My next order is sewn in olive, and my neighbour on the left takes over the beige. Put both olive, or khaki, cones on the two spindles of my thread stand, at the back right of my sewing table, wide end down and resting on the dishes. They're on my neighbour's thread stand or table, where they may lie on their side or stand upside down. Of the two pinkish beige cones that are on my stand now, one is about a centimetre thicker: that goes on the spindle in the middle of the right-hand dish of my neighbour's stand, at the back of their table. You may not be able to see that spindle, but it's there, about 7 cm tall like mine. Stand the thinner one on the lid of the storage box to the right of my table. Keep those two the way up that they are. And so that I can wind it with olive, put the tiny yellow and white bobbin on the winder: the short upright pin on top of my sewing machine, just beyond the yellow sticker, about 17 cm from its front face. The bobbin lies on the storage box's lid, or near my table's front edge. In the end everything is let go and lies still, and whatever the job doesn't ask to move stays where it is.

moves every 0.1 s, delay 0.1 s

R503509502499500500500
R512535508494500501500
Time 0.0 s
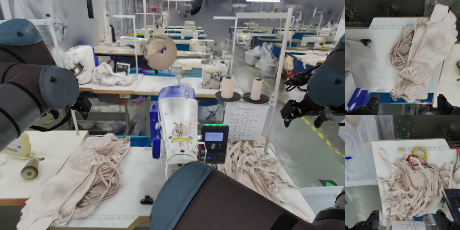C525 R600584407502589546400499505087 L419580413501587550400499503088

R521573515488500503500
R527617519481500504500
R522603516484500503500
R518632511480499503500
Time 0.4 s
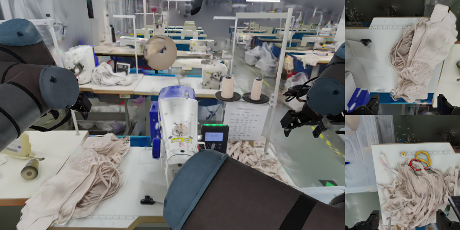C525 R604599411500592539400498505087 L419580413501587550400499503088

R510600506485499502500
R503625498480498501500
R494641487477497501500
R493617486481498500500
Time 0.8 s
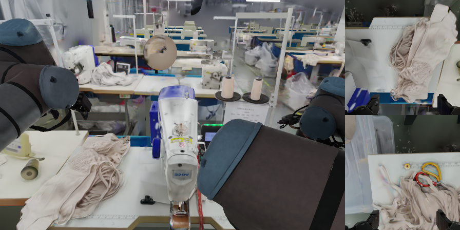C525 R607627413499597525400497505087 L419580413501587550400499503088

R486621476480497499500
R482609470481497499500
R482590471484497499500
R486564477489498499500
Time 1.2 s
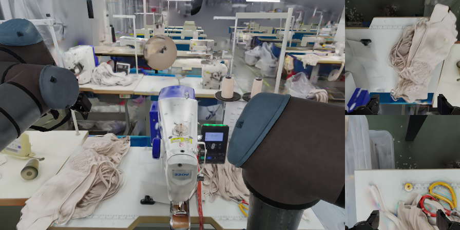C525 R605656408499600508400499503087 L419580413501587550400499503088

R491539485493499499500
R495520492496500499500
R498510496
R499504498
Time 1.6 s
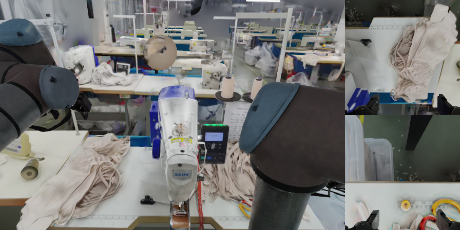C525 R602668403500600500400500502087 L419580413501587550400499503088

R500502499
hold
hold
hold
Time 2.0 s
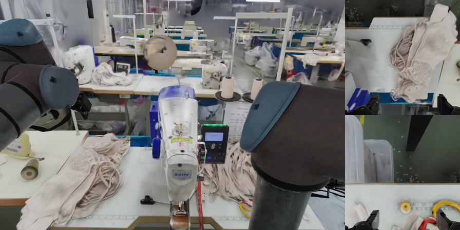C525 R602669403500600500400500502087 L419580413501587550400499503088

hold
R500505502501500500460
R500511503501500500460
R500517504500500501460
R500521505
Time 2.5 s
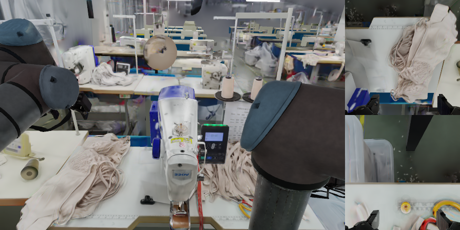C525 R602670403500600500400501502087 L419580413501587550400499503088

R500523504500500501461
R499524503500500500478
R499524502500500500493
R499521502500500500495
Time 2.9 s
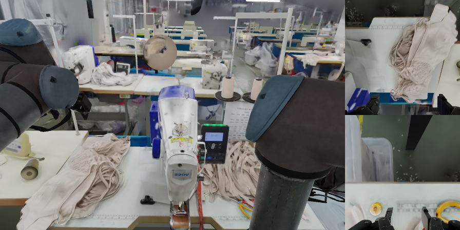C525 R602675404500600500400500502046 L419580413501587550400499503088

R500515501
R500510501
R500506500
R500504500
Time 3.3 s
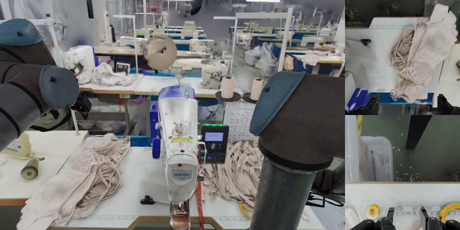C525 R602679405500600500400500502042 L419580413501587550400499503088

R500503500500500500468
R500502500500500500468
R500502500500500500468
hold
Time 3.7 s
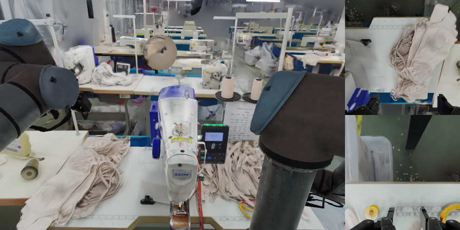C525 R602680405500600500400500502038 L419580413501587550400499503088

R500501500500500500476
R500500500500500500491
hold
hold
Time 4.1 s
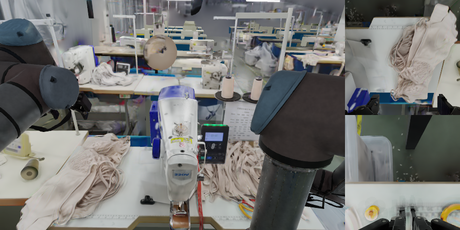C525 R602680405500600500400500502010 L419580413501587550400499503088

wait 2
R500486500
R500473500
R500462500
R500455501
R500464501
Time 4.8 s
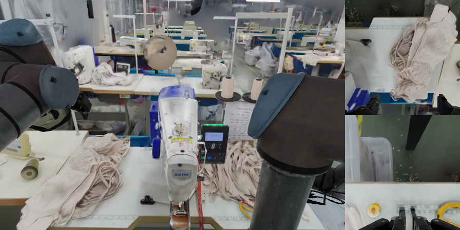C525 R602676404500600499400500502010 L419580413501587550400499503088

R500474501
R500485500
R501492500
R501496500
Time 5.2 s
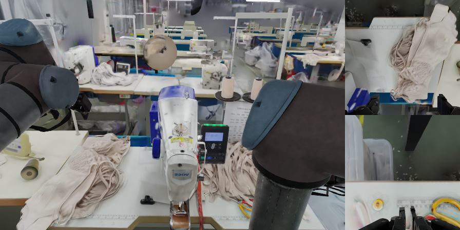C525 R602669404500600499400500502010 L419580413501587550400499503088

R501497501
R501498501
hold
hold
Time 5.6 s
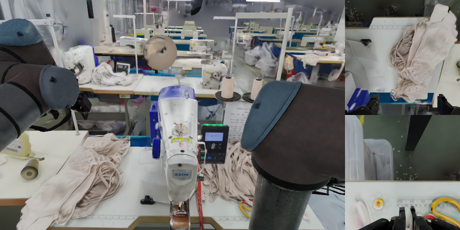C525 R602668405500600500400500502010 L419580413501587550400499503088

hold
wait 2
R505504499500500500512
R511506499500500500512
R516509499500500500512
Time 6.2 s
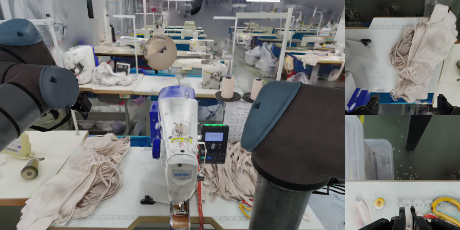C525 R602668405500600500400500502010 L419580413501587550400499503088

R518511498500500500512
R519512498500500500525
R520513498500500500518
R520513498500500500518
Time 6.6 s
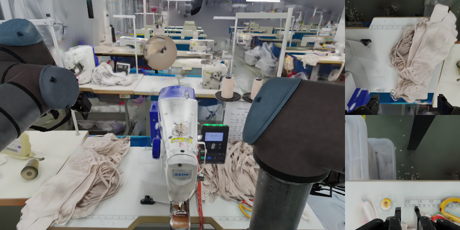C525 R607670405500600500400500502022 L419580413501587550400499503088

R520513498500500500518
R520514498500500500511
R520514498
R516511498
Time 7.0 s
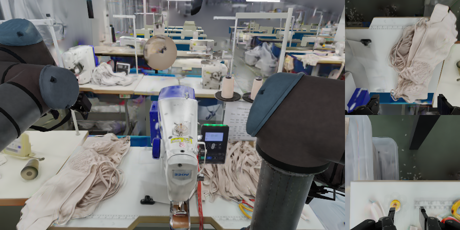C525 R612673405500600500400500502040 L419580413501587550400499503088

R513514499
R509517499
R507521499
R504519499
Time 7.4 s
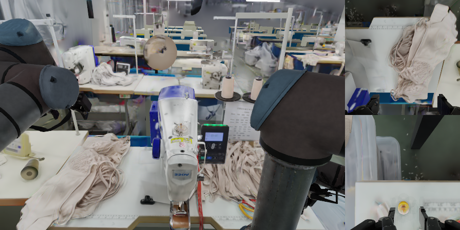C525 R615676405500600500400500502040 L419580413501587550400499503088

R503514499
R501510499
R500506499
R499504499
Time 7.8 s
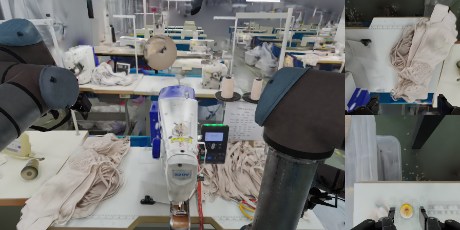C525 R617679405500600500400500502040 L419580413501587550400499503088

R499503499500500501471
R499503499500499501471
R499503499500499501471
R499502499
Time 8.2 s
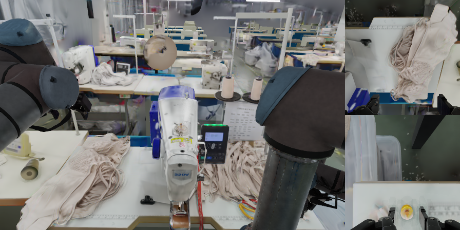C525 R617680405500600500400500502040 L419580413501587550400499503088

R499502500500500500478
R500501500500500500492
R500501500499500500492
R499501499499500500492
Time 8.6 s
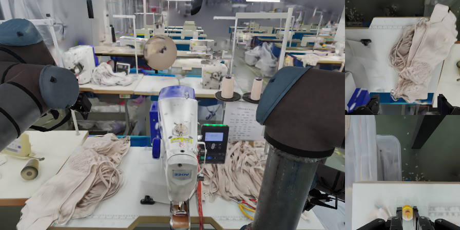C525 R617680405500600501400500501018 L419580413501587550400499503088

R499501499
hold
R499487499
R499473499
R499462499
R501453501
R501462501
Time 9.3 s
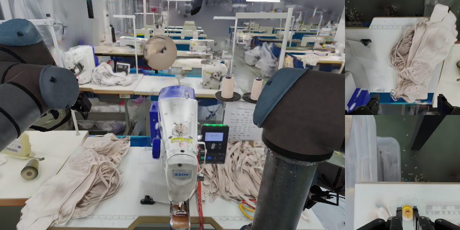C525 R616676404499600500400499501018 L419580413501587550400499503088

R501473501
R501483501
R500491501
R500494501
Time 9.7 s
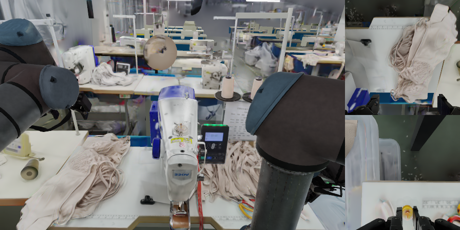C525 R616669404499600500400499501018 L419580413501587550400499503088

R500496501
R500497501
hold
hold
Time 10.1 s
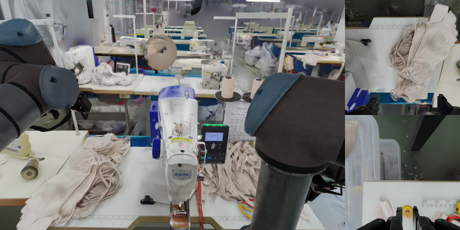C525 R616668404500600500400500501018 L419580413501587550400499503088

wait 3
R500497503
R497487511500496500490
R491471523500492500490
R482451537500486500490
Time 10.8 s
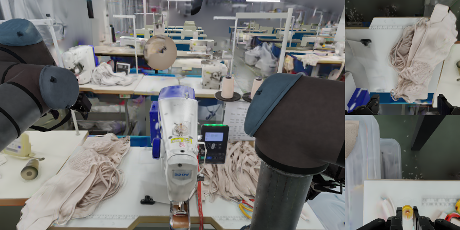C525 R616667405500600500400500500018 L419580413501587550400499503088

R471429549500481500490
R456407557500476500490
R440387559500472500490
R448408545500477500490
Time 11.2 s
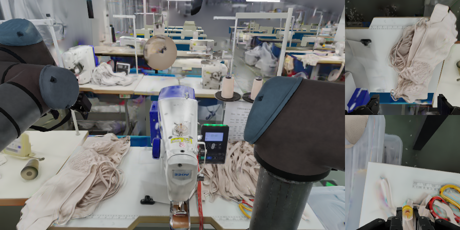C525 R610652416500600500401500486018 L419580413501587550400499503088

R436396539500475500490
R424387529500474500490
R437408520500479500490
R425396511500477500490
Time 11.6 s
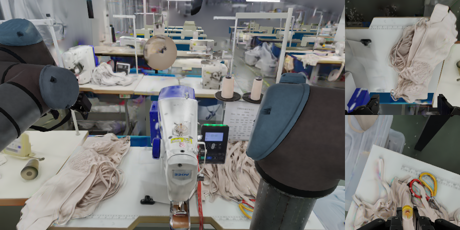C525 R597630426500600500405500469018 L419580413501587550400499503088

R417390499500475500490
R433412496500480500490
R427406486500478500490
R428408477500479500490
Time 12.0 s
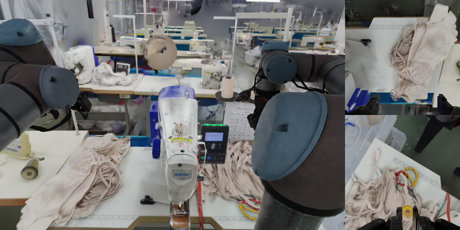C525 R577603428500600500414500449018 L419580413501587550400499503088

R429409470500479500490
R436418467500481500490
R450436470500485500490
R467458478500490500490
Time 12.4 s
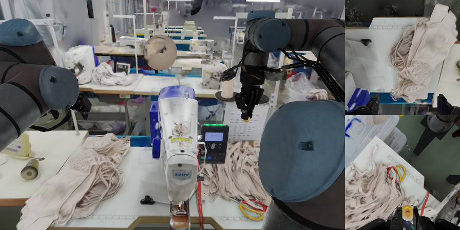C525 R562584422500600500423500437018 L419580413501587550400499503088

R481476486500494500490
R490488492500497500490
R496494496
R498497498
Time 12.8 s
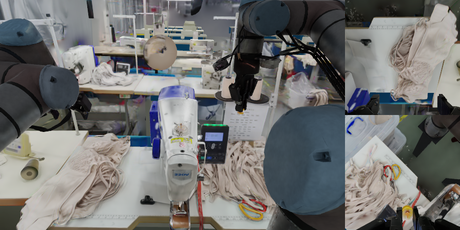C525 R555574417500600500428500430018 L419580413501587550400499503088

hold
hold
hold
hold
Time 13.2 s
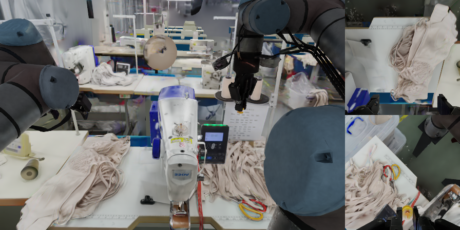C525 R554573417500600500429500430018 L419580413501587550400499503088

hold
R490500502500499500490
R464499505500497500490
R426498506500495500490
R388498504500492500490
R362499495500491500490
R385499493500493500490
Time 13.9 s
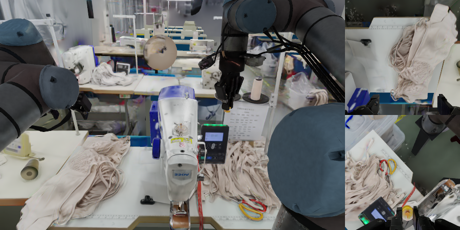C525 R540572417500600500431500427018 L419580413501587550400499503088

R388501485500493500490
R410501484500494500490
R436502487500496501490
R459502491
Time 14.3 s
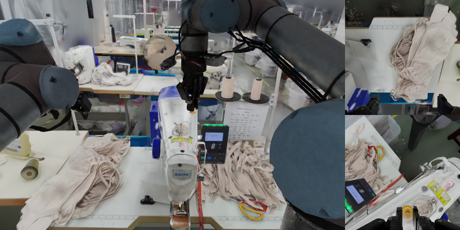C525 R513572414501600500436500423018 L419580413501587550400499503088

R477501495
R488501498
R494501500
R497501501
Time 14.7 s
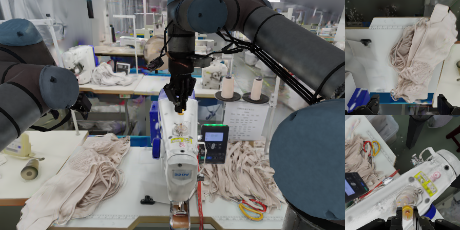C525 R505572411500600500437500422018 L419580413501587550400499503088

hold
hold
R502500501
R502500500
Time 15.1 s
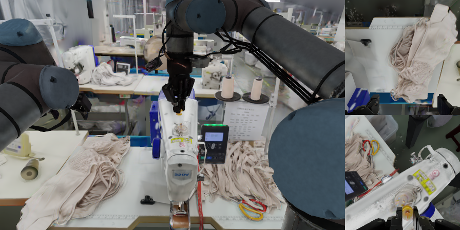C525 R504573412500600500437500422018 L419580413501587550400499503088

R502500500
R502500500
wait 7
R501501500
hold
R502502500
R503502500
R503502500
R504502500
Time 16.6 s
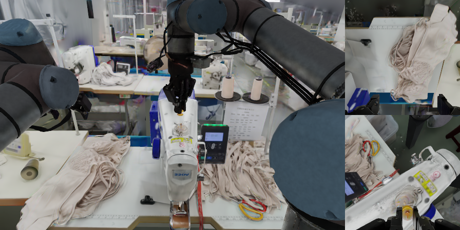C525 R505573412500600500437500422018 L419580413501587550400499503088

R503502500
R502502501
R501503501
R501503501
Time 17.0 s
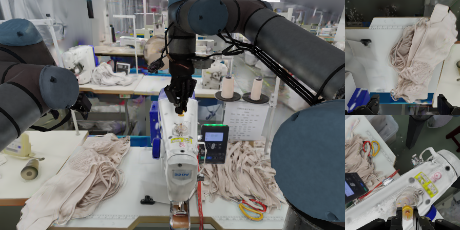C525 R506573411500600500437500422018 L419580413501587550400499503088

R501504501
R500504501
R500504501
R500504501
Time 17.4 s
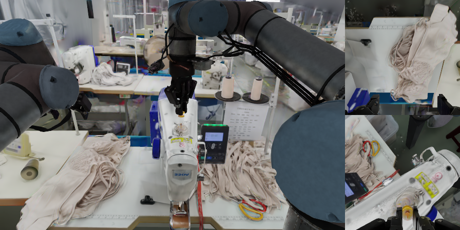C525 R506574411500600500437500422018 L419580413501587550400499503088

R500504500
R500504500
R500504500
R500504501
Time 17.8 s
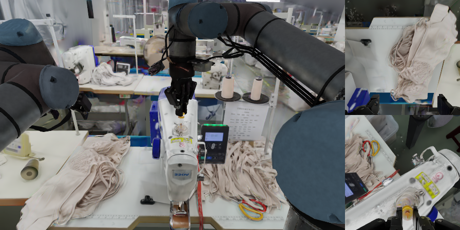C525 R506575411500600500437500422018 L419580413501587550400499503088

R500504501
R500504501
R500504501
R500503500
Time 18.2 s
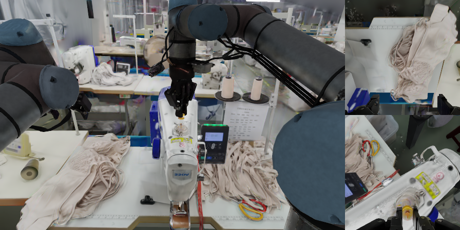C525 R506576412500600500437500422018 L419580413501587550400499503088

R500503500
R500503500
R500504501
R500504501
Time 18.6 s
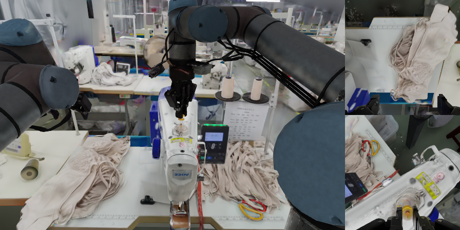C525 R506577411500600500437500422018 L419580413501587550400499503088

R500504501
R500503501
R500503500
R500503500
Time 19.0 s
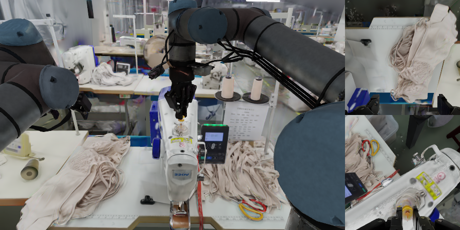C525 R506578412500600500437500422018 L419580413501587550400499503088

R500503500
R500504501
R500504501
R500504501
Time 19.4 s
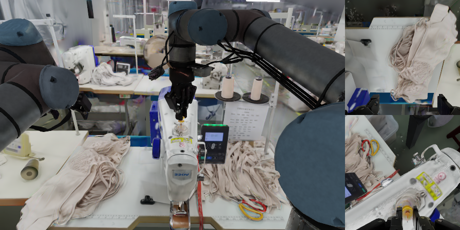C525 R506579411500600500437500422018 L419580413501587550400499503088

R500504501
R500504501
R500504500
R500504500
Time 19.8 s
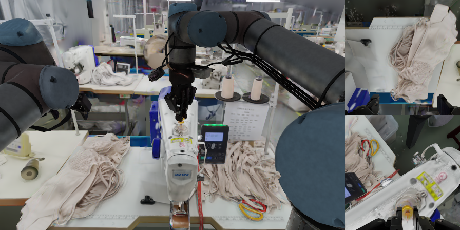C525 R506580412500600500437500422018 L419580413501587550400499503088

R500504500
R500504501
R500504501
R500504501
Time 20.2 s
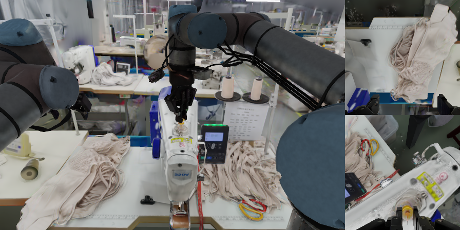C525 R506581411500600500437500422018 L419580413501587550400499503088

R500504501
R500504500
R500504500
R500504500
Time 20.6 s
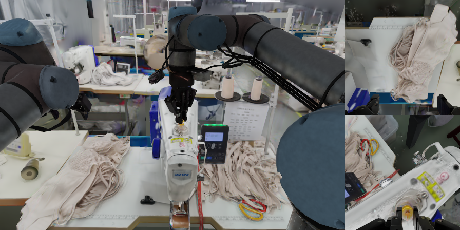C525 R506582411500600500437500422018 L419580413501587550400499503088

R500504501
R500503501
R500503501
R500503501
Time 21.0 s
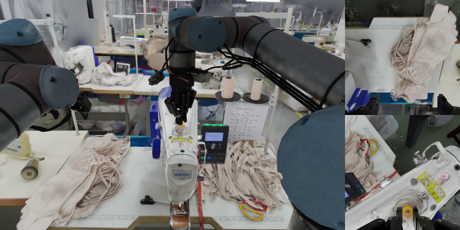C525 R506583411500600500437500422018 L419580413501587550400499503088

R500504501
R500504500
R500504500
R500504500
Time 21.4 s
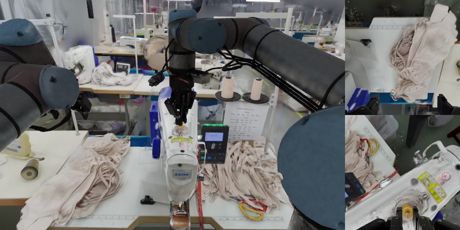C525 R506584411500600500437500422018 L419580413501587550400499503088

R500503501
hold
hold
hold
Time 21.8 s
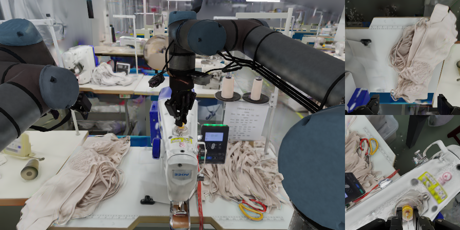C525 R506584411500600500437500422018 L419580413501587550400499503088

hold
R500500500500500500514
R500500500500500500514
R500501500500500500514
R500501500500500500514
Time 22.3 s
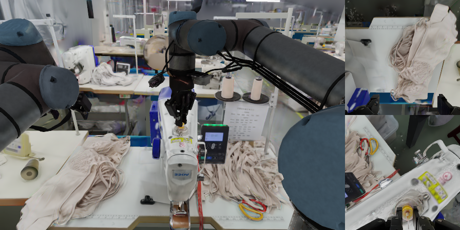C525 R506584412500600500437500422018 L419580413501587550400499503088

R500501500500500500513
hold
R500488500500500500505
R500476500500500500505
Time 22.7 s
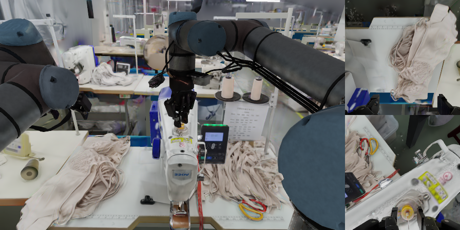C525 R506585412500600500437500422032 L419580413501587550400499503088

R501457501500500500540
R503443503500500500540
R505442504500500499540
R506445505500500499540
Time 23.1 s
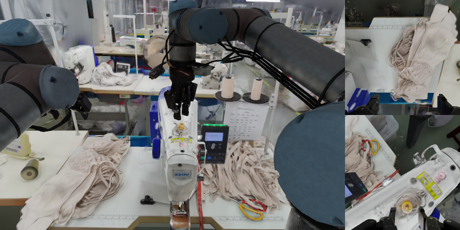C525 R506576412500600500437500422041 L419580413501587550400499503088

R505460504500500499540
R504475503499500500528
R502486502499500500515
R501493501499500500513
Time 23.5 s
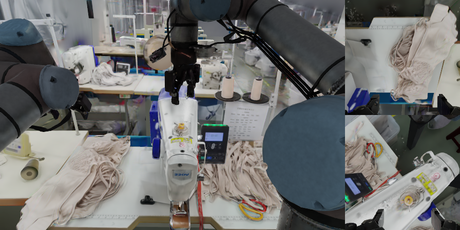C525 R508566413500600500437500422077 L419580413501587550400499503088

R500497501500500500508
hold
hold
hold
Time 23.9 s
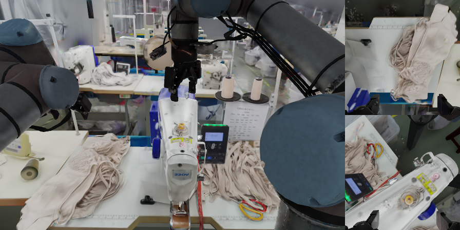C525 R508564413500600500437500422088 L419580413501587550400499503088

hold
R501501504501501500500
R505503516503504501500
R511505534506509503500
R520509556509515504500
R531512577513520506500
R544514596516526507500
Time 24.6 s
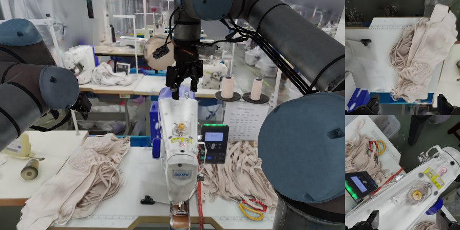C525 R509565418499600503434502425088 L419580413501587550400499503088

R559514611520530508500
R550511589516525507500
R563510595518527507500
R578509599520530507500
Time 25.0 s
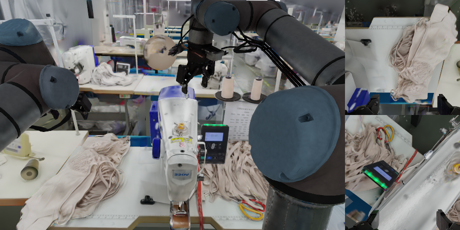C525 R520568444495598519418507443088 L419580413501587550400499503088

R565507579517524506500
R582507585520527506500
R597505586522530507500
R580504567518524506500
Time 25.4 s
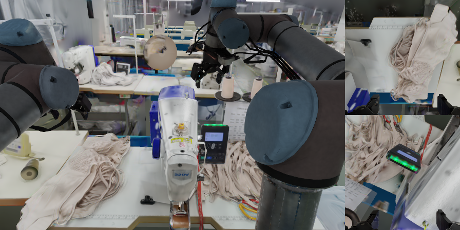C525 R536570466495593535407509464088 L419580413501587550400499503088

R595503568520527506500
R606501564521528506500
R619500562523530506500
R596499547518523504500
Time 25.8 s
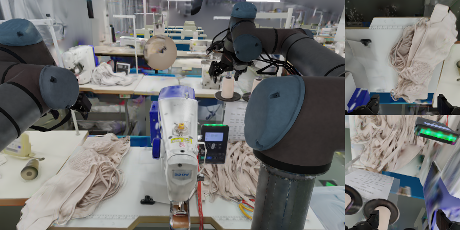C525 R555570482499587549402508484088 L419580413501587550400499503088

R598498540518523504500
R594498532517521503500
R592497526517520503500
R582498520515518503500
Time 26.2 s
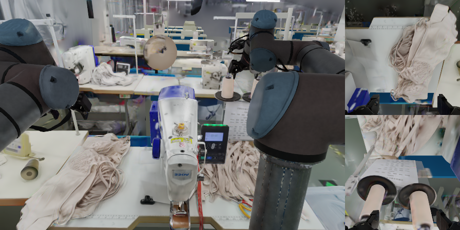C525 R579569495507578562400504506088 L419580413501587550400499503088

R564498513512513502500
R542499508508509501500
R525500504504505501500
R513501502502503500500
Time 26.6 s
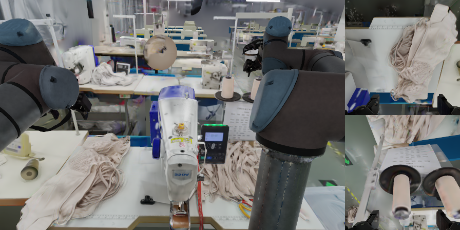C525 R598569500515570570402500521088 L419580413501587550400499503088

R506502501
R503502500
R502502500
R501501499
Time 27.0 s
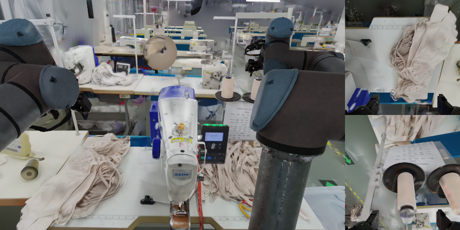C525 R601569501516569570403500522088 L419580413501587550400499503088

R501501499
hold
hold
hold
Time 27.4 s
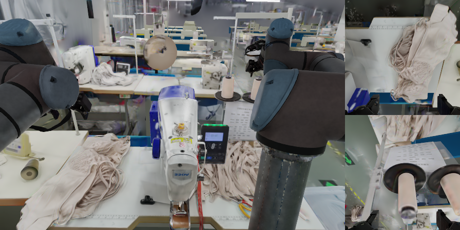C525 R601569501516569570403500523088 L419580413501587550400499503088

hold
hold
R499502505501499499486
R499506509502499499486
R499510514503499498486
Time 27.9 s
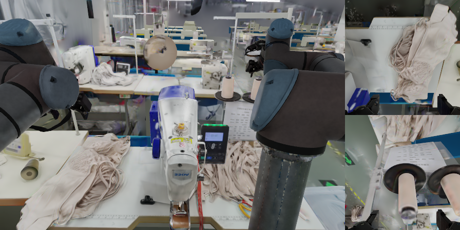C525 R601569501516569570403500523088 L419580413501587550400499503088

R499514515503500498490
R500516517503500498487
R501517517
R502518518
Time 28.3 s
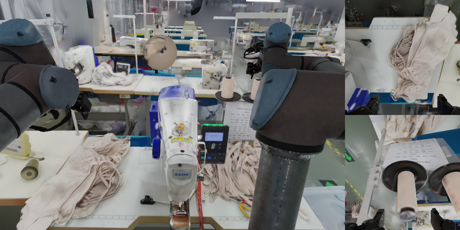C525 R601571504517567572403501522074 L419580413501587550400499503088

R503518519
R503518519
R503517518
R503515519
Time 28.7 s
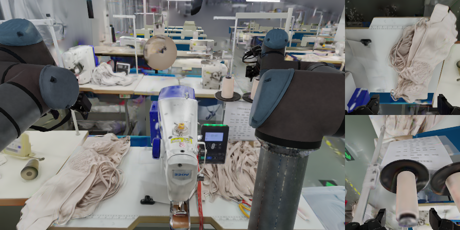C525 R602576508518566573403501523070 L419580413501587550400499503088

R503516519
R504516519
R503513515
R502509511
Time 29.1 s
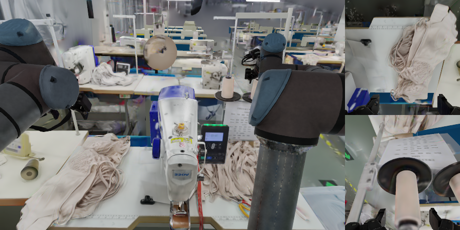C525 R603579512518566573403501523070 L419580413501587550400499503088

R501506507
R500504505500500499460
R499503504500500499460
R499502504500500499460
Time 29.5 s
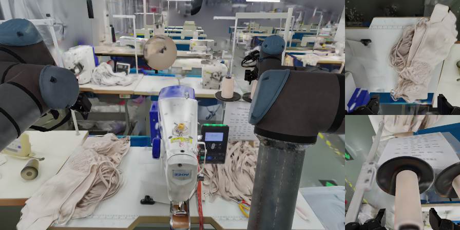C525 R603581514518566573403501523070 L419580413501587550400499503088

R499502503
R500501502500500500462
R500501502500500500478
R500501501500500500484
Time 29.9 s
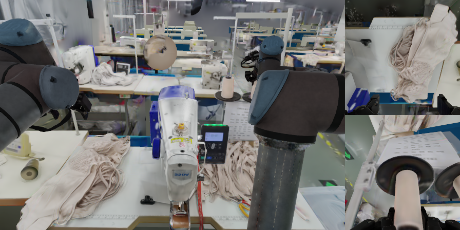C525 R603581515518566573403502523041 L419580413501587550400499503088

R499501501500500500484
R499501501500500500484
hold
R499492499
R499482499
R499466497
R499450496
R499439495
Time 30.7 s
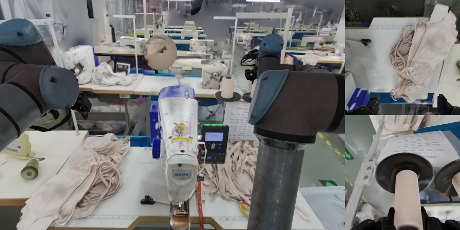C525 R603580515518566573403502523041 L419580413501587550400499503088

R498433494
R498439495
R498446495
R499461496
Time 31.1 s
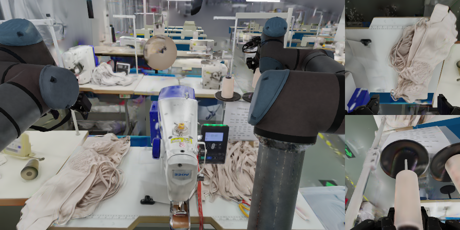C525 R603565514518566573403502523041 L419580413501587550400499503088

R499474496
R500484497
R500491498
R500494498
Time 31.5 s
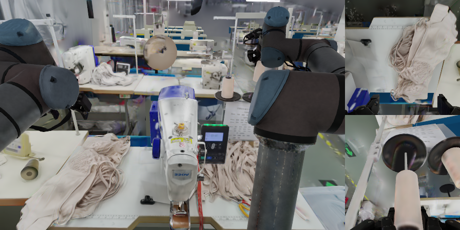C525 R602558514518566573403502523041 L419580413501587550400499503088

R500495498
R500496498
R500497498
R500498499
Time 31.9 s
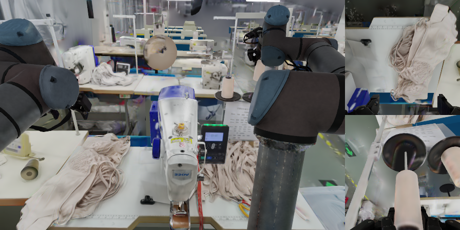C525 R602557514518566573403502523041 L419580413501587550400499503088

hold
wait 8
R500502493
R500503474
R499507448
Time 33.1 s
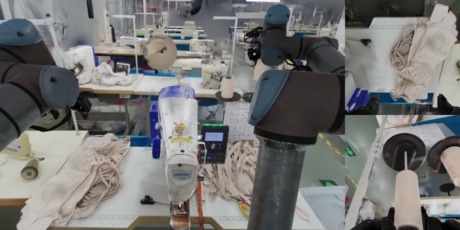C525 R602557513518566573403502523041 L419580413501587550400499503088

R496510421
R494517404499501500490
R492522401
R491522416
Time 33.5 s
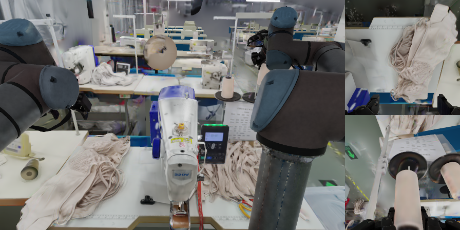C525 R603559497519566573403502523041 L419580413501587550400499503088

R493517441
R495511464
R497506481
R498502490
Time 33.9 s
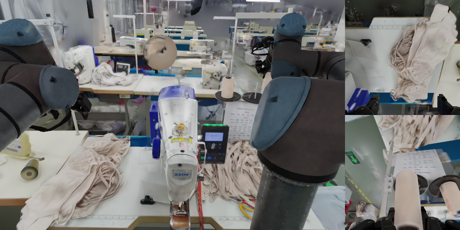C525 R601563481519567572403502524041 L419580413501587550400499503088

R499500496
hold
R500498502
R500498503
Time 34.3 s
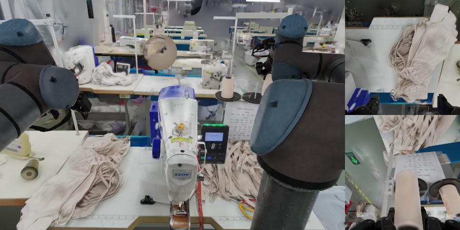C525 R601564478519567572403502524041 L419580413501587550400499503088

R501499504
R501499503
R500500503
hold
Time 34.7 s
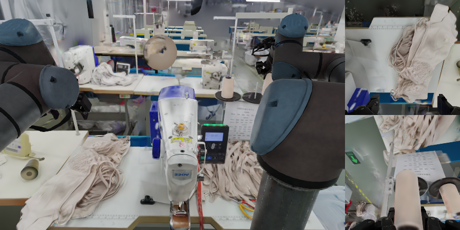C525 R601563479519567572403502524041 L419580413501587550400499503088

hold
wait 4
R505506501
R519523508
R540548516499501500490
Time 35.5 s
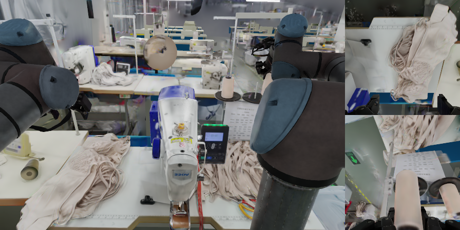C525 R601564480519567572403502524041 L419580413501587550400499503088

R567579523498502500490
R592611525497503500490
R578595519497503500490
R593616511497503501490
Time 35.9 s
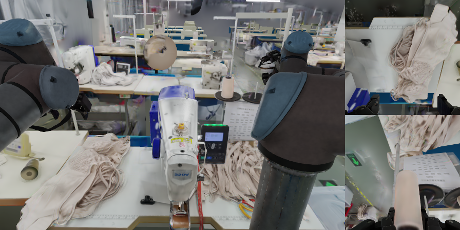C525 R614580485520568571403503525041 L419580413501587550400499503088

R569587505498502501490
R585611495498503501490
R565586493
R581612480499503501490
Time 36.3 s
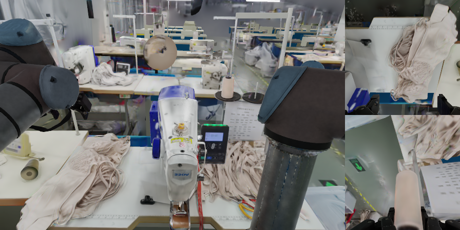C525 R634604488521569569404503527041 L419580413501587550400499503088

R562587482
R575611467499503501490
R556586472
R565606456499503501490
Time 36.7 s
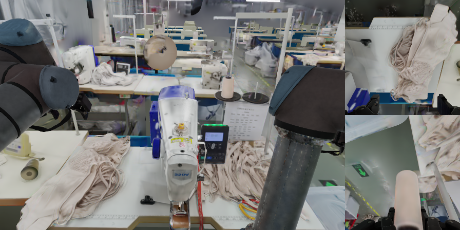C525 R651628484522570568404502529041 L419580413501587550400499503088

R548581464
R553597449500503501490
R551605437500503502490
R540585447500503501490
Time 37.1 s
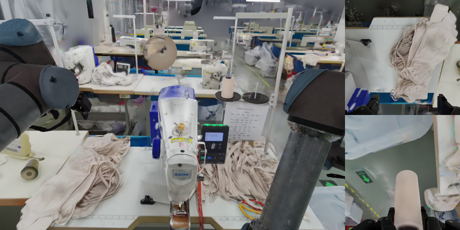C525 R664650475523571567405502532041 L419580413501587550400499503088

R536586440500503501490
R529578440501503501490
R523570443501503501490
R516555453
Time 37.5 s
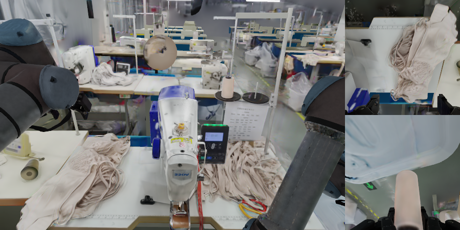C525 R673669463524571566406501534041 L419580413501587550400499503088

R510537467
R505522480
R503512489
R502506495
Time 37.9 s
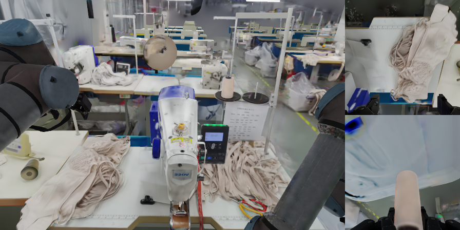C525 R677682452525571566407500535041 L419580413501587550400499503088

R501503497
R501501499
hold
hold
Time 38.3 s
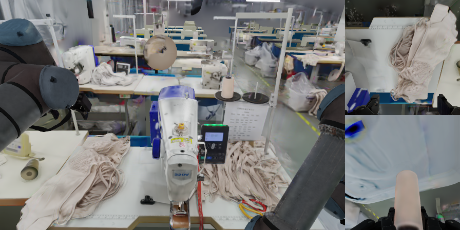C525 R678683451525571566407500536041 L419580413501587550400499503088

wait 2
R500504500
R500508500
R500512500
R500514500
R500513500
R500512501
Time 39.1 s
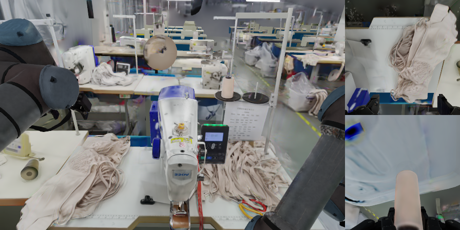C525 R678685451525571566407500536041 L419580413501587550400499503088

R500510501
R500509501
R500508501
R500508501
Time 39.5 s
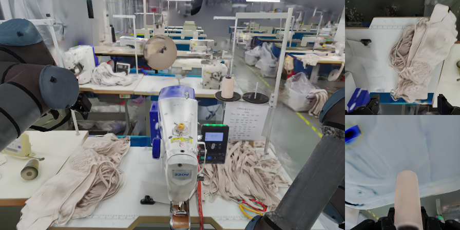C525 R678688451525571566407500536041 L419580413501587550400499503088

R501507501
R501507501
R501507500
R500507500
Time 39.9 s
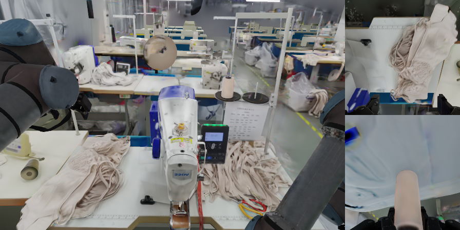C525 R678690451525571566407500536041 L419580413501587550400499503088

R500506500
R500507500
R500500500
R500500500500500500490
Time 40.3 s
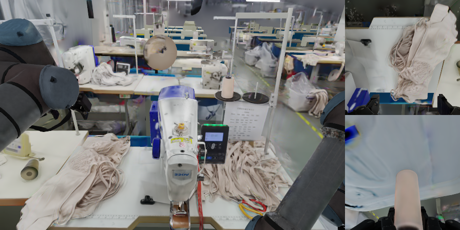C525 R678690451525570567406500535041 L419580413501587550400499503088

R499499500
R499498499
R499498499
R499498499500500500526
R499498499500500500526
R499498499500500500526
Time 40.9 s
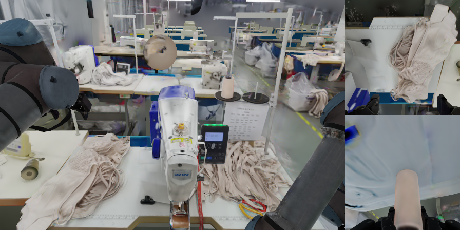C525 R678690451525570567406500535041 L419580413501587550400499503088

R500498499500500500526
R500498500500500500525
R500498500500500500509
R496489491
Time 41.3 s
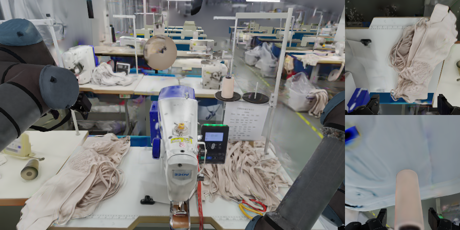C525 R678690451525570567406500535067 L419580413501587550400499503088

R492480482
R488463471500500500507
R484449462500500500507
R486444467500500500521
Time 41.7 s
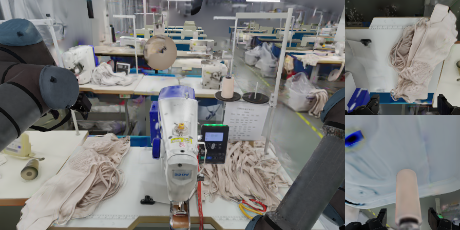C525 R676685447525570567406500535067 L419580413501587550400499503088

R489444474500500500521
R493459483500500500518
R496473491500500500514
R498486495500500500509
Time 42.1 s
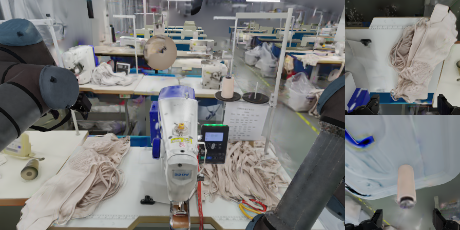C525 R674673441525570567406500535083 L419580413501587550400499503088

R499493498
R499497499
hold
hold
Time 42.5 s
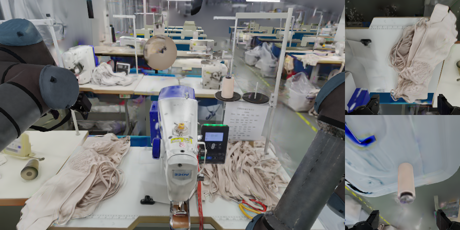C525 R673670440525570567406500535088 L419580413501587550400499503088

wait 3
L500498504
L501493515502499499500
L502484532505498499500
L501474555508497498500
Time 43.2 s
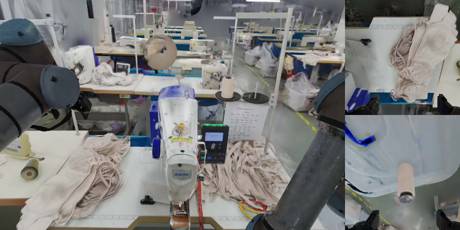C525 R673670440525570567406500535088 L419580414501587550400499503088

L500466579511495497500
L495459602514494496500
L488457624517493496500
L488466602514494497500
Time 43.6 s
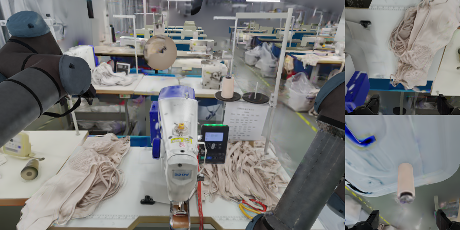C525 R673670440525570567406500535088 L419572431501582557400501499088

L479468615516493498500
L468472628518492498500
L471479604515494499500
L458483620518493500500
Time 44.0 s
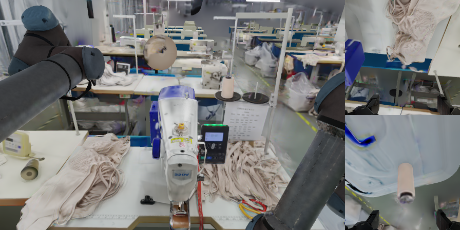C525 R673670440525570567406500535088 L414564459498574567400504494088

L443490630520492501500
L451494605516493501500
L435501616518492501500
L419511619520491502500
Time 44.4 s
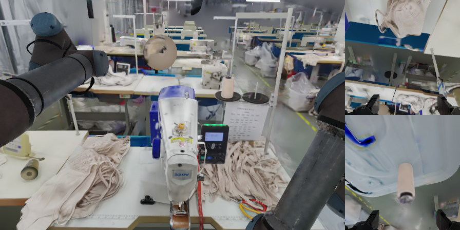C525 R673670440525570567406500535088 L402561487494563577401504488088

L432511594516492502500
L417521598518491504500
L405530594519491505500
L422527573515493504500
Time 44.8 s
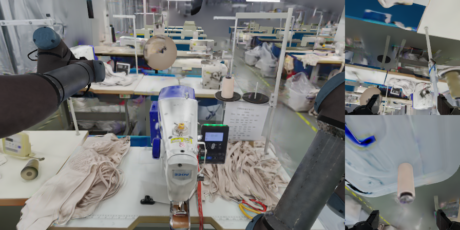C525 R673670440525570567406500535088 L384564512487551585402504482088

L410535571516492505500
L404543563517492506500
L397550557517491507500
L417541542514493505500
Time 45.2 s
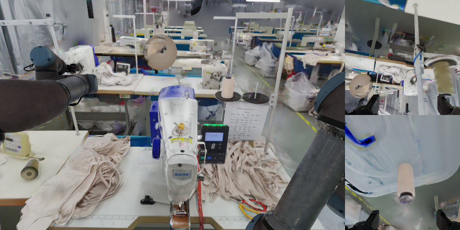C525 R673670440525570567406500535088 L366570527480540589403503477088

L420543533513493505500
L428541524511494505500
L436538518510494505500
L449531513507496504500
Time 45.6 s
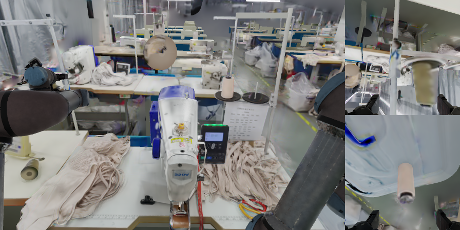C525 R673670440525570567406500535088 L342582538472527592404501471088

L465521508505497503500
L479513504503498502500
L488507502
L494504501
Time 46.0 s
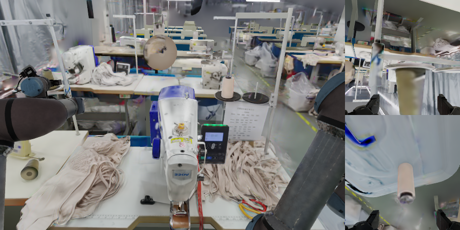C525 R673670440525570567406500535088 L333588540469522592405500468088

L497502501
L498501500
hold
hold
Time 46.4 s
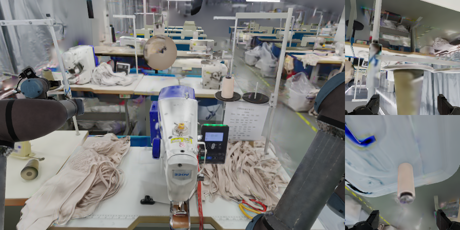C525 R673670440525570567406500535088 L332589540468521592405500467088

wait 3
L498500506
L495501511
L493501516
L491502519
L493502516
L493503518
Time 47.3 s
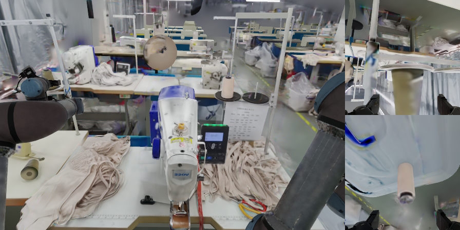C525 R673670440525570567406500535088 L330589543468521592406500467088

L493504519
L493504520
L493505522
L493505523
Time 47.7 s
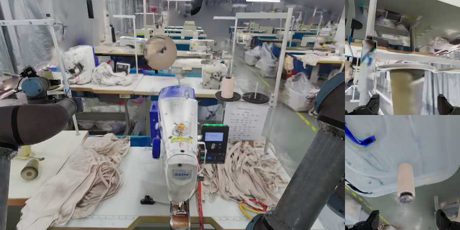C525 R673670440525570567406500535088 L328589547468521592406500467088

L493505523
L494505521
L494505521
L494505522
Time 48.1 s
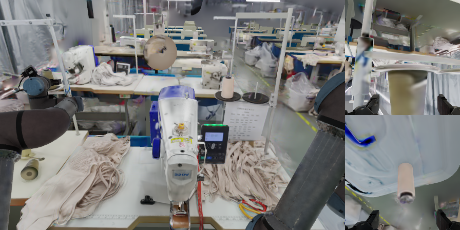C525 R673670440525570567406500535088 L326590553468521592406500467088

L493506522
L494505520
L495504515
L497503511
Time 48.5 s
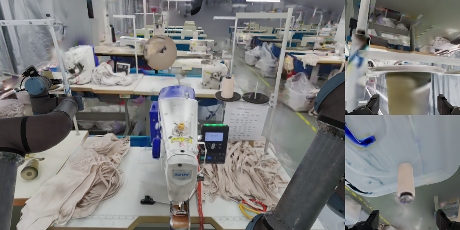C525 R673670440525570567406500535088 L324592558468521592406500467088

L498502507500500500462
L499502505500500500462
L500502503500500500462
L500501503
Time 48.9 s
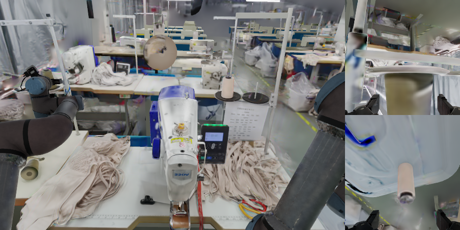C525 R673670440525570567406500535088 L323592560468521592406500467084

L500501502500500500470
L500501501500500500484
L500501501500500500484
L500501501499500500484
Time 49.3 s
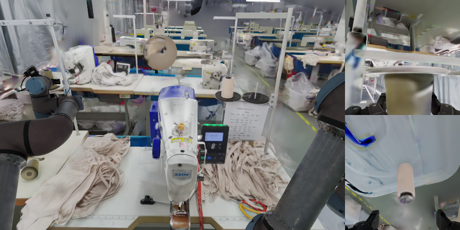C525 R673670440525570567406500535088 L323592560468521592406500467067

hold
hold
L501487500
L501474500
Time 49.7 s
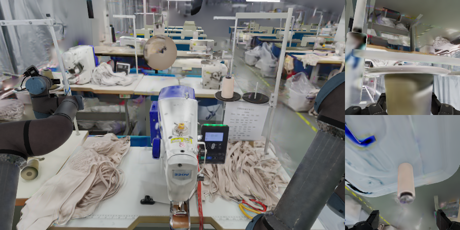C525 R673670440525570567406500535088 L323592560468521592406499467067

L501451500
L501431499
L504416492501502500490
L507409485501503500490
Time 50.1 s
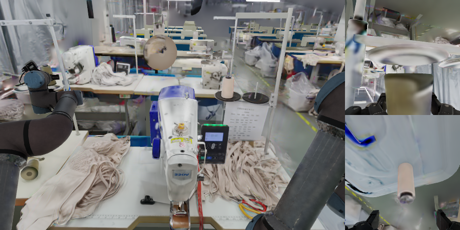C525 R673670440525570567406500535088 L323584561468522592406499467067

L507428485501503500490
L511432472501506501490
L516435461500508501490
L521434450500510502490
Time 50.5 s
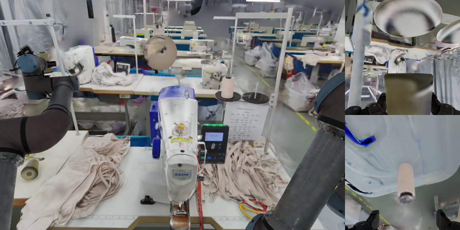C525 R673670440525570567406500535088 L325566557470522593405499470067

L524433443499511502490
L519447453499509501490
L520446451499509501490
L521445449499510501490
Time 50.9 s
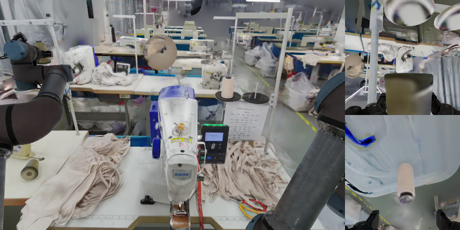C525 R673670440525570567406500535088 L330552546478522595403498478067

L523440445499511502490
L525435441499512502490
L519449453500509502490
L517456459500508501490
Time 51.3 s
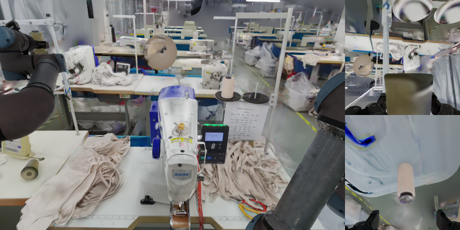C525 R673670440525570567406500535088 L336539534486523596401497486067

L514463465500506501490
L510473475500505501490
L507481482500503501490
L504488489
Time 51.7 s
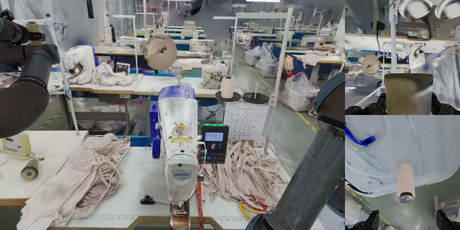C525 R673670440525570567406500535088 L339530526491524597400496492067

L502493493
L501495496
L501496497
L501497498
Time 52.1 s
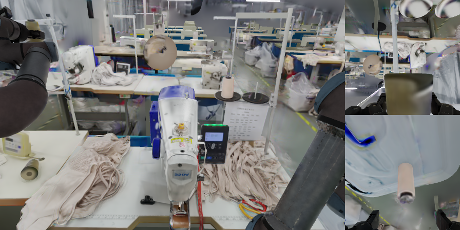C525 R673670440525570567406500535088 L340528525492524597400495493067

L501498499
hold
hold
hold
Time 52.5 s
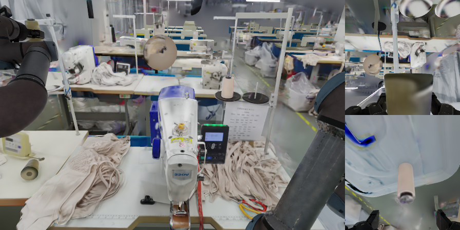C525 R673670440525570567406500535088 L340527524492523597400495493067

hold
L504502502499501500490
L516506505497504502490
L536513509493509504490
L561521513490516507490
L587528514486522510490
L612535513483530513490
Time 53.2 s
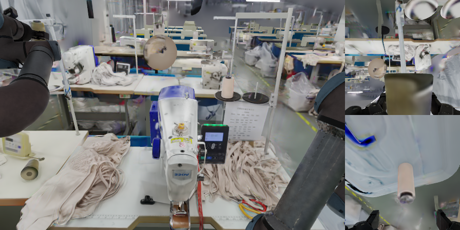C525 R673670440525570567406500535088 L348530526497528596400492500067

L636543509480536515490
L611534504484530512490
L626537496484535512490
L640539485484540513490
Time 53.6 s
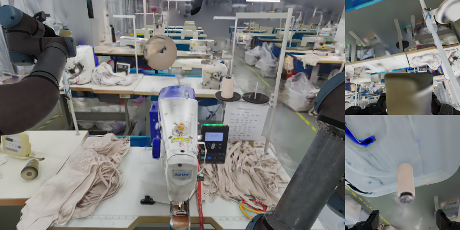C525 R673670440525570567406500535088 L375539530518542589405484527067

L614531485487533510490
L632534473486539510490
L597524477490529507490
L618527463489537507490
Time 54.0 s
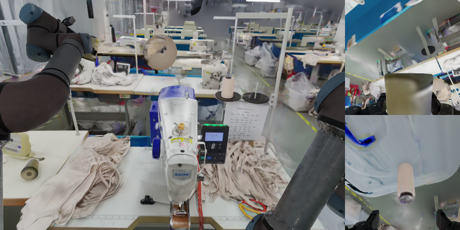C525 R673670440525570567406500535088 L405547527538555575419481555067

L636528447489544507490
L613523454491537506490
L628522438490543505490
L593515451493532503490
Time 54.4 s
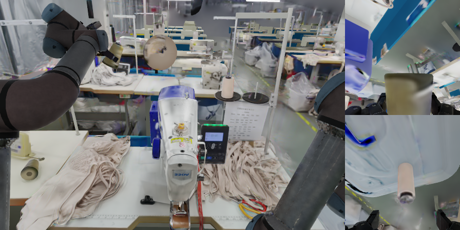C525 R673670440525570567406500535088 L434553519555563554441483579067

L607514435492538502490
L616512419492543500490
L595509432493535499490
L602506418493539497490
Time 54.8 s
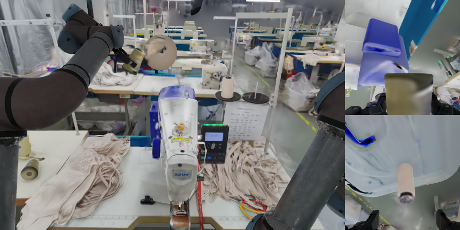C525 R673670440525570567406500535088 L460557505567568531469488594067

L601502409493541495490
L579500426494532495490
L581497418494534494490
L577494414494533493490
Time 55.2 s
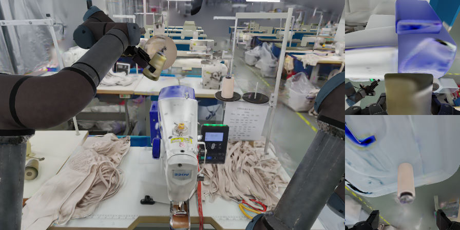C525 R673670440525570567406500535088 L482558488574567507497493600067

L576491410493533491490
L570489411493532491490
L560488419494528491490
L547489433495522492490
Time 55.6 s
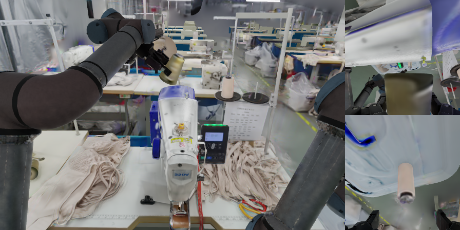C525 R673670440525570567406500535088 L503556466577561481526498596067

L534491450496516494490
L521494468497510496490
L512496481498506498490
L506498490499503499490
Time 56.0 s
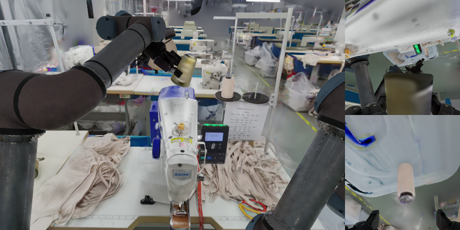C525 R673670440525570567406500535088 L512554454576556467540499591067

L503499495
L502499498
L501499499
hold
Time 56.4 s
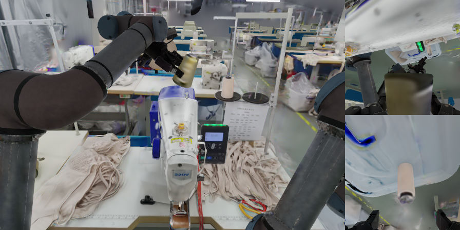C525 R673670440525570567406500535088 L513553452576555465542499591067

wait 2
R495493508501498500500
R478470529504493500500
R449435560509485501500
R409392590515475501500
R417403578514478501500
R434425558510483501500
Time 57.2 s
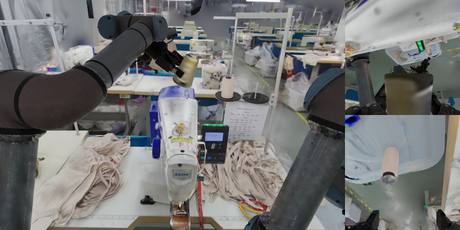C525 R663657451518566573403498525088 L513553452576555465542499591067

R401398563513477503500
R421420547510482502500
R367374557515472504500
R390398542512477503500
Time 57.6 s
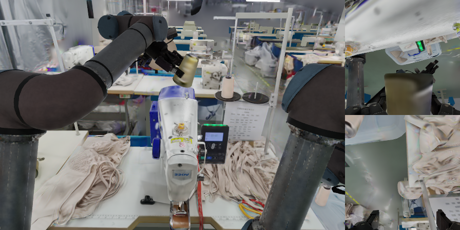C525 R645638464505559580401495510088 L513553452576555465542499591067

R413421530509482503500
R369387524512474505500
R395410515509480504500
R414427510508484503500
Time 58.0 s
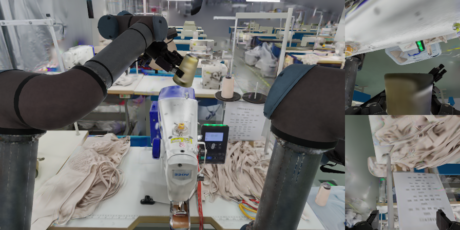C525 R616612474486550585401491488088 L513553452576555465542499591067

R367391496511475505500
R393413493509480504500
R412429493507484503500
R371398472509476505500
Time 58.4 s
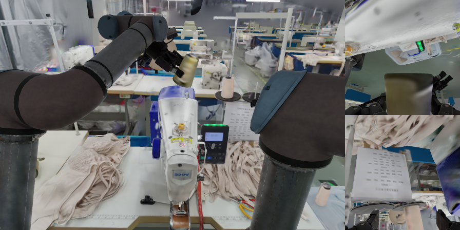C525 R593593475471544585404490473088 L513553452576555465542499591067

R397420474507481504500
R417435477506484504500
R385411454507478505500
R410431461506483504500
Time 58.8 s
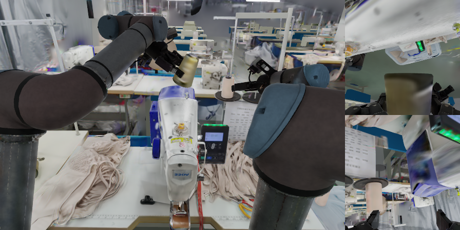C525 R565571469455537581411488456088 L513553452576555465542499591067

R381408436507476506500
R408428446506481505500
R403424434506480505500
R430445449504485504500
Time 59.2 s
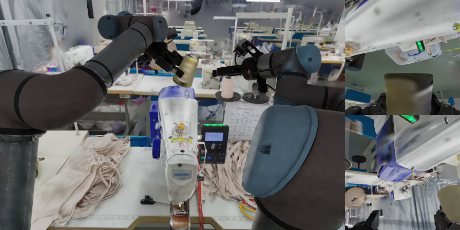C525 R543554458442531575419487442088 L513553452576555465542499591067

R441453454504488503500
R461469469502492502500
R476480480502495501500
R487489489501497501500
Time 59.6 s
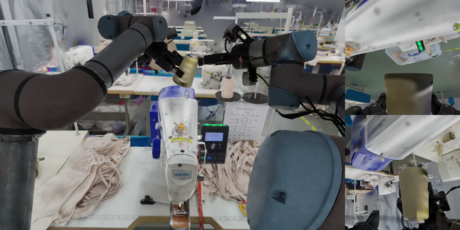C525 R526540445432526568428487432088 L513553452576555465542499591067

R493494494
R497497497
R498498498
hold
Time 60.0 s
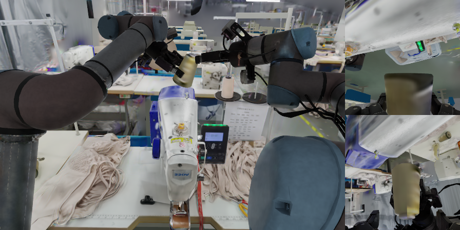C525 R524539443430525567429487431088 L513553452576555465542499591067

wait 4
R496502504
R492505508
R488507512
R490507511
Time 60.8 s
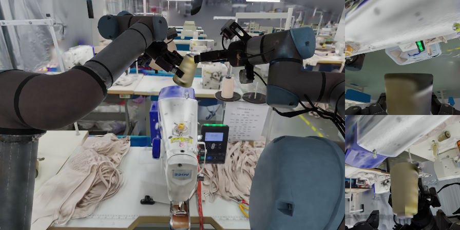C525 R523538443430525567429487430088 L513553452576555465542499591067

R488506513
R488506514
R486506515
R485507517
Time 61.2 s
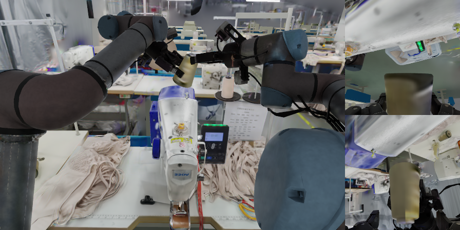C525 R520540445430525567429487430088 L513553452576555465542499591067

R485507517
R484507517
R484507517
R486506516
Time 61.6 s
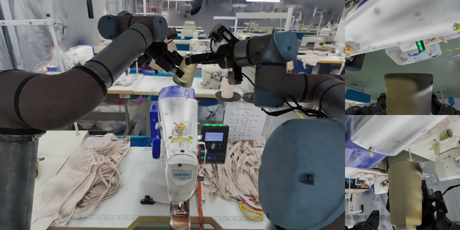C525 R516541449430525567429487430088 L513553452576555465542499591067

R489505512
R493504509
R496503506501500500460
R497502504501500500460
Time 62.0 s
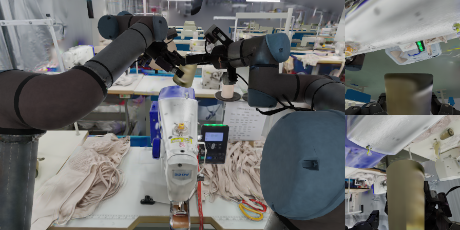C525 R513542452430525567429487430088 L513553452576555465542499591067

R498501503501500500460
R499501503
R499501502500500500460
R500501502500500500474
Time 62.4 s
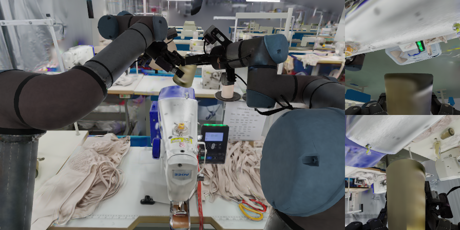C525 R512543453430525567429488430061 L513553452576555465542499591067

R499501500500500500483
R499501500500500500483
R499501500500500500483
hold
L501499500500500500522
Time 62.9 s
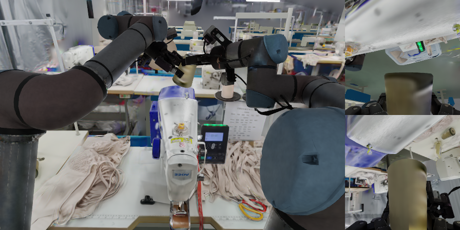C525 R512543453430525567429488431057 L513554452576555465542499591067

R499500500 L501498500500500500522
L501498500500500500522
R499499500 L501498500500500499522
L501498500500500499520
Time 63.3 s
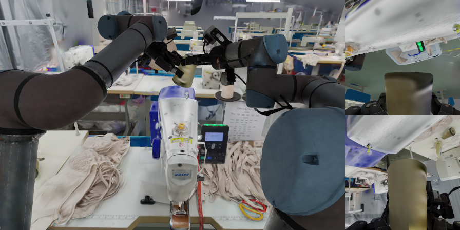C525 R512543453430525567429488431057 L513554452576555465542499591067

hold
R505496498 L501497500
R509493496 L500495500
R513490494 L500493500
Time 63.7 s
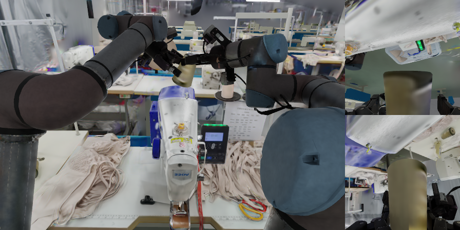C525 R512542453430525567429488430057 L514553452576555465542499591088

R516486492 L500491500
R515487492 L500492500
R515486492 L500492500
R516486492 L500492500
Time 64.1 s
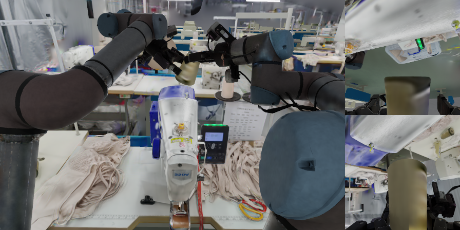C525 R515540452430525567429488430056 L514551452576555465542499591088

R516486492 L500492500
R516486492 L500492500
R516486492 L500492500
R515487492 L500493500
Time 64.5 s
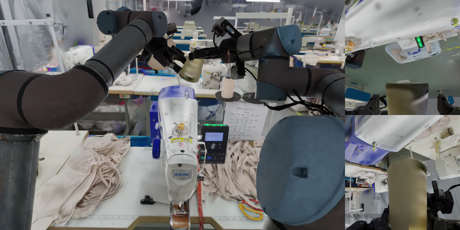C525 R519537450430525567429488430056 L514549452576555465542499591088

R513488493 L500493500
R512489494 L500494500
R511490494 L500495500
R510491495 L500495500
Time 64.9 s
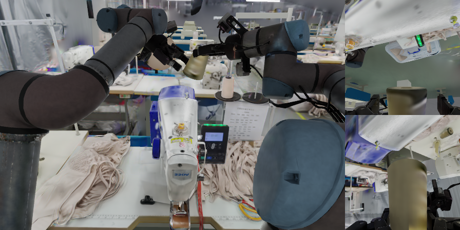C525 R522534448430525567429488430056 L514548452576555465542499591088

R508493496 L500497500
R507494496 L500497500
R507495496 L500497500
R506495497 L500497500
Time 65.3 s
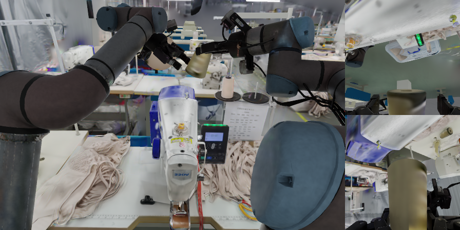C525 R524532447430525567429488430056 L514547452576555465542499591088

R506495497 L500497500
R506495497 L500497500
R505495497 L500497500
R505495497 L500497500
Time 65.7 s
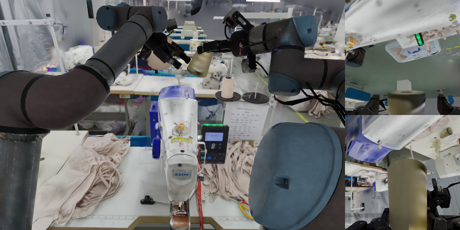C525 R525531447430525567429488430056 L514546452576555465542499591088

R505496497 L500498500
R504496498 L500498500
R504496498
R504496498 L500498500
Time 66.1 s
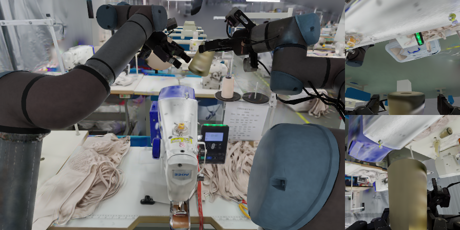C525 R526530446430525567429488430056 L514545452576555465542499591088

R504497498
R504497498
R504497498 L500499500
R504497498 L500499500
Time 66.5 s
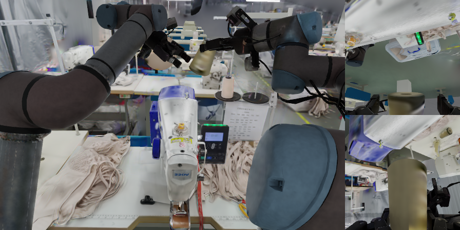C525 R527530446430525567429488430056 L514545452576555465542499591088

R504497498 L500499500
R504496498 L500498500
R503497498
R503497498
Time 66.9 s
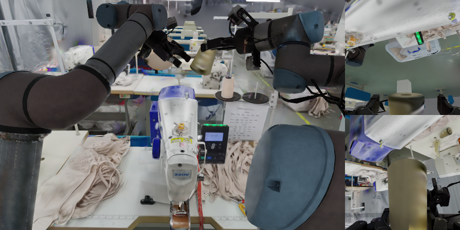C525 R528529446430525567429488430056 L514545452576555465542499591088

R502498499
R501499499
hold
hold
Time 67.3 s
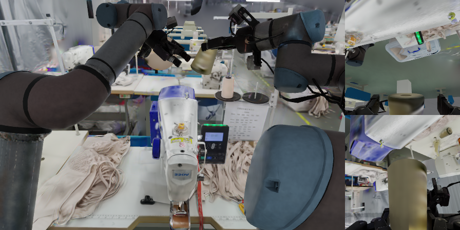C525 R528529445430525567429488430056 L514544452576555465542499591088

R503500503499501499490
R509503512498504499490
R519508525495508498490
R532515542492514496490
R545521558490520495490
R558526572488525494490
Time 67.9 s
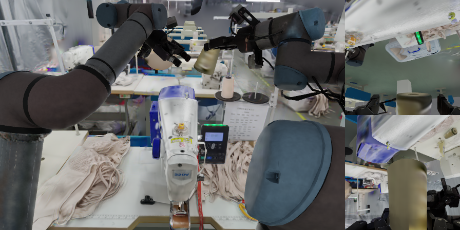C525 R532530451435528570425487435056 L514544452576555465542499591088

R571531583486530493490
R582534590486535493490
R591536593486539493490
R572528572489531494490
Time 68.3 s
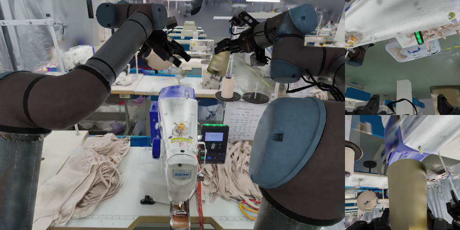C525 R547537470454540580411486456056 L514544452576555465542499591088

R577529570490533494490
R581529568491534494490
R589530570492538494490
R593531569493541493490
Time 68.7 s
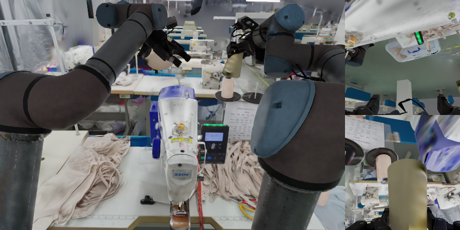C525 R566544488480549585402488484056 L514544452576555465542499591088

R592529563495541493490
R586526555496539493490
R577523546498536493490
R565519537499531494490
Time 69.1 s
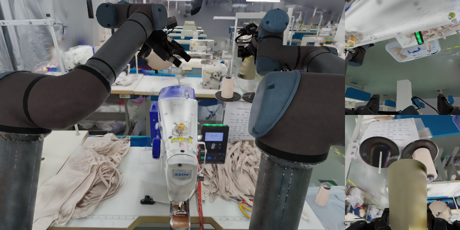C525 R588551504512553584402494518056 L514544452576555465542499591088

R552515528500526495490
R537511519500519496490
R523507512500512498490
R512504507500507499490
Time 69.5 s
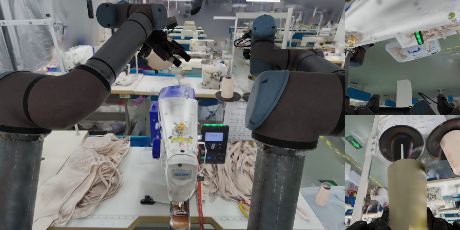C525 R601555512533553578408499540056 L514544452576555465542499591088

R506503504500504499490
R502502503
R500502502
R499502502
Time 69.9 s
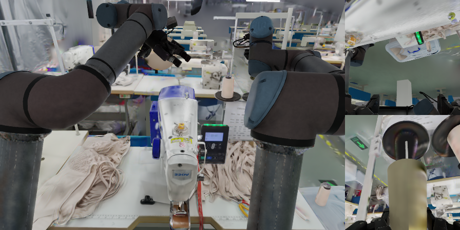C525 R604555513537552577410499544056 L514544452576555465542499591088

R499501501
hold
hold
hold
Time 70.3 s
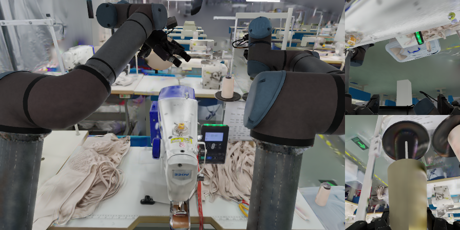C525 R603556514538553576410500544056 L514544452576555465542499591088

hold
R500503500
R501507501
R502511502501499500490
R502515503
R503517503
R503515503
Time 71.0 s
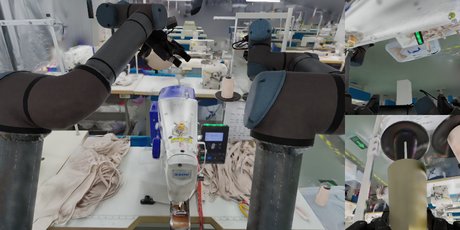C525 R603557514537552577410499544056 L514544452576555465542499591088

R503515502
R502516502
R502517501
R502518501
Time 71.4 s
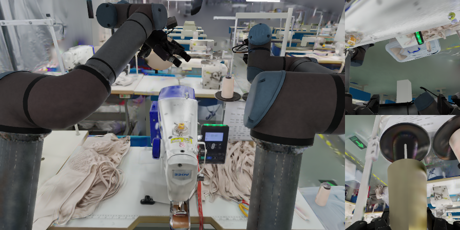C525 R603560515537551578410499543056 L514544452576555465542499591088

R502518501
R502518501
R502518501
R502519501
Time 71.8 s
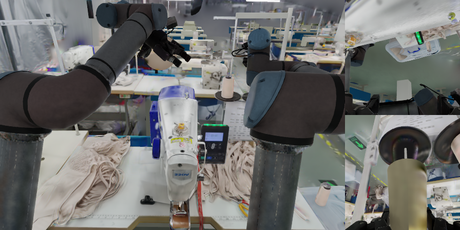C525 R604564515537551578410499543056 L514544452576555465542499591088

R502519501
R502517501
R502517500
R502517500
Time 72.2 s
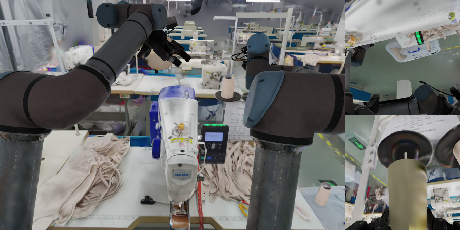C525 R604568515537551578410499543056 L514544452576555465542499591088

R502518500
R502518501
R502518501
R502518501
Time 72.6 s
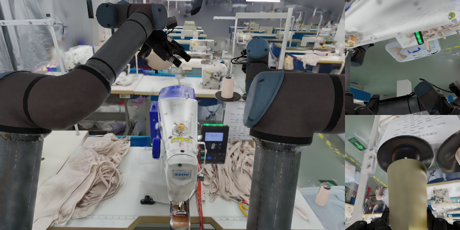C525 R604571515537551578410499543056 L514544452576555465542499591088

R502517501
R502516500
R502515500
R502514500
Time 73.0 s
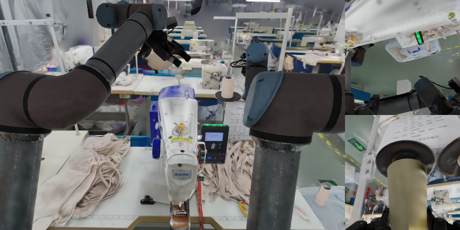C525 R604576516537551578410499543056 L514544452576555465542499591088

R502512500
R502510500
R501509500
R501508500
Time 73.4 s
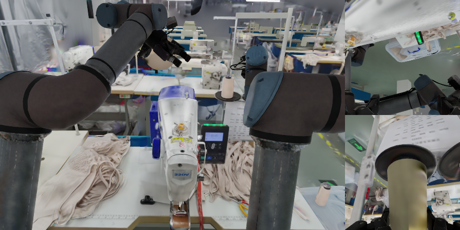C525 R604578516537551578410499543056 L514544452576555465542499591088

R501508500
R501508500
R501508500
R501508500
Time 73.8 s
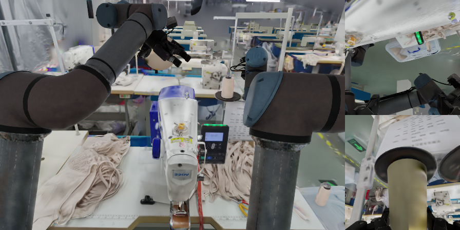C525 R604579516537551578410499543056 L514544452576555465542499591088

R501507500
R501507500
R501506500
R501506500
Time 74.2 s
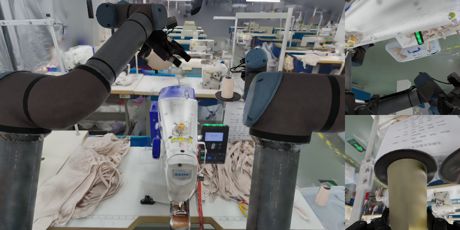C525 R604581516537551578410499543056 L514544452576555465542499591088

R501507500
R501507500
R501508500
R501509500
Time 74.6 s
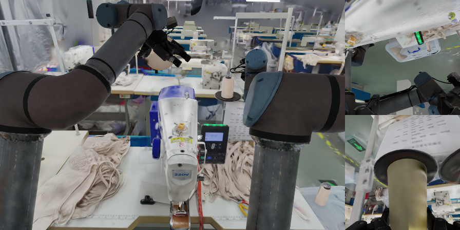C525 R604581516537551578410499543056 L514544452576555465542499591088

R501510500
R501511500
R500500500500500500490
hold
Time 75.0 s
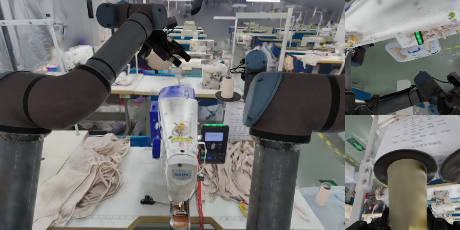C525 R604581516537550578410499543056 L514544452576555465542499591088

hold
hold
R500500500500500500526
R500500499500500500526
R500500499500500500526
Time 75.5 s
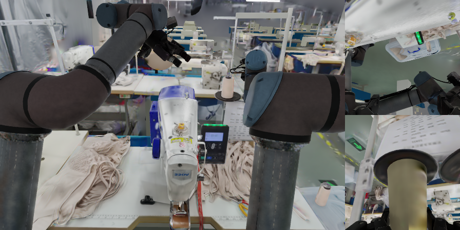C525 R604581516537550578410499543056 L514544452576555465542499591088

R500500499500500500526
R500500499500500500526
R500500499500500500509
R497492493
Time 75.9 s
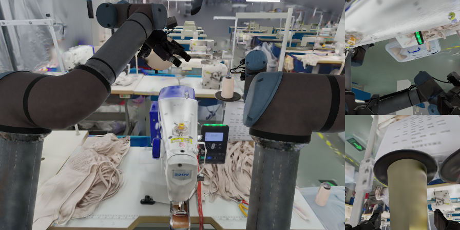C525 R604581516537550578410499543082 L514544452576555465542499591088

R494485487
R488473477
R483464469
R479456466
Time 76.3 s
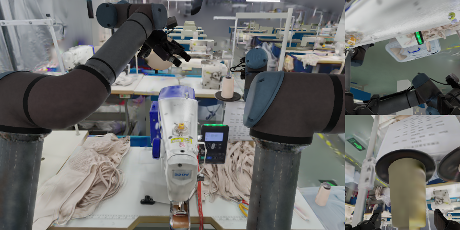C525 R603579514537550578410499543082 L514544452576555465542499591088

R477451465
R478454470500500500505
R481459476500500500505
R486470484500500500505
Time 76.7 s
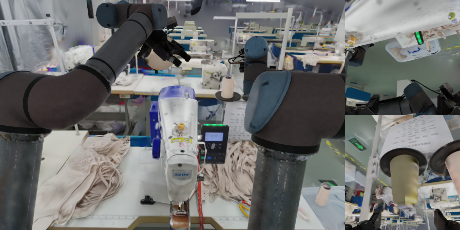C525 R598567505537550578410499543082 L514544452576555465542499591088

R491480491500500500505
R495488495
R498493498
R499496499
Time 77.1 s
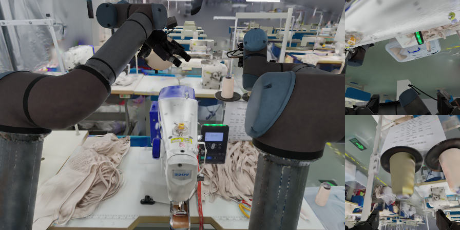C525 R595562502537550578410499543087 L514544452576555465542499591088

R500497500
hold
hold
hold
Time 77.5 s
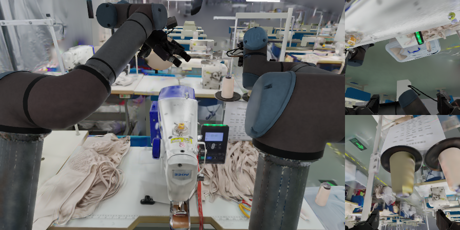C525 R595561502537550578410499543087 L514544452576555465542499591088

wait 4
R484508506498494500500
R448523518495481499500
R412537527493467498500
R402541528492464498500
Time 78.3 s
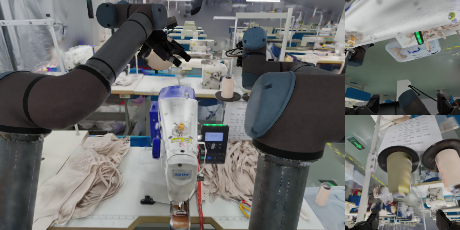C525 R593561503535551579409499541087 L514544452576555465542499591088

R420533521494470498500
R446523513496480499500
R470514507498489500500
R485508504499494500500
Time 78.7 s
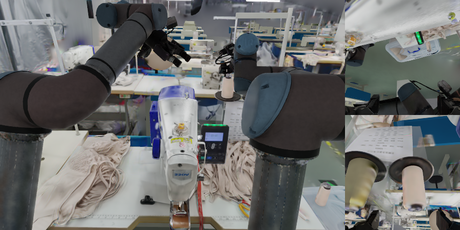C525 R571570508513555583401503514087 L514544452576555465542499591088

R493505502
R496504501
R498503501
hold
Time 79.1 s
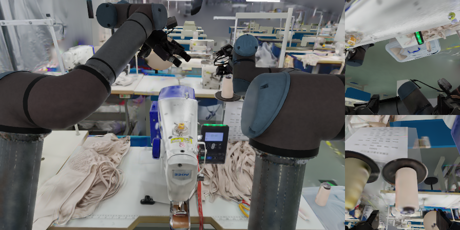C525 R569571509510555583401503510087 L514544452576555465542499591088

hold
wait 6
R501502505501501500500
R500505510502500499500
R500508515503500499500
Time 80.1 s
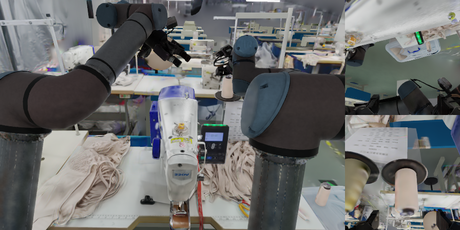C525 R569572509510556583401503510087 L514544452576555465542499591088

R499508517503500498500
R500509519
R501510519
R501511520
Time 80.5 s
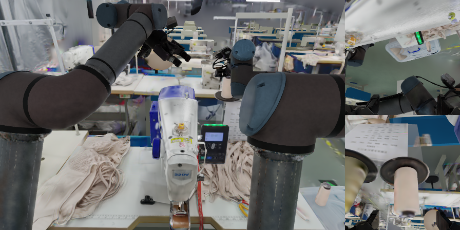C525 R569574513511554584401503511087 L514544452576555465542499591088

R502512521
R502512521
R502512521
R502512521
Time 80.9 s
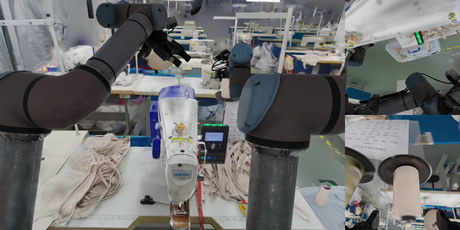C525 R569577517511553584401504511087 L514544452576555465542499591088

R502512521
R502512521
R502509517
R501506512
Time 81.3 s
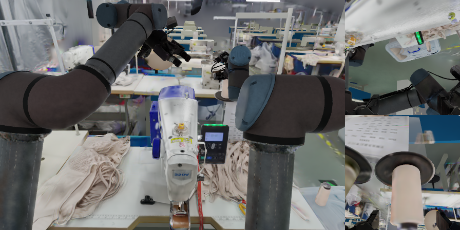C525 R569580523511553584401504511087 L514544452576555465542499591088

R501504508
R501502505501500500460
R500501504501500500460
R500501503501500500460
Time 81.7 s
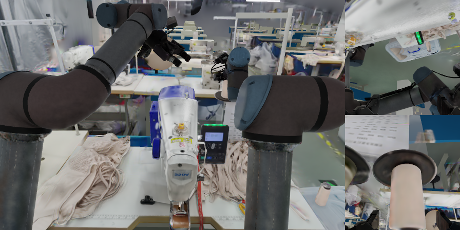C525 R570581525511553584401504511087 L514544452576555465542499591088

R500501503
R500500502500499500460
R500500502500499500473
R500500501500499500483
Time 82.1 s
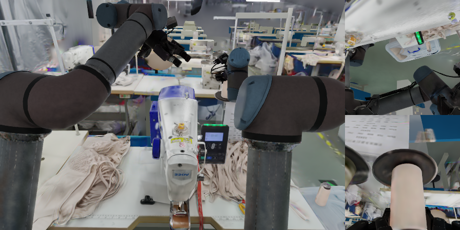C525 R570582525511553584401504511054 L514544452576555465542499591088

R500500501500500500483
R501500501500500500483
hold
R500490500
R500481499
R499464497
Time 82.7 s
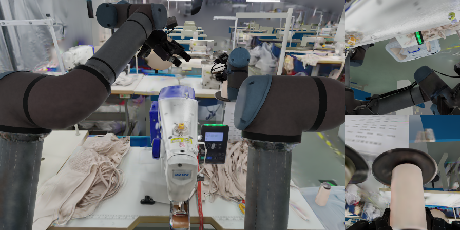C525 R570581526511553584401504510054 L514544452576555465542499591088

R498450496
R497438495
R496434495
R496440495
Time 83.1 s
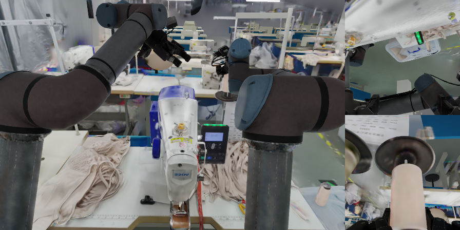C525 R570572526511553584401504510054 L514544452576555465542499591088

R496447495
R497461496
R497474496
R498484497
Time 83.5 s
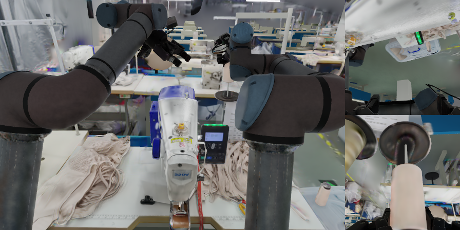C525 R569560525511553584401504510054 L514544452576555465542499591088

R498490497
R498494498
R498495498
R498496498
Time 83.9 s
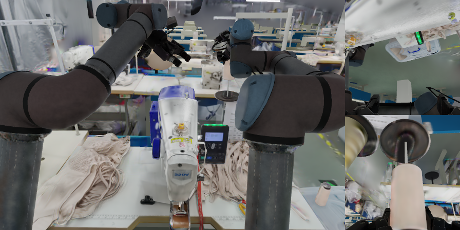C525 R569557525511553584401504510054 L514544452576555465542499591088

R499497499
hold
hold
hold
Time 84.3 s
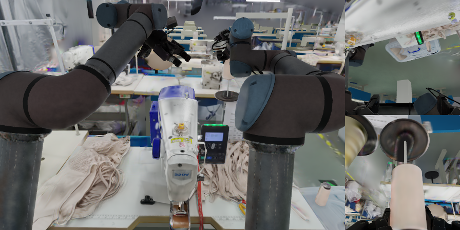C525 R569556524511553584401504510054 L514544452576555465542499591088

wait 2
L494501504502499500500
L477502513506496498500
L455503525512492496500
L432505535518488494500
L416506538522485494500
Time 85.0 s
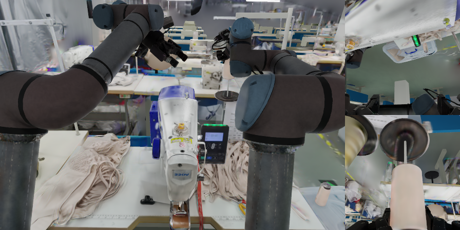C525 R569556524511553584401504510054 L509545454578555470539494592088

L413507535522484494500
L426506526519487496500
L447505517513491497500
L468503509508494499500
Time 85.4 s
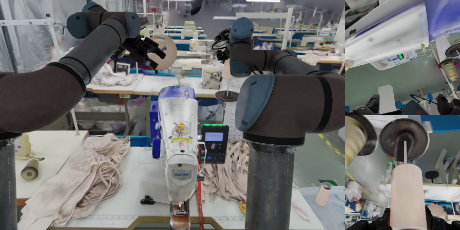C525 R569556524511553584401504510054 L492546462582555487529478593088

L483502505504497499500
L491501502
L496501501
L498501500
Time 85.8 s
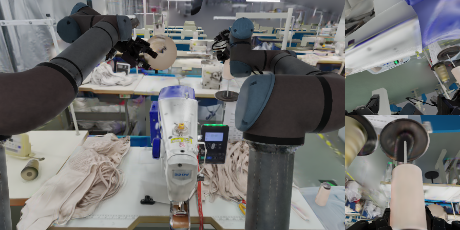C525 R569557524511553584401504510054 L484546464583555495524472593088

hold
hold
hold
hold
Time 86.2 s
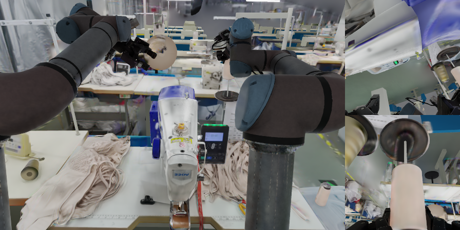C525 R569557524511553584401504510054 L483547464584555495524472593088

hold
R494499497501498500490
R477495489502491501490
R452489476504482502490
R425480457507472504490
R401473438510463504490
R416477446509469504490
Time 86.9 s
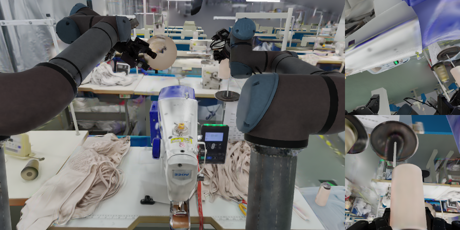C525 R560555520499550586400502498054 L483547464584555495524472593088

R407475432511465504490
R404475420513464503490
R423480434510471503490
R422480426511470502490
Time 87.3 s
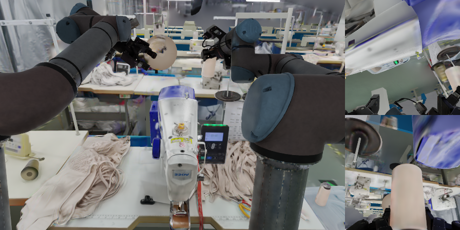C525 R538549504472542586405500470054 L483547464584555495524472593088

R430482428511472502490
R442485437509477502490
R458489453507483501490
R474494469504489501490
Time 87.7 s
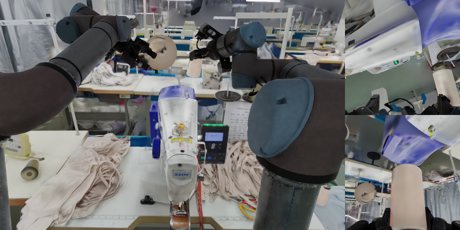C525 R522544487452534581414501449054 L483547464584555495524472593088

R486497483502494500490
R493498491501497500490
R496499495
R498499497
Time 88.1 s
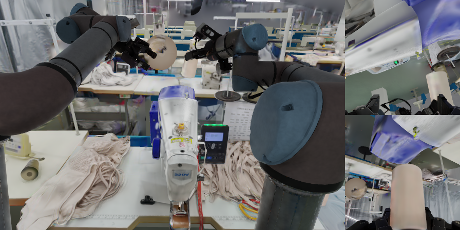C525 R518543482447532578418502443054 L483547464584555495524472593088

R498500498
R499500499
hold
hold
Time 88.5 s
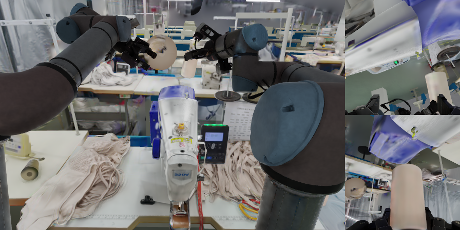C525 R517543481446532578418502443054 L483547464584555495524472593088

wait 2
R494500498501497500490
R480501489505490501490
R460502476509480501490
R443505461514470502490
R434506449517464502490
R436507443518463502490
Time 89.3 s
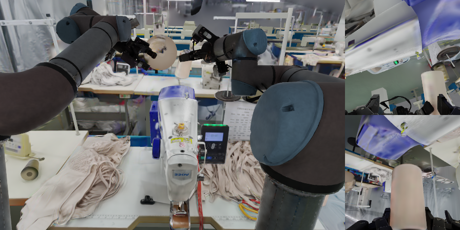C525 R509543476436526572427506432054 L483547464584555495524472593088

R449506448516469502490
R465505462511479502490
R480504476507487501490
R490503488503493501490
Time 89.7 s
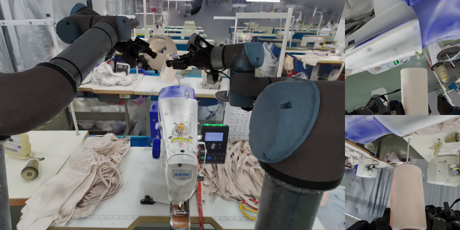C525 R497544463418516555446515417054 L483547464584555495524472593088

R495503495501497500490
R498502498
R499502500
hold
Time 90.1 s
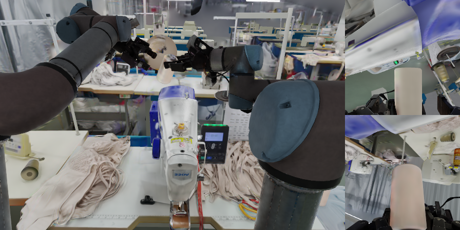C525 R495544461416515552450516415054 L483547464584555495524472593088

hold
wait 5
L504504501
L507509502499499500500
L510511502
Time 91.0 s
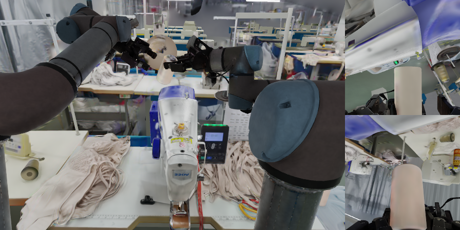C525 R495545461416515552450516415054 L484547464584555495524472593088

L514513501
L516513500
L518513499
L520513498
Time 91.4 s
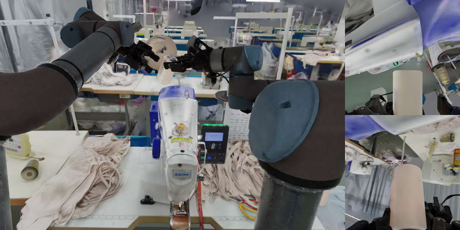C525 R495545461416515552450516415054 L486550464584555495523473593088

L516509498
L516509498
L516509498
L514508498
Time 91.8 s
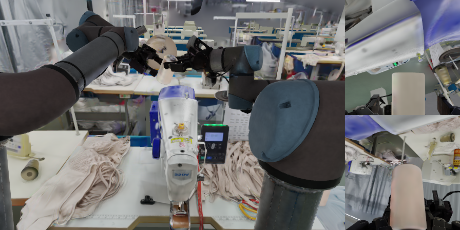C525 R495545461416515552450516415054 L491553464584555495523473593088

L511506499
L508504499
L505502499500500500460
L503501499500500500460
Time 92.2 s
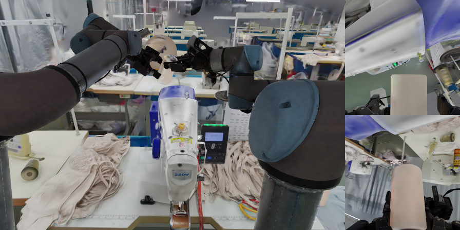C525 R495545461416515552450516415054 L493555464584555495523473593088

L502501499500500500460
L502500499
L502500499500500500460
L501500500500500500475
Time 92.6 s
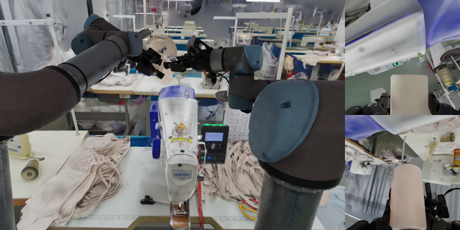C525 R495545461416515552450516415054 L494555464584555495523473593060

L501500499500500500484
L501500499500500500484
L501500499500500500484
hold
R500500500500500500525
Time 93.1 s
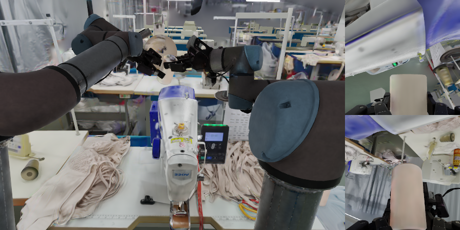C525 R495545461416515552450516415054 L494555464584555496523473593056

R500499500500500500525 L500499500
R500499500500500500525
R500499500500500500525 L500498500
R500499500500500500525
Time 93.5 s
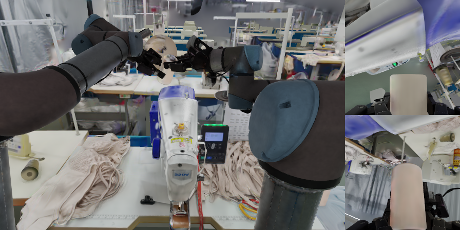C525 R495545461416515552450516415062 L494555464584555496523473594056

R500499500500500500508 L500498500
L497495502
R500500500 L494493503
L492491504
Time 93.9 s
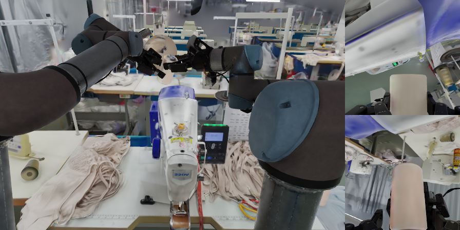C525 R495544461416515552450516415078 L494555464584555495523473594056

L490491505
L490491505
L490492505
L491493505
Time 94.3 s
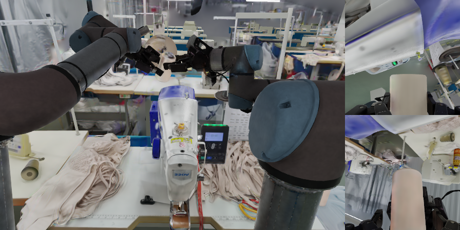C525 R495544461416515552450516415078 L492553465584555495523473593056

L492494504
L493495504
L494495503
R500501500 L494495503
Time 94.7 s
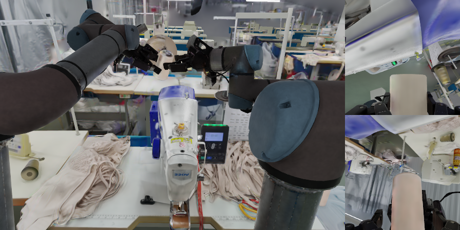C525 R495544461416515552450516415078 L491551465584555495523473593056

L494496503
L495496503
L495496503
L495496503
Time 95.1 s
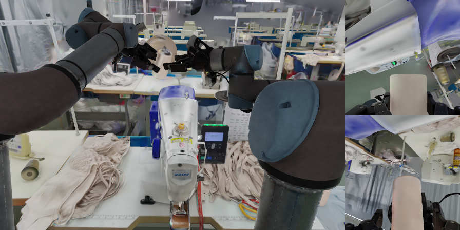C525 R495544461416515552450516415078 L489550466584555495523473593056

L496497503
L496497503
L496497502
L496497502
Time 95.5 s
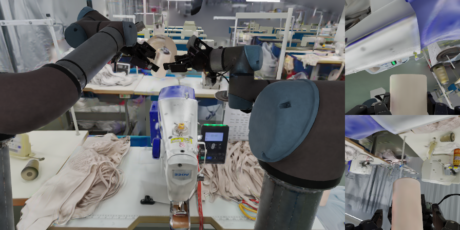C525 R495545461416515552450516415078 L488549466584555495523473593056

L496497502
L496497502
L496498502
L496498503
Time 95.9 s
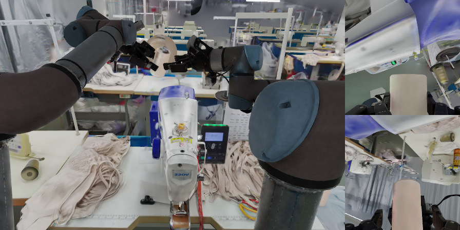C525 R495545461416515552450516415078 L488549466584555495523473593056

L496498503
L497498503
L497498502
L498499501
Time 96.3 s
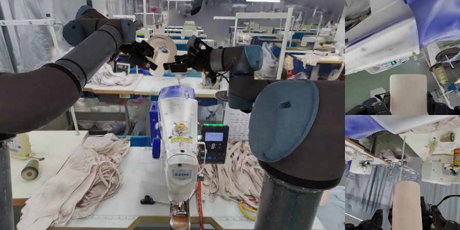C525 R495545461416515552450516415078 L487548467584555495523473593056

L499499501
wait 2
L498501504500499501490
L493506511500497502490
L486512522500493505490
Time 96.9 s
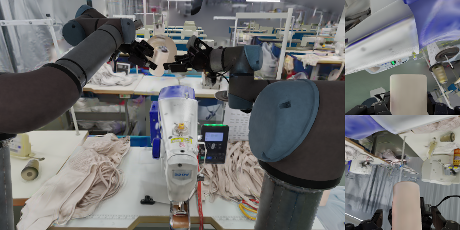C525 R495545461416515552450516415078 L487548467584555496523473594056

L476520537500487507490
L465528553500481509490
L452534569500474511490
L439539583500468512490
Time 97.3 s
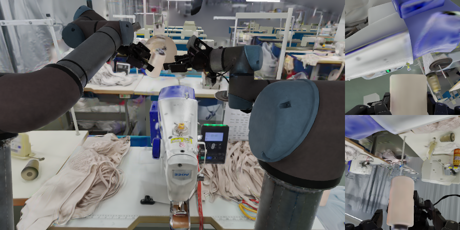C525 R495545461416515552450516415078 L481552475581559503516474595056

L425542595500461512490
L438533576500468509490
L427532583501464508490
L414530588502459506490
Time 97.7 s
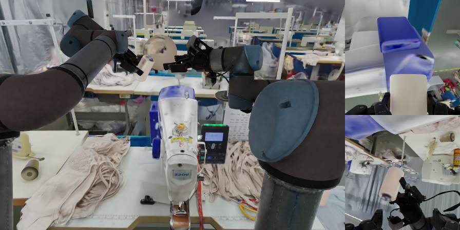C525 R495545461416515552450516415078 L466561494571566524491475596056

L429523571502466505490
L412522579504459503490
L396520583506453501490
L414515567505462500490
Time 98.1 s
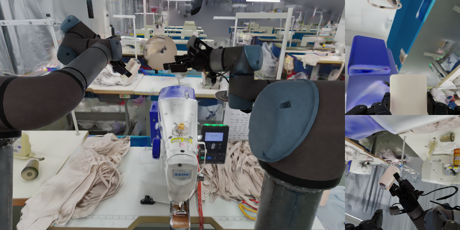C525 R495545461416515552450516415078 L447568513557569545464472589056

L396513571508456497490
L382510570510451494490
L403505554509460494490
L387502553512455491490
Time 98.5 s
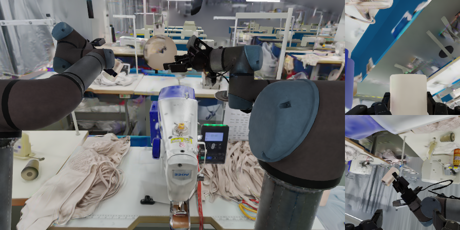C525 R495545461416515552450516415078 L422571529537565566434468568056

L376498548515452488490
L399498536513462490490
L387495532516458487490
L381493524518457485490
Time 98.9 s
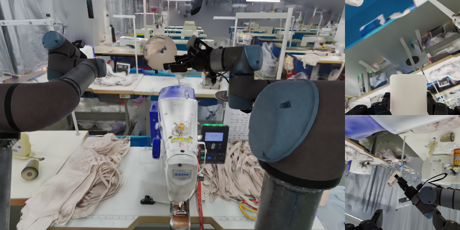C525 R495545461416515552450516415078 L395572540514555582412469536056

L371490517522454483490
L397491510518464486490
L398490503520465485490
L403490496520468485490
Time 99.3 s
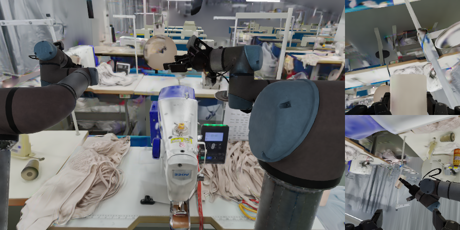C525 R495545461416515552450516415078 L370570545492543590403476503056

L405490491521469485490
L412491487521471486490
L426493486519476488490
L445495488514482491490
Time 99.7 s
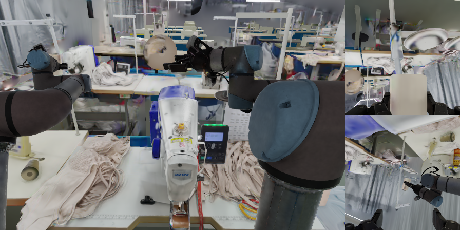C525 R495545461416515552450516415078 L345568543470529591405490472056

L464497491510488494490
L479499494505493496490
L489499497503497498490
L495500498
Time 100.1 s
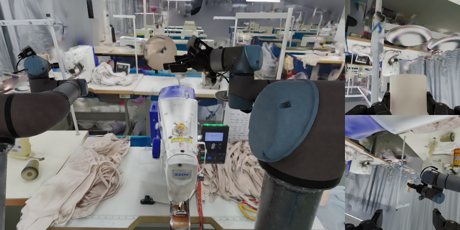C525 R495545461416515552450516415078 L334566540461522589408499460056

L498500499
hold
hold
hold
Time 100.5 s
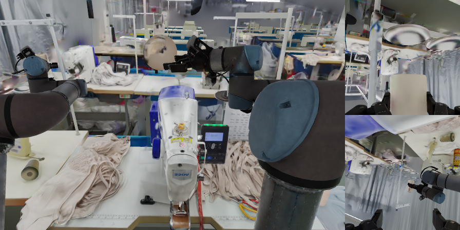C525 R495545461416515552450516415078 L333566540460521589409500460056

hold
hold
hold
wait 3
L498500504
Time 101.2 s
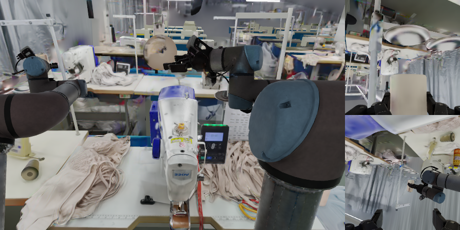C525 R495545461416515552450516415078 L333567540460521589409500460056

L497501508
L495501511
L494500513
L493500514
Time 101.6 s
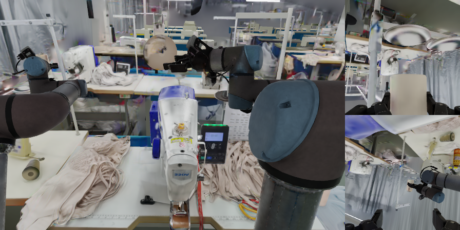C525 R495545461416515552450516415078 L333567541461521589408500460056

L493500514
L493500514
L492501514
L492501515
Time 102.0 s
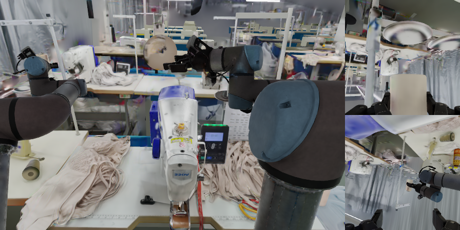C525 R495545461416515552450516415078 L331567544461521589408500460056

L492501515
L492501515
L493501515
L493501515
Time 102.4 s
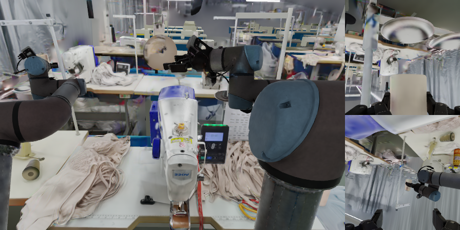C525 R495545461416515552450516415078 L329568548461521589408500460056

L493500515
L492500515
L492500515
L492501515
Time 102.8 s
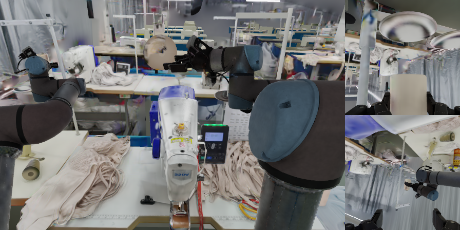C525 R495545461416515552450516415078 L328568551461521589408500460056

L492501514
L493501513
L494504511
L495507509
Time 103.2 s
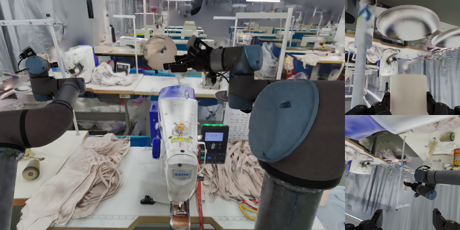C525 R495545461416515552450516415078 L326569555461521589408500460056

L496510507
L497512506
L497513505
L497514505
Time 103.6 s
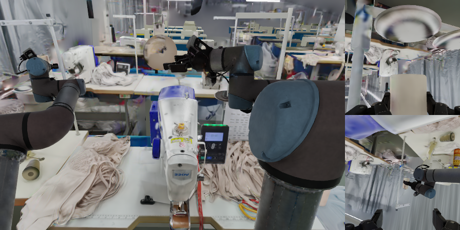C525 R495545461416515552450516415078 L325572557461521589408500460056

L497514505
L497514505
L497514505
L497514504
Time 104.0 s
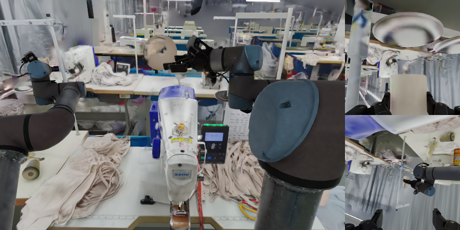C525 R495545461416515552450516415078 L324575558461521589408500460056

L498514503
L498514502
L499515501
L499517501
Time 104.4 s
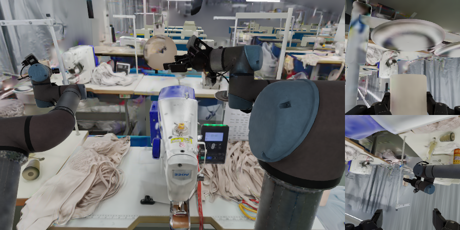C525 R495545461416515552450516415078 L324578559461521589408500460056

L499517500
L499517500
L499517500
L499517500
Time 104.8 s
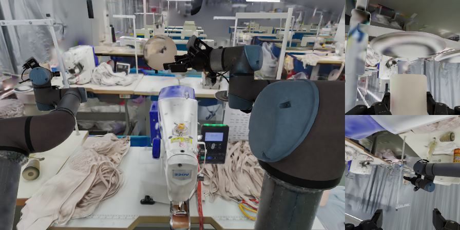C525 R495545461416515552450516415078 L324582559461521589408500460056

L499517500
L499516500
L500515500
L500514500
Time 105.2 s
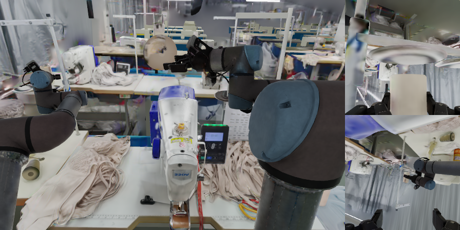C525 R495545461416515552450516415078 L324586559461521589408500460056

L500511500
L500510500
L500509500
L500509500
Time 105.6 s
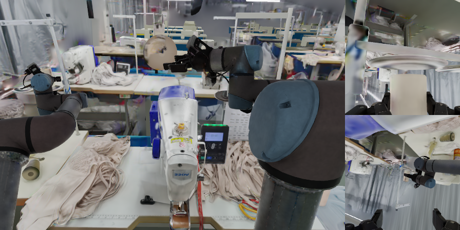C525 R495545461416515552450516415078 L324589559461521589408500460056

L500509500
L500508500
L500508500
L500507500
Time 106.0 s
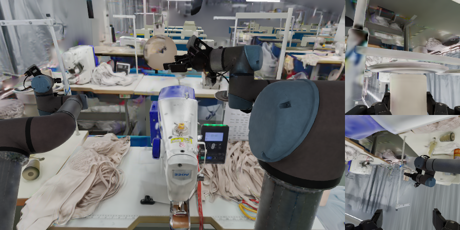C525 R495545461416515552450516415078 L324591559461521589408500460056

L500506500
L500505500
L500505500
L499506500
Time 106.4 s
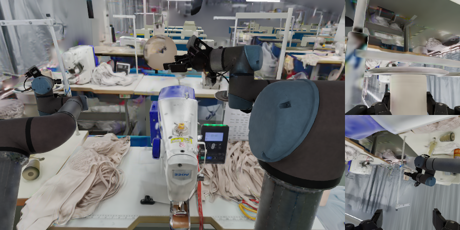C525 R495545461416515552450516415078 L324592559461521589408500460056

L499506500
L499507500
L499508501
L499509501
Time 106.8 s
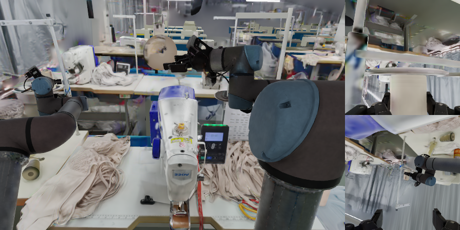C525 R495545461416515552450516415078 L324592559461520590408500460056

L499510501
L499511501
L500500500500500500490
hold
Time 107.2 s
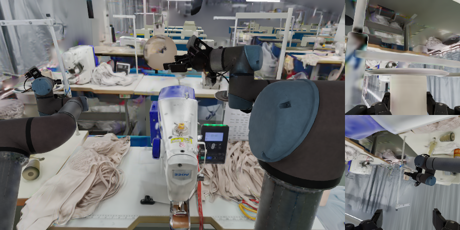C525 R495545461416515552450516415078 L324592559461520590408500460056

hold
hold
L500500500500500500526
L500500500500500500526
L500500499500500500526
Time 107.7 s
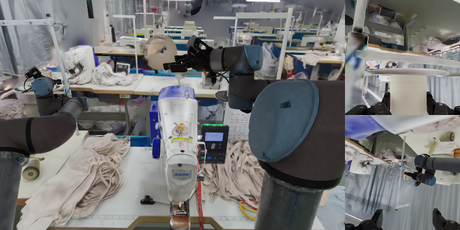C525 R495545461416515552450516415078 L324592559461520590408500460056

L500500499500500500526
L500500499500500500524
L500498499500500500508
L503490492
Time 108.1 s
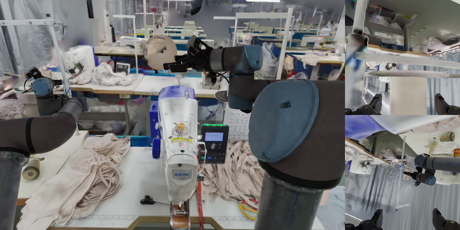C525 R495545461416515552450516415078 L324593559461520590408500460082

L506481485
L510469473
L514459464
L514451455
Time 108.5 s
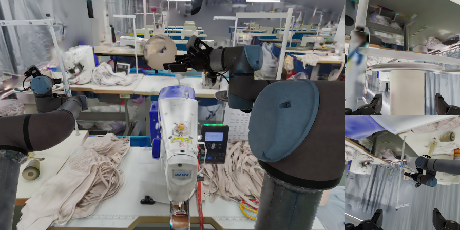C525 R495545461416515552450516415078 L325589555461520590408500460082

L512446449
L507445447500500500505
L503445446500500500505
L500452452500500500507
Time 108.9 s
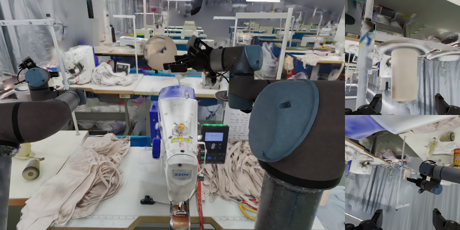C525 R495545461416515552450516415078 L328577544461520590408500460082

L498459459500500500507
L499472471
L499483482
L499491490
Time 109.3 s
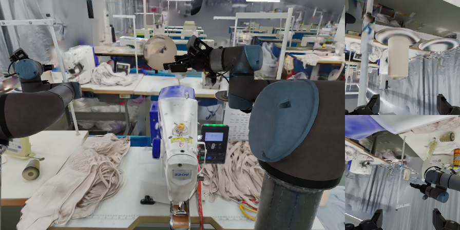C525 R495545461416515552450516415078 L328567534461520590408500460087

L500496495
L500498498
hold
hold
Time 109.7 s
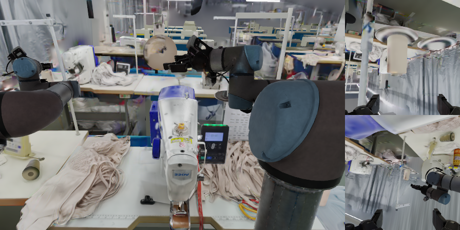C525 R495545461416515552450516415078 L328565533461520590408500460088

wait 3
L499504500499500500500
L496514500495500499500
L493530498490500498500
L489551496483500496500
L485572491476500494500
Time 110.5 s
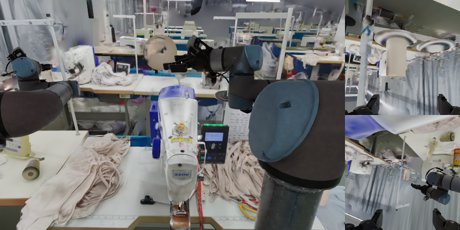C525 R495545461416515552450516415078 L328568532461523589408499460088

L483590484470500492500
L482606474464500490500
L483619462460500488500
L485627448456500486500
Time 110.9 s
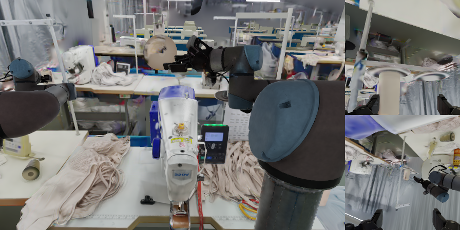C525 R495545461416515552450516415078 L324584530462542583408497460088

L489599455466500489500
L492600444464500488500
L496600434463500486500
L500605420460500484500
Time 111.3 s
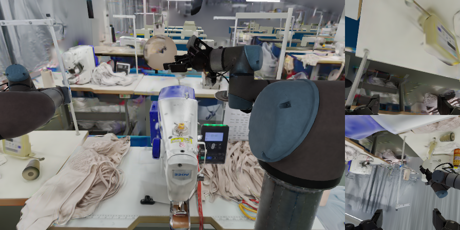C525 R495545461416515552450516415078 L321615518470573562408494462088

L501582433468500487500
L505579425468500486500
L508573420468500485500
L511570413467499484500
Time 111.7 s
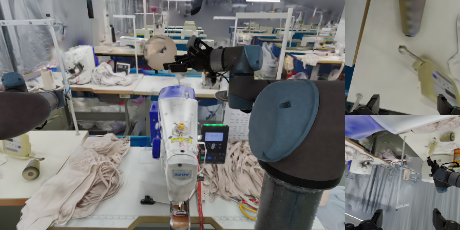C525 R495545461416515552450516415078 L322637501480590538407495463088

L514564411467499484500
L515554417470499485500
L514541429475499488500
L511529446482499491500
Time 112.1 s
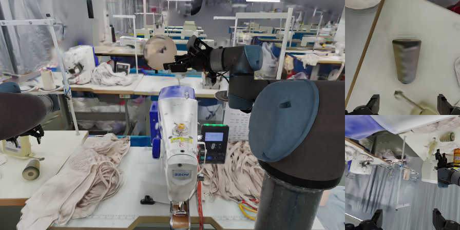C525 R495545461416515552450516415078 L325652480493599513407498464088

L507518465488499494500
L504510479493500496500
L502505489497500498500
L501502495
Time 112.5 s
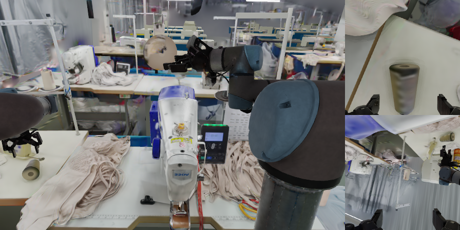C525 R495545461416515552450516415078 L327658470499600501407500463088

L501501498
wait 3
L502506499
L503512499500499500500
L505517498
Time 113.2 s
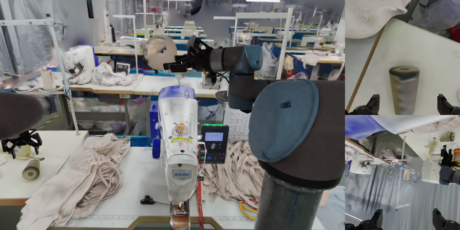C525 R495545461416515552450516415078 L328658469500600500407500463088

L506520498
L505523498
L504525499
L503527499500499500500
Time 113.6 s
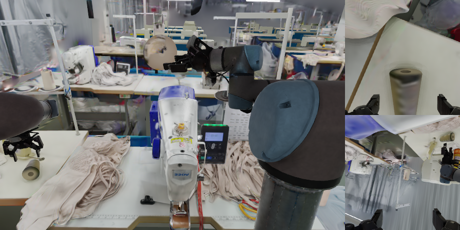C525 R495545461416515552450516415078 L329661469500600500407500463088

L502527500
L502527500
L502527500
L501524501
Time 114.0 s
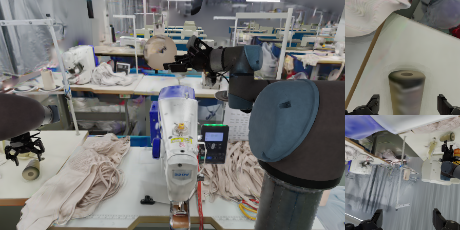C525 R495545461416515552450516415078 L329668468500600500407500462088

L501524501
L501525501
L501526501
L501523501
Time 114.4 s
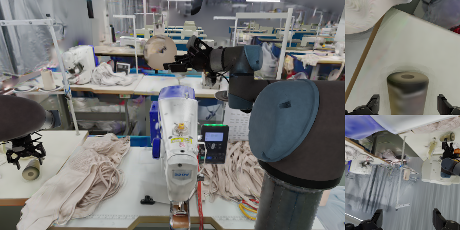C525 R495545461416515552450516415078 L329673468500600501408500462088

L501518500
L501513500
L501509500499500500460
L501507500499500500460
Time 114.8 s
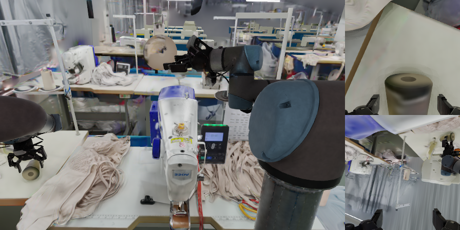C525 R495545461416515552450516415078 L329677468500600501408500462088

L501506501499500500460
L501505501
L500504501500500500467
L500503501500500500482
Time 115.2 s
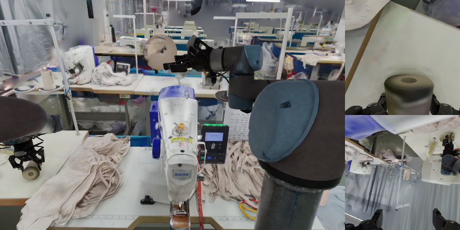C525 R495545461416515552450516415078 L329678468500600500408500462065

L500503501500500500483
L500503501500500500483
L500503500
L501503500
L501489500
L501476500
L501464500
L500454501
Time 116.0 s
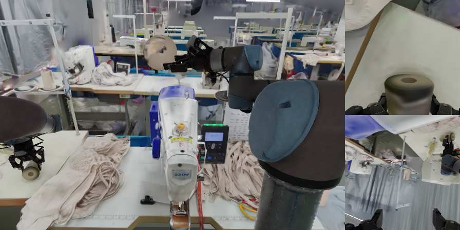C525 R495545461416515552450516415078 L329678468500600500408500462064

L500462502
L500473501
L500483501
L500490501
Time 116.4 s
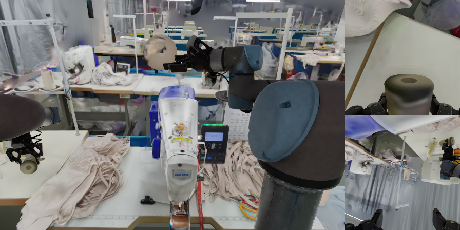C525 R495545461416515552450516415078 L329669468500600500408500462064

L500494501
L500496502
L500497502
L500498501
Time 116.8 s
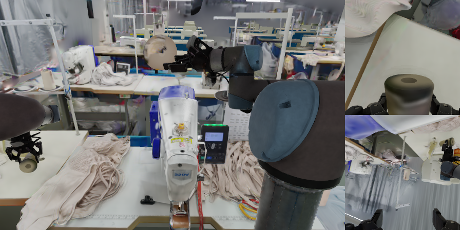C525 R495545461416515552450516415078 L329667468500600500408500462064

hold
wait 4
R501499501498501501500
R503496503493504502500
R506491506485509504500
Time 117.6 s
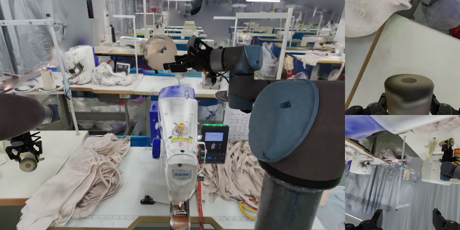C525 R495545461416515552450515415078 L329666468500600500408500462064

R510486507476515506500
R514482505468521508500
R518481501462526509500
R523482494458530510500
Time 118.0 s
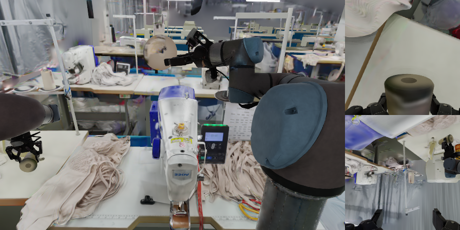C525 R497542463421522558441498420078 L329666468500600500408500462064

R527484486457533510500
R529487478459533509500
R529490472463532508500
R526493471469528506500
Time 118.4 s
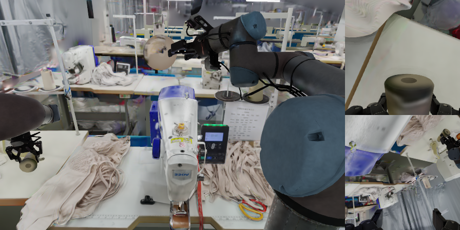C525 R503539461435539566424469443078 L329667468500600500408500462064

R521495475477521504500
R514496482485514502500
R509497488492508501500
R504498493496504501500
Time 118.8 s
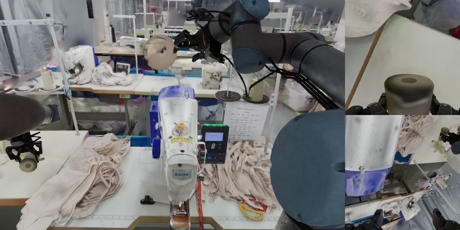C525 R508538456446551567416457466078 L329667468500600500408500462064

R502498496
R501498498
R500498499
hold
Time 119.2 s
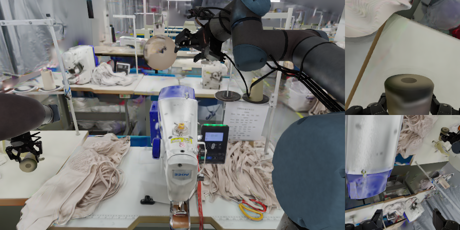C525 R509537455448553567416455470078 L329667468500600500408500462064

hold
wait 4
L513491509503502499490
L550464529511510496490
L606423553523521491490
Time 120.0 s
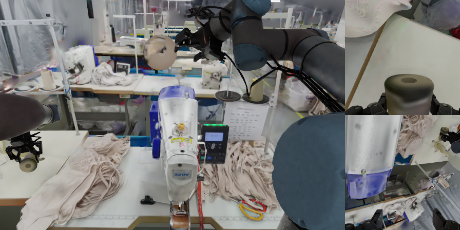C525 R509537454448553567416455470078 L330666469500600501407500462064

L600426549522520492490
L581440537518516494490
L622411540525525490490
L598428529520520492490
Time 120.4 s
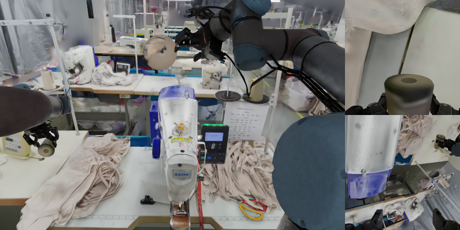C525 R509537454448553567416455470078 L351651481507598516403511477064

L580441522516517494490
L630404520526528490490
L606422513521523492490
L588436509517519493490
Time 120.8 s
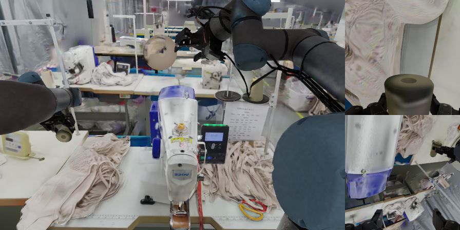C525 R509537454448553567416455470078 L375633488517594531402519497064

L634400496526530489490
L607420493521524491490
L588434492517520492490
L624404473525529489490
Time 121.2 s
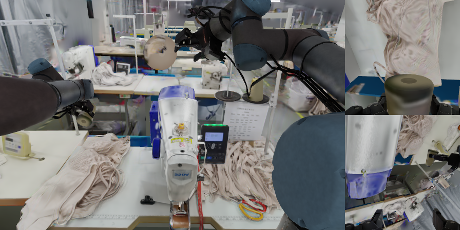C525 R509537455448553567416455470078 L402613490531585542405524521064

L598424475520523491490
L579439478516519493490
L603418458522526490490
L579437465517521492490
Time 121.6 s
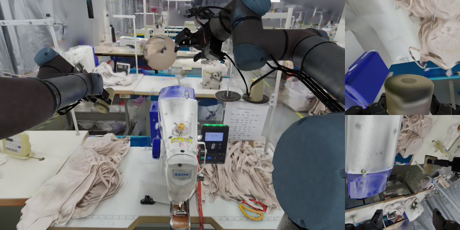C525 R509537455448553567416455470078 L425595486545575548413525542064

L597421448522526490490
L572440457517520492490
L564446458515518493490
L542464470510513495490
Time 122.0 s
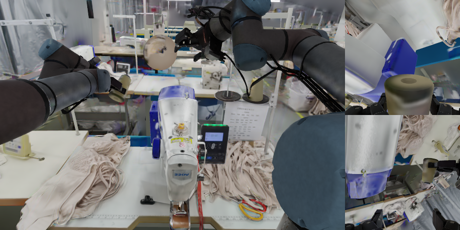C525 R509537455448553567416455470078 L446579477559563550425522562064

L527477480506508497490
L515487488503505499490
L507493494502502499490
L504497497
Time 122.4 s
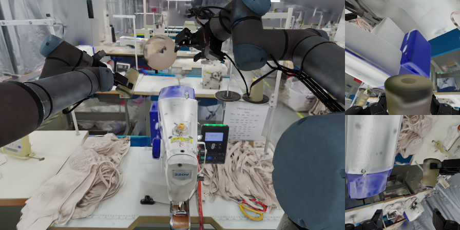C525 R509537455448553567416455470078 L454572472565558548431520569064

L502499498
hold
hold
hold
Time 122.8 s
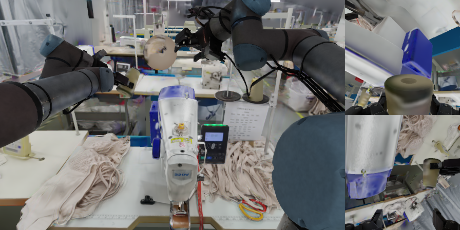C525 R509537455448553567416455470078 L455571471566558549431520570064

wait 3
L513495500502504499490
L548483498509512496490
L593468491517523492490
L631456479524533488490
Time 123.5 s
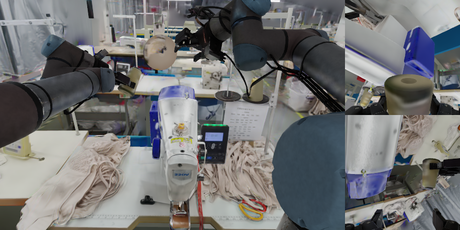C525 R509537455448553567416455470078 L459570471568556548434519572064

L613462479521528489490
L615461469522530488490
L593469468518525490490
L567477475513518492490
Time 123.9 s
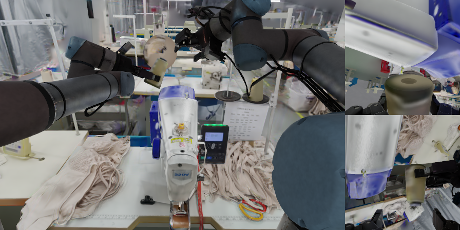C525 R509537455448553567416455470078 L487561467583541538455509589064

L543486483509512495490
L523492490505506497490
L512496496503503499490
L506498498
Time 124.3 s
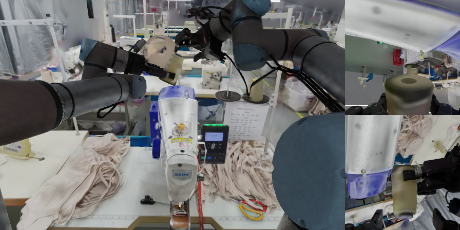C525 R509537455448553567416455470078 L500557463589534531466503594064

L503499500
hold
hold
hold
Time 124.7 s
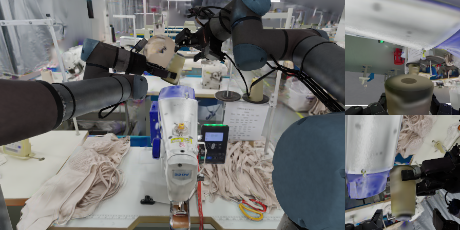C525 R509537455448553567416455470078 L501556462589533531467502594064

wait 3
R499503505501500499508
R497506510501500499508
R496509515501500499508
R494512517501500499507
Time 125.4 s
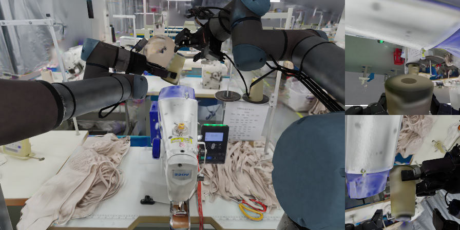C525 R509537455448553567416455470080 L501556462589534531467502594064

R492513518
R490513518
R489513518
R490512517
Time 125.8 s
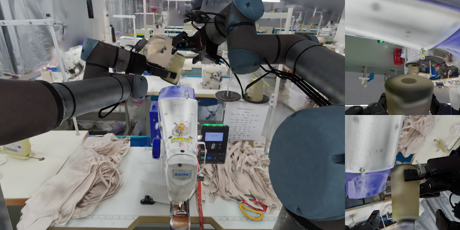C525 R507540459448553568415456470086 L501556462589534531467502594064

R489512517
R489511517
R490510516
R493508512
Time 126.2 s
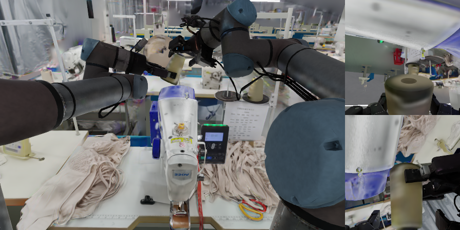C525 R504543463448553568415456470086 L501556462589534531467502594064

R495505509
R497503506500500500460
R498502504500500500460
R499501503500500500460
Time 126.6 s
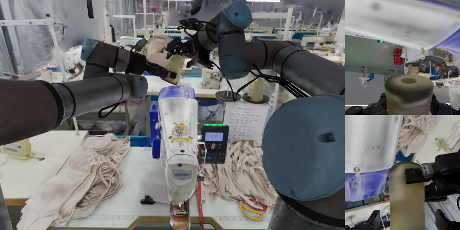C525 R503545465448553568415456470086 L501556462589534531467502594064

R499500502
R500500502500500500460
R500500502500500500474
R500499501500500500483
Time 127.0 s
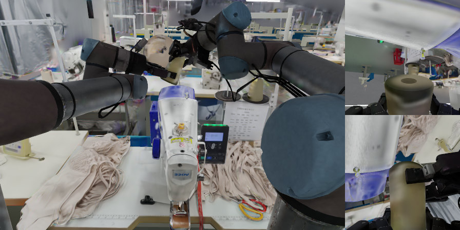C525 R502546466448553568415456470053 L501556462589534531467502594064

R500499501500500500484
R500499501501500500484
hold
L500500499500500500524
L501500499499500500524
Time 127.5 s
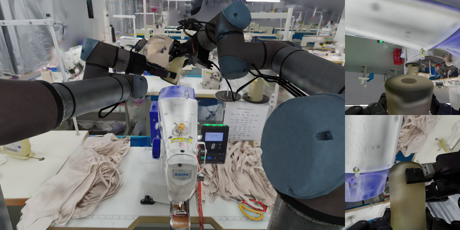C525 R502546466448553567415456470053 L501556462589534531466502594064

R500499501 L501499499499501500524
R500498500 L501499499499501500524
L501499499500501500523
L500499500500500500506
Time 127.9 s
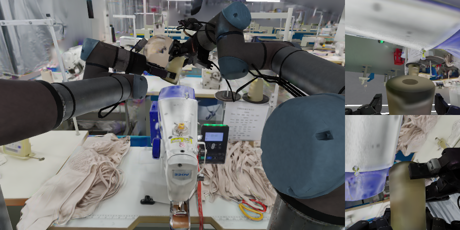C525 R502545466448552568415456469053 L501556462589534531467502594081

R505496502 L500498501
R509492503 L500497501
R514488505 L500496501
R517486506 L500496501
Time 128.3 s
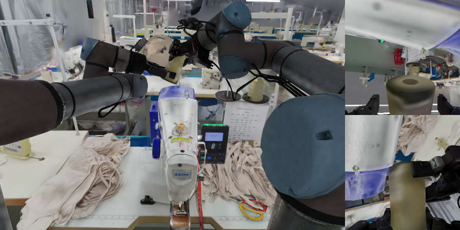C525 R503544466448552568415456469053 L501556462589534530467502594088

R518485506 L500496500
R518486506 L500497500
R518486506 L500497500
R517487506 L500497500
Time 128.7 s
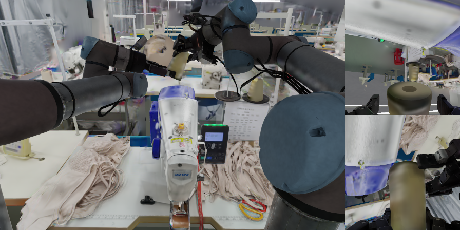C525 R507541468448552568415456469053 L501555462589534530467502594088

R516488505 L500497500
R514489505 L500498500
R513490504 L500498500
R512491504
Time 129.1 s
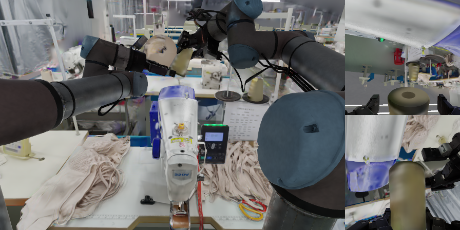C525 R510538469448552568415456469053 L501554462589534530467502594088

R511492504 L500498500
R510493503
R507495503
R507495502
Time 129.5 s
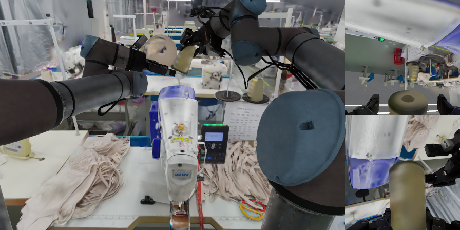C525 R512536470448552568415456469053 L501554462589534530467502594088

R506496502 L500499499
R506496502
R506496502
R506496502 L500499500
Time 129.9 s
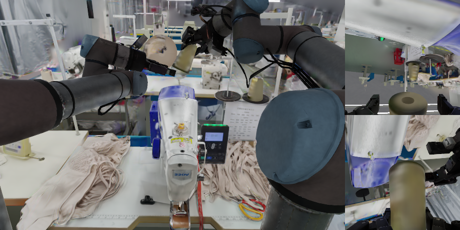C525 R514535470448552568415456469053 L501553462589534531467502594088

R506496502
R505496502
R505497502
R505497502
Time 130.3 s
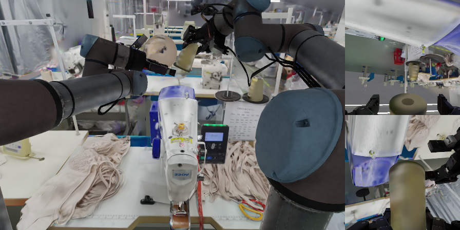C525 R515534470448552568415456469053 L501553462589534531467502594088

R505497502
R504497502 L500500500
R504497502
R504497502 L500500500
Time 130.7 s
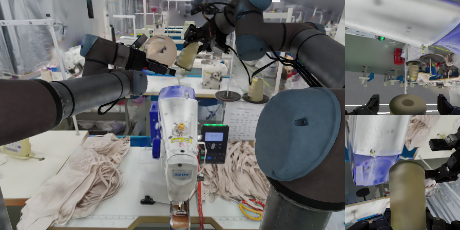C525 R516534471448552568415456469053 L501553462589534531467502594088

R504498502
R504498501 L500499500
R504498501
R504498501
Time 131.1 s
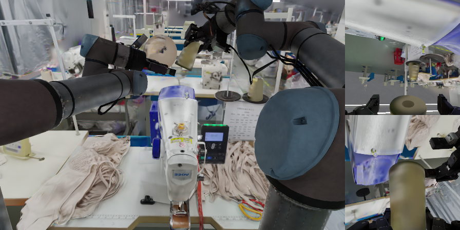C525 R516533471448552568415456469053 L501553462589534530467502594088

R503498501
R503498501
R502499501
hold
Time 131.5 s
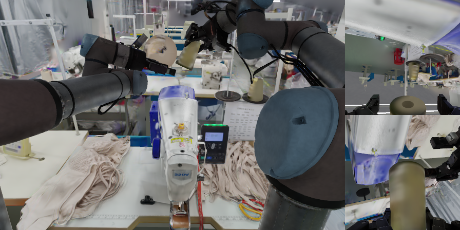C525 R517533471448552568415456469053 L501553462589534530467502594088

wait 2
R505502506500501499490
R515508520501505496490
R531516540502509491490
R551525563503515485490
R570534583505521480490
R587540596505525477490
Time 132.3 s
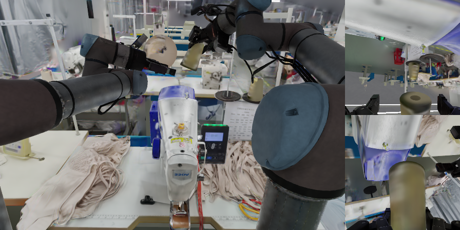C525 R523536480456554572411462474053 L501553462589534530467502594088

R571532577505521481490
R579534578505523480490
R583535576505524479490
R589537575505526478490
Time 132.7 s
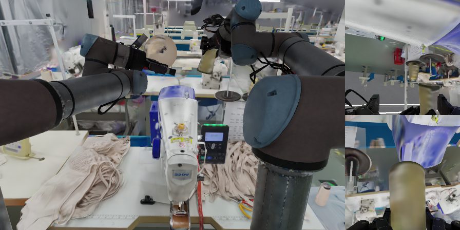C525 R541545501480556580403479491053 L501553462589534530467502594088

R589536570504526478490
R580532558504523481490
R562525542503518485490
R541516527502512490490
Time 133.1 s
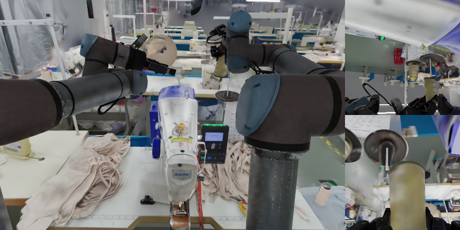C525 R561553519507554584401496511053 L501553462589534530467502594088

R524509515501507494490
R513505508501504497490
R506502504
R503501502
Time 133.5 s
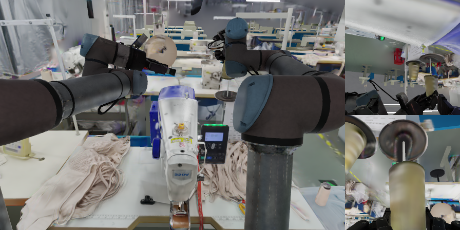C525 R568556524517552584402503518053 L501553462589534531467502594088

hold
hold
hold
hold
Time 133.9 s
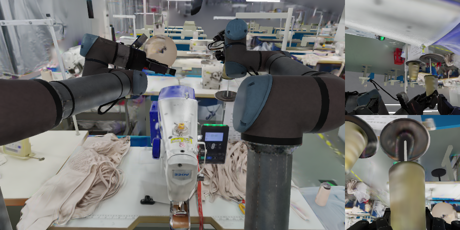C525 R569557524518552584402503519053 L501553462589534531467502594088

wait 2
R500504500
R501508500
R501512500
R502515500
R502516500
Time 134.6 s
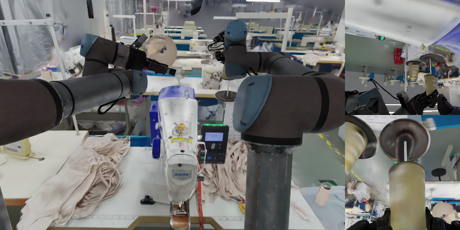C525 R569558524518552584402503519053 L501553462589534531467502594088

R503514500500500501490
R502514501
R502515501
R501516501
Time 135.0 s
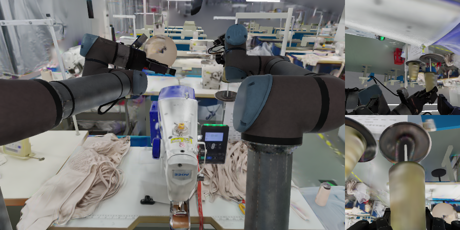C525 R570561524518552584402502519053 L501553462589534531467502594088

R501517501
R501518501
R501518501
R502518501
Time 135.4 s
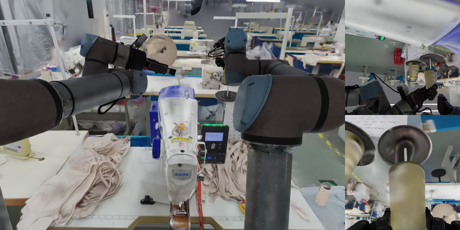C525 R570565525517551584402502519053 L501553462589534531467502594088

R502518501
R502518501
R501517501
R501517501
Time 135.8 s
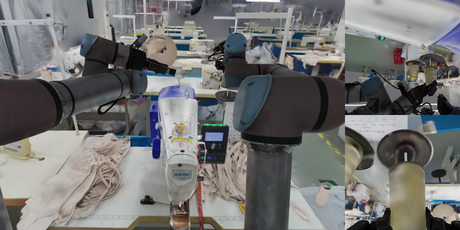C525 R570569525517551584402502519053 L501553462589534531467502594088

R501517501
R501517501
R501518501
R501518501
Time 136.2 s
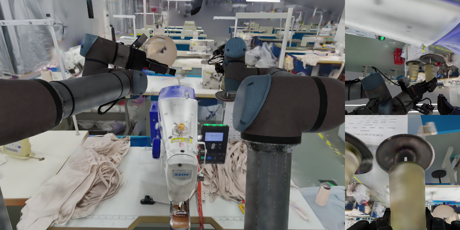C525 R570572525517551584402502519053 L501553462589534531467502594088

R501517501
R501516501
R501515501
R501514501
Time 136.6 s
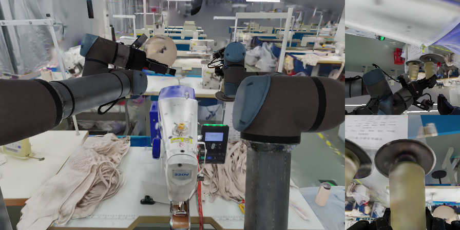C525 R570576525517551584402502519053 L501553462589534531467502594088

R501513501
R501512500
R501510500
R501509500
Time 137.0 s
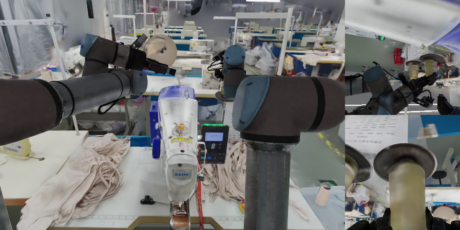C525 R570579525517551584402502519053 L501553462589534531467502594088

R501508500
R501508500
R501508500
R501508501
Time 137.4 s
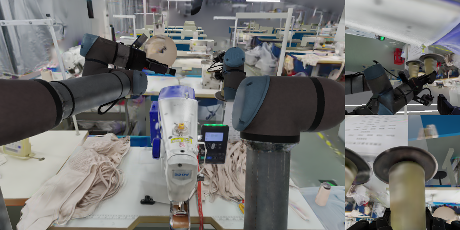C525 R570580525517551584402502519053 L501553462589534531467502594088

R501507501
R501507501
R501506500
R501506500
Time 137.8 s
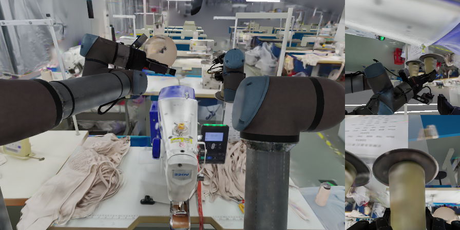C525 R570582526517551584402502519053 L501553462589534531467502594088

R501506500
R501506500
R501507500
R501508500
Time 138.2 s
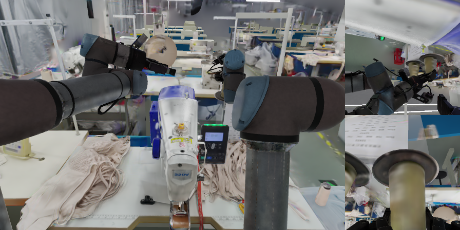C525 R570582526517551584402502519053 L501553462589534531467502594088

R501509500
R501510500
R501510500
R500500500500500500490
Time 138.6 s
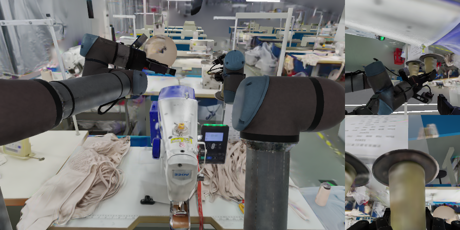C525 R570582526517550585402502519053 L501553462589534531467502594088

hold
hold
hold
R500500500500500500526
R500500499500500500526
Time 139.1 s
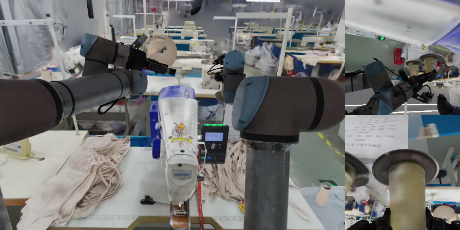C525 R570582526517550585402502519053 L501553462589534531467502594088

R500500499500500500526
R500500499500500500526
R500500499500500500526
R500500499500500500509
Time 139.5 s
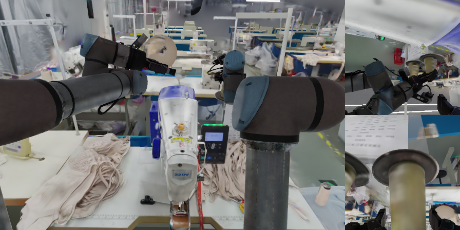C525 R570582526517550585402502519070 L501553462589534531467502594088

R498492492
R497484485
R494473475500500500507
R492465467500500500507
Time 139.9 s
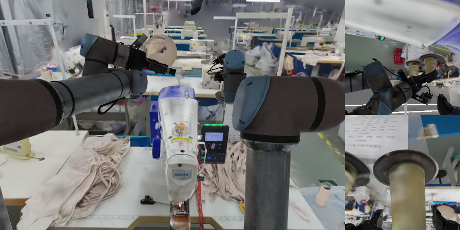C525 R570582525517550585402502519078 L501553462589534531467502594088

R491465466500500500509
R491466468500500500509
R493476476500500500507
R495484484
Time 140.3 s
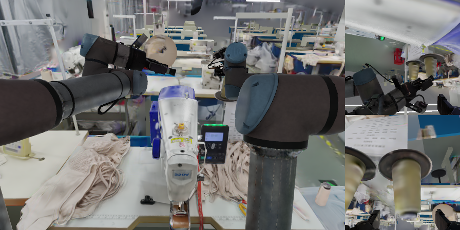C525 R569573517517550585402502519086 L501553462589534531467502594088

R497491491
R498495496
R499498498
hold
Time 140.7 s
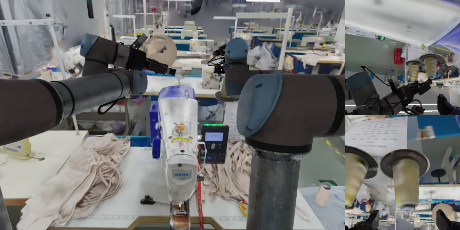C525 R568570514517550585402502519087 L501553462589534531467502594088

hold
hold
hold
hold
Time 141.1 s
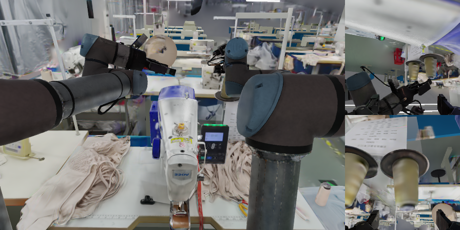C525 R568570513517550585402502519087 L501553462589534531467502594088

hold
hold
hold
hold
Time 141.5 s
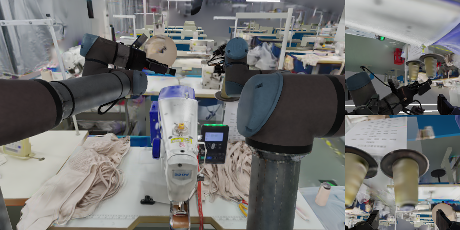C525 R568570513517550585402502519087 L501553462589534531467502594088

hold
hold
hold
hold
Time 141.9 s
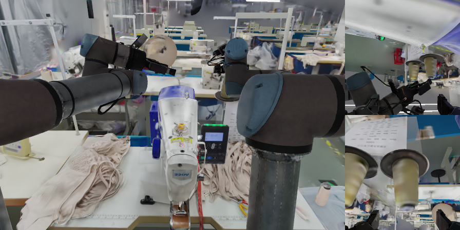C525 R568570513517550585402502519087 L501553462589534531467502594088

done
